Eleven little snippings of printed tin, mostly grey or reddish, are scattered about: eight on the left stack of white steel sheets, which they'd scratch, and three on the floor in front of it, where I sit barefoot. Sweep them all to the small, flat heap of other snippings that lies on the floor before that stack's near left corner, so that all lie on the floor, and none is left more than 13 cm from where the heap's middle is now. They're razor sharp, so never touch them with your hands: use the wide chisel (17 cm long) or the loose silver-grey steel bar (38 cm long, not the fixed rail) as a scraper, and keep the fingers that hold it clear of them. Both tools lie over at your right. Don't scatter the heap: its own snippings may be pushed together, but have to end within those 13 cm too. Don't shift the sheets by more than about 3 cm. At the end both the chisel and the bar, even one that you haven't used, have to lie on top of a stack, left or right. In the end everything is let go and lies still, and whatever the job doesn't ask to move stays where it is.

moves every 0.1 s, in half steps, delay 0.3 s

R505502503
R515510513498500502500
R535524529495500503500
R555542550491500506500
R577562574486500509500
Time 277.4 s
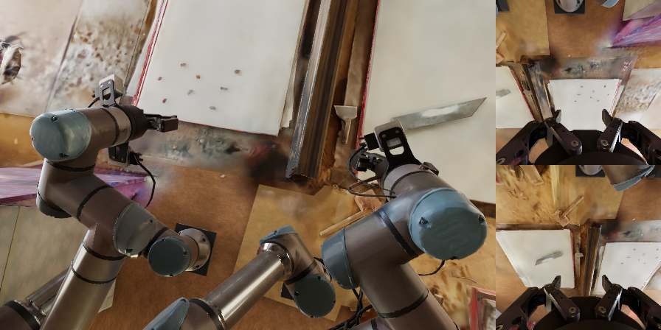C578 R559655285512587548403501522087 L426661316511589544403500523087

R594588597482500512500
R604616617478500513500
R608648637476502513500
R606682654472502514500
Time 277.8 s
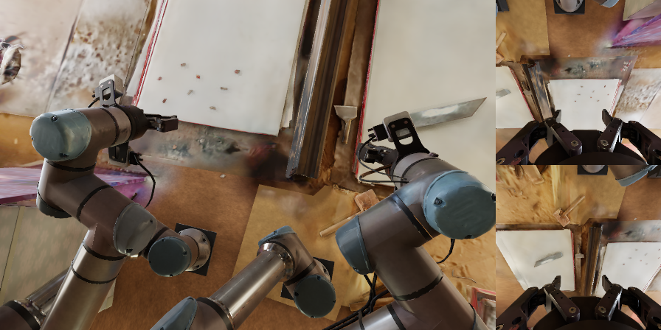C578 R567661292509589544403499522087 L426661316511589544403500523087

R579650622479500508500
R570676628477500509500
R559704635475500507500
R543668606479500506500
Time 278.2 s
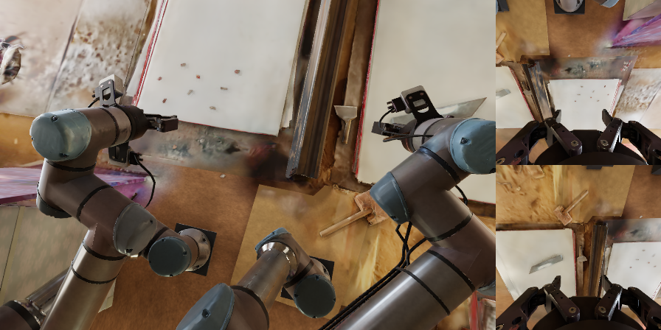C578 R580678308504594534403496523087 L426661316511589544403500523087

R534700615477500505500
R521730618475500505500
R513688593480500504500
R502718596478500503500
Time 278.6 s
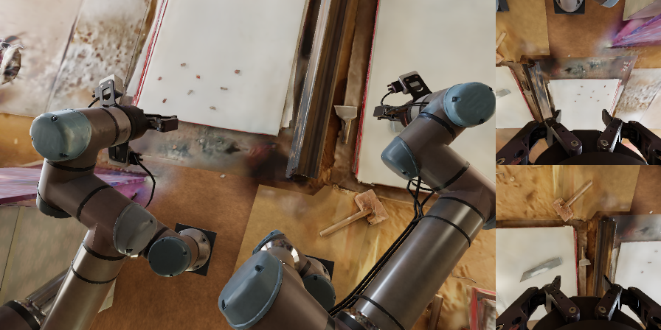C578 R586700322501597525403495524087 L426661316511589544403500523087

R489738592476498501500
R486692570482498500500
R477710568480498500500
R467716558480498500500
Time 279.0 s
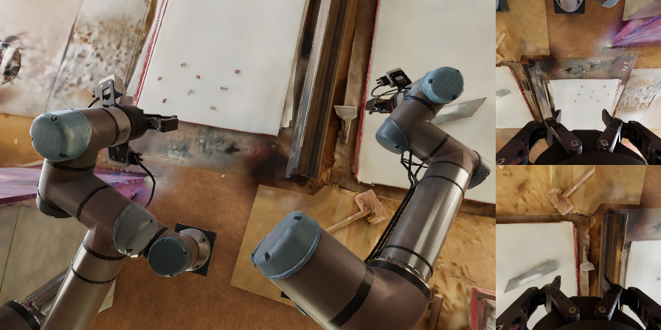C578 R588725334499599516403495524087 L426661316511589544403500523087

R460724551479498498500
R458716542481498498500
R459686531483498497500
R468640521487498499500
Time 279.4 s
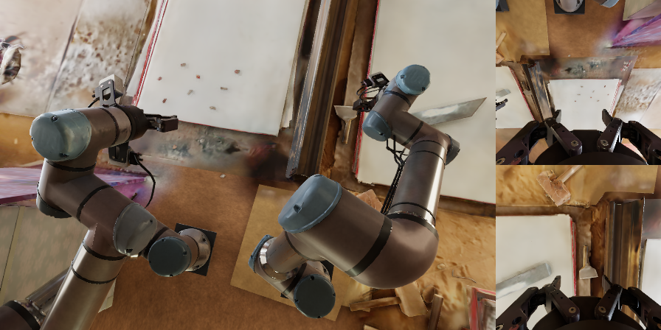C578 R585751342499600507403497523087 L426661316511589544403500523087

R478592513492500500500
R487554507
R493528506
R496514503
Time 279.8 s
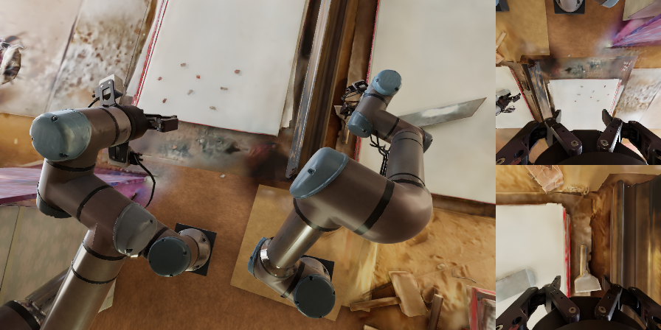C578 R580772345500600501403500523087 L426661316511589544403500523087

R498506502
hold
hold
hold
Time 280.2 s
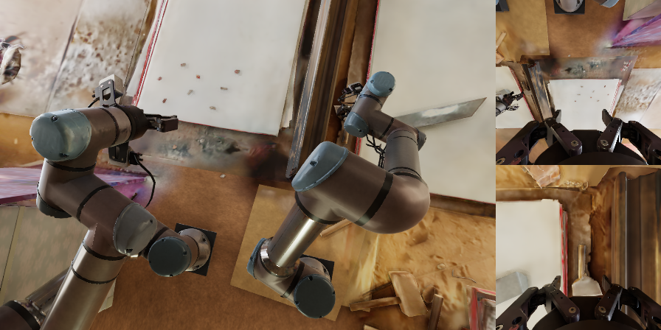C578 R579775346500600500403500523087 L426661316511589544403500523087

hold
hold
R500510498500500500460
R500522498500500500460
R499532496500500500460
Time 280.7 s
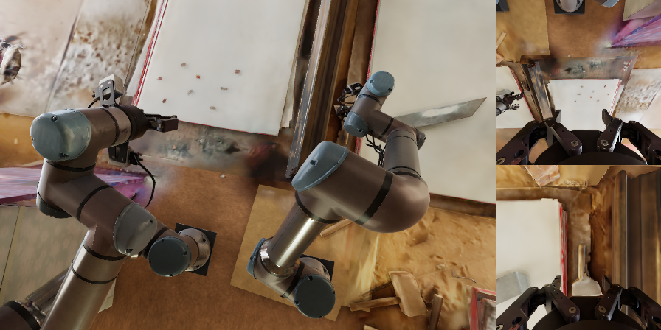C578 R579775346500600500403500523087 L426661316511589544403500523087

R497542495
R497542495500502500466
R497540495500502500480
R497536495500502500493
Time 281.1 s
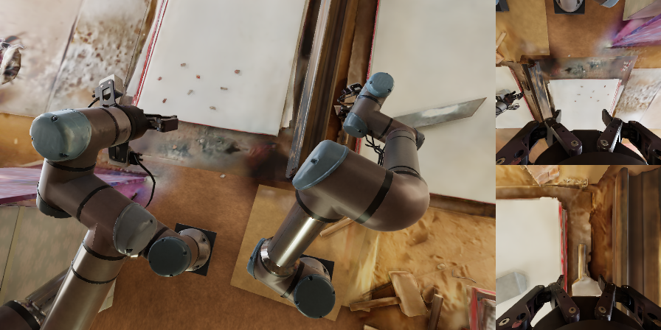C578 R579778346500600500403500523060 L426661316511589544403500523087

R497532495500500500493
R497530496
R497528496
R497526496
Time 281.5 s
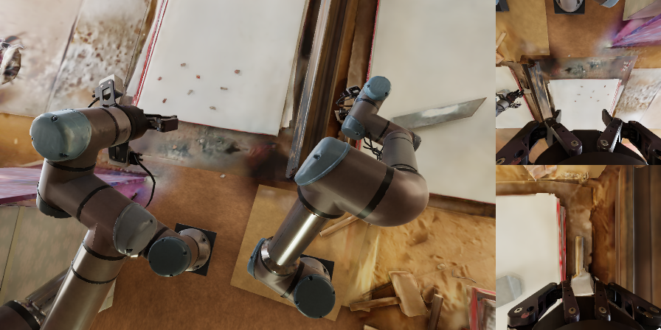C578 R579782346500600500403500524040 L426661316511589544403500523087

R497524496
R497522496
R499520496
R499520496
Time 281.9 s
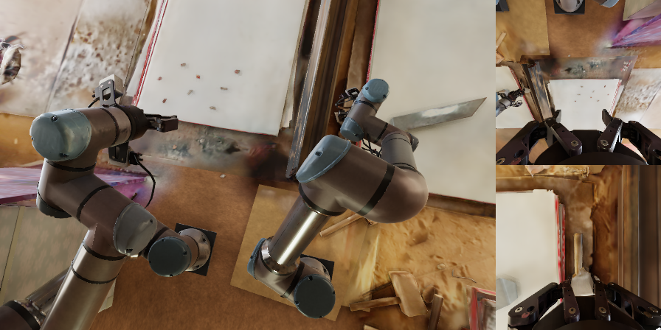C578 R579785345500600500403500524040 L426661316511589544403500523087

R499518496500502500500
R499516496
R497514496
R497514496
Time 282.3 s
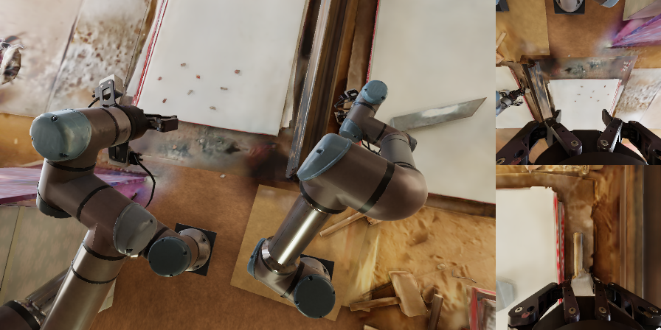C578 R579787345500600500403500524040 L426661316511589544403500523087

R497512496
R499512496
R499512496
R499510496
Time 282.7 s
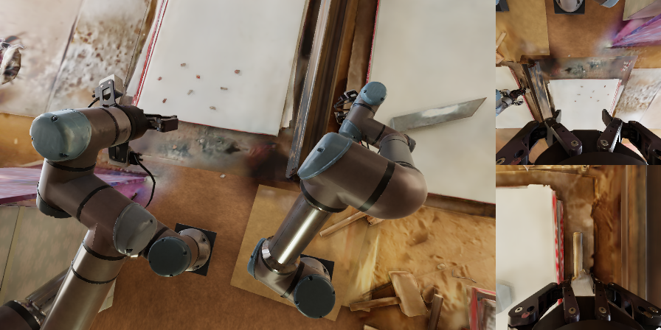C578 R579789345500600500403500524040 L426661316511589544403500523087

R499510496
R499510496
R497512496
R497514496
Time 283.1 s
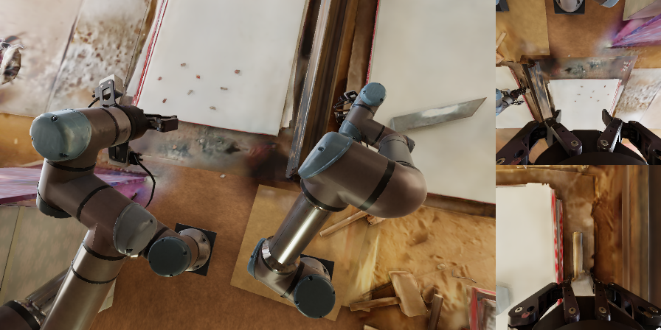C578 R579790345500600500403500524040 L426661316511589544403500523087

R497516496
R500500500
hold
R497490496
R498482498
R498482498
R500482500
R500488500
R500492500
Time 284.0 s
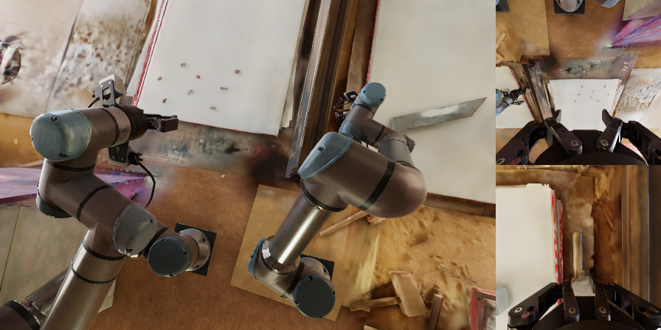C578 R579789345500600500403500524040 L426661316511589544403500523087

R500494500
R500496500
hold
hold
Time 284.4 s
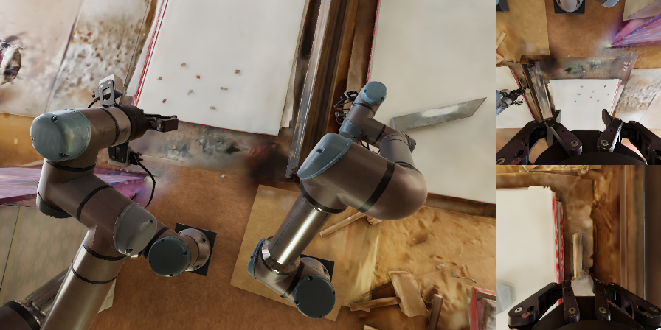C578 R578788345500600500403500524040 L426661316511589544403500523087

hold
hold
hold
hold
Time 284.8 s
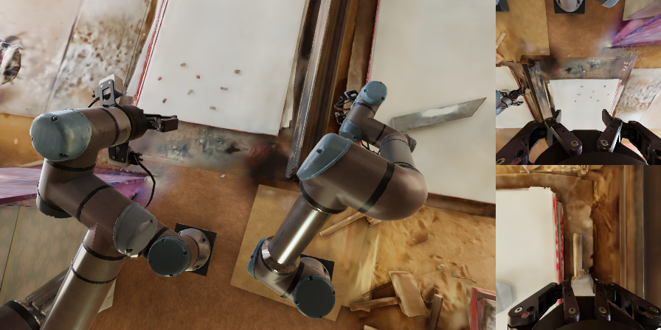C578 R579787345500600500403500524040 L426661316511589544403500523087

R500500498502500500495
R499498496500500500495
R499498496502500500495
R501496494
R501496494
R501494494
R501494494
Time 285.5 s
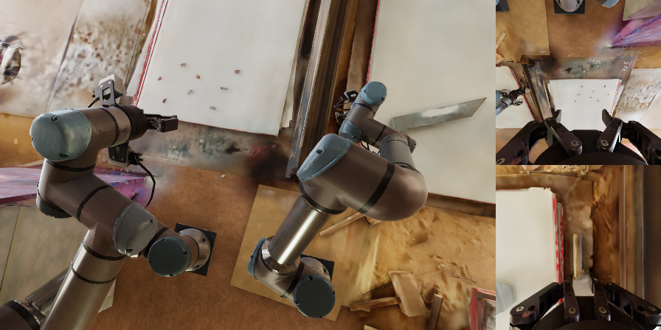C578 R578787344500600501403500524035 L426661316511589544403500523087

R501494494
R501494494
R501496494
R501496494
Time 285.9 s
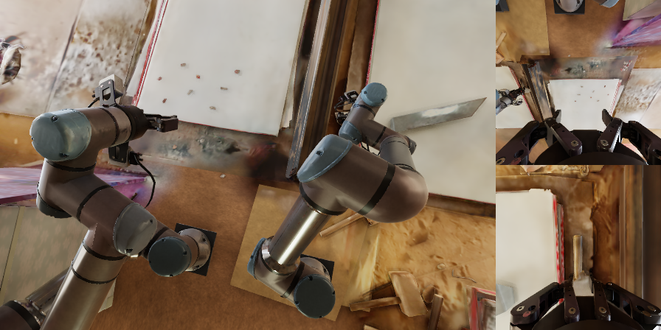C578 R578786344500600501403500524035 L426661316511589544403500523087

R501498494
R503498493
R503498493
R503500493
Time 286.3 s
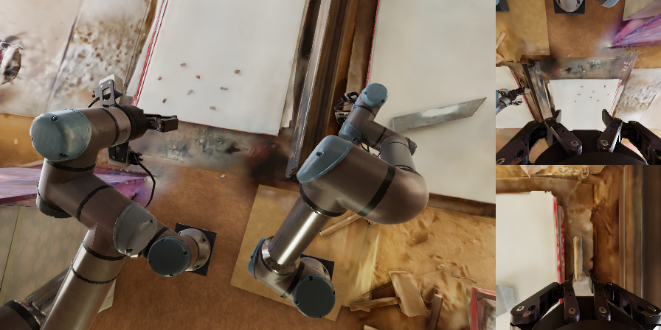C578 R578786343500600501403500524035 L426661316511589544403500523087

R503500493
R501500494
R500500492
R500500492
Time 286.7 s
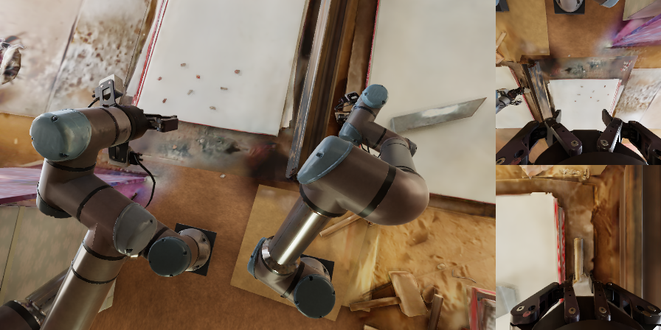C578 R579786342500600501403500524035 L426661316511589544403500523087

R502500491
R502500491
R503498493
R503498493
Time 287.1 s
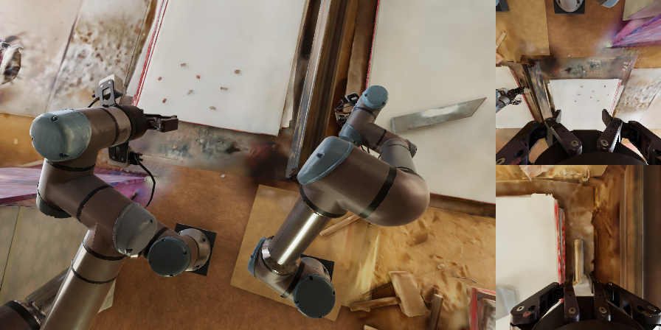C578 R579786341500600501403500524035 L426661316511589544403500523087

R501498494
R500500492
R500500492
R502500491
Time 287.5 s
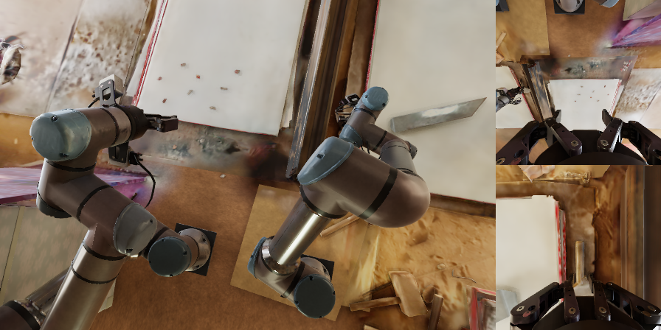C578 R579786340500600501403500524035 L426661316511589544403500523087

R503500493
R501502494
R501502494
R501504494
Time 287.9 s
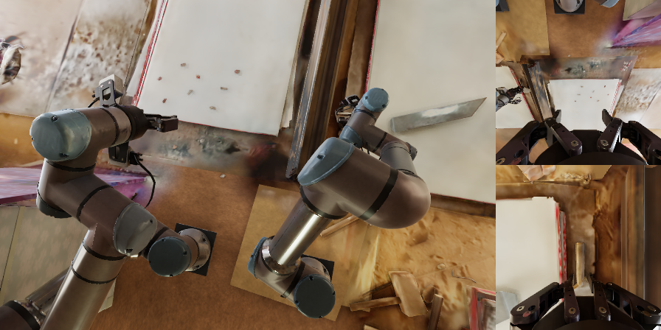C578 R579786339500600501403500524035 L426661316511589544403500523087

R501504494
R501504494
R501504494
R501504494
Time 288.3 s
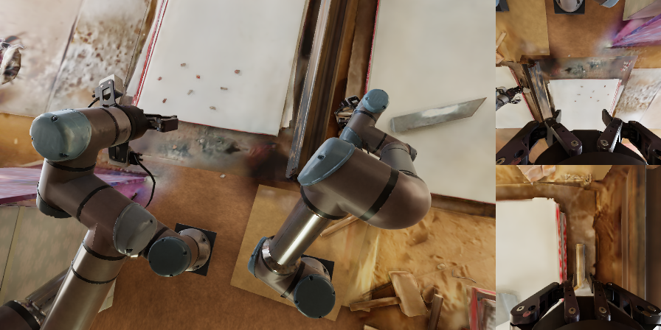C578 R579786338500600501403500524035 L426661316511589544403500523087

R501504494
R501506496
R502506498
R500508500
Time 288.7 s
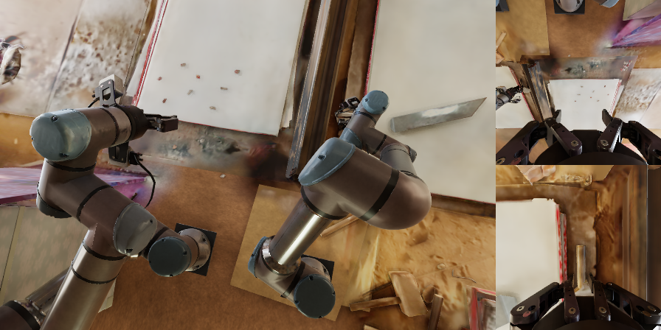C578 R579787337500600501403500524035 L426661316511589544403500523087

R500508500
R500510500
R500512498
R500512498
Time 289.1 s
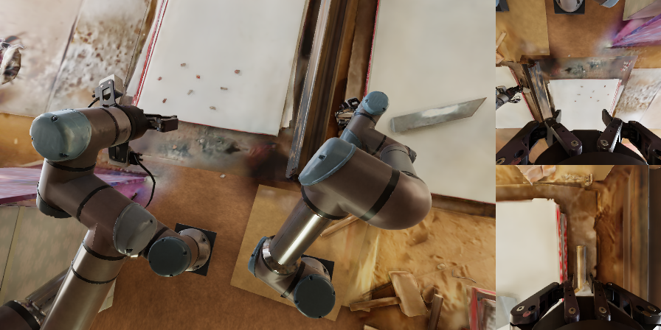C578 R579787337500600501403500524035 L426661316511589544403500523087

R500512498
R500512498
R500514498
R500514500
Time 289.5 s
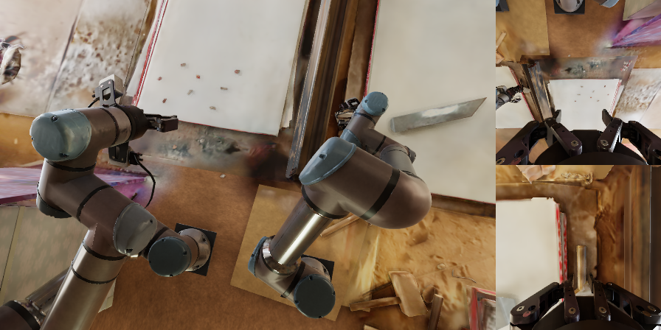C578 R579788337500600501403500524035 L426661316511589544403500523087

R500514500
R500512500
R500512500
R500512500
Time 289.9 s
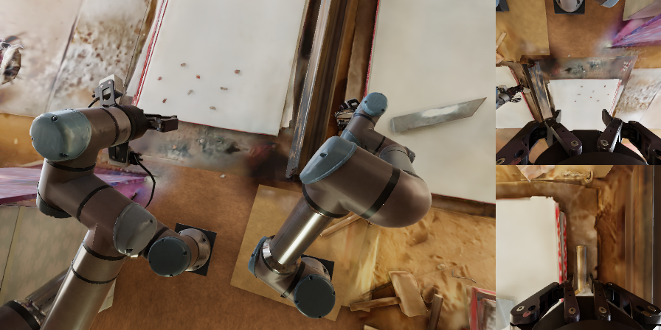C578 R579789337500600501403500524035 L426661316511589544403500523087

R500512500
R500510500
R500508500
R500506500
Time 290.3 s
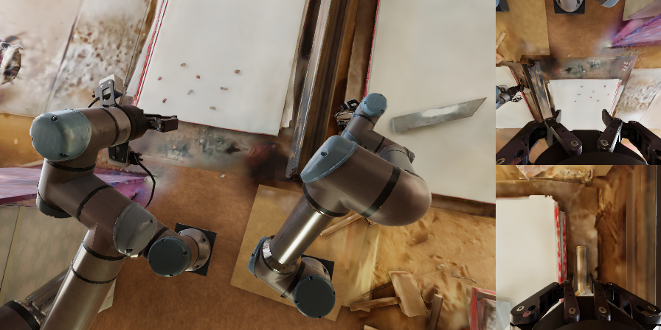C578 R579790337500600501403500524035 L426661316511589544403500523087

hold
hold
hold
hold
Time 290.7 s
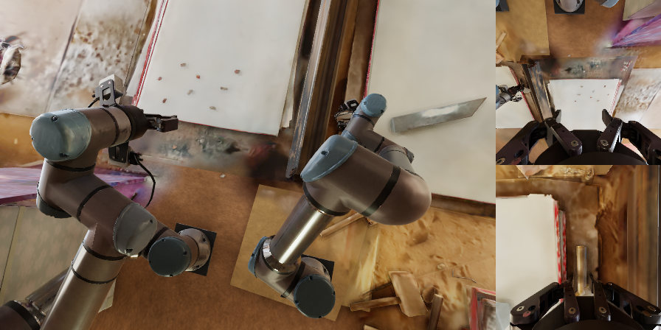C578 R579791337500600501403500524035 L426661316511589544403500523087

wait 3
R500502500498502500500
R500510500
R500516500
R500514498
R500512498
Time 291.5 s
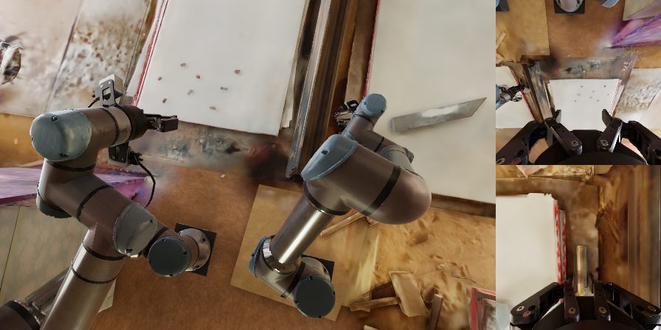C578 R579791337500600501403500525035 L426661316511589544403500523087

R500506500
hold
hold
hold
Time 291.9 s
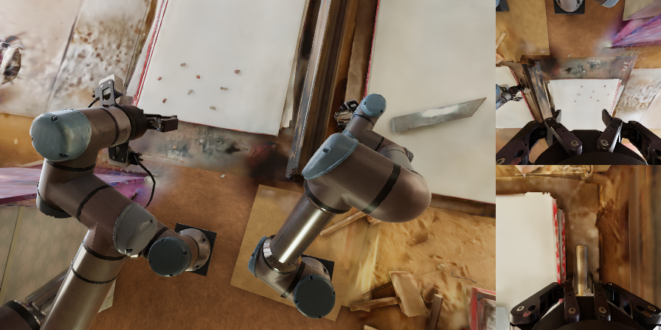C578 R579793337500600500403500525035 L426661316511589544403500523087

R500500500500500500464
R498500500500500500464
R498500500500500500464
hold
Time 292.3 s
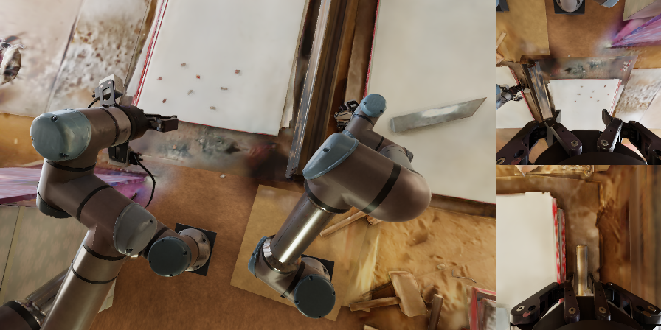C578 R579793337500600500403500525035 L426661316511589544403500523087

R500500500500500500478
R500500500500500500478
R500500500500500500478
hold
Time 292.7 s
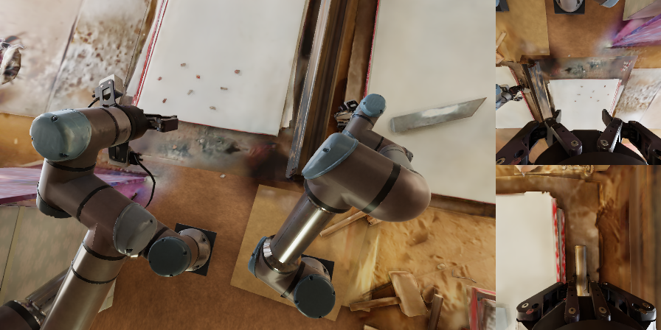C578 R579793337500600500403500525021 L426661316511589544403500523087

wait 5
R502464498
R501428496
R512402471500510500490
R524384450500520500490
R527404441500524500490
R527426441500524500490
R521448446500522500490
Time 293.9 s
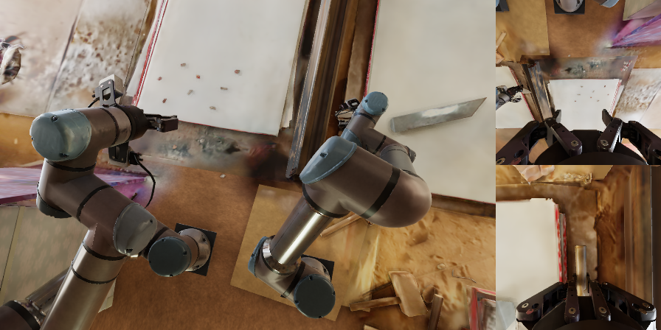C578 R580785335500600500404500527021 L426661316511589544403500523087

R521462453500520500490
R520468457500518500490
R518472459500518500490
R517476464500516500490
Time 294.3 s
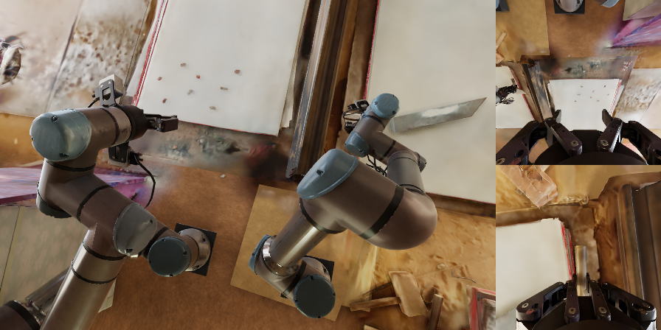C578 R583777328500600500407500536021 L426661316511589544403500523087

R513482473500512500490
R511484475500510500490
R510484478500510500490
R510484478500510500490
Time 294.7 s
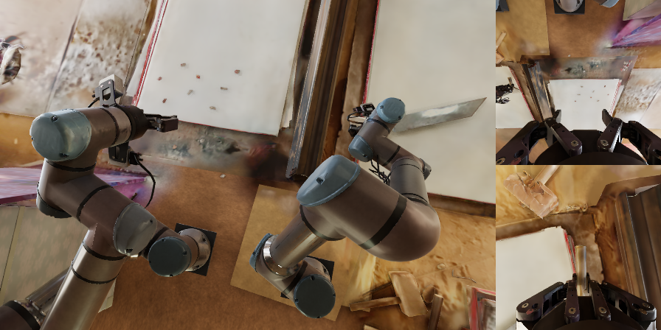C578 R585774324500600500410500543021 L426661316511589544403500523087

R510484478500510500490
R510486478502508500490
R510486480502508500490
R508488482502508500490
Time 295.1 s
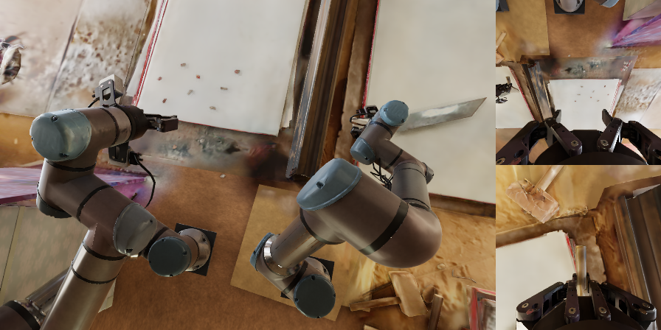C578 R586773321500600499411500546021 L426661316511589544403500523087

R507488484502506500490
R507488486500506500490
R506488489
R506490489500506500490
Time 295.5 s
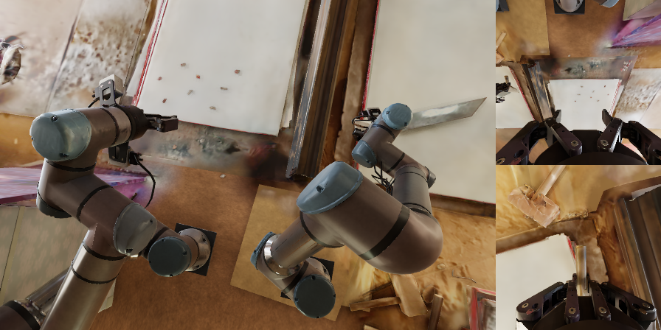C578 R587772319500600500413500549021 L426661316511589544403500523087

R506490489
R506492491
R504492491
R504492491500504500490
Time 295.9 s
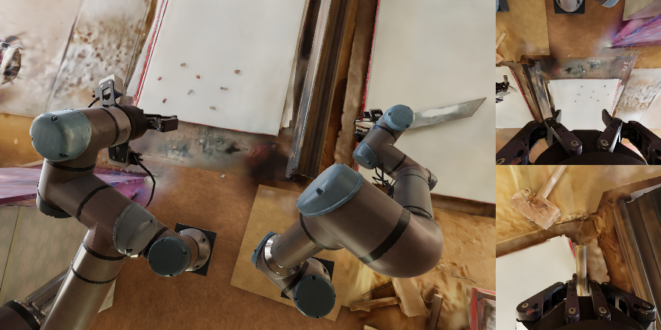C578 R587771317499600500414500551021 L426661316511589544403500523087

R504492491
R505492493
R505492493
R503492493500504498490
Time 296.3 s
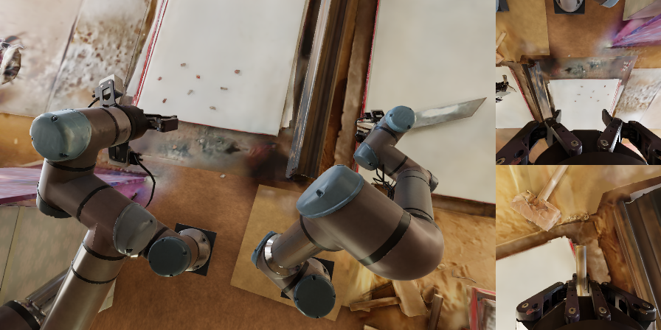C578 R588770316499600500415500552021 L426661316511589544403500523087

R503492493
R502494491
R505494493
R505494493502504500490
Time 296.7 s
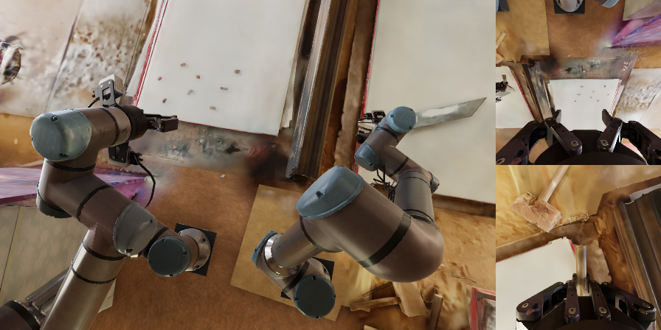C578 R588770316500600499415500553021 L426661316511589544403500523087

R505494495
R503494495
R502494498
R502494500
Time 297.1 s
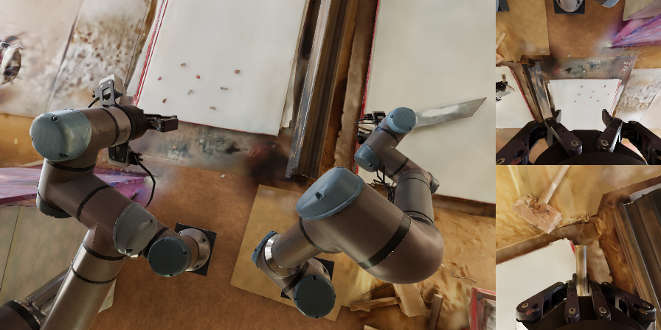C578 R588770315500600499416500554021 L426661316511589544403500523087

R502496500
R500496500
R500496500
hold
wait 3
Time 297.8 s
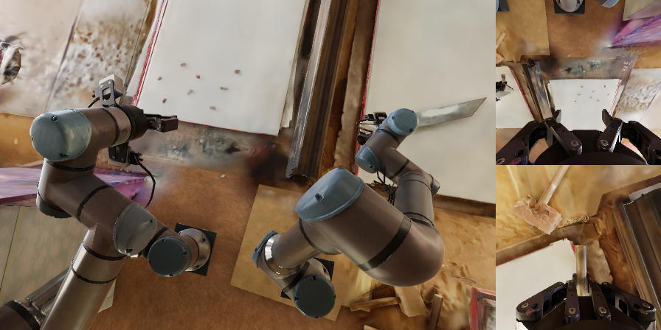C578 R589769314500600500417500555021 L426661316511589544403500523087

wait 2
R512506499500506500490
R540518494500522500490
R583538485500546500490
R627560473500572500490
R663580458500592500490
R682592443500606500490
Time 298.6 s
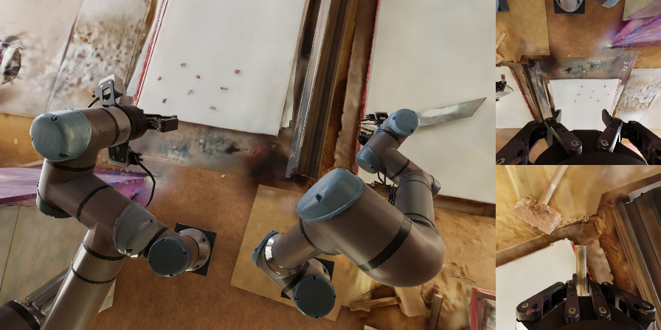C578 R591770314500600500419500559021 L426661316511589544403500523087

R684596433500608500490
R666590433500600500490
R631574442500578500490
R587552459500554500490
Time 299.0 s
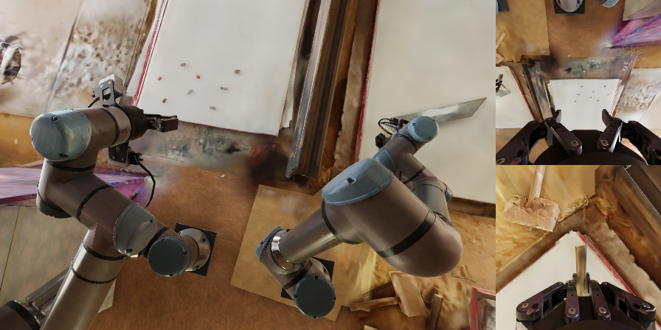C578 R610779309500600500448500585021 L426661316511589544403500523087

R552532475500532500490
R526518486500516502490
R513510493500508502490
R505506497
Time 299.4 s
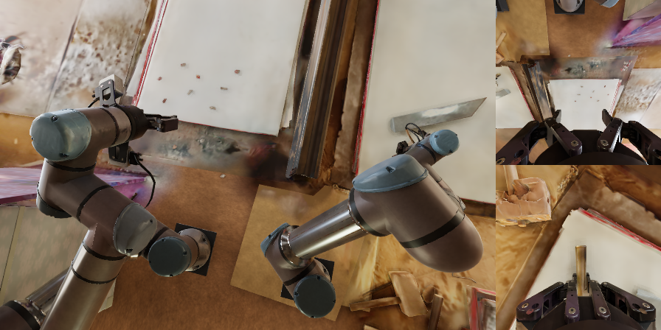C578 R625787302500600500476500597021 L426661316511589544403500523087

R502504498
hold
hold
hold
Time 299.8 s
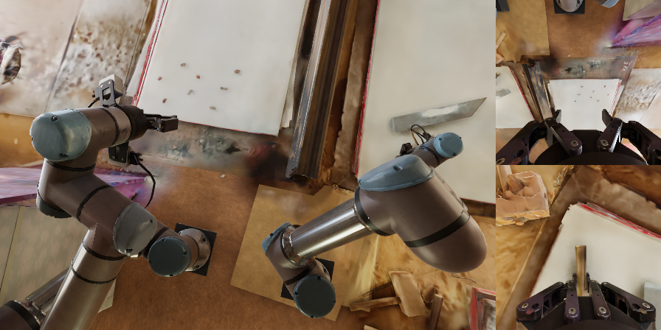C578 R627788302500600500480500598021 L426661316511589544403500523087

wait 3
R500502502
R500508502
R500512500
R500510502
R500508500
R500504500
hold
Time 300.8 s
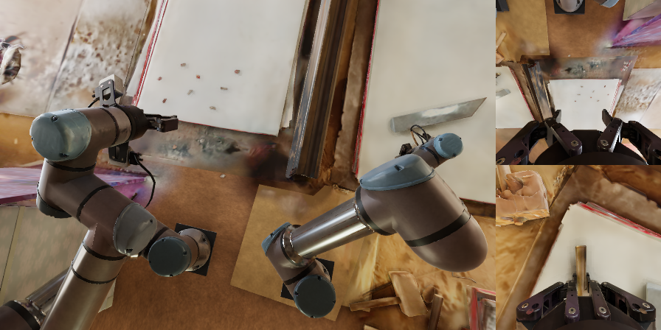C578 R627789301499600500480500598021 L426661316511589544403500523087

hold
hold
R500500500500500498540
R500500500498500500540
R500500500498500500540
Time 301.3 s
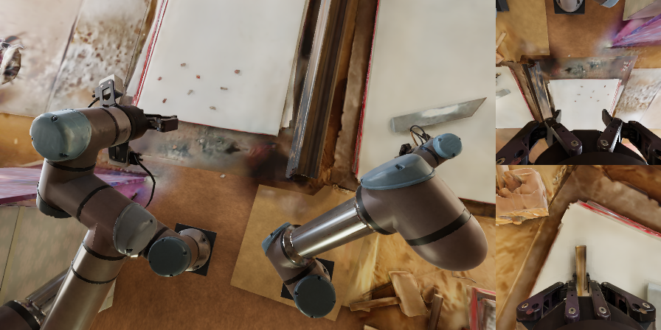C578 R627790302500600500480500598021 L426661316511589544403500523087

R500500500500500500540
R500500500500500500540
R500502500500500500540
R500502500500500500529
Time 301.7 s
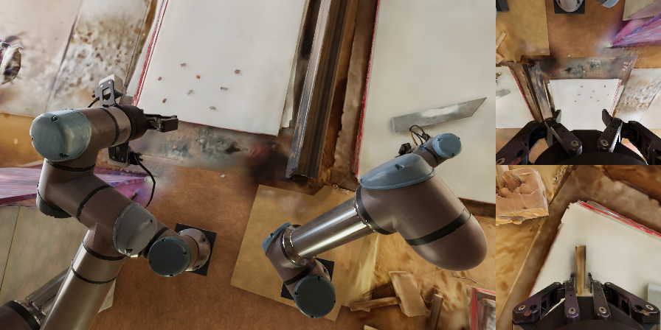C578 R627789302500600500480500598044 L426661316511589544403500523087

R500502500500500500526
R500500500500500500518
R500500500500500500505
hold
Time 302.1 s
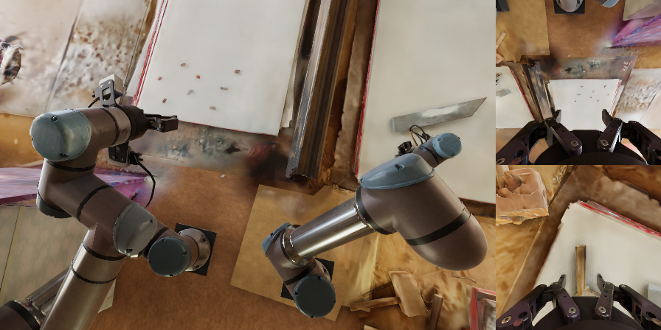C578 R627790302500600500480500598082 L426661316511589544403500523087

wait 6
R500470500
R500440500
R500410500
R500390500
R500410502
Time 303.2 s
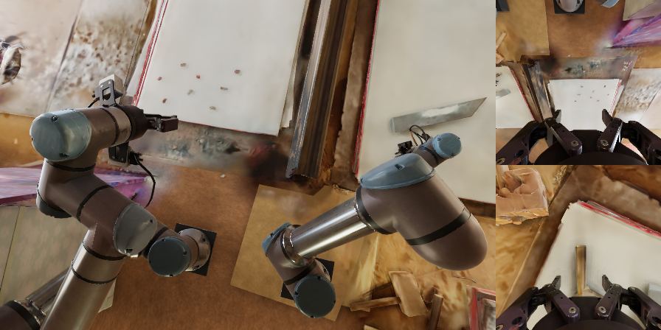C578 R627789301500600500480500598087 L426661316511589544403500523087

R500434500
R500460500
R502478500
R502488502
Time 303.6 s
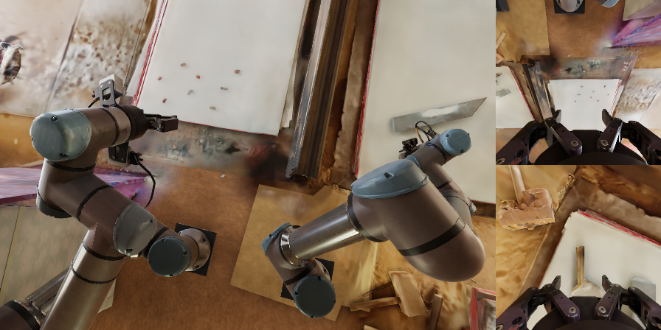C578 R627777301500600500480500598087 L426661316511589544403500523087

R502494502
R502496502
hold
hold
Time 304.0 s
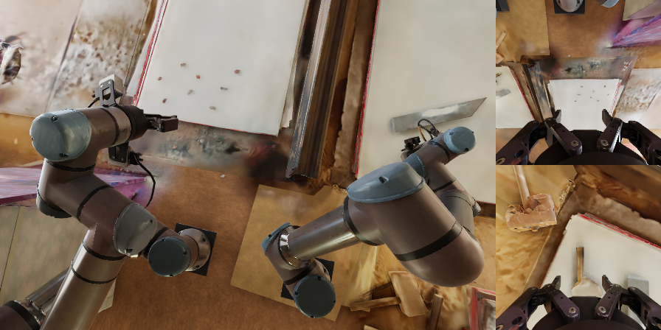C578 R627775302500600500480500598087 L426661316511589544403500523087

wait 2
R506502507
R526498525
R552496552
R579494586
R606492617
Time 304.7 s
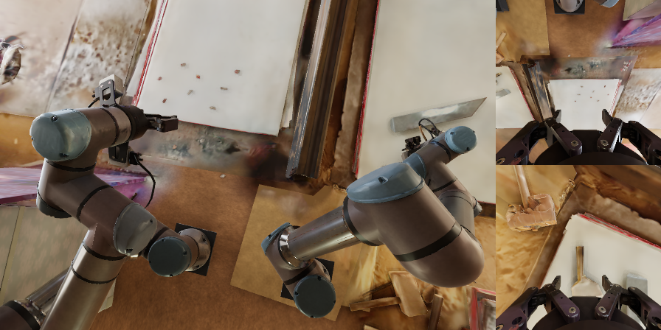C578 R628774302500600500480500598087 L426661316511589544403500523087

R622488644
R630486663
R628484671
R618484672
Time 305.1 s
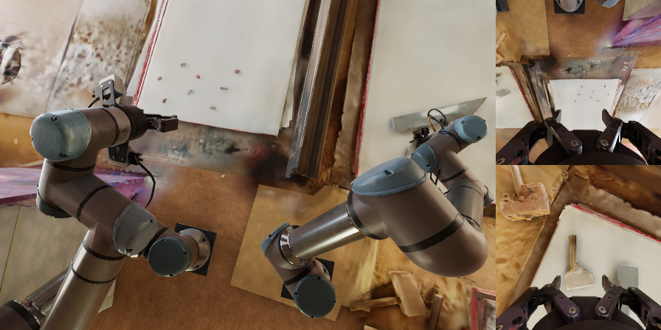C578 R638773313500600500480500598087 L426661316511589544403500523087

R603484660
R583486644
R563490617
R543494587
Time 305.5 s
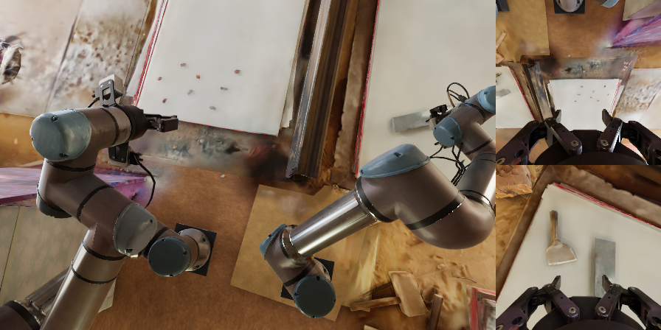C578 R654770334500600500480500598087 L426661316511589544403500523087

R526500556
R513502532
R505504515
R502506508
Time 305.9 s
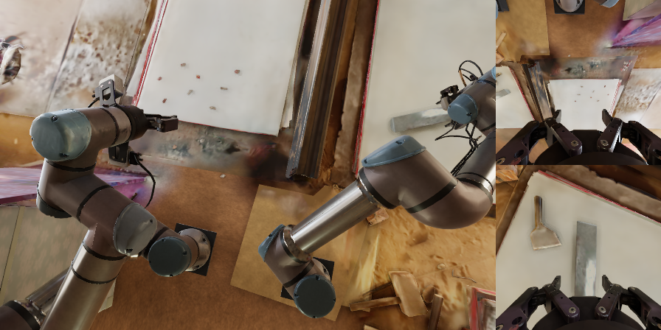C578 R661768347500600500480500598087 L426661316511589544403500523087

R498506502
R498506500
R498506500
R498504500
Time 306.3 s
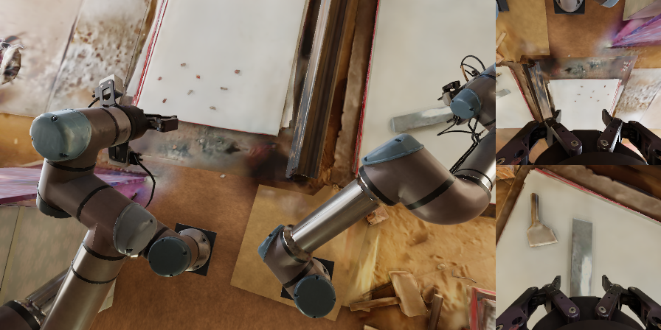C578 R662768349500600500480500598087 L426661316511589544403500523087

hold
hold
hold
hold
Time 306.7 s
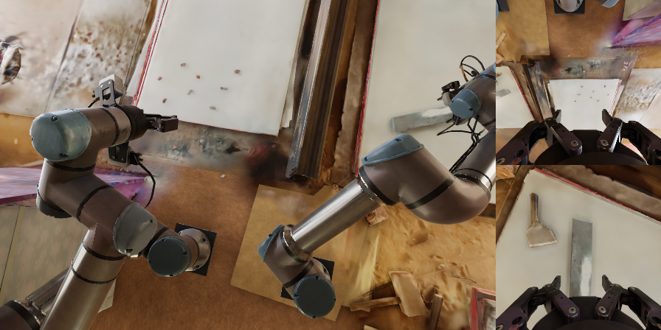C578 R662769349500600500480500598087 L426661316511589544403500523087

hold
R500542500500502500500
R494618499502504500500
R491658498
R491642498
R491602498
R493560497
R496530499
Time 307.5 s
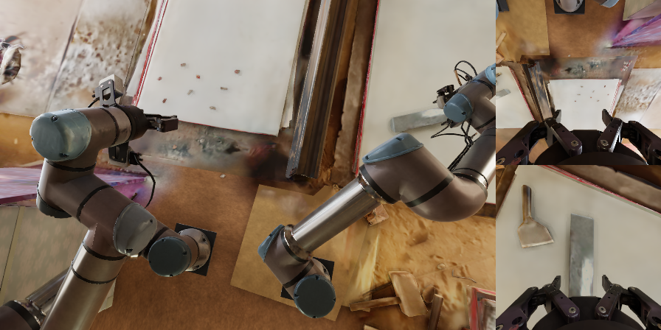C578 R661782349500600500481500598087 L426661316511589544403500523087

R498516498
R500508498
hold
hold
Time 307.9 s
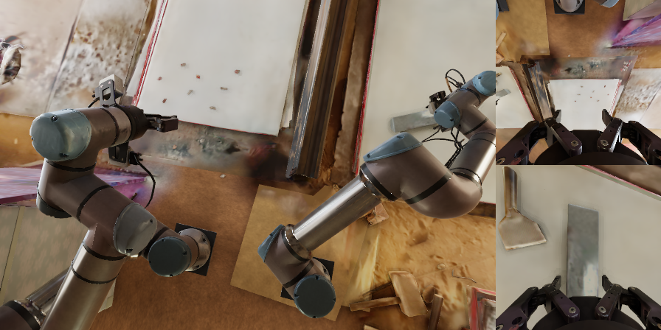C578 R661789349500600501481499598087 L426661316511589544403500523087

hold
hold
hold
R500498500500502500460
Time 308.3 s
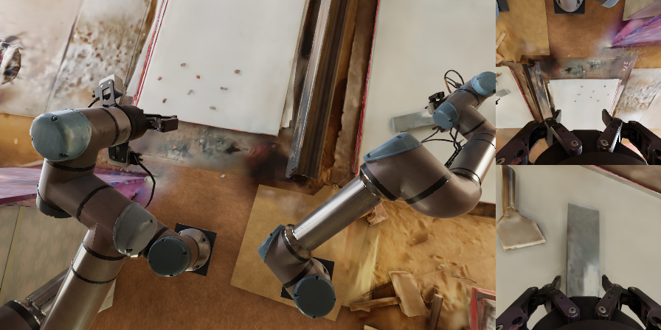C578 R661789349500600501481499598087 L426661316511589544403500523087

R500498500500502500460
R500498500500502500460
hold
R500498500500500500460
R500498500500500500460
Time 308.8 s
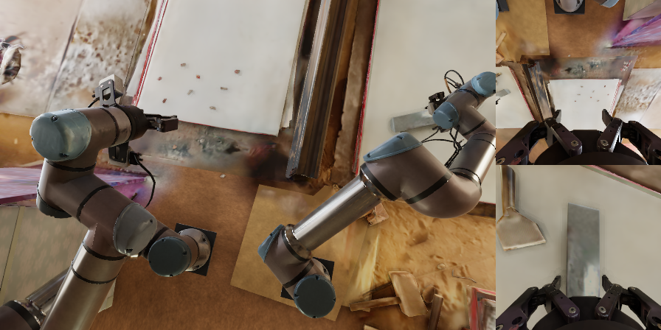C578 R661789349500600501482499598074 L426661316511589544403500523087

R500498500500500500460
R500498500500500500460
hold
hold
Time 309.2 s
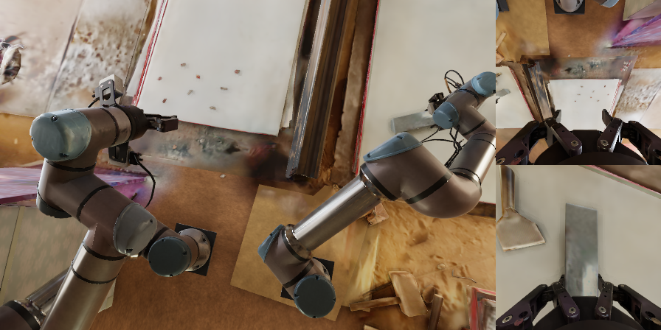C578 R660789349500600501482499598067 L426661316511589544403500523087

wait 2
R502454502
R502412502
R502370502
R502344502
R502328502
R500322502
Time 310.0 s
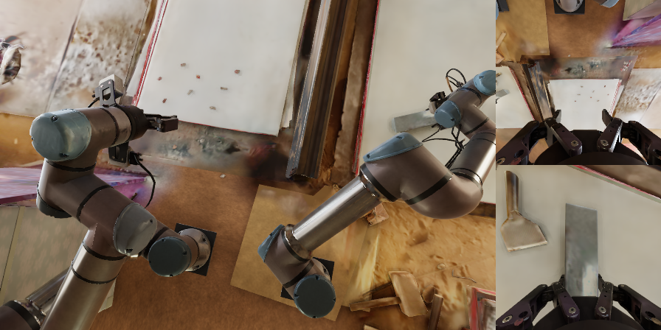C578 R660784349499600501482499598067 L426661316511589544403500523087

R500364500
R500406500
R500446500
R500472502
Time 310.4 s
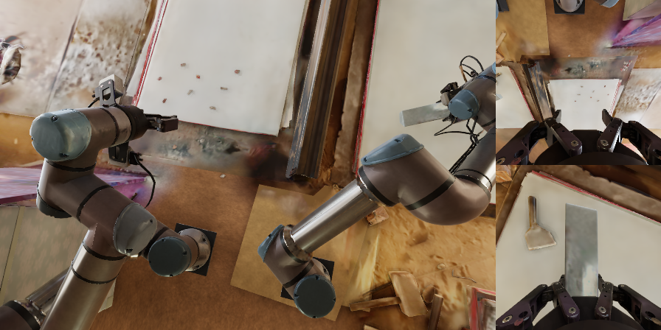C578 R661764349499600501482499598067 L426661316511589544403500523087

R502486502
R502494502
hold
hold
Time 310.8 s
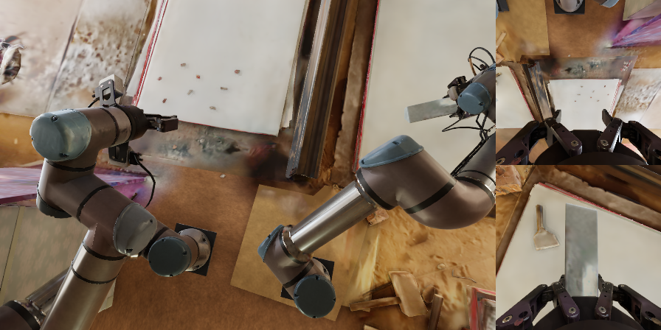C578 R660757349500600501482499598067 L426661316511589544403500523087

hold
R500504500
R479502515500494500490
R418496556500482500490
R325488610500462500490
R213478662500440500490
R245478639500446500490
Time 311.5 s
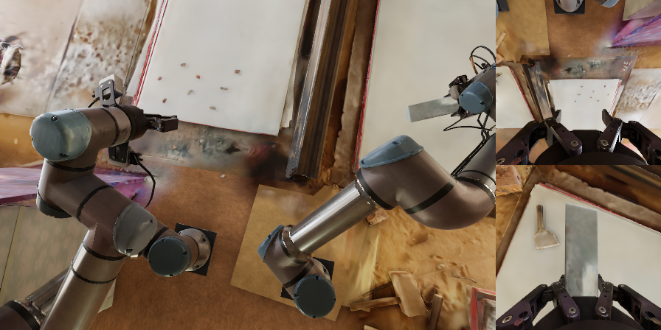C578 R660756350500600501481499598067 L426661316511589544403500523087

R303484603500458500490
R239478610498448500490
R296484581500460500490
R182474603498438500490
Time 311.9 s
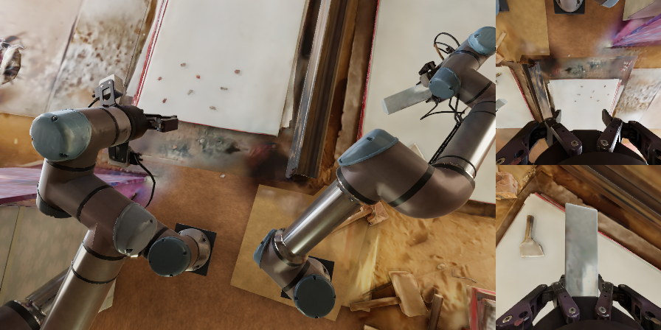C578 R632754367500600501461499592067 L426661316511589544403500523087

R244480576500450500490
R301484554500462500490
R223480554500446500490
R281484538500458500490
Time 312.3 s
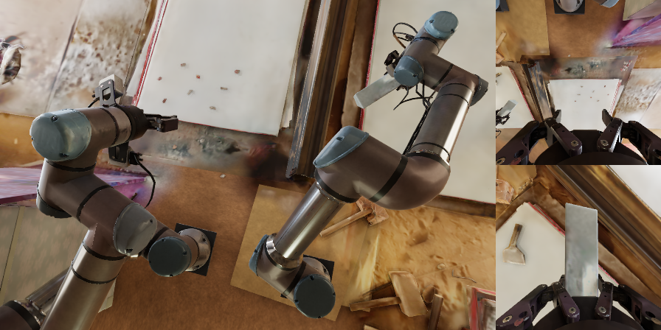C578 R602752378499600500443499582067 L426661316511589544403500523087

R176478535500438498490
R241482524500450498490
R177478508498438498490
R252482499498452500490
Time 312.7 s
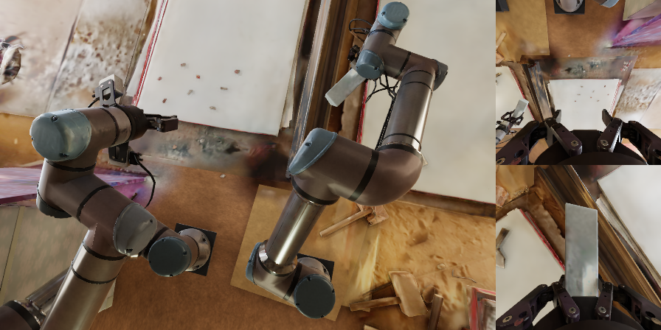C578 R574750384499600501428499570067 L426661316511589544403500523087

R219482483498446500490
R290486481500458500490
R284486472500458500490
R320488472500464500490
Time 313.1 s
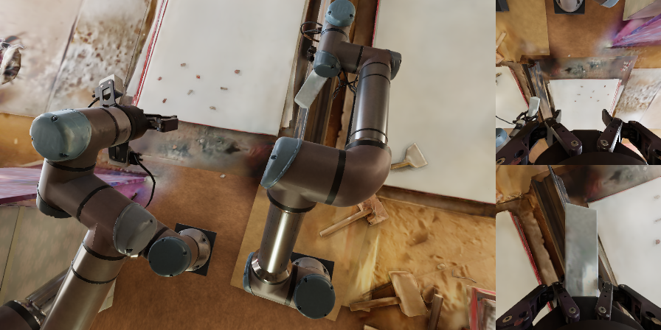C578 R540747386500600500414500552067 L426661316511589544403500523087

R368492476500474500490
R415494483500484500490
R455498489500490500490
R476498493
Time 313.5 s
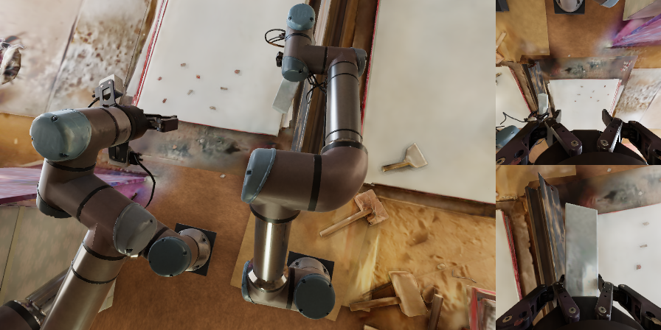C578 R515746383500600500407500537067 L426661316511589544403500523087

R489500496
R493500497
R497500496
hold
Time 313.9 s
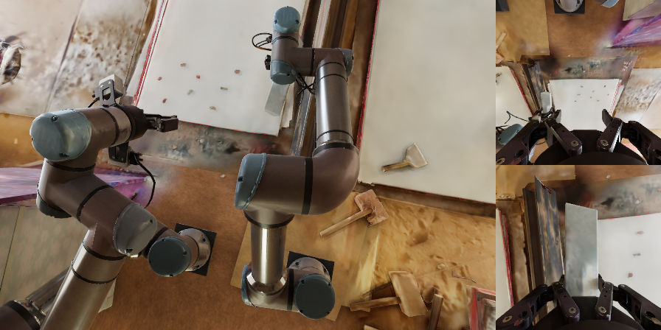C578 R510745382500600500406500533067 L426661316511589544403500523087

hold
hold
hold
hold
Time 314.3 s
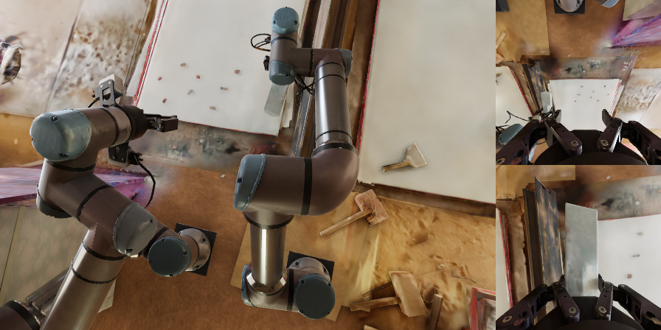C578 R509745382500600500405500532067 L426661316511589544403500523087

R482520512
R430574535498496500490
R359644558498492500490
R294712568498486500490
R319686554498488502490
R306698541498488502490
R362644523498492502490
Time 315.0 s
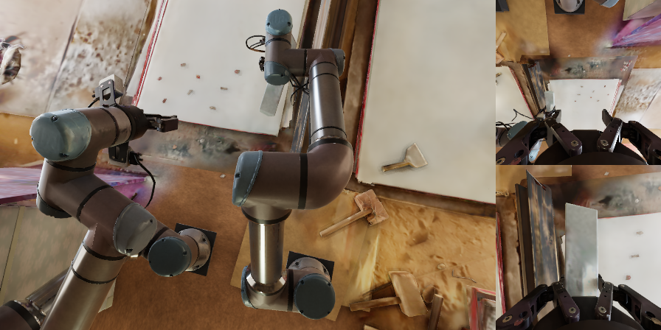C578 R500755386500600500405500531067 L426661316511589544403500523087

R382626514498494500490
R422584506
R449556502
R471532500
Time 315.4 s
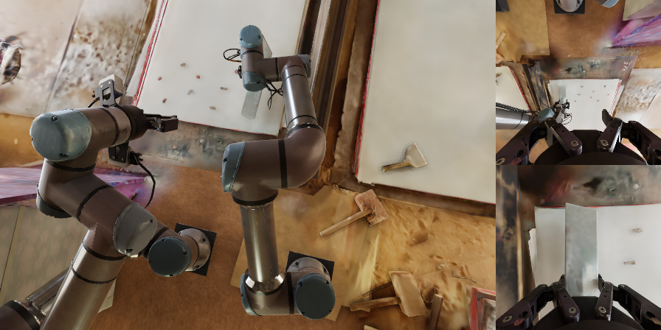C578 R479776391499600499403499526067 L426661316511589544403500523087

R486518501
R494512499
R496508501
R498506500
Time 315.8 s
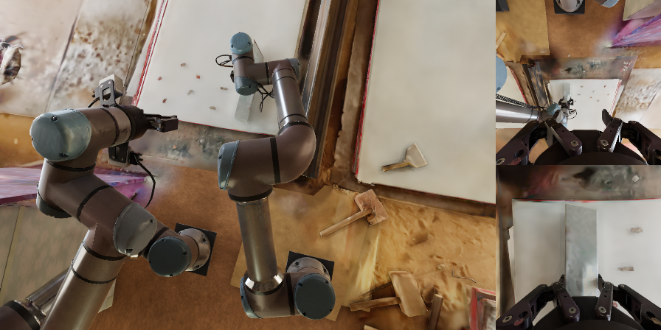C578 R473782391499600499403499525067 L426661316511589544403500523087

hold
hold
hold
hold
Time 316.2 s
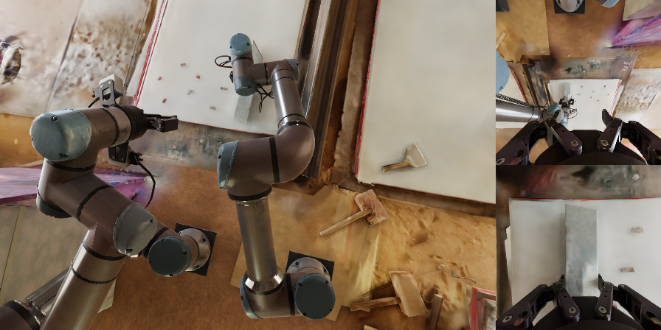C578 R473783392499600499403500525067 L426661316511589544403500523087

hold
R502498500500500500520
R502498500500500500520
R500498500500500500520
R500498500500500500520
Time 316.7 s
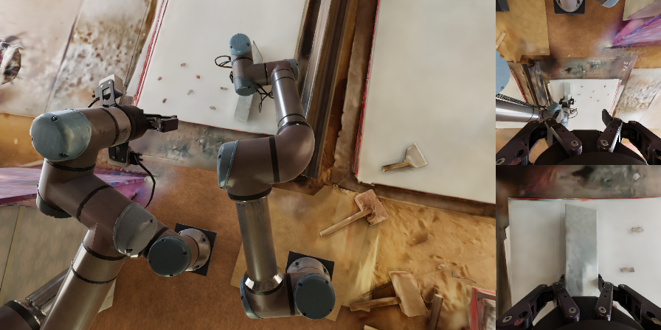C578 R473783392499600499403500525067 L426661316511589544403500523087

R500498500500500500516
hold
hold
hold
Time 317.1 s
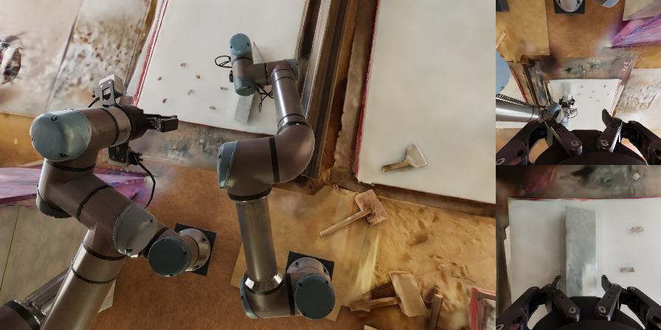C578 R473783392499600499403500525087 L426661316511589544403500523087

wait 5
R500454500
R500406500
R500408500
R500424500
R500454500
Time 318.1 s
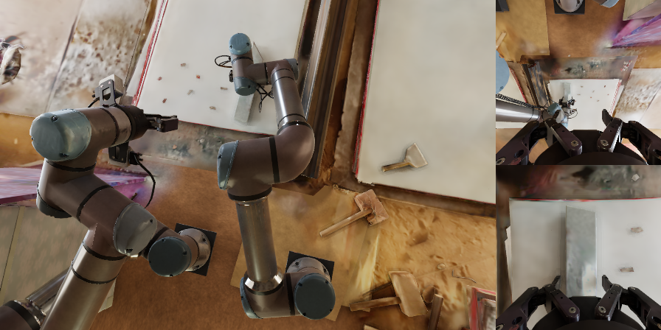C578 R473781391499600498403500525087 L426661316511589544403500523087

R500476500
R500488500
R500494500
hold
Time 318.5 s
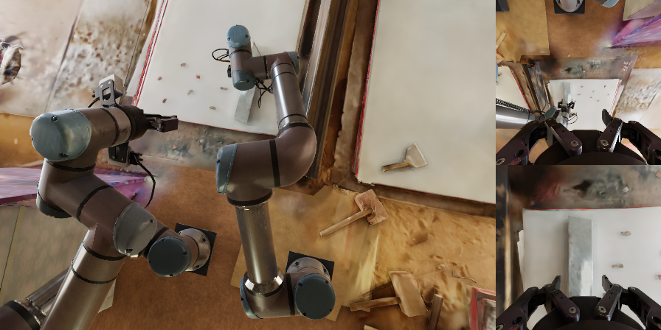C578 R473772391499600499403500525087 L426661316511589544403500523087

hold
hold
hold
hold
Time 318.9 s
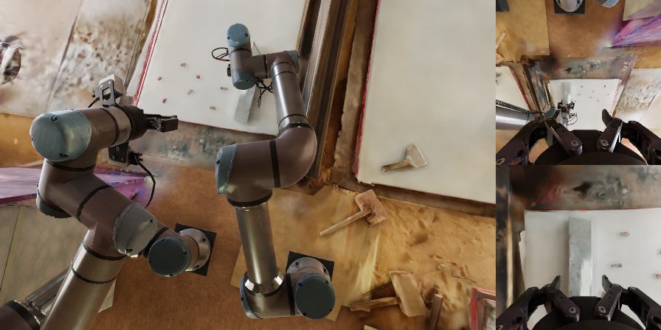C578 R473771391499600499403500525087 L426661316511589544403500523087

R508494500
R529470502502500502500
R562434503505500503500
R602388501506500507500
R645342492508500509500
R686298480512500510500
R655334478510500508500
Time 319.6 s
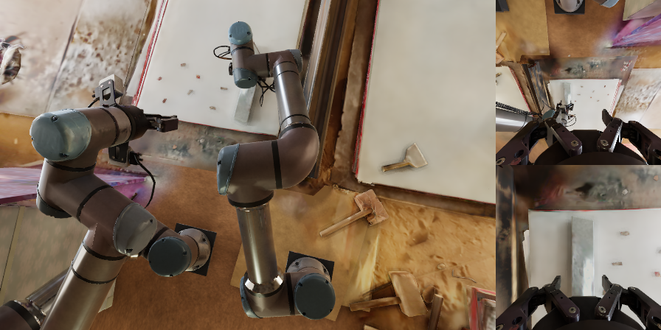C578 R477766392499600500403499525087 L426661316511589544403500523087

R677308459514500507500
R701284433516500507500
R663324441513500505500
R688296412515502505500
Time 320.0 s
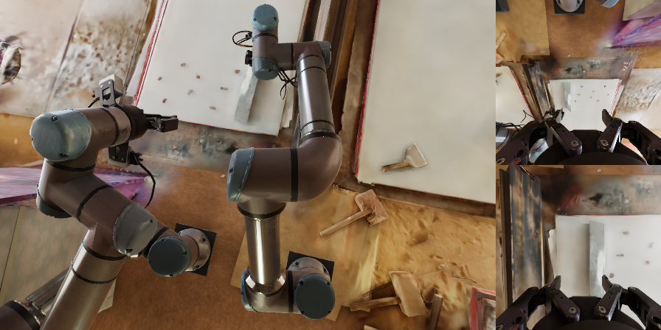C578 R497744391495600505403494525087 L426661316511589544403500523087

R636352429511502504500
R662322395515502503500
R621366415513500503500
R648332375517500503500
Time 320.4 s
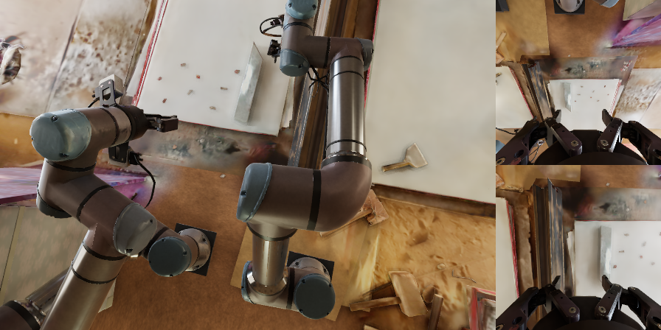C578 R519720383493599511404490525087 L426661316511589544403500523087

R664308335520500500500
R632342358518500500500
R636328320522500497500
R594378364516500497500
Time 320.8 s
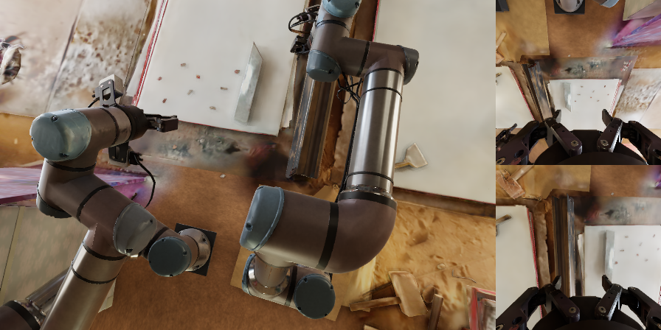C578 R536701370492598517404488524087 L426661316511589544403500523087

R597366329519500494500
R591362299521500492500
R571390332517500494500
R562390307520500490500
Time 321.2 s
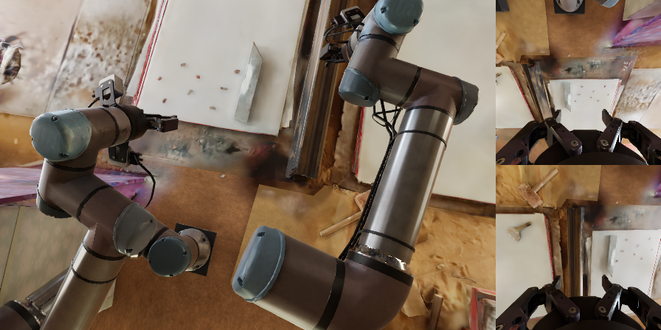C578 R552682351493596525404487523087 L426661316511589544403500523087

R545400296520500488500
R532406281523502485500
R515418278523502481500
R497438292520502479500
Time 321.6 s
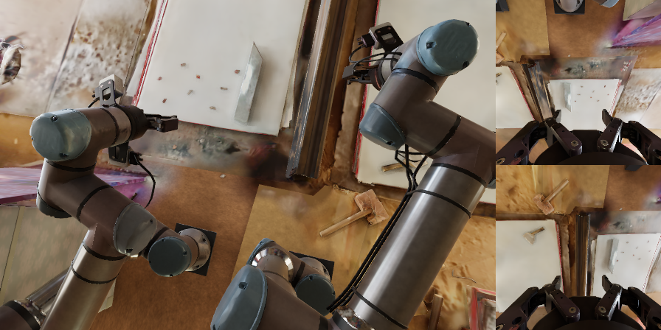C578 R561667329496594533403488522087 L426661316511589544403500523087

R484458315518502480500
R475474344516500480500
R474488375513500483500
R476496405509500486500
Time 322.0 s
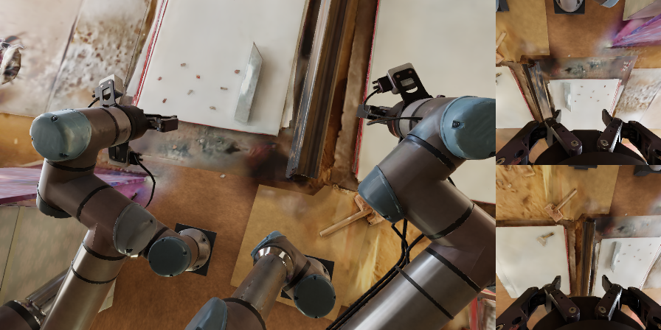C578 R563656303504591542403494522087 L426661316511589544403500523087

R480502435506500489500
R487504460505500493500
R491504477
R496504489
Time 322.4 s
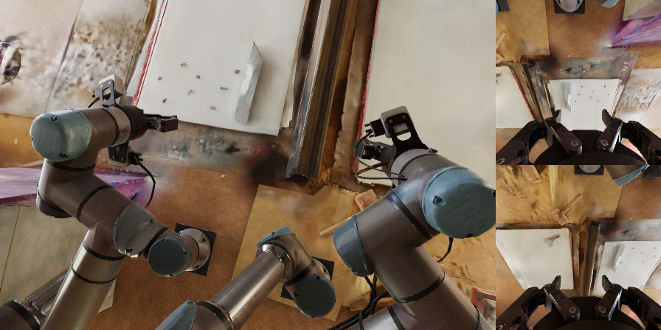C578 R560654288511588547403500522087 L426661316511589544403500523087

R497504495
R500504498
hold
hold
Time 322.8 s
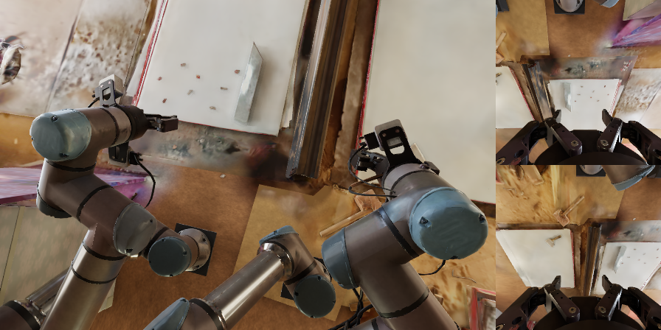C578 R559654285512587548403502522087 L426661316511589544403500523087

hold
hold
hold
L503502505
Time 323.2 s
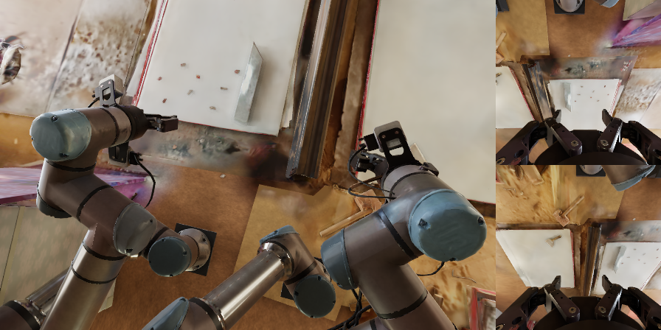C578 R559655285512587548403501522087 L426661316511589544403500523087

L512506520498500500500
L527512541494500501500
L547524570491500504500
L566536599487502505500
L584556628485502505500
L601580652481502506500
L612610675479502506500
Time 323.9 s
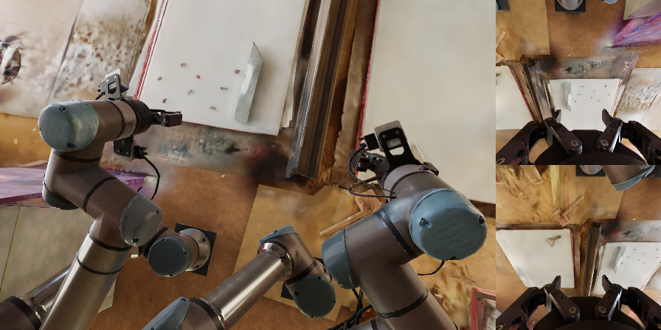C578 R559655285512587548402501522087 L430663322510590542403500523087

L621642689475502507500
L595620650481500506500
L598646655479500506500
L599676659479500506500
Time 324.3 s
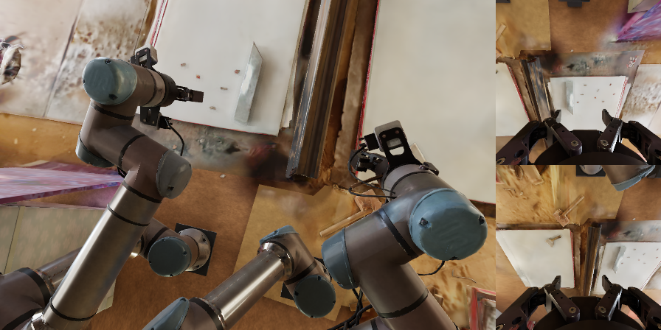C578 R559655285512587548403501522087 L442673340508594534403499524087

L577648625482500504500
L583684634480500504500
L584718636478500505500
L565680607482500504500
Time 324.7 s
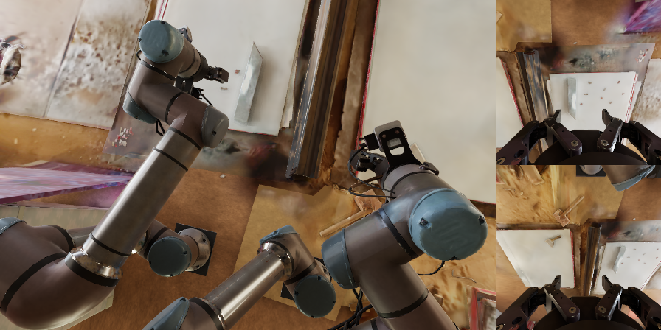C578 R559655285512587548403501522087 L454691359505597526403499524087

L566716609481500506500
L563744603479500506500
L547700580482500504500
L545726576480500504500
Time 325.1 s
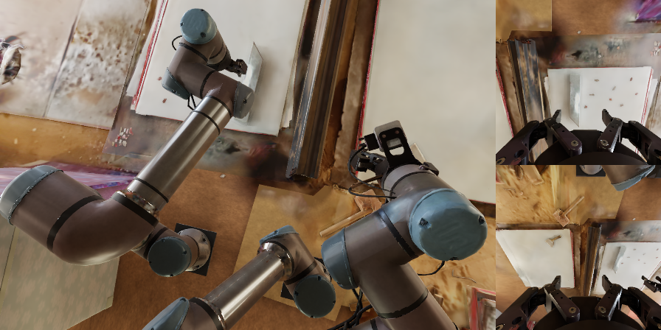C578 R559655285512587548403501522087 L463714374503598518403499524087

L539742568480500504500
L529694549484500503500
L525708544484500503500
L519706533486500503500
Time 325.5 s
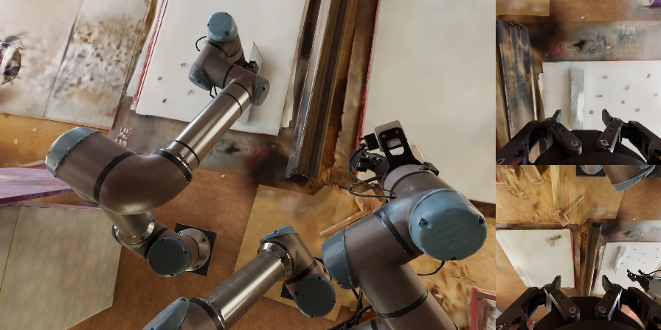C578 R559655285512587548403501522087 L469740384501600510403499524087

L516702527486500503500
L510684518488500502500
L507642513490500502500
L504596507494500501500
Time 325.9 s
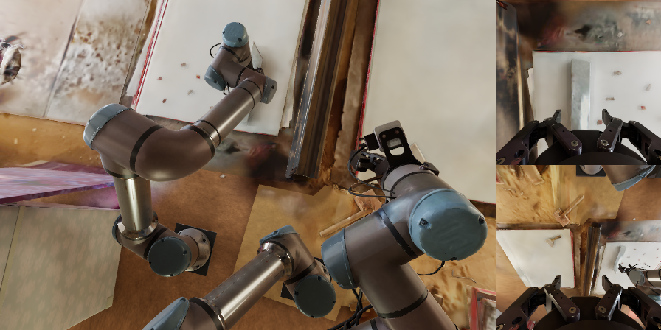C578 R559655285512587548403501522087 L472765389500600503403499524087

L501556504
L500530502
L500514502
L500508500
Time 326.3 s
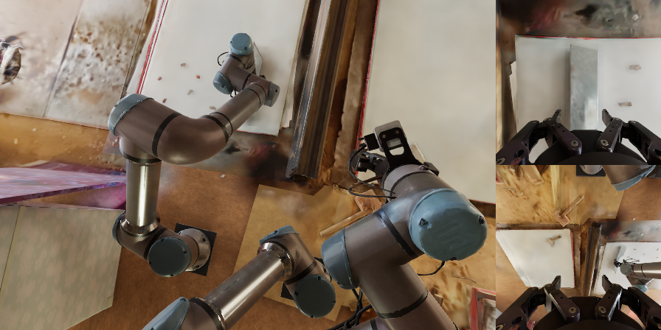C578 R559655285512587548403501522087 L473781390499600499403499524087

L500504500
hold
hold
hold
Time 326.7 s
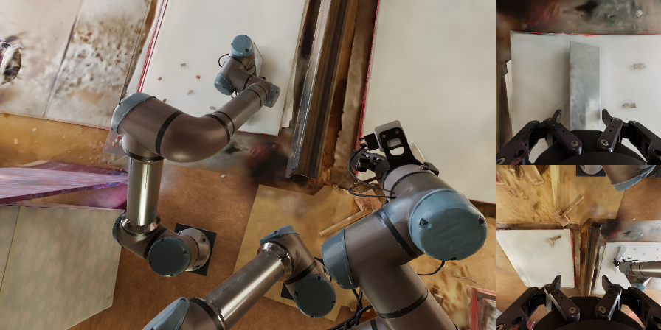C578 R559655285512587548403501522087 L473783390499600499403499524087

hold
L496500501
L490500500
L486502501
L488502501
L490500500
L494500501
hold
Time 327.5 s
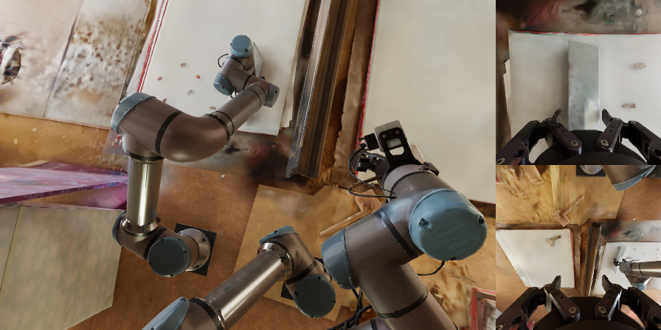C578 R559655285512587548403501522087 L472783391499600499403499524087

hold
hold
L500498500500500500482
L500498500500500500482
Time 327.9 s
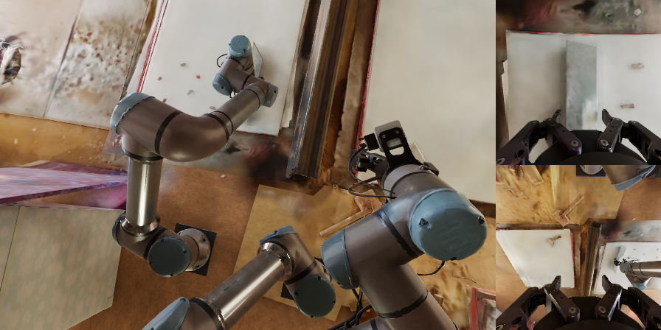C578 R559655285512587548403501522087 L471783391499600499403499524087

L500498500500500500482
hold
L500500500500500500489
hold
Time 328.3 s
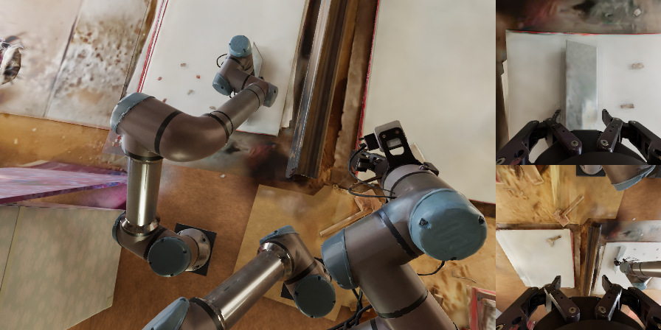C578 R559655285512587548403501522087 L471783391499600499403499524081

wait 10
L488500501
L476500503
L466500503500498500500
L456500505
L452502506498496500500
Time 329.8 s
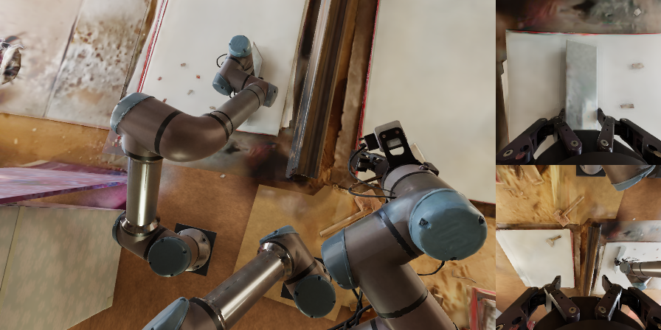C578 R559655285512587548403501522087 L471783391499600499403499525070

L450502504
L450502504498494500500
L454502504
L454502504
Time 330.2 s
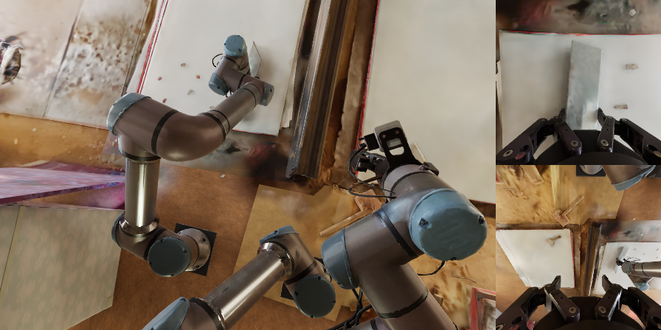C578 R559655285512587548403501522087 L466783392499600499403499523070

L452502504500496500500
L452502504
L450502504500496500500
L450502504
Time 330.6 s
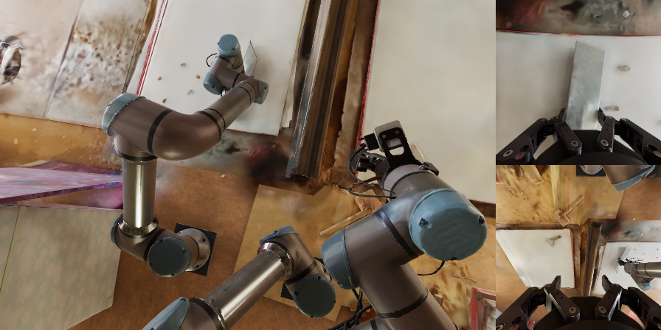C578 R559655285512587548403501522087 L460783392499600499402499522070

L448502505500494500500
L448502505
L452502506
L454500506
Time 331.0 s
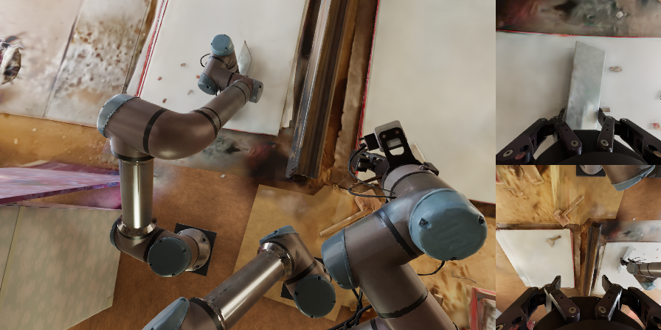C578 R559655285512587548403501522087 L454784393499600499402500520070

L454502506500496502500
L452502506
L450502504500496500500
L450502504500496500500
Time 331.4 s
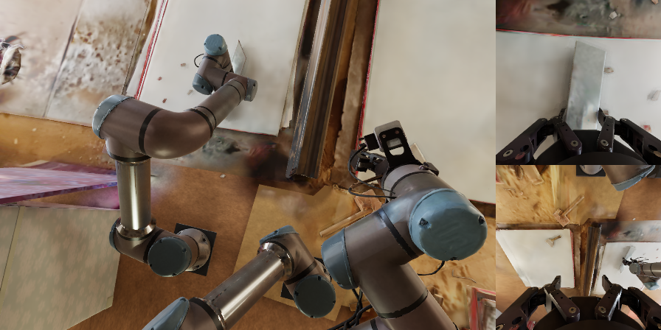C578 R559655285512587548403501522087 L449784394499600499402500519070

L450502504500496500500
L450502504498496500500
L452502504
L452502504498496500500
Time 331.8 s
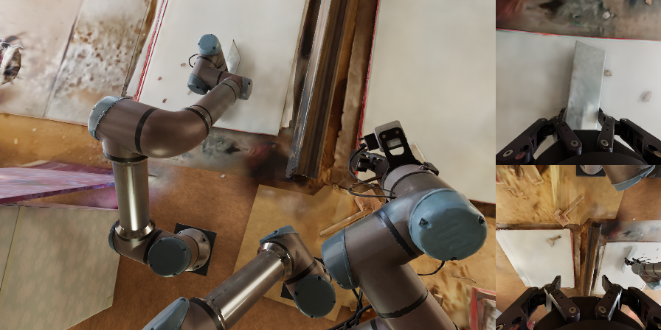C578 R559655285512587548403501522087 L443784395499600499401499517070

L452502506
L452502506500494500500
L452504506
L450504504
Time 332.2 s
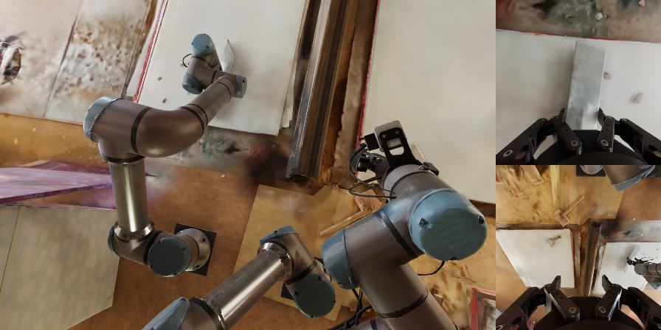C578 R559655285512587548403501522087 L437784395499600499401499515070

L450506504500496500500
L448506505
L454506504498496500500
L454506504
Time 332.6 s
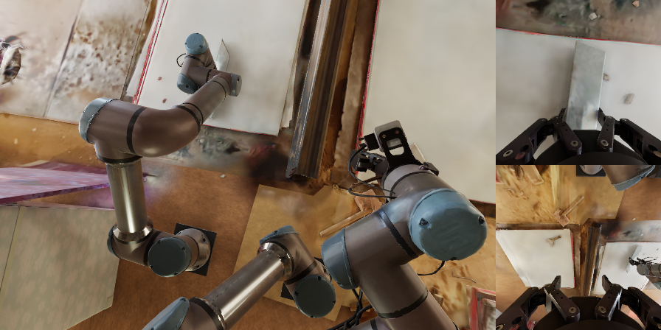C578 R559655285512587548403501522087 L432784396499600499401499514070

L454506506498496500500
L452506504
L450506504498494500500
L450506504
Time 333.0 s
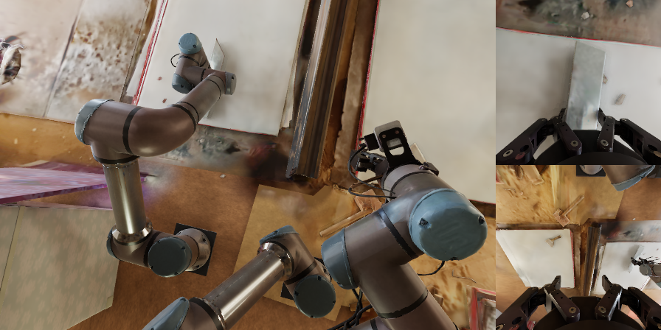C578 R559655285512587548403501522087 L426784397499600499401499512070

L450506504
L450506504500496500500
L454506504
L454506504500496500500
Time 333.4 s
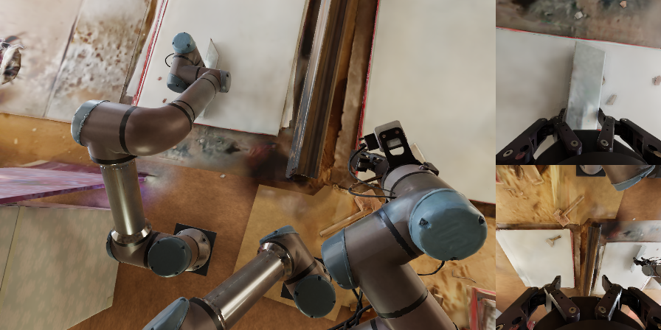C578 R559655285512587548403501522087 L420784398499600499401499510070

L452506506
L452506506500496500500
L450506504498496500500
L450506504498494500500
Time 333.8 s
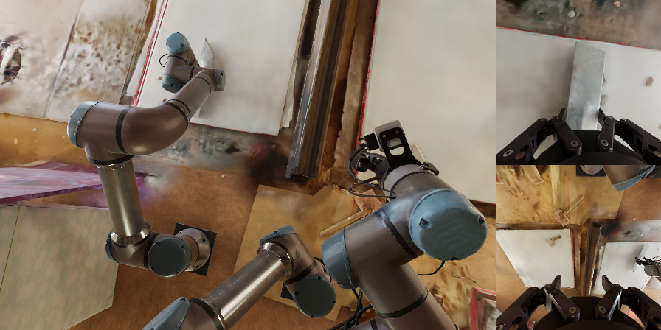C578 R559655285512587548403501522087 L415784399499600499400499509070

L450506504
L450506504
L454506504
L456506503500496500500
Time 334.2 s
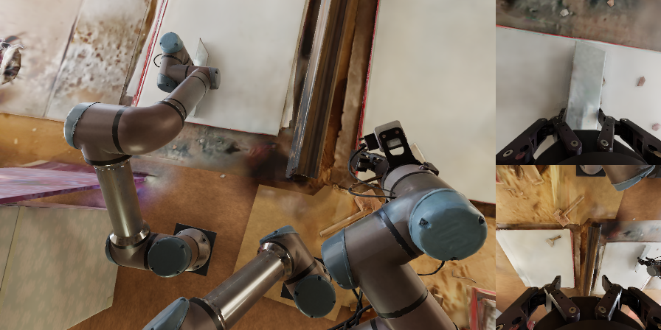C578 R559655285512587548403501522087 L409784400499600499400499507070

L460506502
L462506502
L466504503
L468504503498496500500
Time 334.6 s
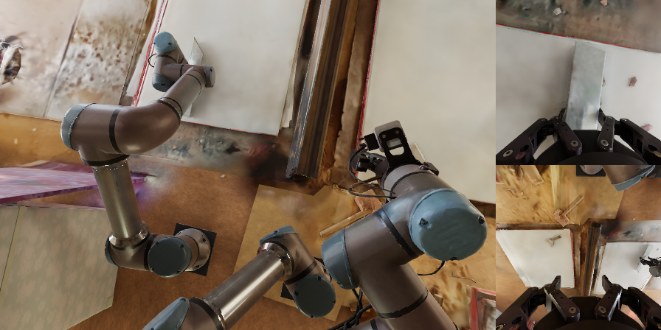C578 R559655285512587548403501522087 L404785400499600499400499506070

L472504502
L474504501
L478504501
L480504500
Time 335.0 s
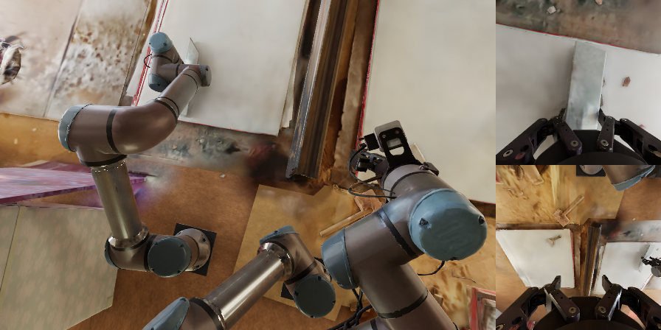C578 R559655285512587548403501522087 L400785401499600499400499504070

L482506500
L482506500
L484506499
L485506499
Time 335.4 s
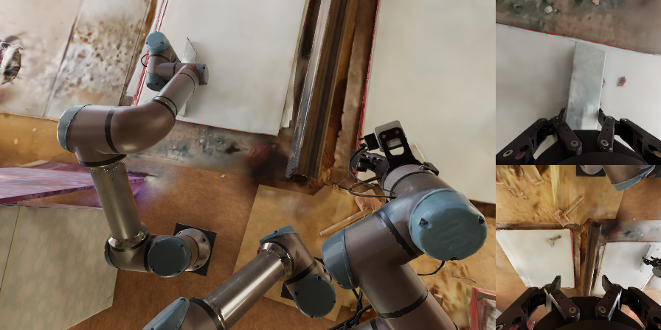C578 R559655285512587548403501522087 L397785401499600499400499504070

L487506499500498500500
L487506499
L489506498
L489506498
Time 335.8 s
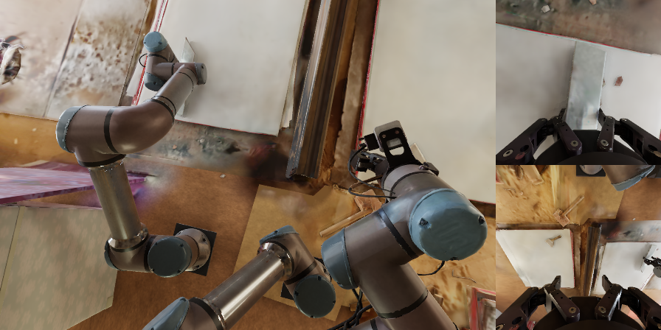C578 R559655285512587548403501522087 L395785401499600499400499503070

L489504498
L489506498
L489506498
L489506498
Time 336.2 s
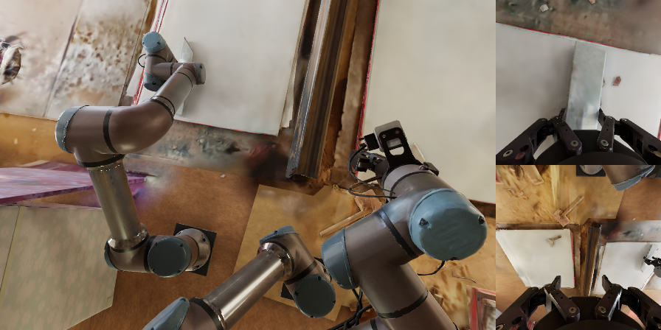C578 R559655285512587548403501522087 L394785402499600499400499503070

L492504500
L491504498
L491504498
L491504498498498500500
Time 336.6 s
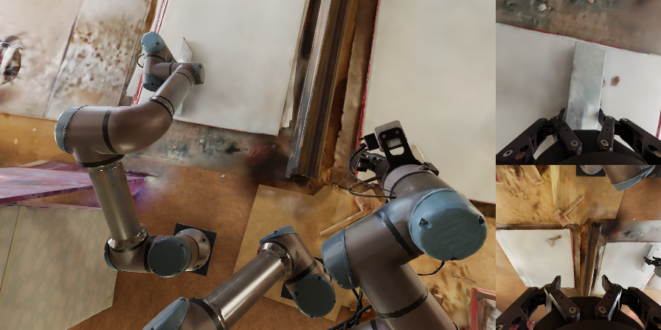C578 R559655285512587548403501522087 L393785402499600500400499503070

L494504499
L496506499
L498506498
L498506498
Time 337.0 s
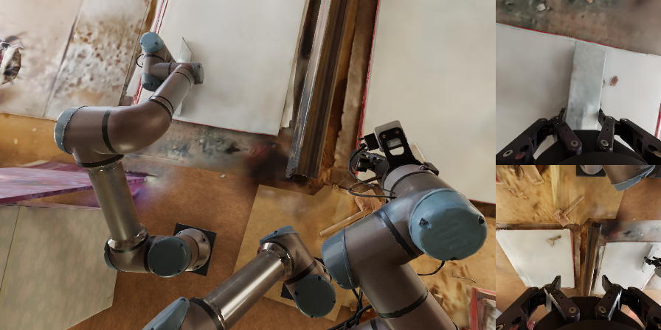C578 R559655285512587548403501522087 L392785402499600499400499503070

L498506498
L500504498
L499504496
L499504496
L500504500500508500500
L502504508500522500500
L500504510500530500500
L502502512500526500500
L502500510500520500500
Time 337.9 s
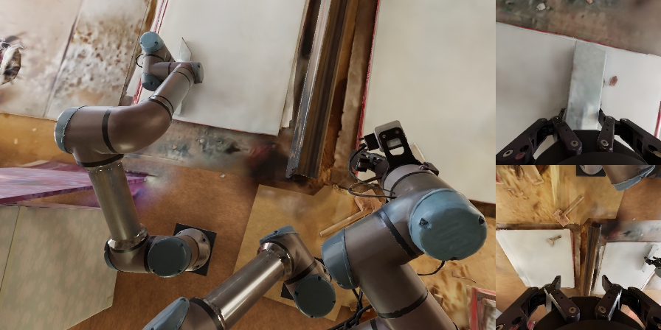C578 R559655285512587548403501522087 L392785402499600499400499503070

L503500504498512500500
L502500502500506500500
hold
hold
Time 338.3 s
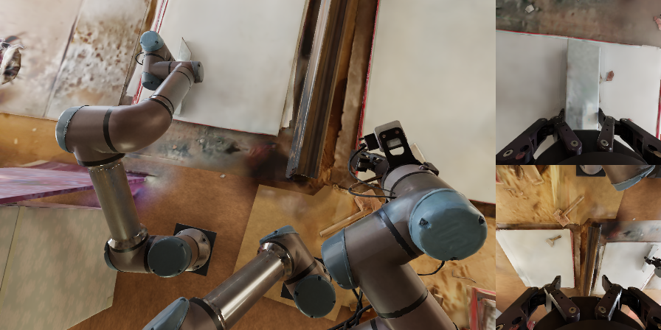C578 R559655285512587548403501522087 L392785403499600499401499514070

hold
L502500500500500500460
L502500500500500500460
L502500500500500500460
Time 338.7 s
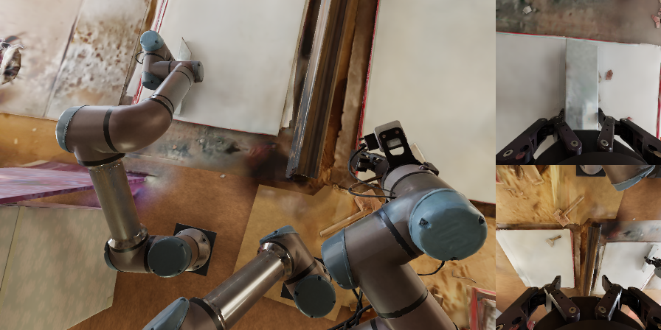C578 R559655285512587548403501522087 L392785403499600499401499515070

hold
L500500500500500500460
L500500500500500500460
L500500500500500500460
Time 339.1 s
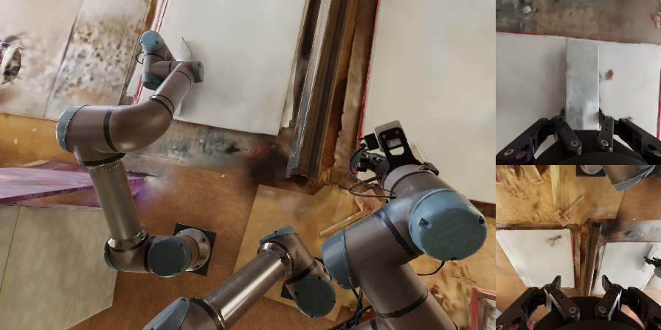C578 R559655285512587548403501522087 L392785403499600499401499515068

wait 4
L510474500
L520450498
L520450498
L514454499
L508470500
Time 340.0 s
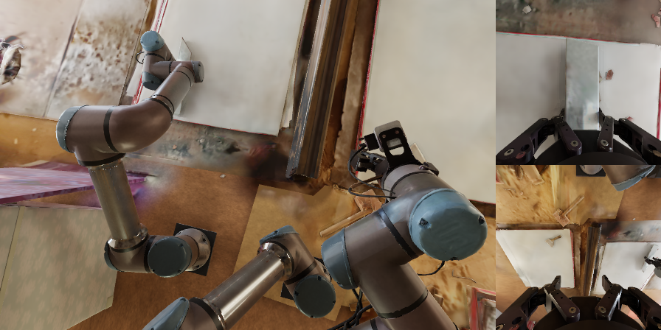C578 R559655285512587548403501522087 L393785403499600499401499515068

L504482501
L502488502
L502492502
L500494502
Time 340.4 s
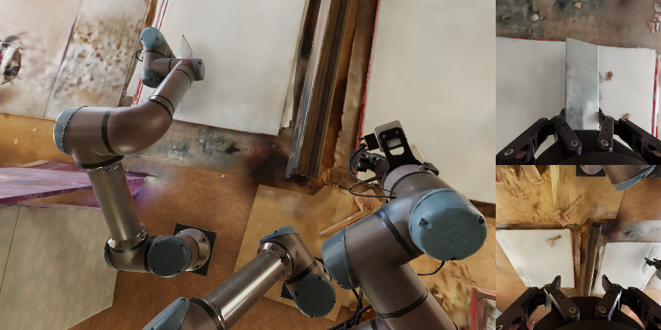C578 R559655285512587548403501522087 L394780403499600499401499515068

hold
hold
hold
hold
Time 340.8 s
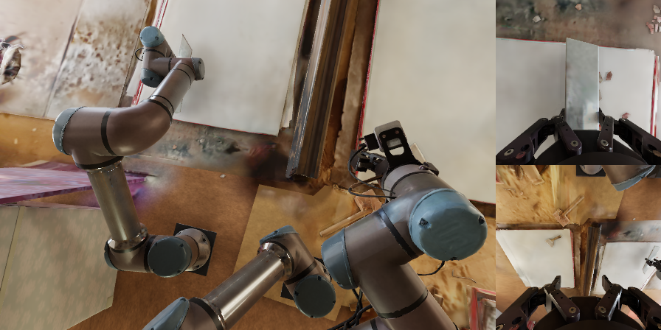C578 R559655285512587548403501522087 L395779403499600499401499515068

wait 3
L500502502500498500490
L506504509500492500490
L512504520500482500490
L523508532498470500490
L534512544498458500490
L544512556498446500490
L552514565500438500490
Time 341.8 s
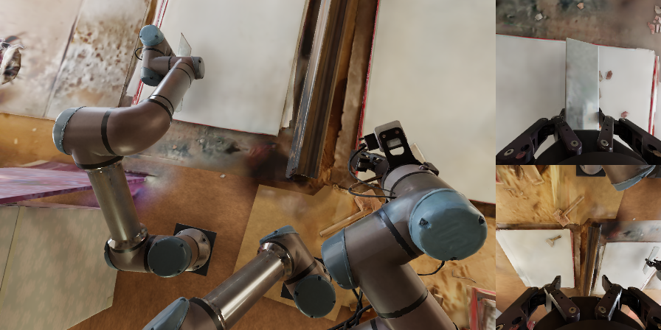C578 R559655285512587548403501522087 L395779405499600499401499510068

L560516571500430500490
L565518574500424500490
L569520575498420500490
L573520575498418500490
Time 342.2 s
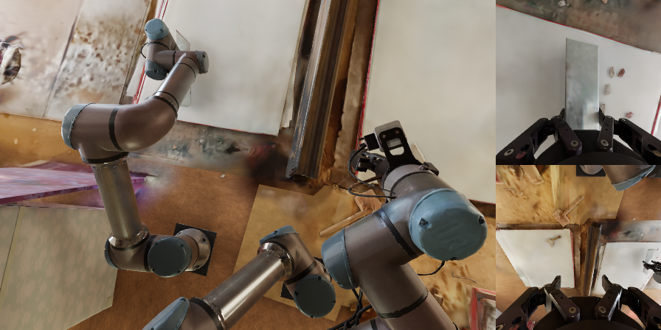C578 R559655285512587548403501522087 L400780412499600499401499487068

L572520571498418500490
L571520565498422502490
L568518559498426502490
L564518550498432502490
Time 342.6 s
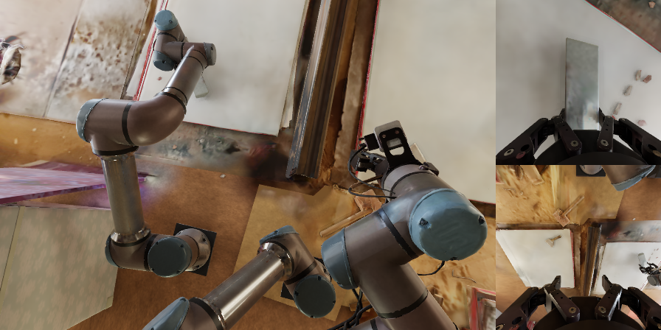C578 R559655285512587548403501522087 L408782421499600499411499455068

L556516543498442500490
L546514533500452500490
L534512524500464500490
L523510514500478500490
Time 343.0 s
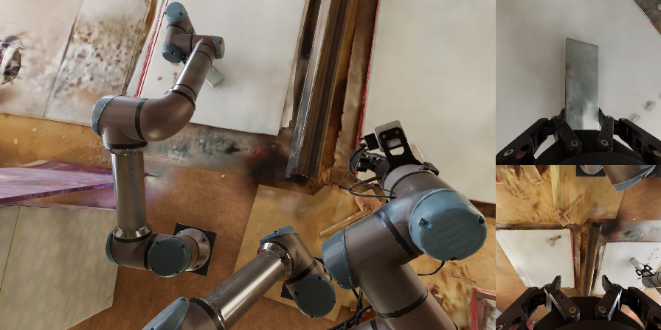C578 R559655285512587548403501522087 L416783429499600498428498430068

L513508505498488500490
L509506502498494500490
L506506499
L504504499
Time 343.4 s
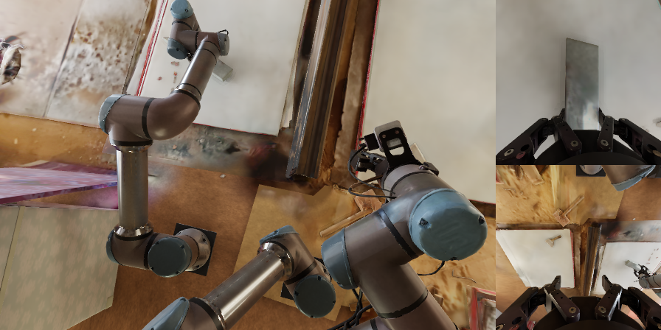C578 R559655285512587548403501522087 L420784431499600498439498421068

L504504497
L502504498
hold
hold
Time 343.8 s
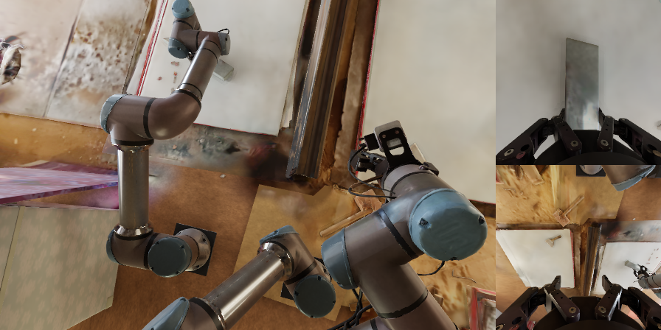C578 R559655285512587548403501522087 L420784432499600498440498420068

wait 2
L500494500500502500514
L500488500500504500500
L500486500
L500486500
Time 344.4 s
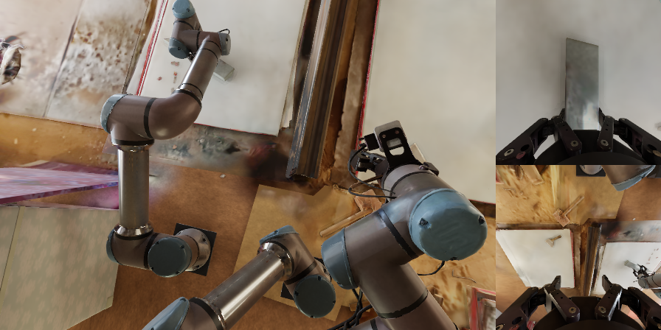C578 R559655285512587548403501522087 L420785431499600497440497420068

L500486502
L500490502502502500490
L500494502502500500488
L500494502502500500488
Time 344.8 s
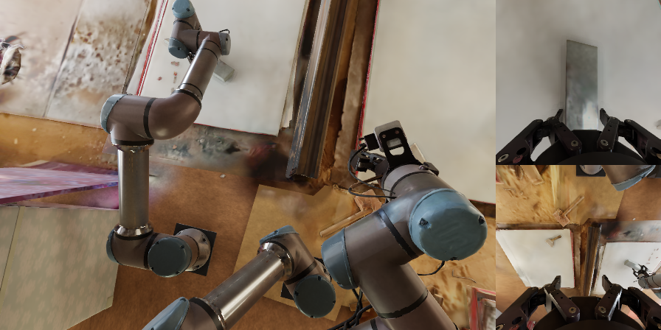C578 R559655285512587548403501522087 L420784431499600497438497421081

L500496502500500500488
L500498500500500500492
hold
hold
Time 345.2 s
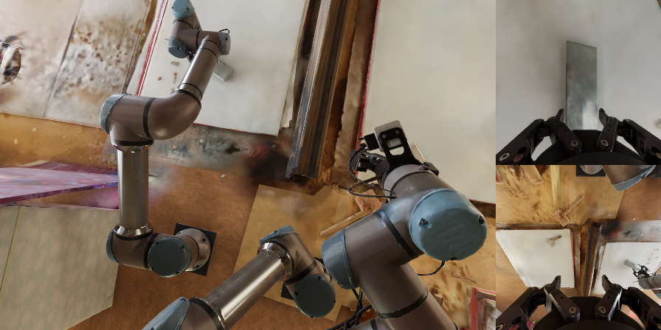C578 R559655285512587548403501522087 L420783431499600498438498421069

L496500489500496500500
L493500477500492500500
L489502466500488500500
L487504458500484500500
L484504454500484500500
L484504452500482500500
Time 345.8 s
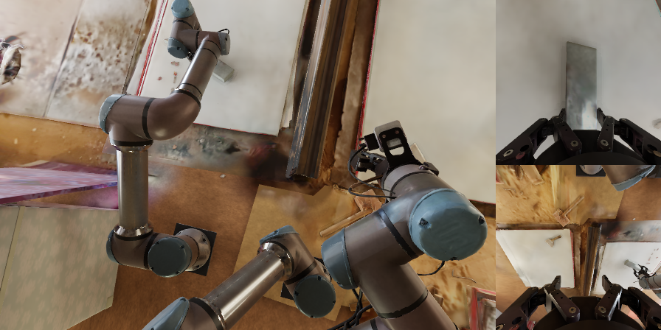C578 R559655285512587548403501522087 L420783430499600498439498420069

L482504453500482500500
L483506450498482500500
L483506450498482500500
L483506450498482500500
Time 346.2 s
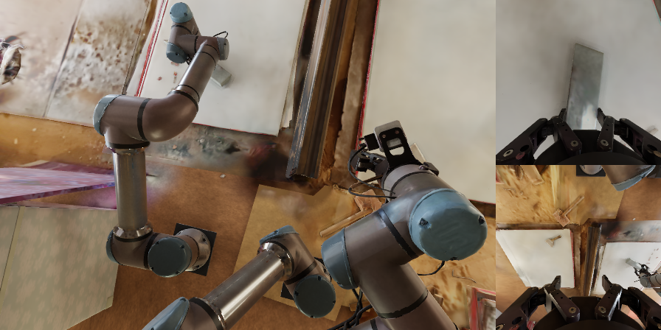C578 R559655285512587548403501522087 L419783425500600498445498417069

L483506448498482500500
L483506448500482500500
L483506448500482500500
L483506450500484500500
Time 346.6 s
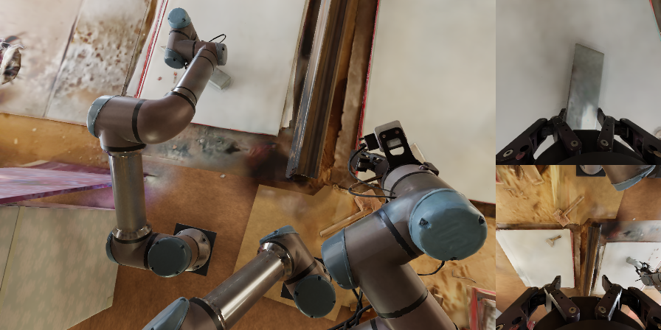C578 R559655285512587548403501522087 L417783419500600498451498413070

L483504450500484500500
L483504448498484500500
L481506449498482500500
L481506449498482500500
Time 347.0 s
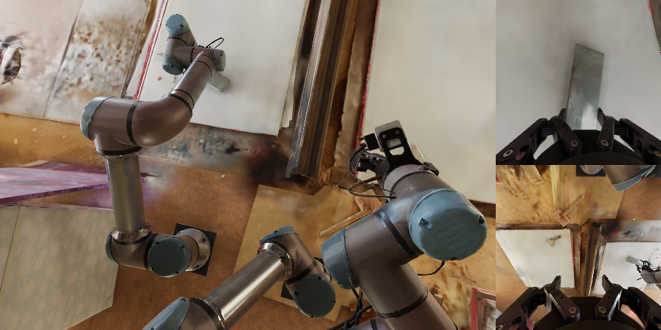C578 R559655285512587548403501522087 L416783414500600498457498410070

L481506449500482500500
L483506450500482500500
L484506452500484500500
L488504462500486500500
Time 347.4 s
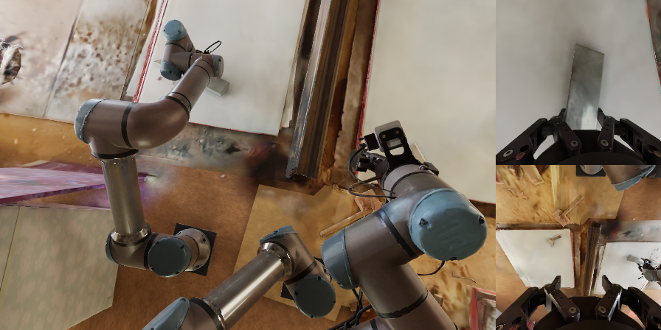C578 R559655285512587548403501522087 L414783408500600498463498407070

L488504464498488500500
L489504466498488500500
L487504468498490500500
L488504470500490500500
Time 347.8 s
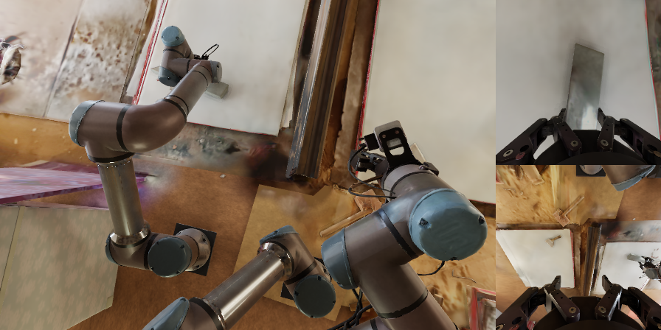C578 R559655285512587548403501522087 L413783403500600498469498405070

L488504472500490500500
L490504473500490500500
L491504475500492500500
L491504477498492500500
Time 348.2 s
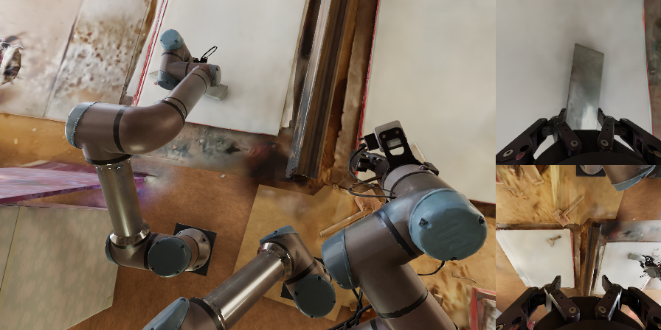C578 R559655285512587548403501522087 L412783400500600498473498404069

L492504479498494500500
L492504481498494500500
L492504481
L492504483500494500500
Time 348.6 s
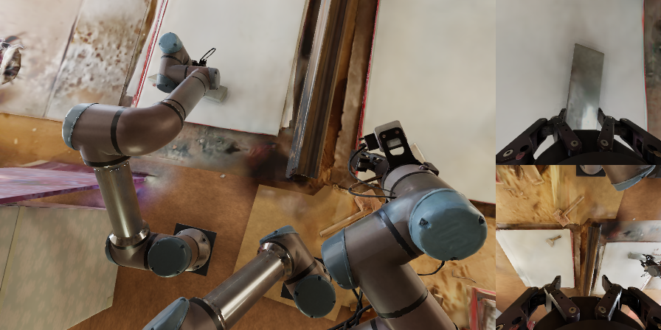C578 R559655285512587548403501522087 L411783397500600498476498403069

L493504485
L493504485
L493504487500496500500
L493504487
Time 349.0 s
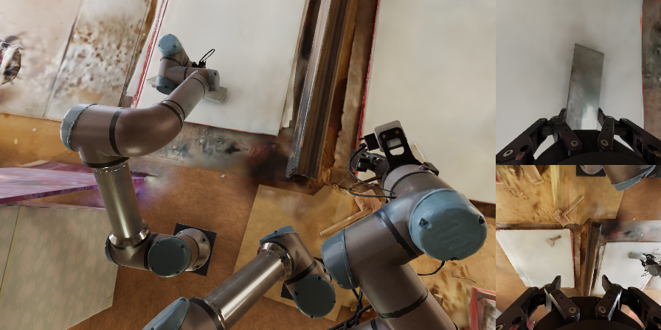C578 R559655285512587548403501522087 L410783395500600498478498402069

L493504487498496500500
L496504489
L496504489498496500500
L495504487
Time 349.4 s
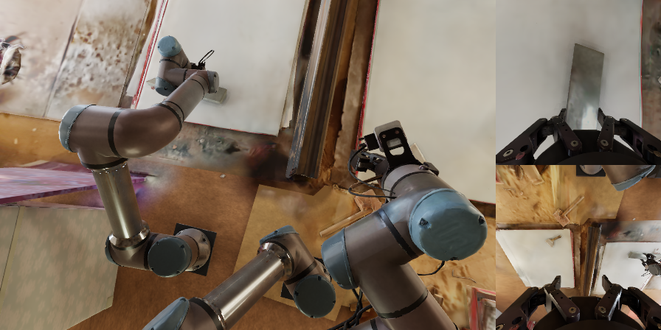C578 R559655285512587548403501522087 L410783394500600498479498402069

L493504487500496500500
L493504487
L494504489500496500500
L494504489
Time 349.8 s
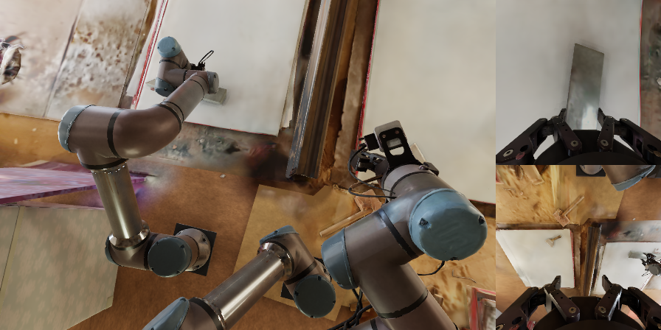C578 R559655285512587548403501522087 L410783393500600498480498402069

L496504491
L496504493
L497504495
L497504496
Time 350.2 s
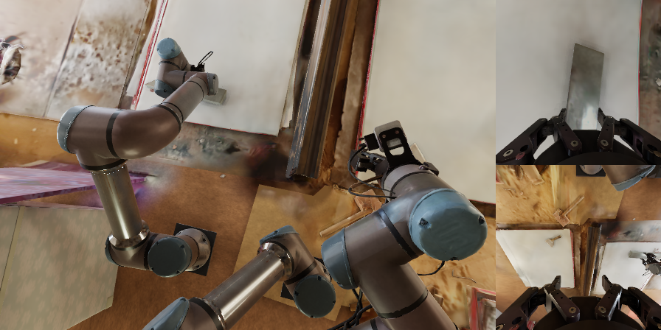C578 R559655285512587548403501522087 L410783392500600498481498402069

L497504496
L497504496
L497504496
L497504496
L491504488498492500500
L473506461498476502500
L454506426498454502500
L434508389500434502500
L425506365500420502500
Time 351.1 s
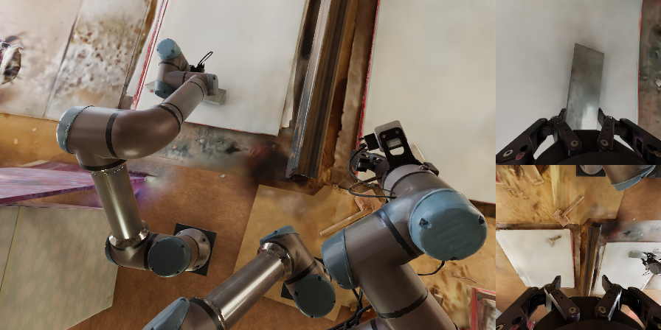C578 R559655285512587548403501522087 L409784391500600498484498401069

L425506358500420502500
L438504378500432500500
L458502415500452500500
L475502448500470500500
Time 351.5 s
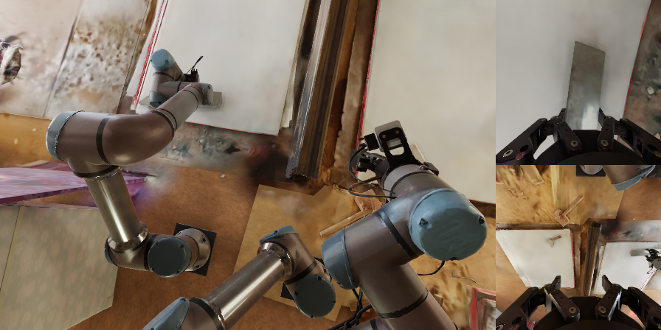C578 R559655285512587548403501522087 L401785378500600498511498401069

L486500472500484500500
L493500487500492500500
L497500495
hold
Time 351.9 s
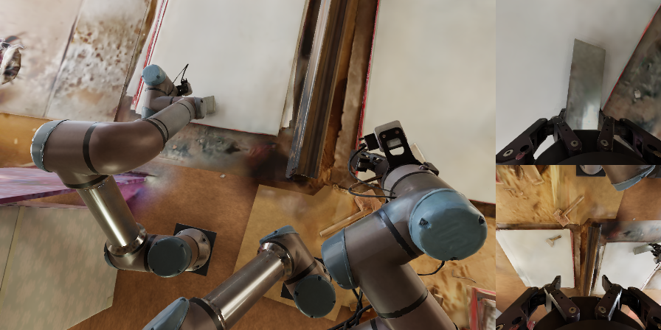C578 R559655285512587548403501522087 L397785368500600498530498405069

hold
hold
hold
L494500499500508500500
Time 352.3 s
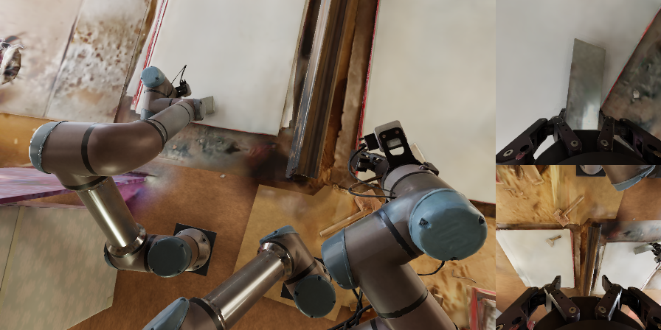C578 R559655285512587548403501522087 L396785367500600498532498405069

L483500497500522500500
L477500497500530500500
L481500498500526500500
L485500499500518500500
L492500500500512500500
hold
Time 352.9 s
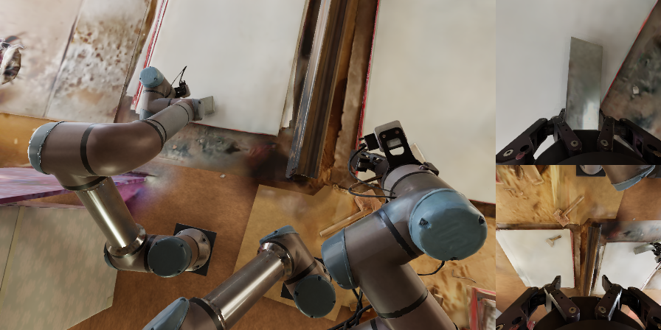C578 R559655285512587548403501522087 L394785367500600498524498403069

hold
hold
hold
hold
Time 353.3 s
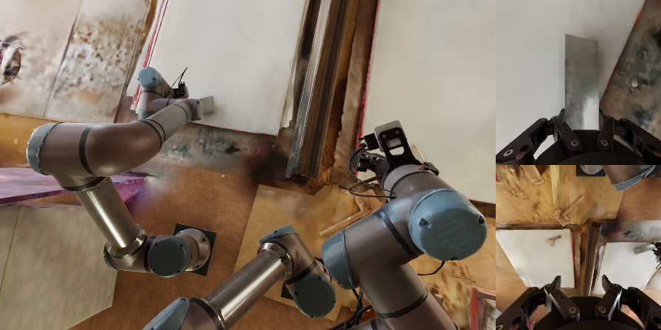C578 R559655285512587548403501522087 L393785367500600498520498402069

hold
L500500500500498500460
L500500500500498500460
L500500500500498500460
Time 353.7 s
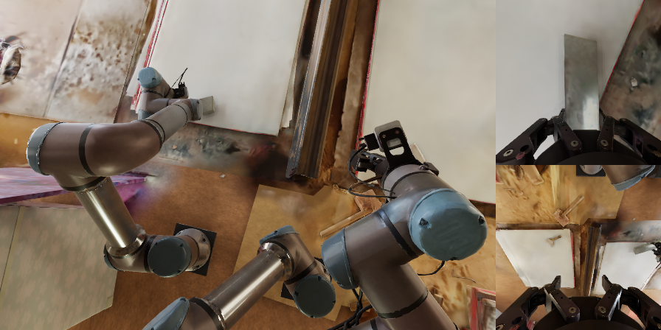C578 R559655285512587548403501522087 L393785367500600498519498402069

hold
L502500500500500500460
L502500500500500500460
L502500500500500500460
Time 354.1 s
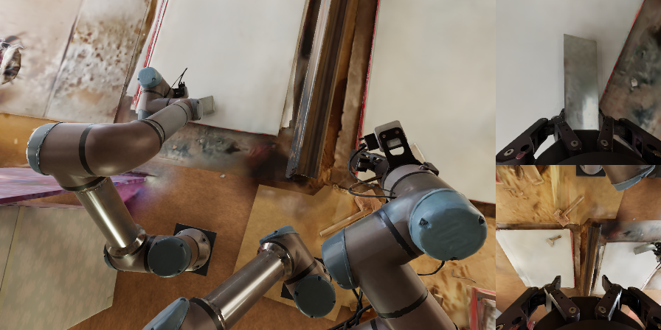C578 R559655285512587548403501522087 L393785367500600497519498402068

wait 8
L498476509
L496450519
L496450519
L496458519
L494474511
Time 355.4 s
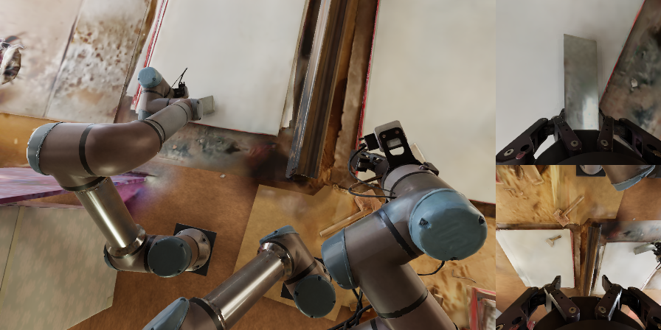C578 R559655285512587548403501522087 L393784367500600497520497402068

L495486507
L497492505
L496494503
L496496503
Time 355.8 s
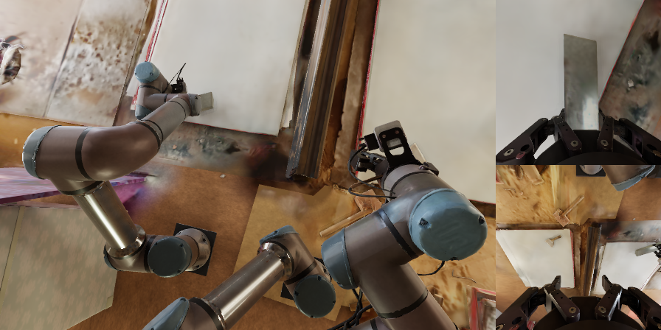C578 R559655285512587548403501522087 L393779369500600497519497402068

hold
hold
hold
hold
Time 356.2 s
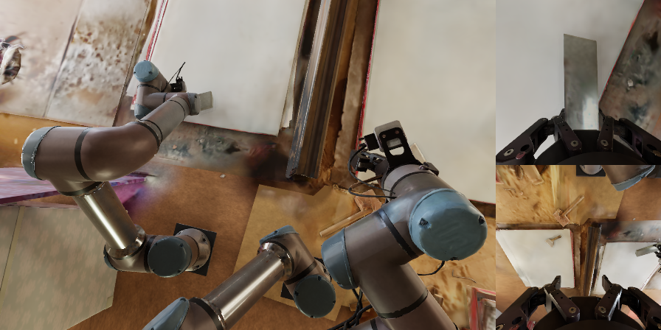C578 R559655285512587548403501522087 L393779369500600497519497402068

hold
L509502496500504500490
L529502490500514500490
L559504478500530500490
L596506461502548498490
L630506440502568498490
L660508417502586498490
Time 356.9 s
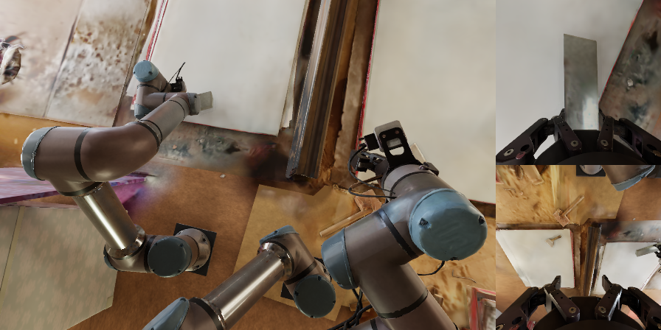C578 R559655285512587548403501522087 L394779369500600498517498401068

L684508394502604498490
L697510369501618496490
L700510344503630495490
L696508322503640495490
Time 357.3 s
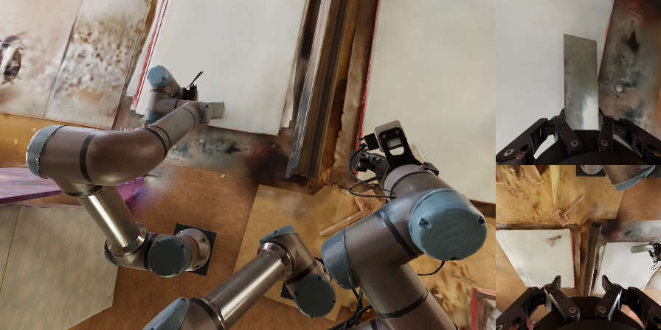C578 R559655285512587548403501522087 L410779362500600498487498401068

L646506357501610496490
L633506343501614496490
L620504332501618496490
L614504311503630495490
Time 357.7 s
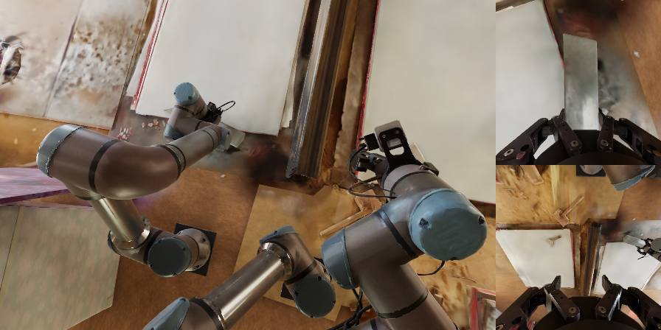C578 R559655285512587548403501522087 L434780344501600499438500422068

L603504297503638495490
L583502293503638495490
L562502299503634495490
L541500314501626496490
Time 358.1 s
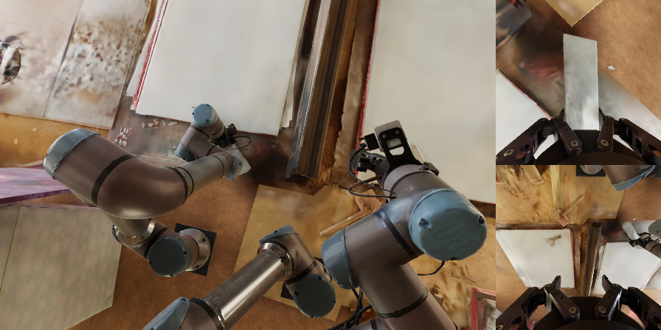C578 R559655285512587548403501522087 L449781323502600498408502461068

L522500334501612496490
L509500359501598496490
L501500387501578496490
L497500419502558498490
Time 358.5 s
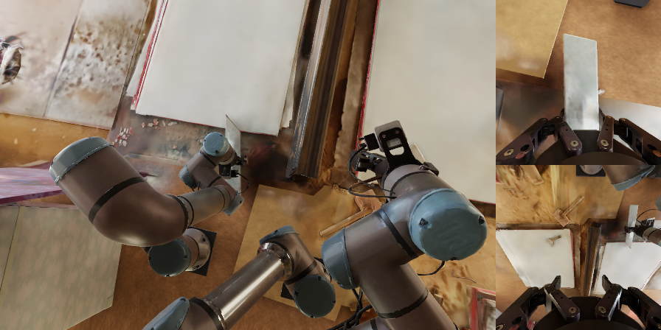C578 R559655285512587548403501522087 L456781300503600498401504515068

L497500447500536498490
L498500470500522500490
L499500484500510500490
L498500492
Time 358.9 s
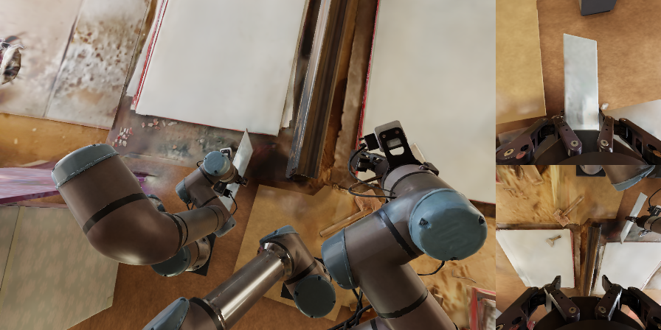C578 R559655285512587548403501522087 L457781287504600497410505544068

L499500496
hold
hold
hold
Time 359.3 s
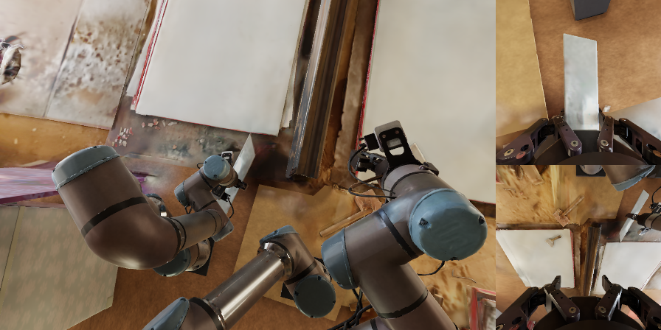C578 R559655285512587548403501522087 L457781286504600497412505548068

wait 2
L500516502
L497544505
L495560503
L495552503
L494538501
L496522501
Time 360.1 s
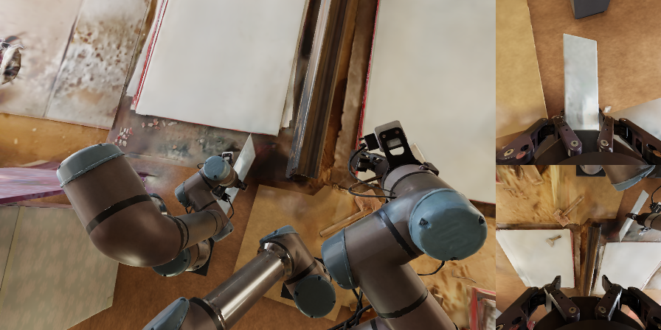C578 R559655285512587548403501522087 L457783286504600497413505548068

L496512501
L498506500
L498504500
hold
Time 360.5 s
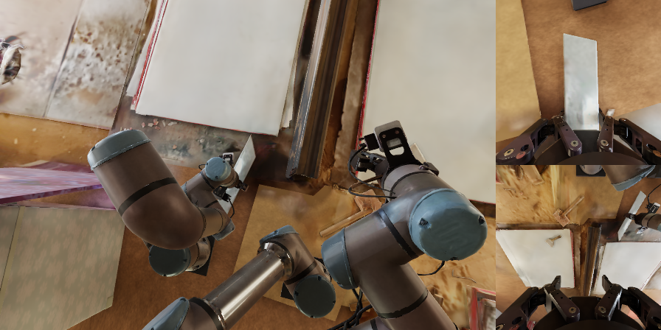C578 R559655285512587548403501522087 L456788286504600497413505548068

hold
hold
L498500500
L498498500496500503490
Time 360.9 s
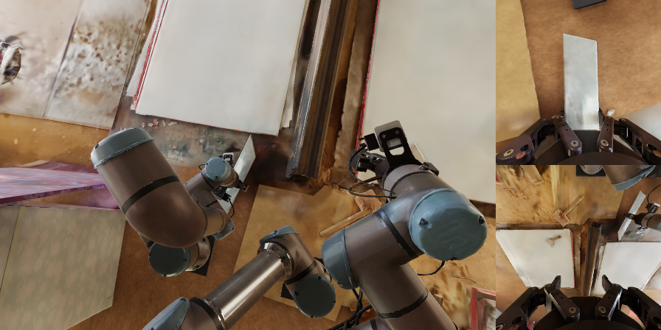C578 R559655285512587548403501522087 L456788286505600497413505548068

L486498503
L475498505
L463500508498502500490
L457500509
L453500510
L453500510
L451500510500502500490
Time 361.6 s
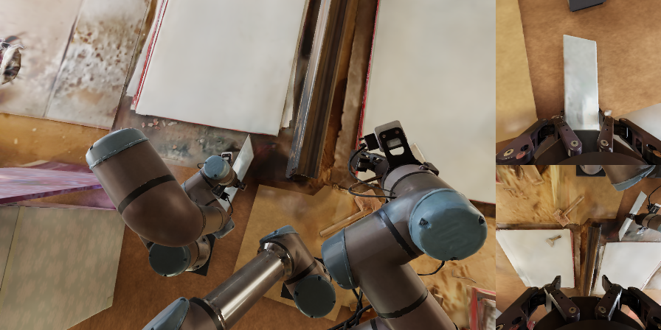C578 R559655285512587548403501522087 L453788287504600496413505549068

L459500509
L459500509500506500490
L457500511500508500490
L456500513500510500490
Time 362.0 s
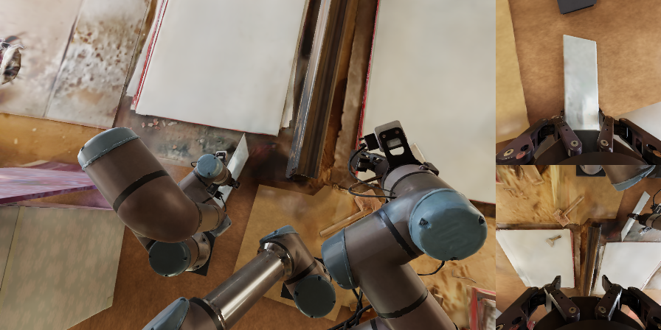C578 R559655285512587548403501522087 L448788288504600496413505549068

L454500514500512500490
L452500514500512500490
L452500514500514500490
L452500516500514500490
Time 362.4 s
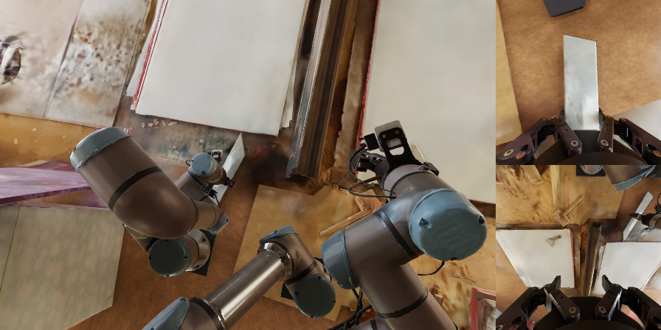C578 R559655285512587548403501522087 L443788289504600496415505552068

L460500514500512500490
L460500514500512500490
L461500516500512500490
L459500517500512500490
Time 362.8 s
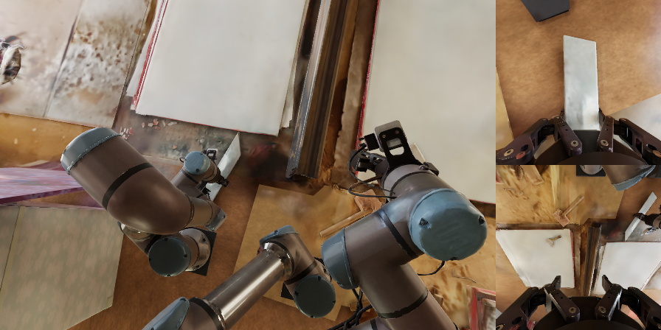C578 R559655285512587548403501522087 L437788291503600496418505557068

L457500517500512500490
L455500518500512500490
L455498518500512500490
L453498520500512500490
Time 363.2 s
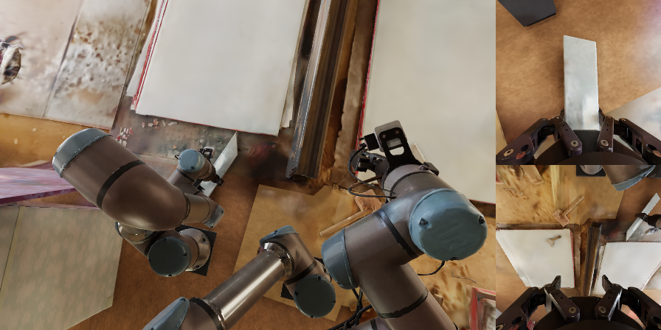C578 R559655285512587548403501522087 L432788293503600496421505561068

L461498516500512500490
L461498516500510500490
L461500516498510500490
L459500517498508500490
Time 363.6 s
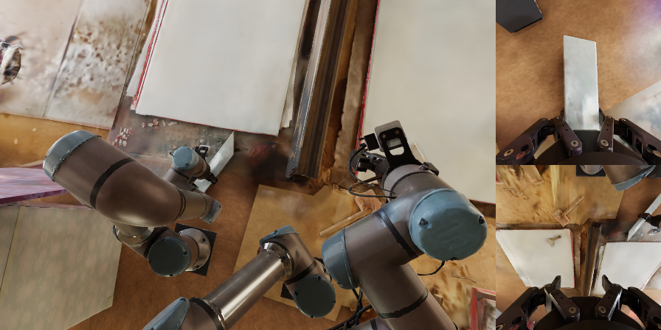C578 R559655285512587548403501522087 L427788295503600495424505565068

L455500518498508500490
L455500518500508500490
L453500518500508502490
L453500518500510502490
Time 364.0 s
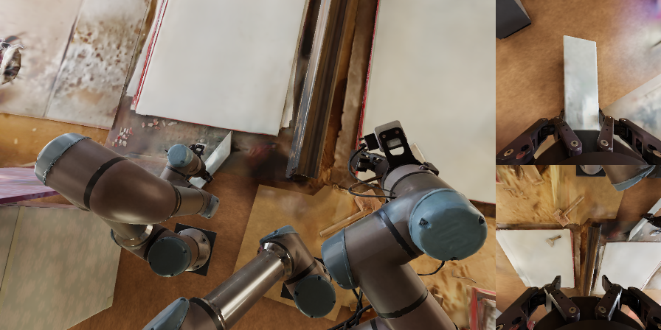C578 R559655285512587548403501522087 L422789297503600495427505568068

L460500514500508502490
L460500513
L460500513
L455500511
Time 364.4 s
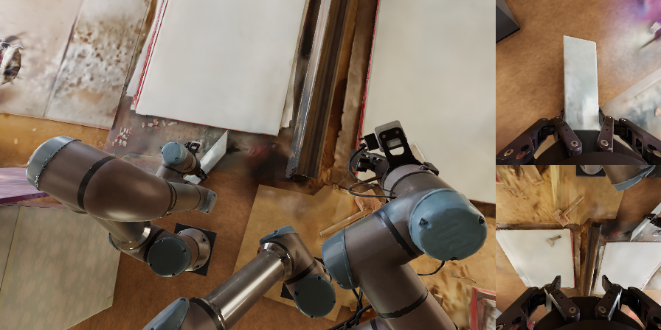C578 R559655285512587548403501522087 L416788299502600495429505571068

L453500512
L451500512
L451500512
L451500512498500500490
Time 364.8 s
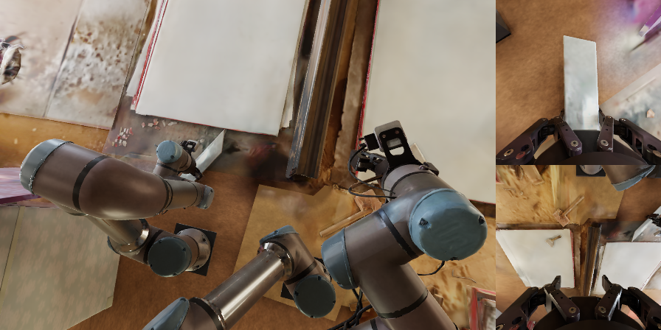C578 R559655285512587548403501522087 L411788300502600495431505572068

L459500509
L458500507496496501490
L458500503496492501490
L453500502496488501490
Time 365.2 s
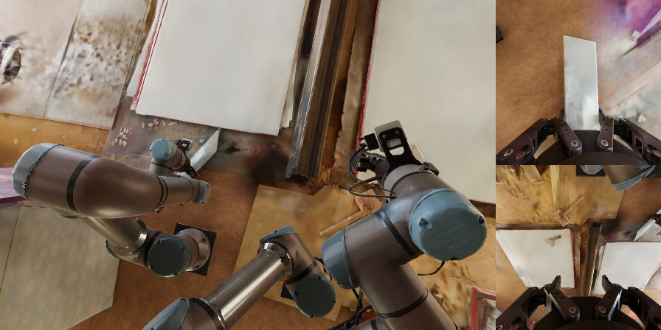C578 R559655285512587548403501522087 L406788302502600495431505572068

L451500500498486502490
L449500500498484502490
L457500499498488502490
L459500498498484500490
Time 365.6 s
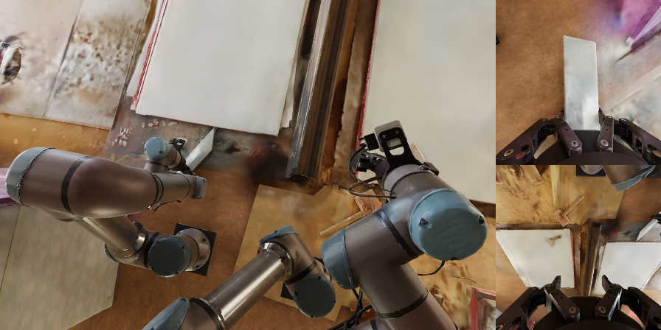C578 R559655285512587548403501522087 L401788302502600494428505569068

L461500498498482500490
L461500498498480500490
L463502498498480500490
L465500499498480500490
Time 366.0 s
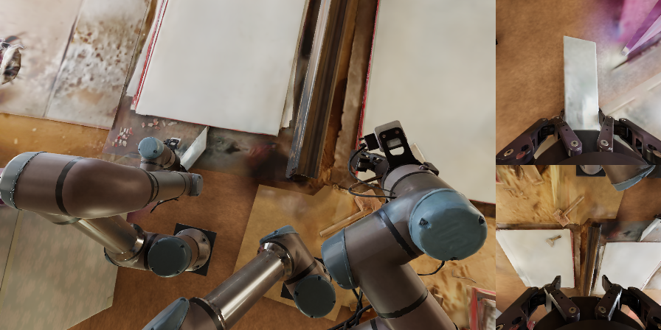C578 R559655285512587548403501522087 L395788302501600494424505565068

L469500498498482500490
L473500499498486500490
L478500501498486500490
L478500501500488500490
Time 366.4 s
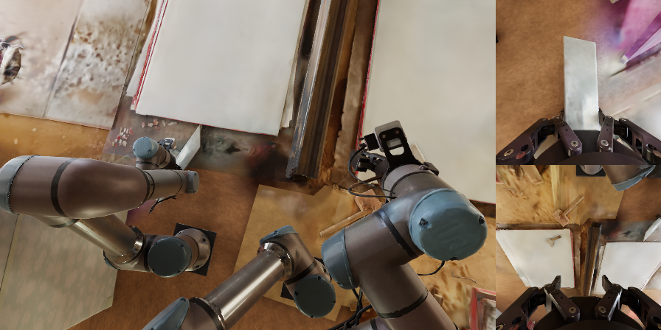C578 R559655285512587548403501522087 L391789302501600493419505559068

L480500502500488500490
L480502502500488500490
L482500502498490500490
L484500503498490500490
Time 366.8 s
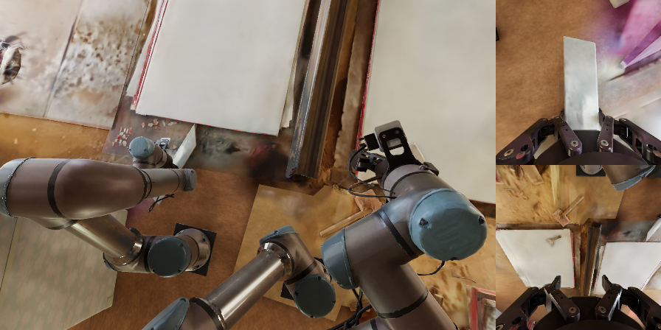C578 R559655285512587548403501522087 L388789302502600493416505554068

L486500501498492500490
L486500503498492500490
L488500502500492500490
L488500502500492500490
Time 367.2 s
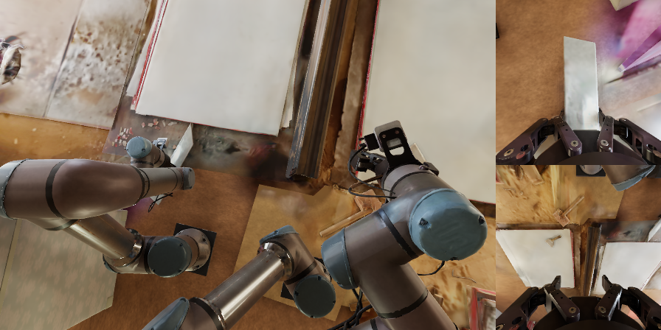C578 R559655285512587548403501522087 L386789303502600493414505551068

L488500502500494500490
L490500502500494500490
L490500502
L492500502500494500490
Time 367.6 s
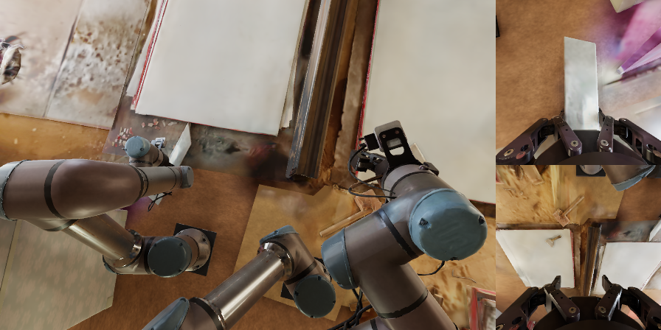C578 R559655285512587548403501522087 L385789303502600493413505548068

L492500502
L492500502
L492500502498494500490
L490500502
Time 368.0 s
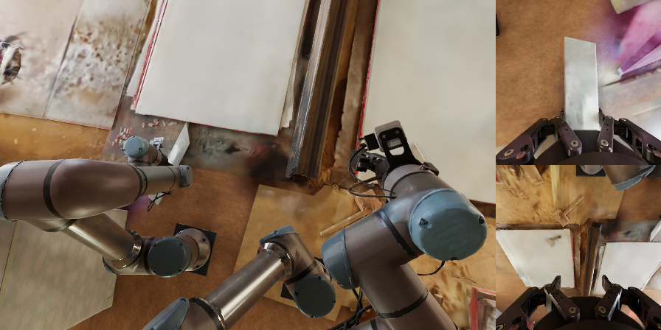C578 R559655285512587548403501522087 L384789303502600493412505547068

L490500502498494500490
L492500502
L494500501
L496500501
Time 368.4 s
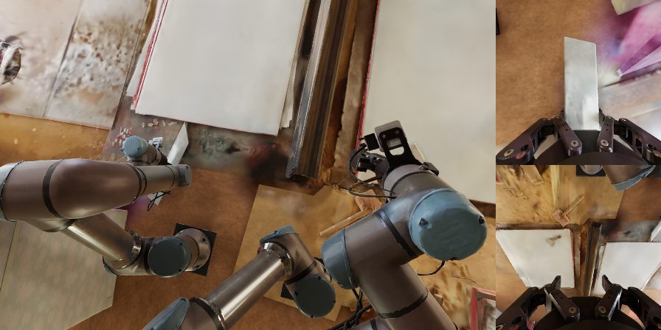C578 R559655285512587548403501522087 L383789303502600493411505545068

hold
hold
hold
hold
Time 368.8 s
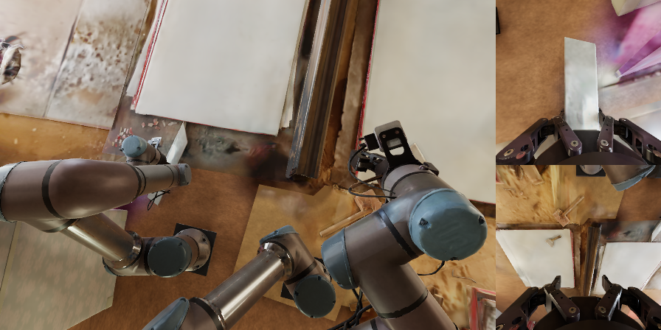C578 R559655285512587548403501522087 L382789303502600492410505544068

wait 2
L488500502500494500490
L477500505500486500490
L464500505500480500490
L458502507500476500490
L455502507500474500490
L462502506500480500490
L463502508498474500490
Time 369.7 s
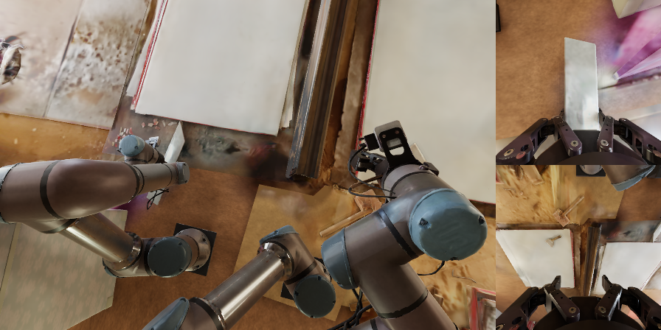C578 R559655285512587548403501522087 L379789304502600492408505538068

L464502512498468500490
L462504514498464500490
L464504522498454500490
L467504527498448500490
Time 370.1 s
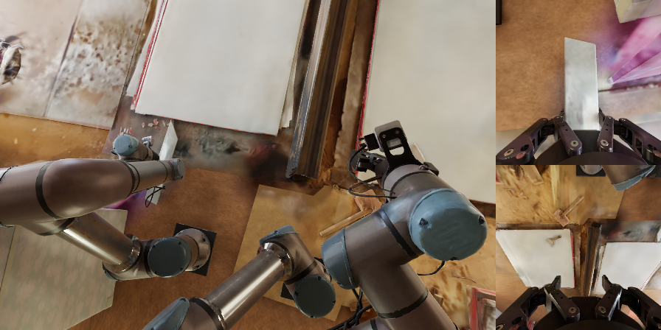C578 R559655285512587548403501522087 L374789305503600492404505528068

L474502524498456500490
L477502527498458498490
L478502529498460498490
L476502534498460498490
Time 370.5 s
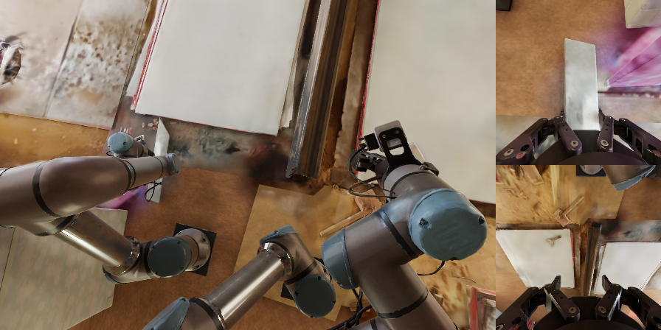C578 R559655285512587548403501522087 L370789308504600492401505510068

L479502529498466498490
L480502531498468500490
L479500529498472500490
L478500529498474500490
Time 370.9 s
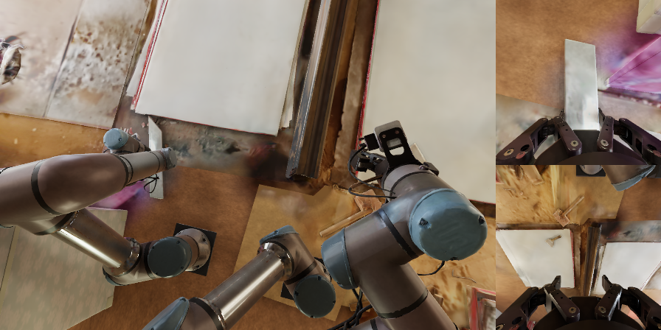C578 R559655285512587548403501522087 L367790311506600492400505493068

L478500529498476498490
L479502527498476498490
L481502524498478498490
L482502522500482500490
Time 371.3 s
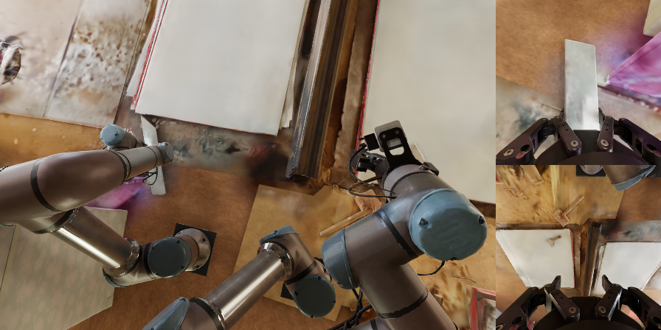C578 R559655285512587548403501522087 L364790315506599492402505481068

L481502518500484500490
L483500516500486500490
L484500513500488500490
L486500513500488498490
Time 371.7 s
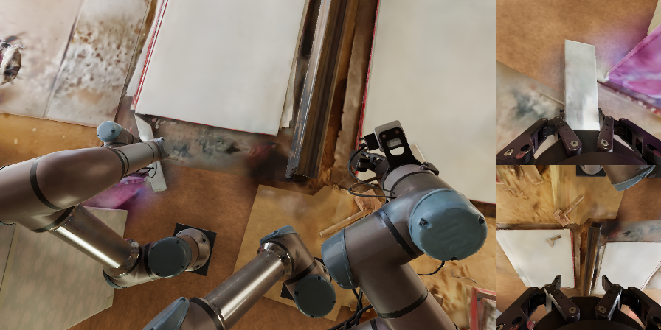C578 R559655285512587548403501522087 L362790318507599492404505473068

L488500511500490498490
L488500511500492498490
L489502508498492498490
L491502508498494500490
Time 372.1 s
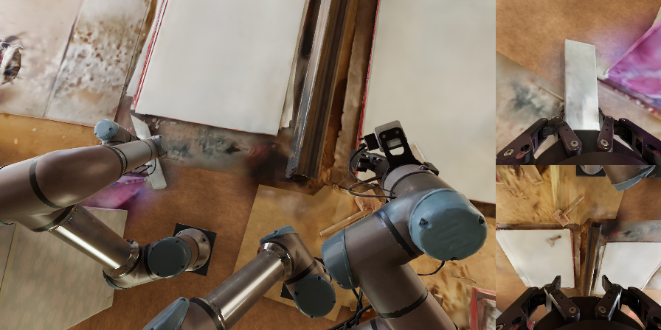C578 R559655285512587548403501522087 L360790320508599493406505467068

L491502508498494500490
L493502506
L493500506500494500490
L493500506
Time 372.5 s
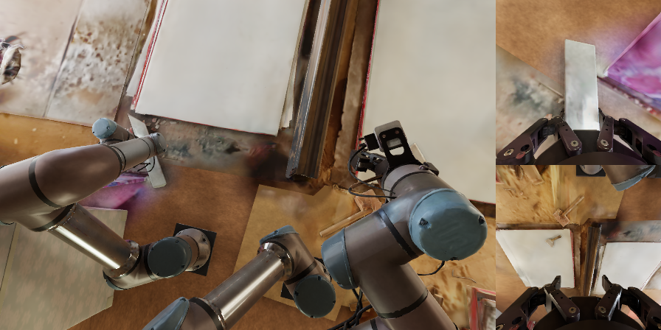C578 R559655285512587548403501522087 L359790321508599492407505465068

L495500505
L495500505500496500490
L495500505500496500490
L495500505500494500490
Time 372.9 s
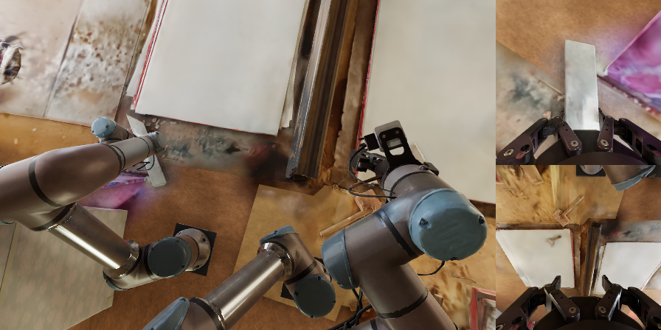C578 R559655285512587548403501522087 L357790322508599493407505462068

L495500505
L495502505
L495502505500496498490
L495502503
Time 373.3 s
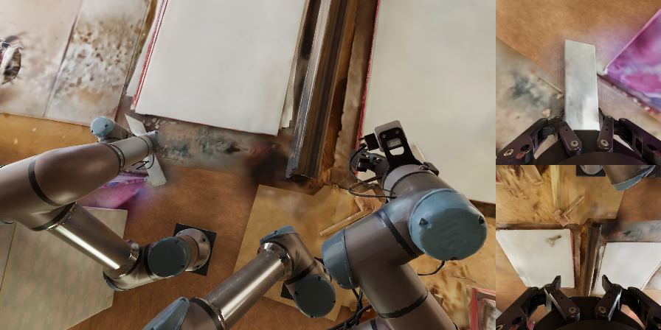C578 R559655285512587548403501522087 L357790322508599493408505461068

L496500503
hold
hold
hold
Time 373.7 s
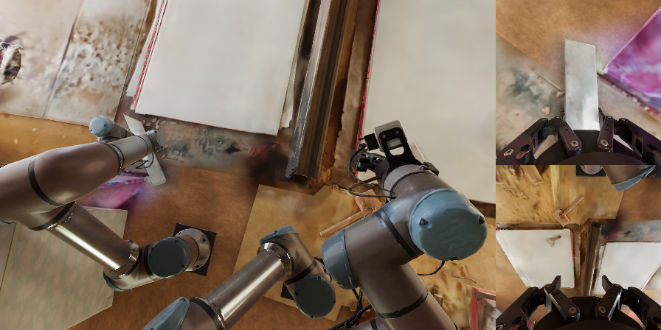C578 R559655285512587548403501522087 L356790323509599493409505459068

hold
hold
L502502500
L502504500
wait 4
L500466500
L500430500
L500430500
L500440502
L500462502
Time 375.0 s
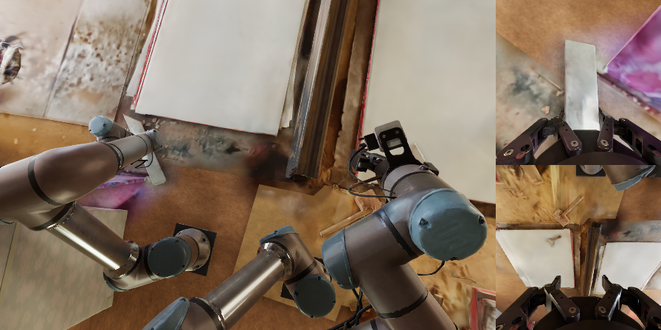C578 R559655285512587548403501522087 L356789323509599492409506459068

L500480502
L500488502
L498492502
L498496502
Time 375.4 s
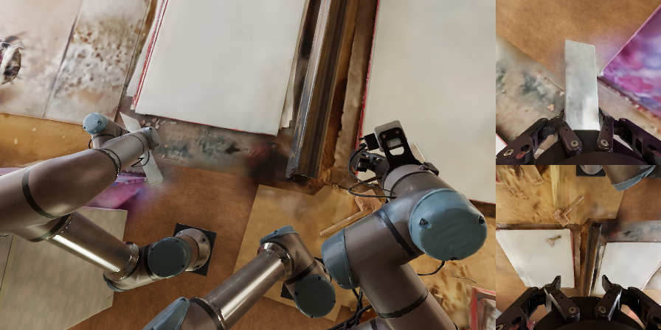C578 R559655285512587548403501522087 L356782323509599492409506459068

hold
hold
hold
hold
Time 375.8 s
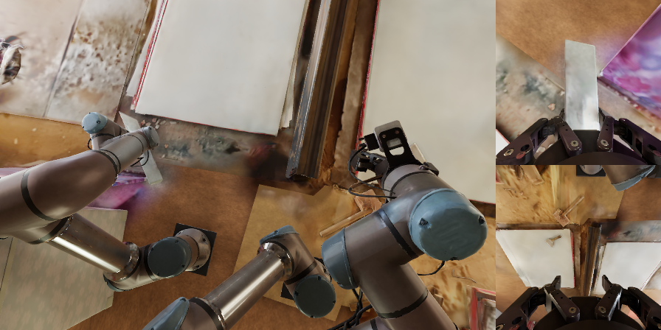C578 R559655285512587548403501522087 L356781323509599493409506459068

L524502499500510500490
L586500490500540502490
L663502470500580502490
L730500439500620500490
L697500444500604500490
L706500418500620500490
L684500404498616500490
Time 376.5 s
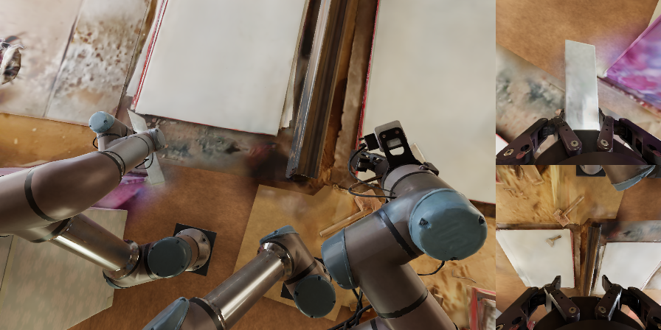C578 R559655285512587548403501522087 L368781322507599491402505478068

L653502409498602500490
L608502428498576500490
L564502452500548500490
L531502473500526500490
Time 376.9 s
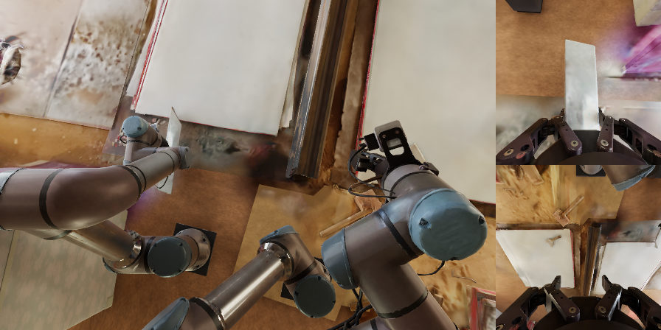C578 R559655285512587548403501522087 L393781313502599489404505527068

L515500485500512500490
L507500492
L503500495
hold
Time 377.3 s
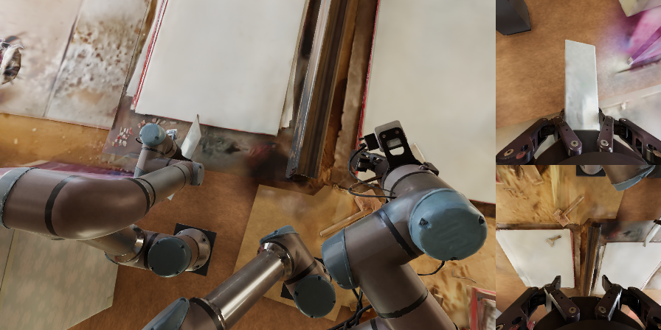C578 R559655285512587548403501522087 L400781307500599489411505545068

hold
hold
hold
hold
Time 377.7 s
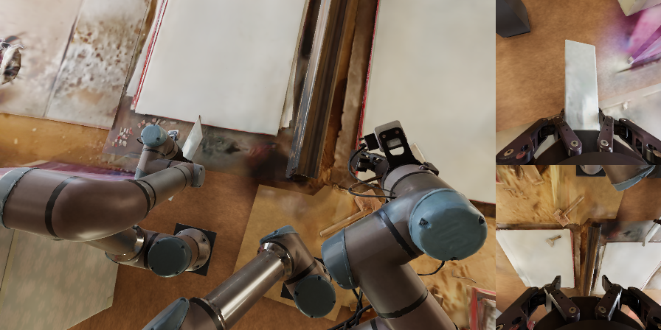C578 R559655285512587548403501522087 L401781306500599488412505547068

L498500500500502500490
L500502500500510500490
L502506498502524498490
L503508495502540498490
L506512491504556497490
L507514486503572495490
L509516486503584495490
L509516484503592495490
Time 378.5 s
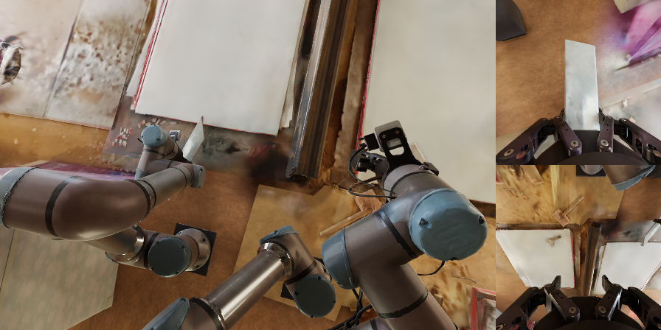C578 R559655285512587548403501522087 L401782306499599489417505556068

L508518482502598498490
L508516482502600498490
L508516482502600498490
L507514482502596498490
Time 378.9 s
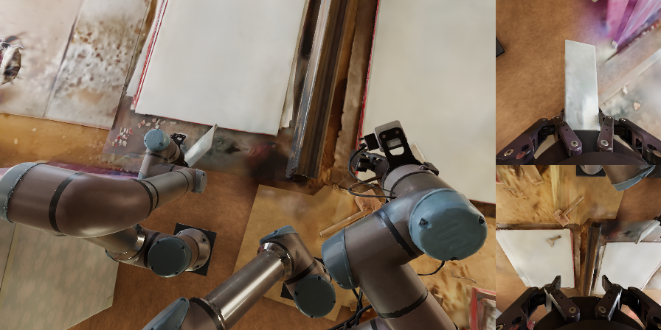C578 R559655285512587548403501522087 L402783305498600491442506581068

L507512484502590500490
L505510487500578500490
L504508489500566500490
L504506491500548500490
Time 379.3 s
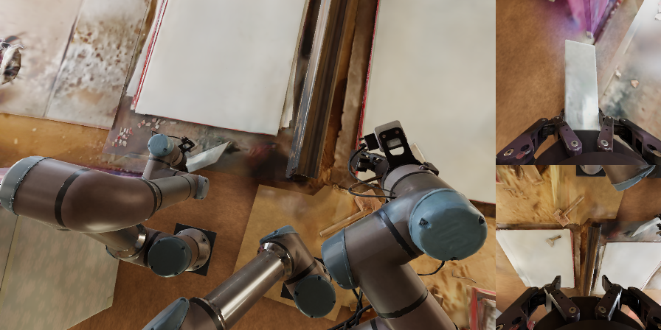C578 R559655285512587548403501522087 L403785303496600494479505598068

L503504493500532500490
L501504496500518500490
L501502496500510500490
hold
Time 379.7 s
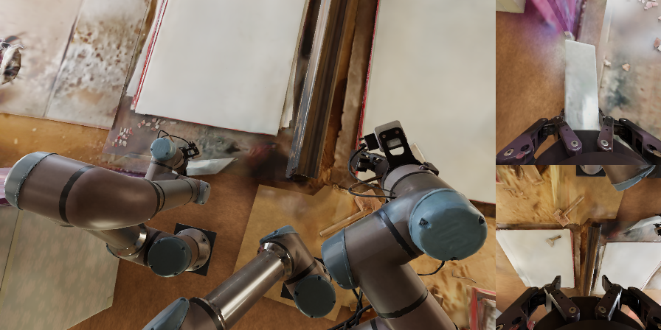C578 R559655285512587548403501522087 L403786302494600495504505600068

hold
hold
hold
hold
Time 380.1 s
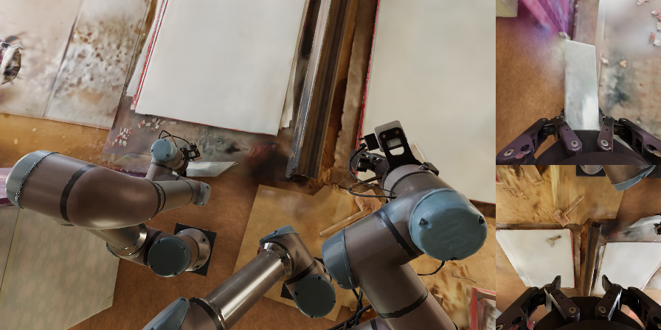C578 R559655285512587548403501522087 L403786301494600496508505600068

hold
L500508502500498498490
L501518506499498496490
L502516518
L502512530
L504506538
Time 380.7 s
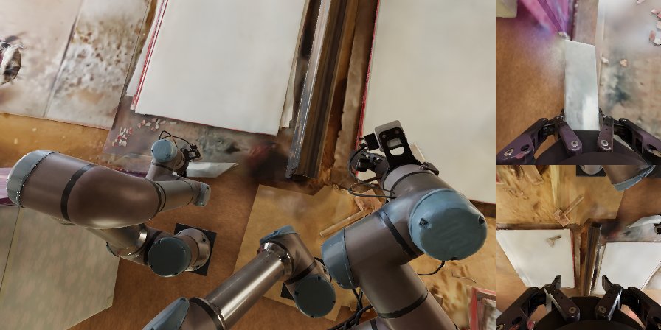C578 R559655285512587548403501522087 L403787301494600495509505599068

L503502544
L504502546
L504500548
L504500550
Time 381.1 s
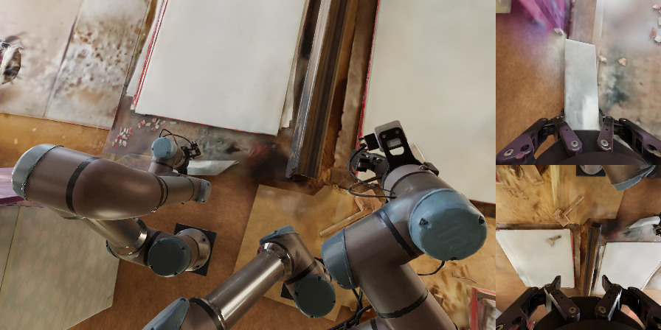C578 R559655285512587548403501522087 L404788304495600495508505600068

L503500542500500498490
L503500542
L503500542
L502500547
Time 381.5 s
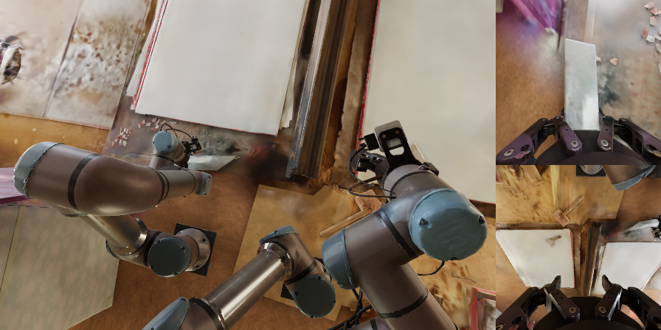C578 R559655285512587548403501522087 L404788310496600495508505600068

L502498549
L502498551
L502498549
L504500548
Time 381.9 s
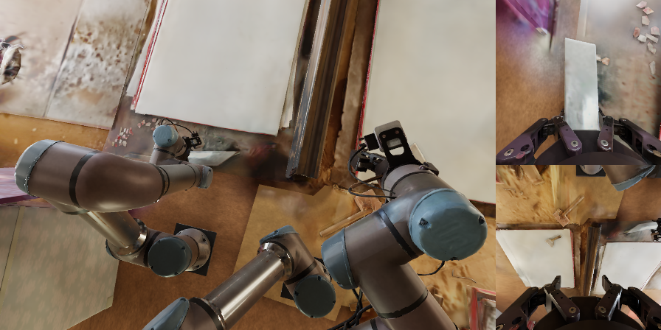C578 R559655285512587548403501522087 L405788315496600495509505599068

L502500540
L502500538
L502500536
L501500535
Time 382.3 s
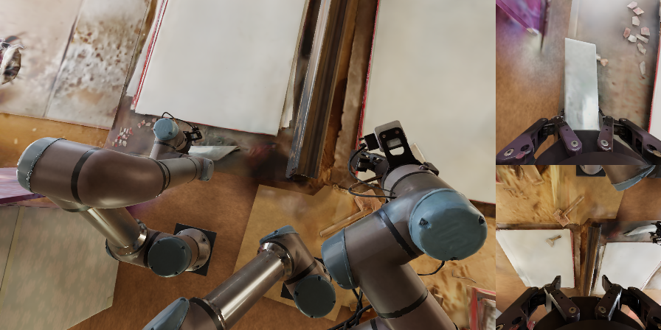C578 R559655285512587548403501522087 L405788321496600495509505599068

L501500533
L502500530
L501500526
L501500524
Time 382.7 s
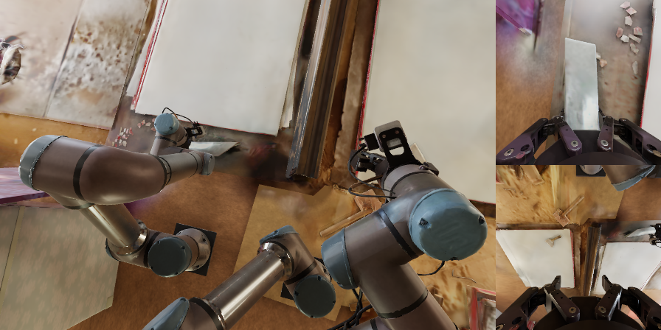C578 R559655285512587548403501522087 L406788325496600495509505599068

L501498522
L500498520
L500498518
L499500516
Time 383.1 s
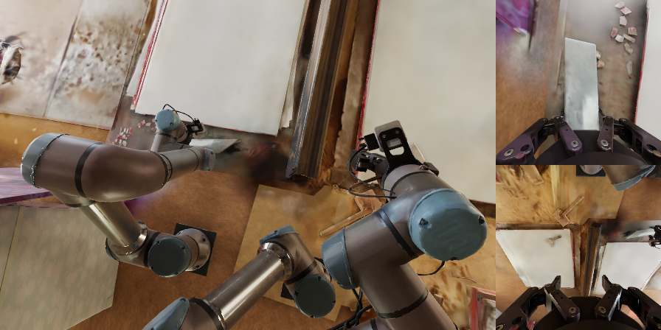C578 R559655285512587548403501522087 L406788328496600495509505599068

L499500515
L499500515
L499500513
L500500510
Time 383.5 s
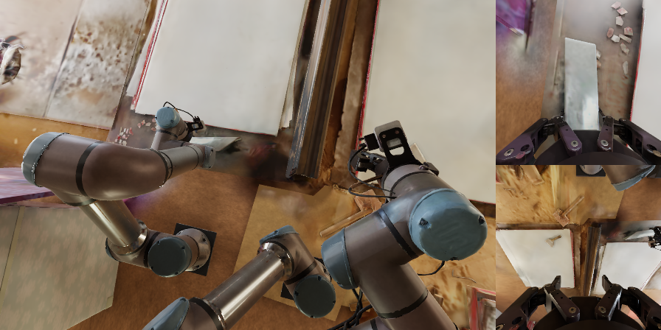C578 R559655285512587548403501522087 L406788330496600495509505599068

L500500510
L500500510
L500498510
L500498510
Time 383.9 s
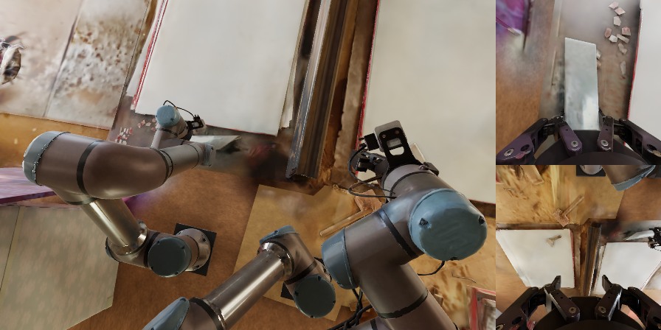C578 R559655285512587548403501522087 L406788332496600495509505599068

L498498509
L498500509
L498500509
L500500510
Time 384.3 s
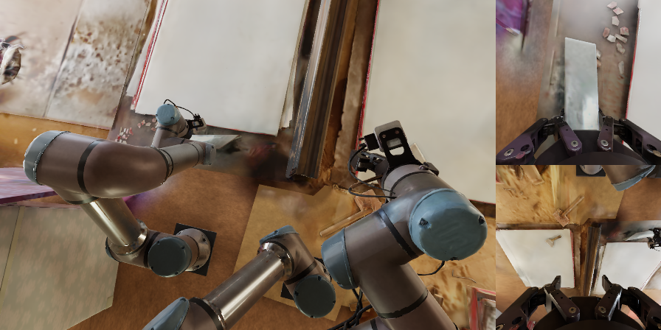C578 R559655285512587548403501522087 L406788333496600495509505599068

L500500510
L500500508
L499498506
hold
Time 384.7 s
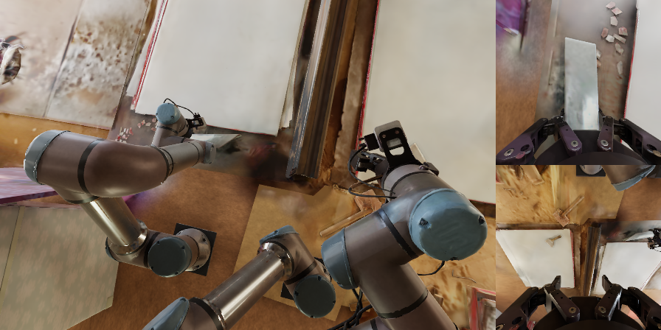C578 R559655285512587548403501522087 L406788334496600495509505599068

hold
hold
hold
hold
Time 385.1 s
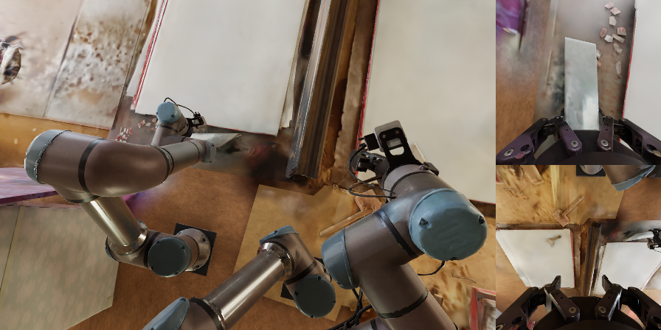C578 R559655285512587548403501522087 L406788334496600495509505599068

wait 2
L500468490
L500436480
L500438480
L498452482
L499472488
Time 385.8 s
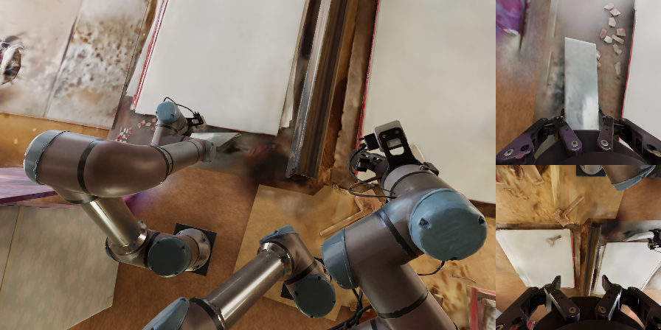C578 R559655285512587548403501522087 L406786334496600495508505600068

L500486492
L501494496
L502498498
hold
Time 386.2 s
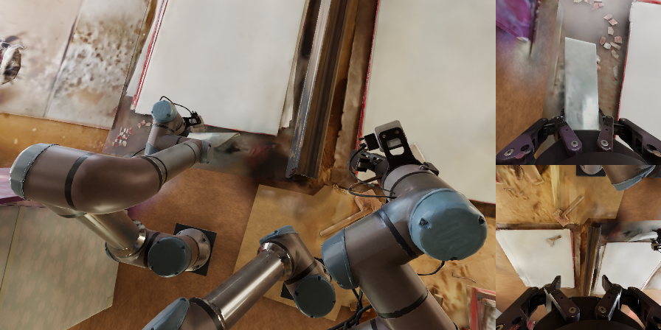C578 R559655285512587548403501522087 L406781332496600495508505600068

hold
hold
hold
L500500500500498498490
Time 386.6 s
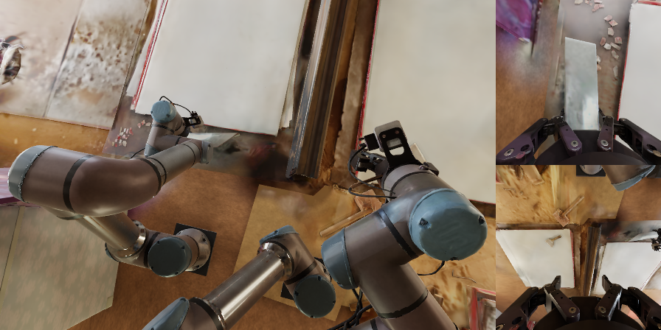C578 R559655285512587548403501522087 L406780332496600495508505600068

L502500498500496498490
L503500495500490498490
L505502493500482498490
L508502490502474500490
L512502487502466500490
L515500485502458500490
L521500481502452500490
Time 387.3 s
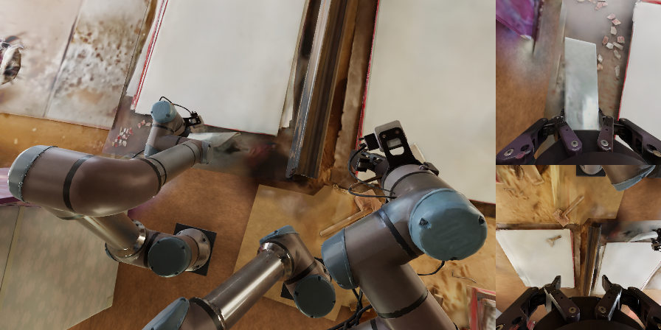C578 R559655285512587548403501522087 L407780331497600495503506600068

L522500479502446500490
L524500477502440500490
L525500474502434500490
L527502472500430500490
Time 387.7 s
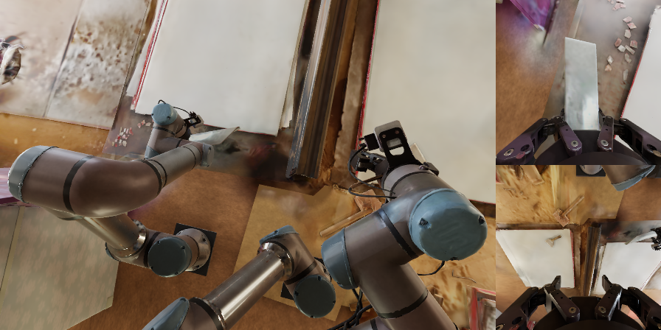C578 R559655285512587548403501522087 L409781329499600495486505599068

L526502470500426500490
L528502468500422500490
L528502466500420500490
L528500466500418498490
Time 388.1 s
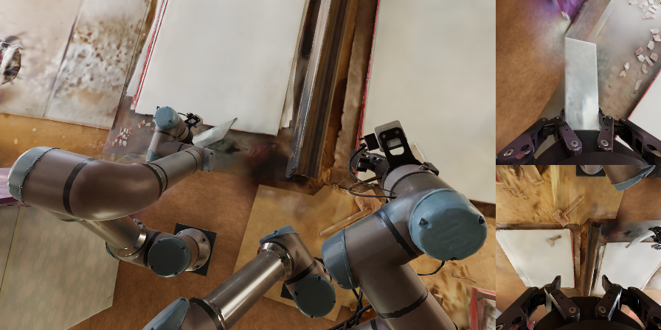C578 R559655285512587548403501522087 L412781326500600495459505591068

L527500464500416498490
L527500464498414498490
L527500462498414500490
L525500462496414501490
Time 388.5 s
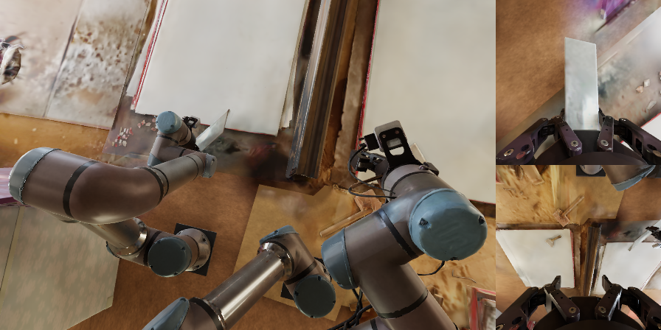C578 R559655285512587548403501522087 L415781321502600495431505572068

L525500462496416501490
L523500464496418501490
L523500464496420501490
L521500465496424501490
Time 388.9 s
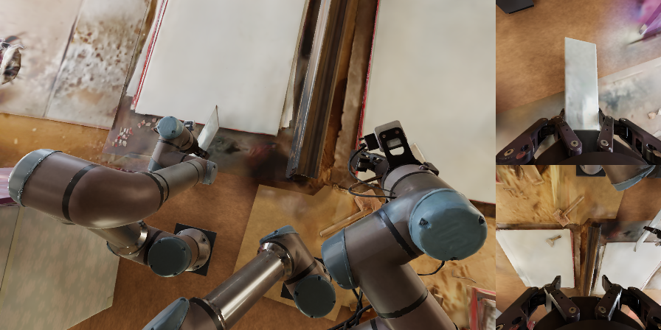C578 R559655285512587548403501522087 L418781317504600495410506543068

L520500467496428501490
L518500470496432501490
L516500470496436501490
L515500472496442501490
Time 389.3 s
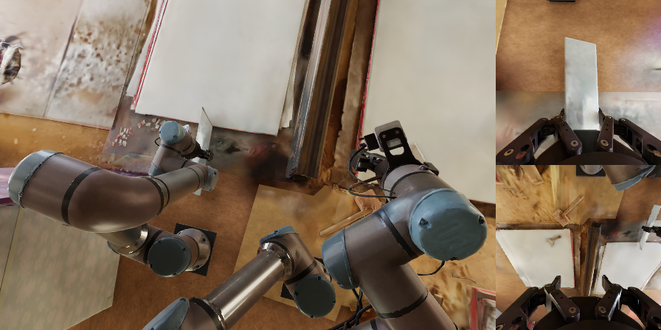C578 R559655285512587548403501522087 L421781312505600494401506511068

L511498475496448501490
L510498480496454501490
L509498484498462500490
L507498486498470500490
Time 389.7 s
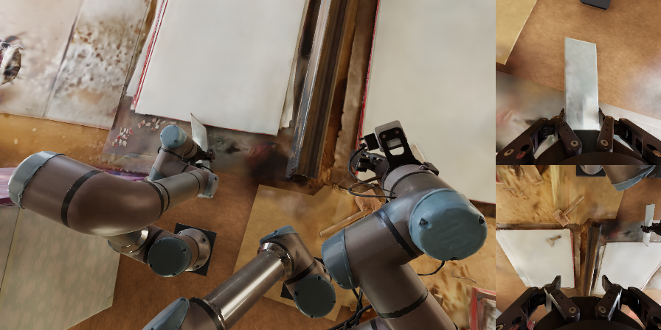C578 R559655285512587548403501522087 L423782309506600494401505485068

L506500491498478500490
L503500495500486500490
L502500498500492500490
hold
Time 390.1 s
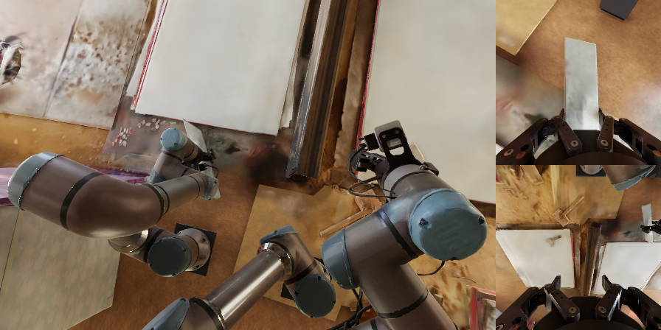C578 R559655285512587548403501522087 L424781307507600494405505470068

hold
hold
hold
hold
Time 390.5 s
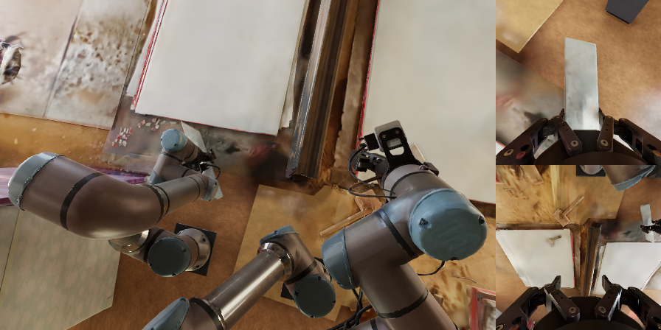C578 R559655285512587548403501522087 L424781306507600494406505467068

L500512500498502498490
L500524500
L500536500496502499490
L500544500495500497490
L500538500
L489528504
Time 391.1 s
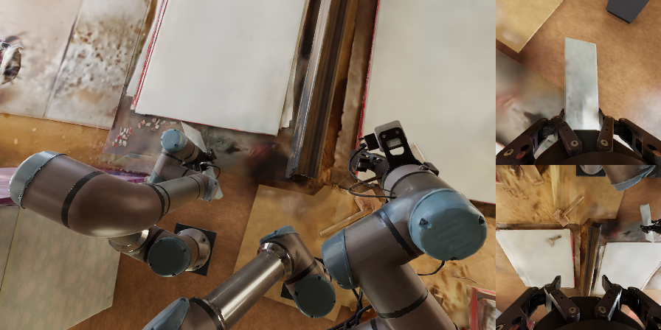C578 R559655285512587548403501522087 L424783306508599493406505467068

L477518507
L466510511
L458506513
L454504516
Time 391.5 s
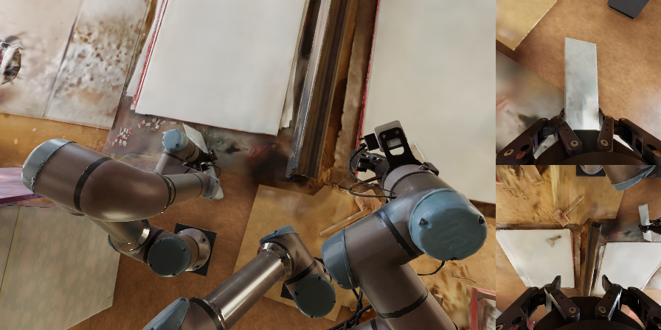C578 R559655285512587548403501522087 L423787306509599492406506467068

L452504514
L452504516
L454502514
L453502512
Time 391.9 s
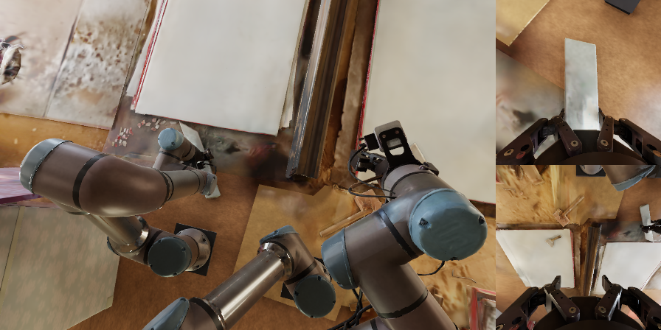C578 R559655285512587548403501522087 L419787308509599492406506467068

L453502512
L451504510
L451504510
L449504509
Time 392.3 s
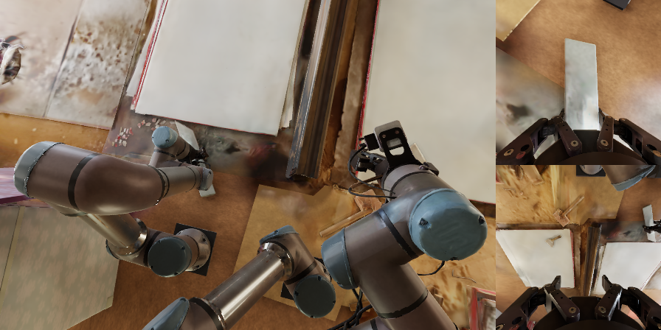C578 R559655285512587548403501522087 L413787310509599492406506467068

L449504509
L449504509
L453504508
L453504508
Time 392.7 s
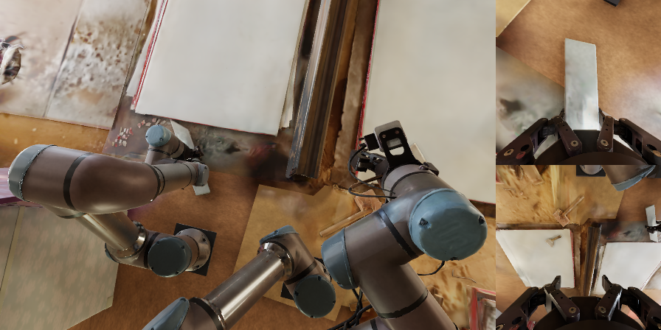C578 R559655285512587548403501522087 L408788311509599492406506467068

L453504508
L451504508
L451504508
L449506509
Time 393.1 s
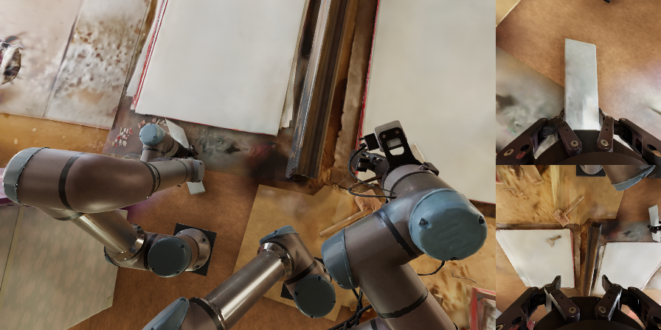C578 R559655285512587548403501522087 L402788312509599492406506467068

L449506509
L449506509
L453504508
L453504508
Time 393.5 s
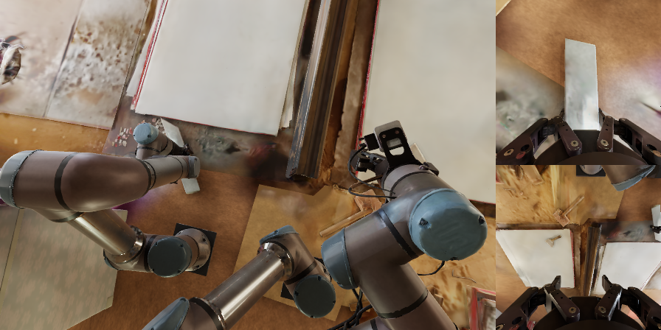C578 R559655285512587548403501522087 L396788314509599492406506467068

L453504508
L453504508
L451504508
L451504508
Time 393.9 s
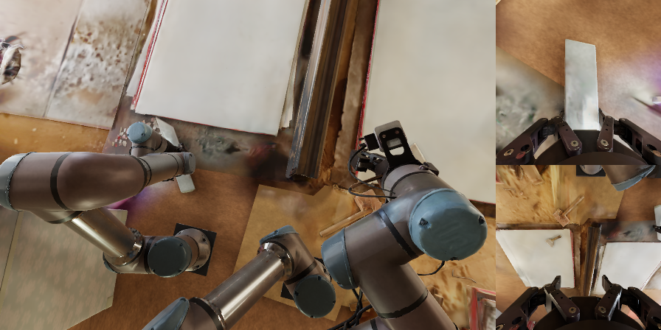C578 R559655285512587548403501522087 L391788315509599492406506467068

L449504509
L449506509
L453506508
L453504508
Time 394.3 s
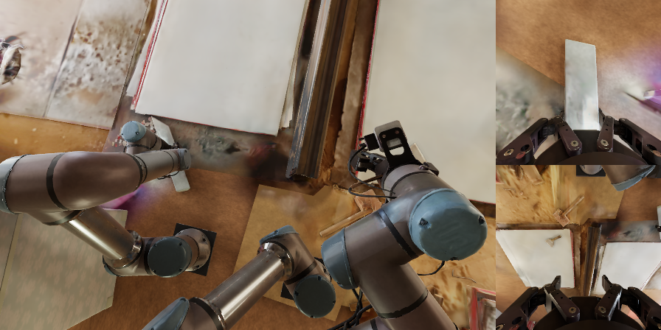C578 R559655285512587548403501522087 L385789316509599492406506467068

L452504506
L450504506498498500490
L450504506
L451504508
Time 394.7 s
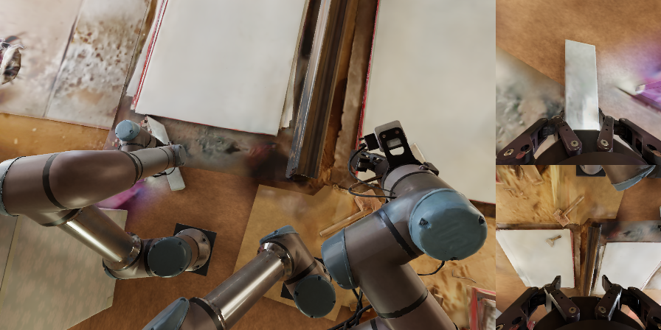C578 R559655285512587548403501522087 L380789317509599492406506467068

L451504508
L451504508
L453504508498498500490
L455504507
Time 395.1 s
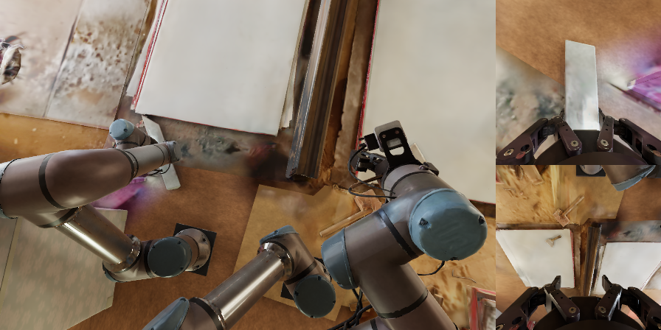C578 R559655285512587548403501522087 L374789318509599492406506466068

L458504507498496500490
L462504506498494500490
L464504505498494498490
L468502505
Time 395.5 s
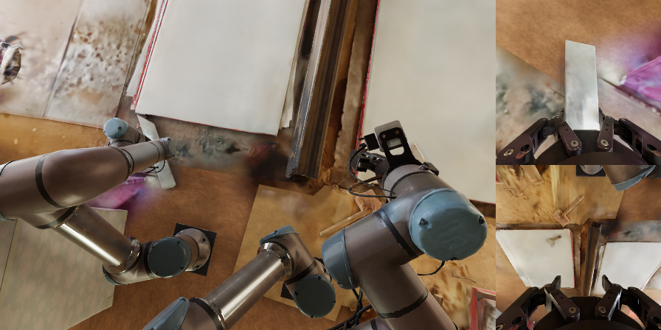C578 R559655285512587548403501522087 L368789320509599492406505465068

L470502504
L474502503498496500490
L476504503
L478504503
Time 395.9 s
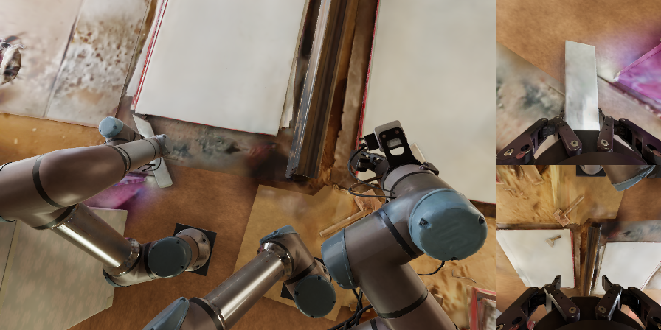C578 R559655285512587548403501522087 L364789321509599491407505463068

L480504500498496500490
L482504500
L484502499
L486502501
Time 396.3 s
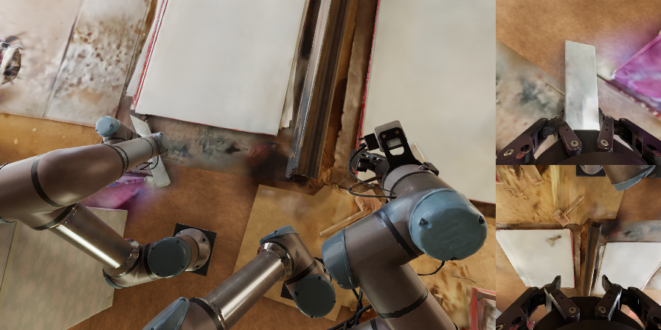C578 R559655285512587548403501522087 L362789321509599491408505462068

L488502501
L488502501
L488504501
L490504500500498500490
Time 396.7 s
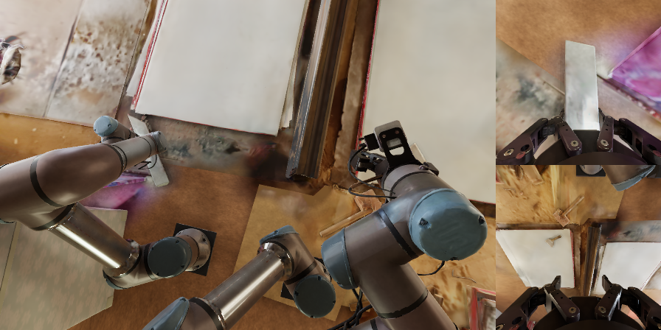C578 R559655285512587548403501522087 L360789321509599491408505461068

L490504500
L490502500
L490502500
L490502500
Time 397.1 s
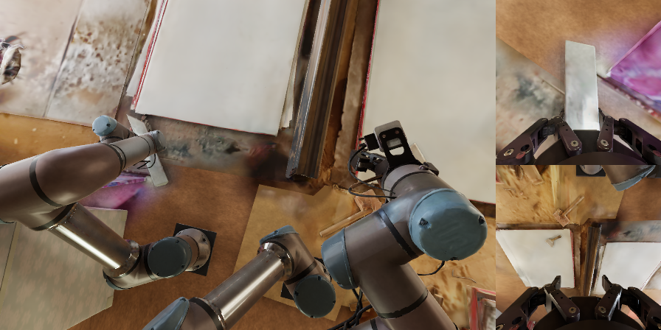C578 R559655285512587548403501522087 L359790322509599491408505461068

L490502500498498498490
L490502500
L490504500
L492504500
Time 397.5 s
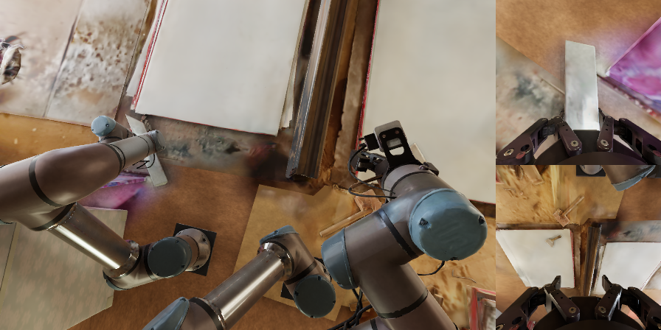C578 R559655285512587548403501522087 L358790322509599491408505460068

L494504499
L496502499
L497502496
hold
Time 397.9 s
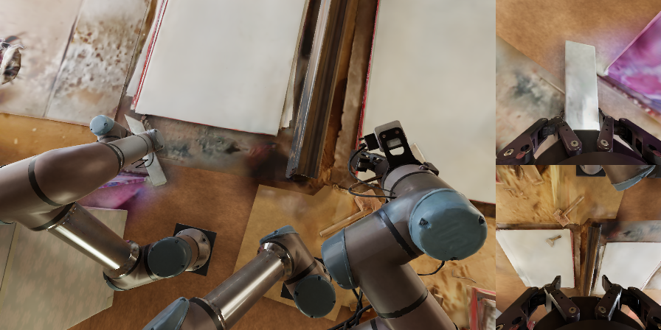C578 R559655285512587548403501522087 L357790322510599491409505459068

hold
hold
hold
hold
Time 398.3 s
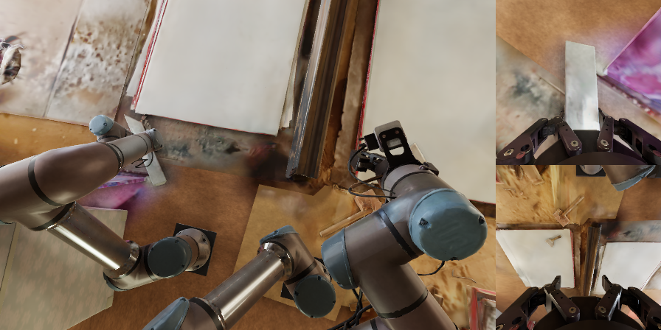C578 R559655285512587548403501522087 L357790322510599490409505459068

hold
L500484502
L500466502
L500466502
L499470504
L499480504
L499488504
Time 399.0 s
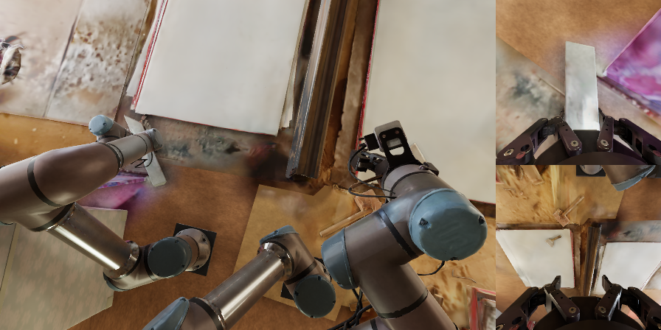C578 R559655285512587548403501522087 L357788321510599490409505459068

L499492504
hold
hold
hold
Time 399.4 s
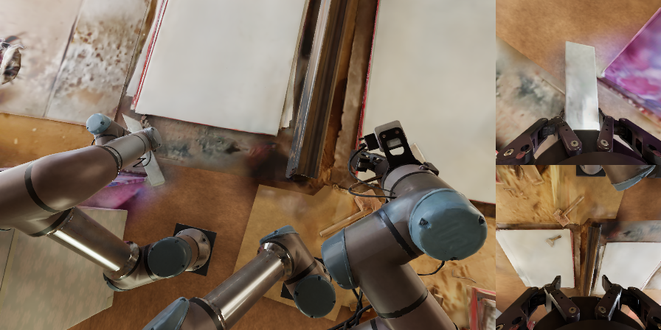C578 R559655285512587548403501522087 L357786322510599490409505459068

L502504500
L502504500
L543506499
L631508489
L710510470
L727506461
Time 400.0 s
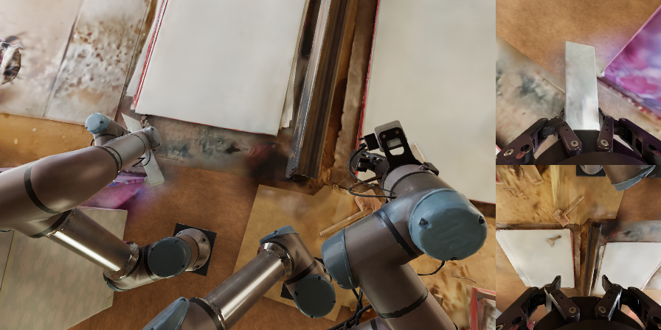C578 R559655285512587548403501522087 L357785322510599491409505459068

L680504462
L618502469
L563500481
L531500490
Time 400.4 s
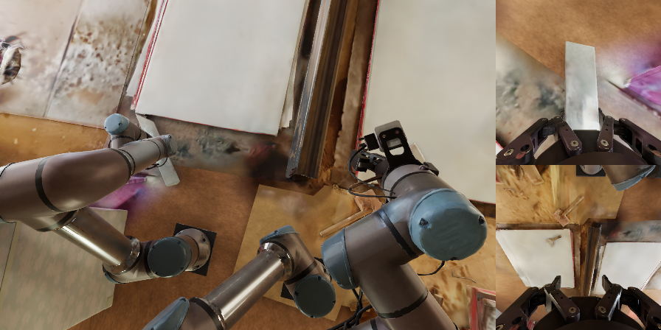C578 R559655285512587548403501522087 L380787320510599490409505459068

L513500495
L505500497
hold
hold
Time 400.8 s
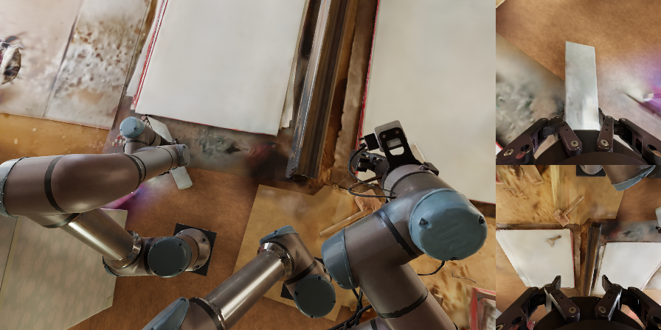C578 R559655285512587548403501522087 L388787317510599490409505459068

L494500501
L494500501
L495502503500498500490
L496504503
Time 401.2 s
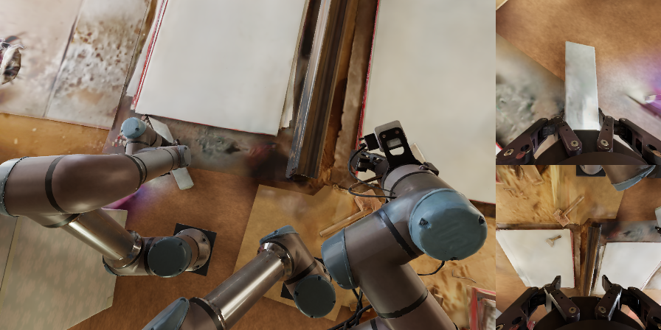C578 R559655285512587548403501522087 L388787317510599490409505459068

L498506502
L500508500
L500510500498500498490
L500510500
L500510500
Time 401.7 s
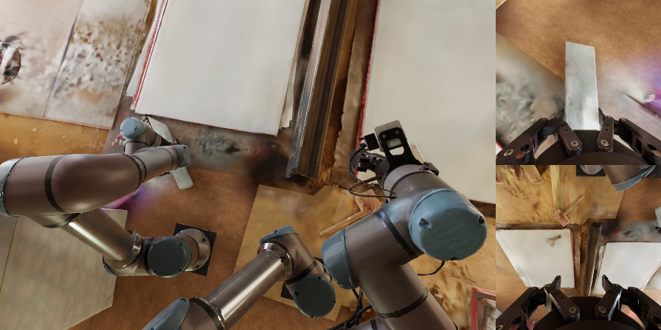C578 R559655285512587548403501522087 L387787317510599490409505459068

L502510500
L502510500
L502510500498500500490
L502508500
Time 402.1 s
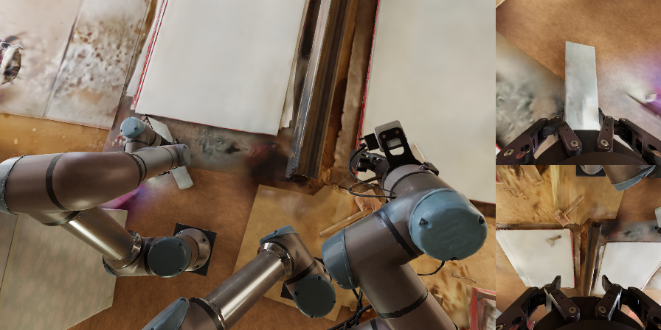C578 R559655285512587548403501522087 L387788318511599490409506459068

L502506500
L502504500
L502504500
hold
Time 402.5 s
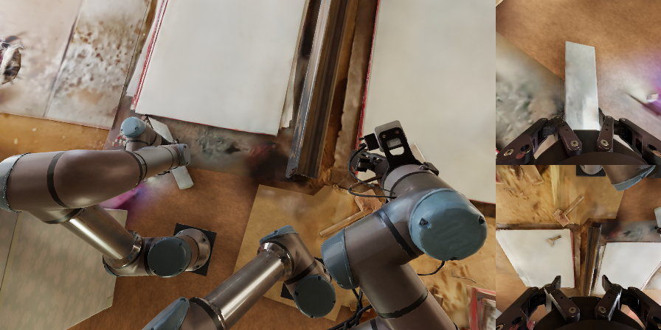C578 R559655285512587548403501522087 L387789318511599489409505459068

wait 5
L489500504498500498490
L477500509
L475500509
L465500509
L461500508498500498490
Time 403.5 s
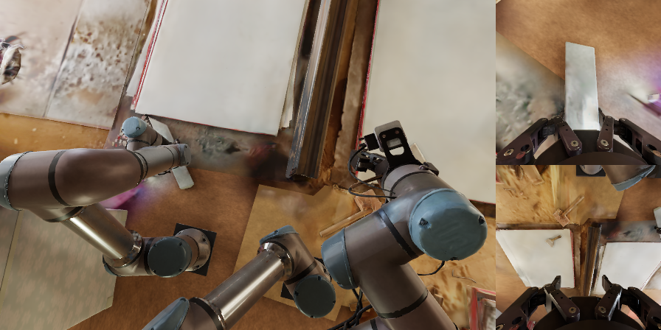C578 R559655285512587548403501522087 L387789318511599489409505459068

L464500505
L460502506
L458502507498500498490
L462502506
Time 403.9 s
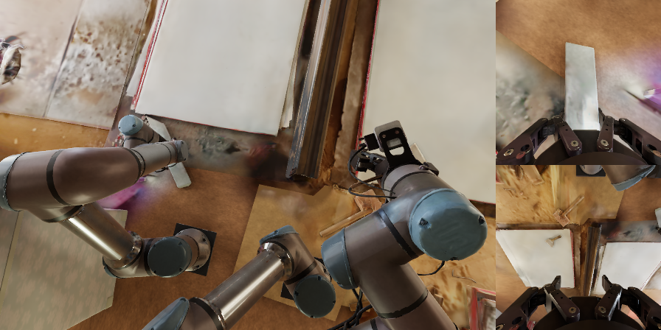C578 R559655285512587548403501522087 L383789319511599488409505459068

L460500504
L500500500
L500500500
L506500499
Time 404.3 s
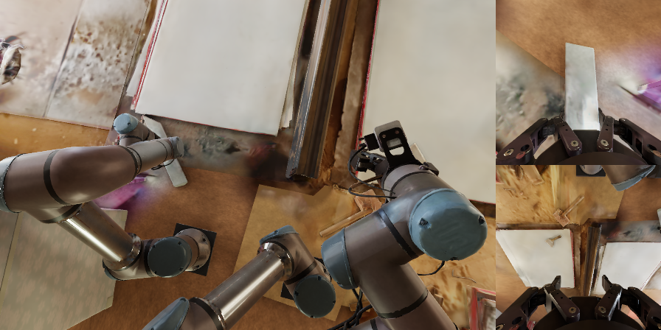C578 R559655285512587548403501522087 L380789320512599487409505459068

L506500499
L504500499
hold
hold
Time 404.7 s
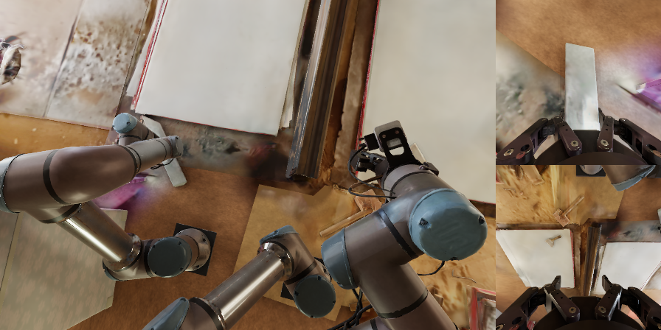C578 R559655285512587548403501522087 L379789320511598487409505459068

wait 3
L501500496
L499498494
L493498495
L489498496
L483498497498500498490
L477500499
L474500501
L474500501
L474500501
L474500501
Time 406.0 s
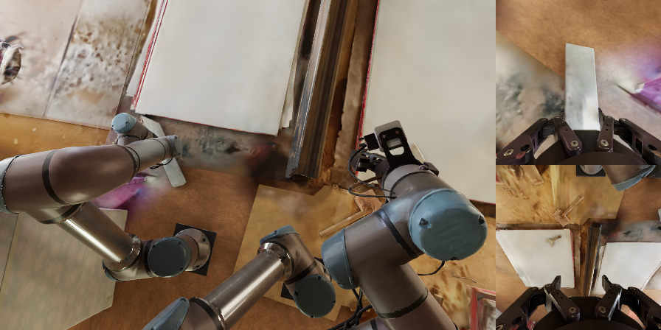C578 R559655285512587548403501522087 L378789320512598486409505459068

L473500499498500498490
L473500499
L473500499
L473500499
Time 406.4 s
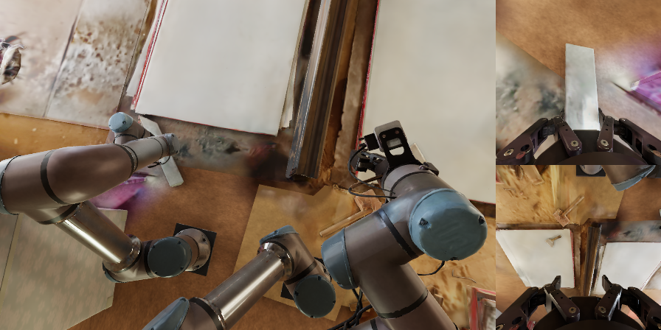C578 R559655285512587548403501522087 L375790321512598486409505459068

L473500499
L471500500
L471500498
L471498498498500498490
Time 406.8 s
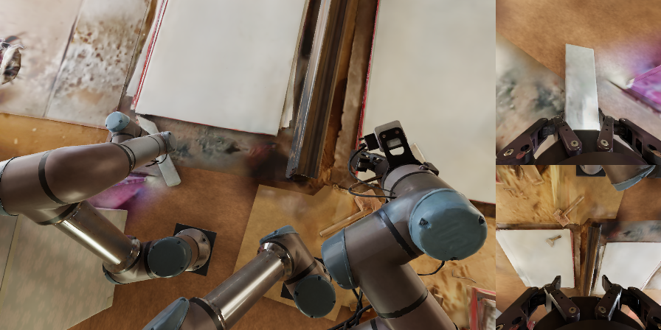C578 R559655285512587548403501522087 L372790321513598485409506459068

L473498497
L473498497
L473500499
L473500499
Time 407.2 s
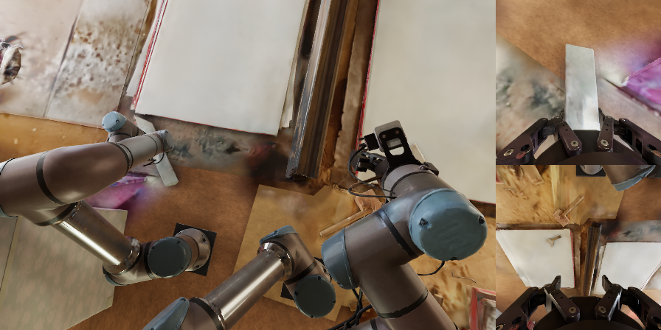C578 R559655285512587548403501522087 L369790321513598485409506459068

L473500499
L473500499498500500490
L477500499
L479500498
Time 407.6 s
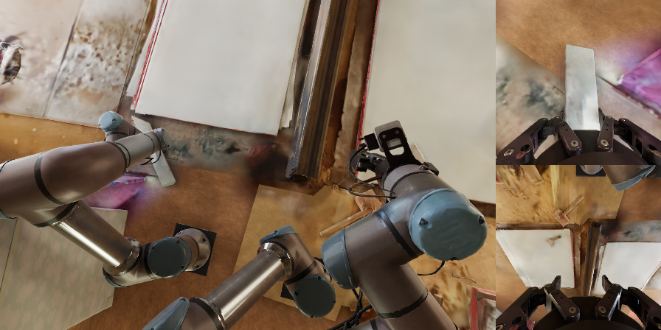C578 R559655285512587548403501522087 L366790321513598484409506459068

L479500498
L482498500
L482498500
L484498499
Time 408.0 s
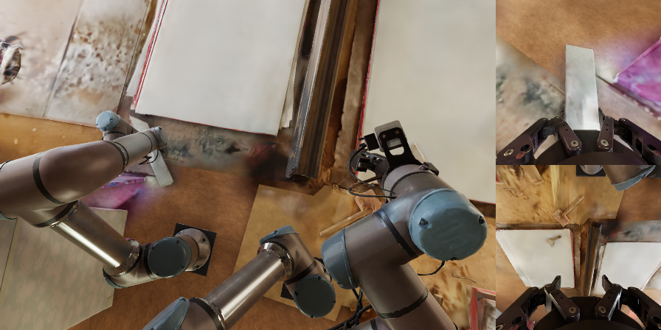C578 R559655285512587548403501522087 L364790321513598484409505459068

L484498499
L485500499498500498490
L485500499
L487500499
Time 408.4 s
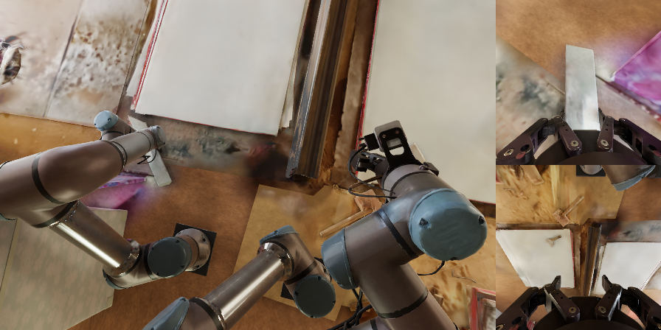C578 R559655285512587548403501522087 L362790321513598484409505459068

L487500499
L489500498
L489500498
L489500498
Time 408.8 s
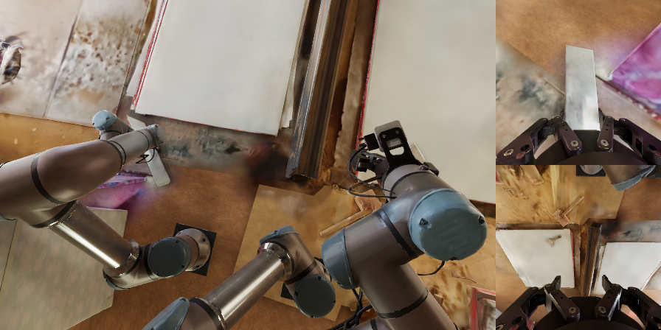C578 R559655285512587548403501522087 L361790321513598483409505459068

L489500496
L489498496
L489498496
L489498496
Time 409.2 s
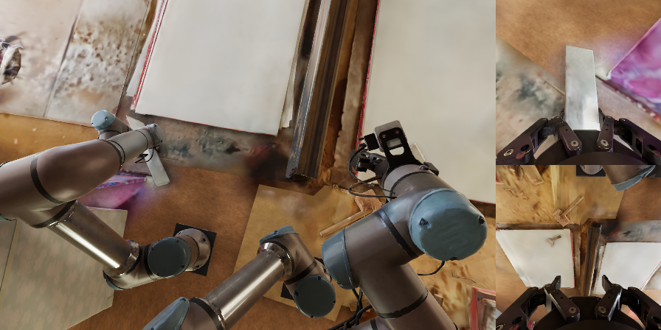C578 R559655285512587548403501522087 L360790321514598483409505459068

L489500498
L489500498
L491500498
L491500498
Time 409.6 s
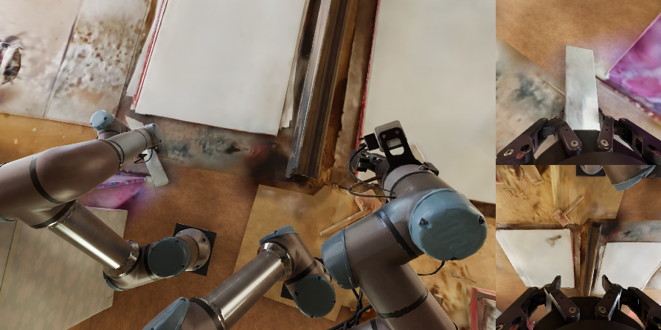C578 R559655285512587548403501522087 L359790321514598483409505459068

L494500499
L496498499
L496498499
hold
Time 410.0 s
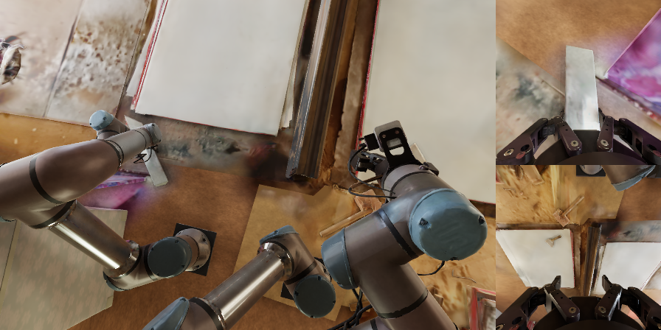C578 R559655285512587548403501522087 L358790321514598483409505459068

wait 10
L511456504
L520412508
L520414506
L517432505
L511458502
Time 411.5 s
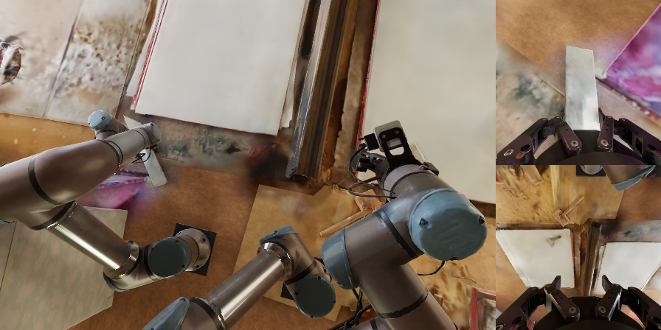C578 R559655285512587548403501522087 L358787321514598483409505459068

L507478503
L502490502
L502496502
hold
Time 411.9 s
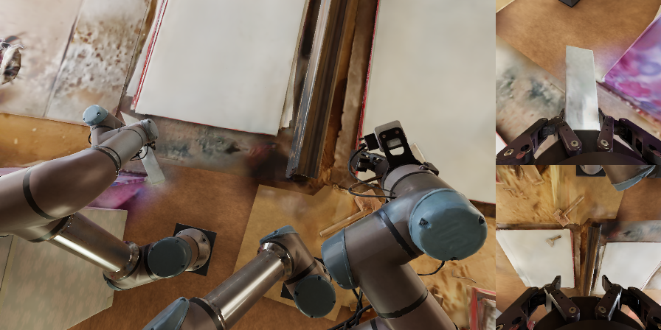C578 R559655285512587548403501522087 L360779322514598483409505459068

hold
hold
hold
L504502511
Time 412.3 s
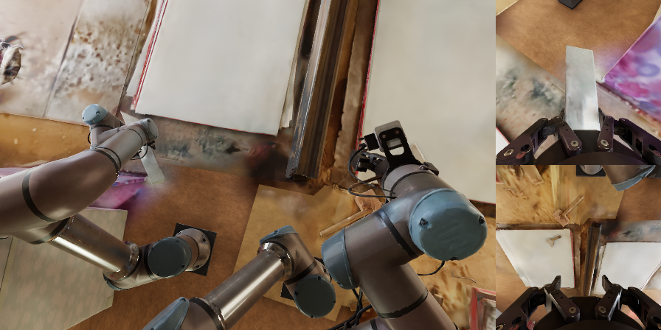C578 R559655285512587548403501522087 L360778322514598483409505459068

L518502545498504500490
L542502593498506500490
L579506651498512500490
L621506706498516502490
L608506674498514502490
L649508702498516502490
L696510723497518505490
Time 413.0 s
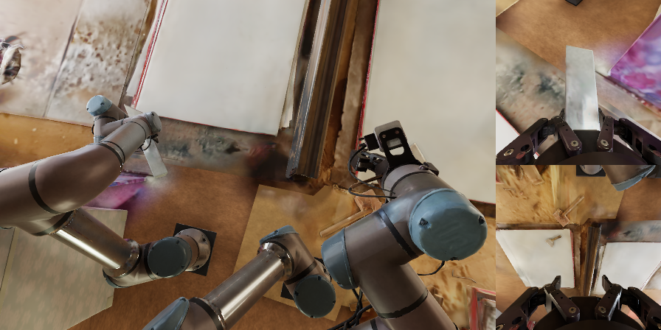C578 R559655285512587548403501522087 L366778335513598482408505462068

L666510680498516502490
L719512697499518504490
L668512640498514502490
L723514656498516502490
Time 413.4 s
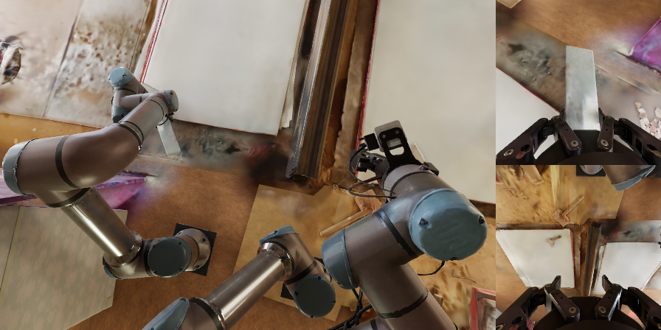C578 R559655285512587548403501522087 L384779360510598481405503468068

L675512613498512502490
L733514627498516502490
L680512591498512502490
L735516598499516504490
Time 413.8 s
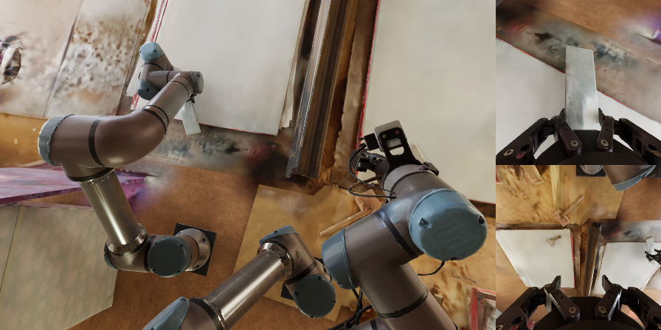C578 R559655285512587548403501522087 L408780380508598480403502474068

L775518592499518504490
L729516569499514504490
L749518558498516502490
L741518539498514502490
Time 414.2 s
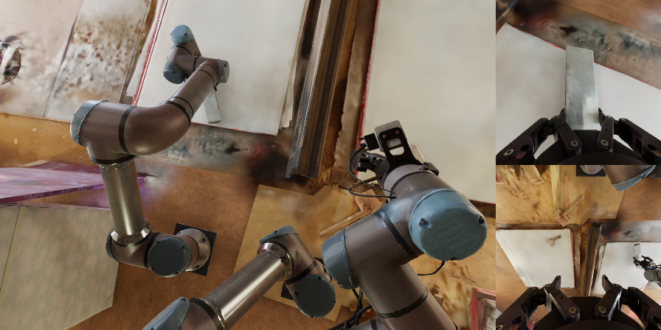C578 R559655285512587548403501522087 L433781392505598479402501480068

L727518528498514502490
L685516516498510502490
L626512508500508502490
L576508502
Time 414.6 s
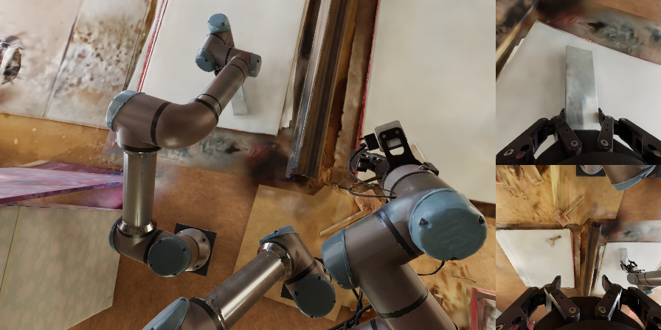C578 R559655285512587548403501522087 L463783400503598478401500487068

L539506500
L518506498
L506504499
L502504500
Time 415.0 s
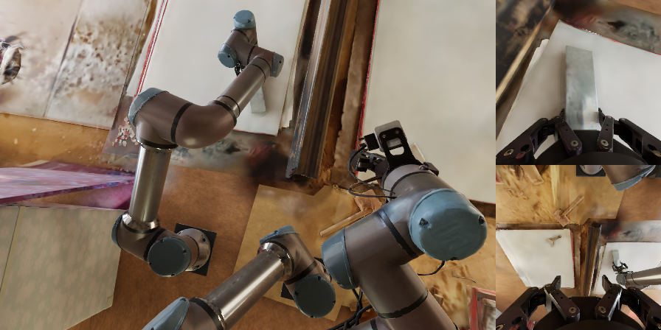C578 R559655285512587548403501522087 L478784401502598478401499490068

hold
hold
L496500499
hold
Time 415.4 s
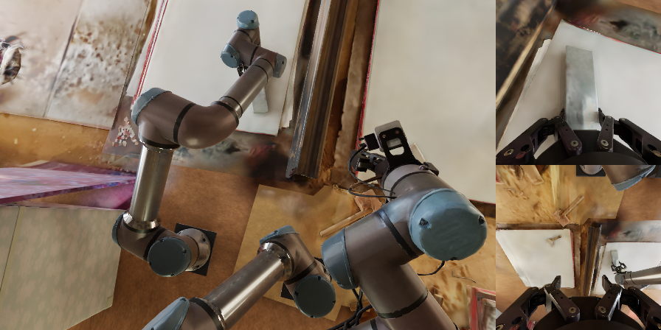C578 R559655285512587548403501522087 L479784400501598478400499490068

hold
L496500499500498500520
L498498500500498500520
L498498502500500500520
L500496502500500500520
L500496502500500500520
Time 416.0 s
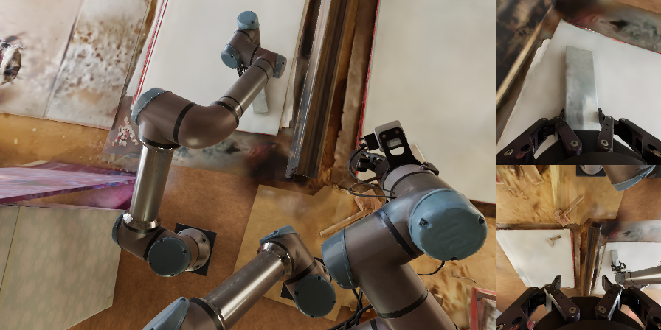C578 R559655285512587548403501522087 L479785400501598478401499490068

L502498502500500500506
hold
hold
hold
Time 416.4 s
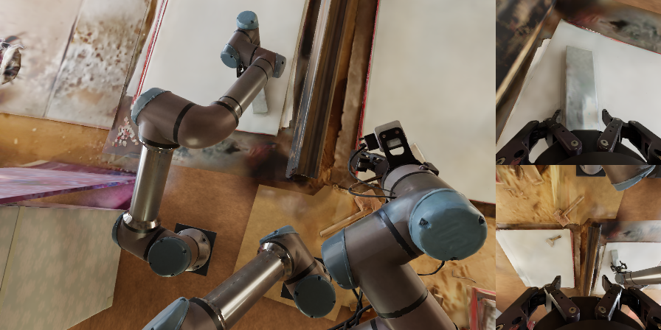C578 R559655285512587548403501522087 L479784400501598478401499490087

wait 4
L500462498
L500422498
L500382500
L500352502
L500380502
L500414500
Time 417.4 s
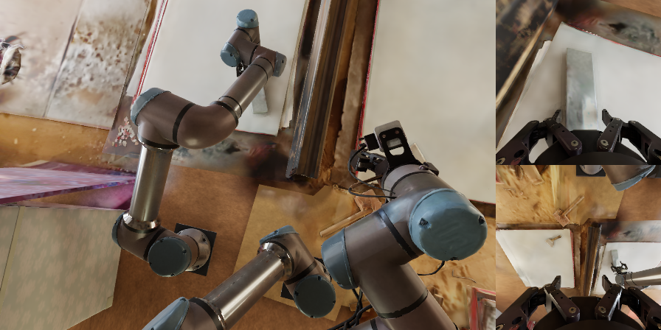C578 R559655285512587548403501522087 L479779400501598478401499490087

L500448500
L500472500
L500484502
L500490502
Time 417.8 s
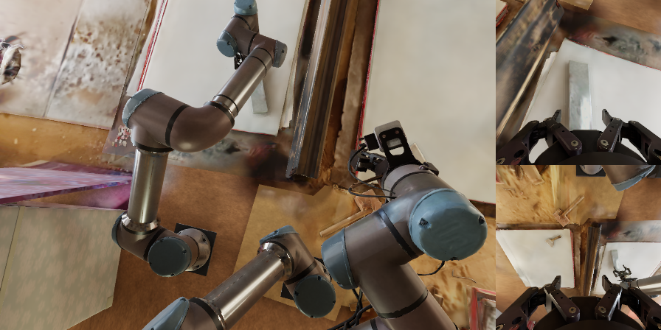C578 R559655285512587548403501522087 L479766400501598478401499490087

L500492502
L500496502
hold
hold
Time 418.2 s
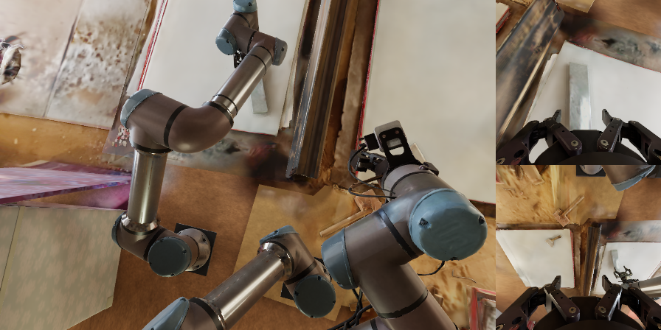C578 R559655285512587548403501522087 L479765400501598478401499490087

hold
hold
hold
hold
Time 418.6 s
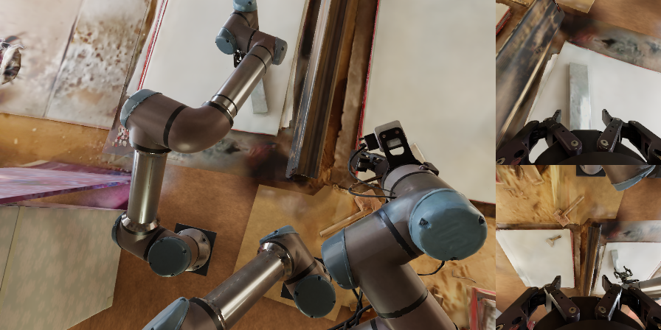C578 R559655285512587548403501522087 L479764401501598478401499490087

hold
hold
hold
hold
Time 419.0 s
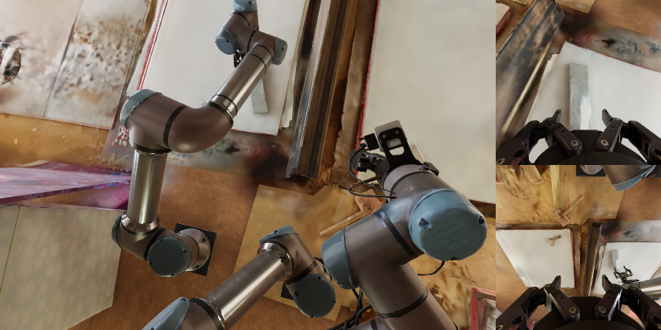C578 R559655285512587548403501522087 L479764401501598478401499490087

hold
hold
hold
hold
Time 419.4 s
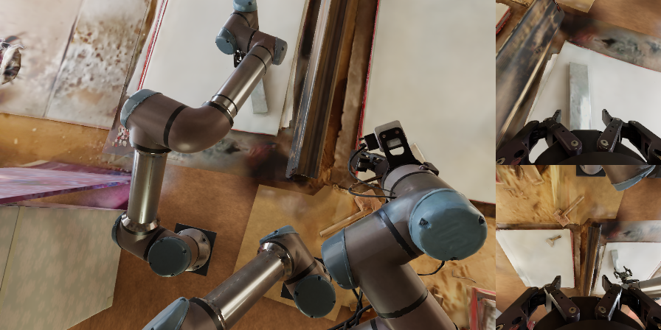C578 R559655285512587548403501522087 L479764401501598478401499490087

done
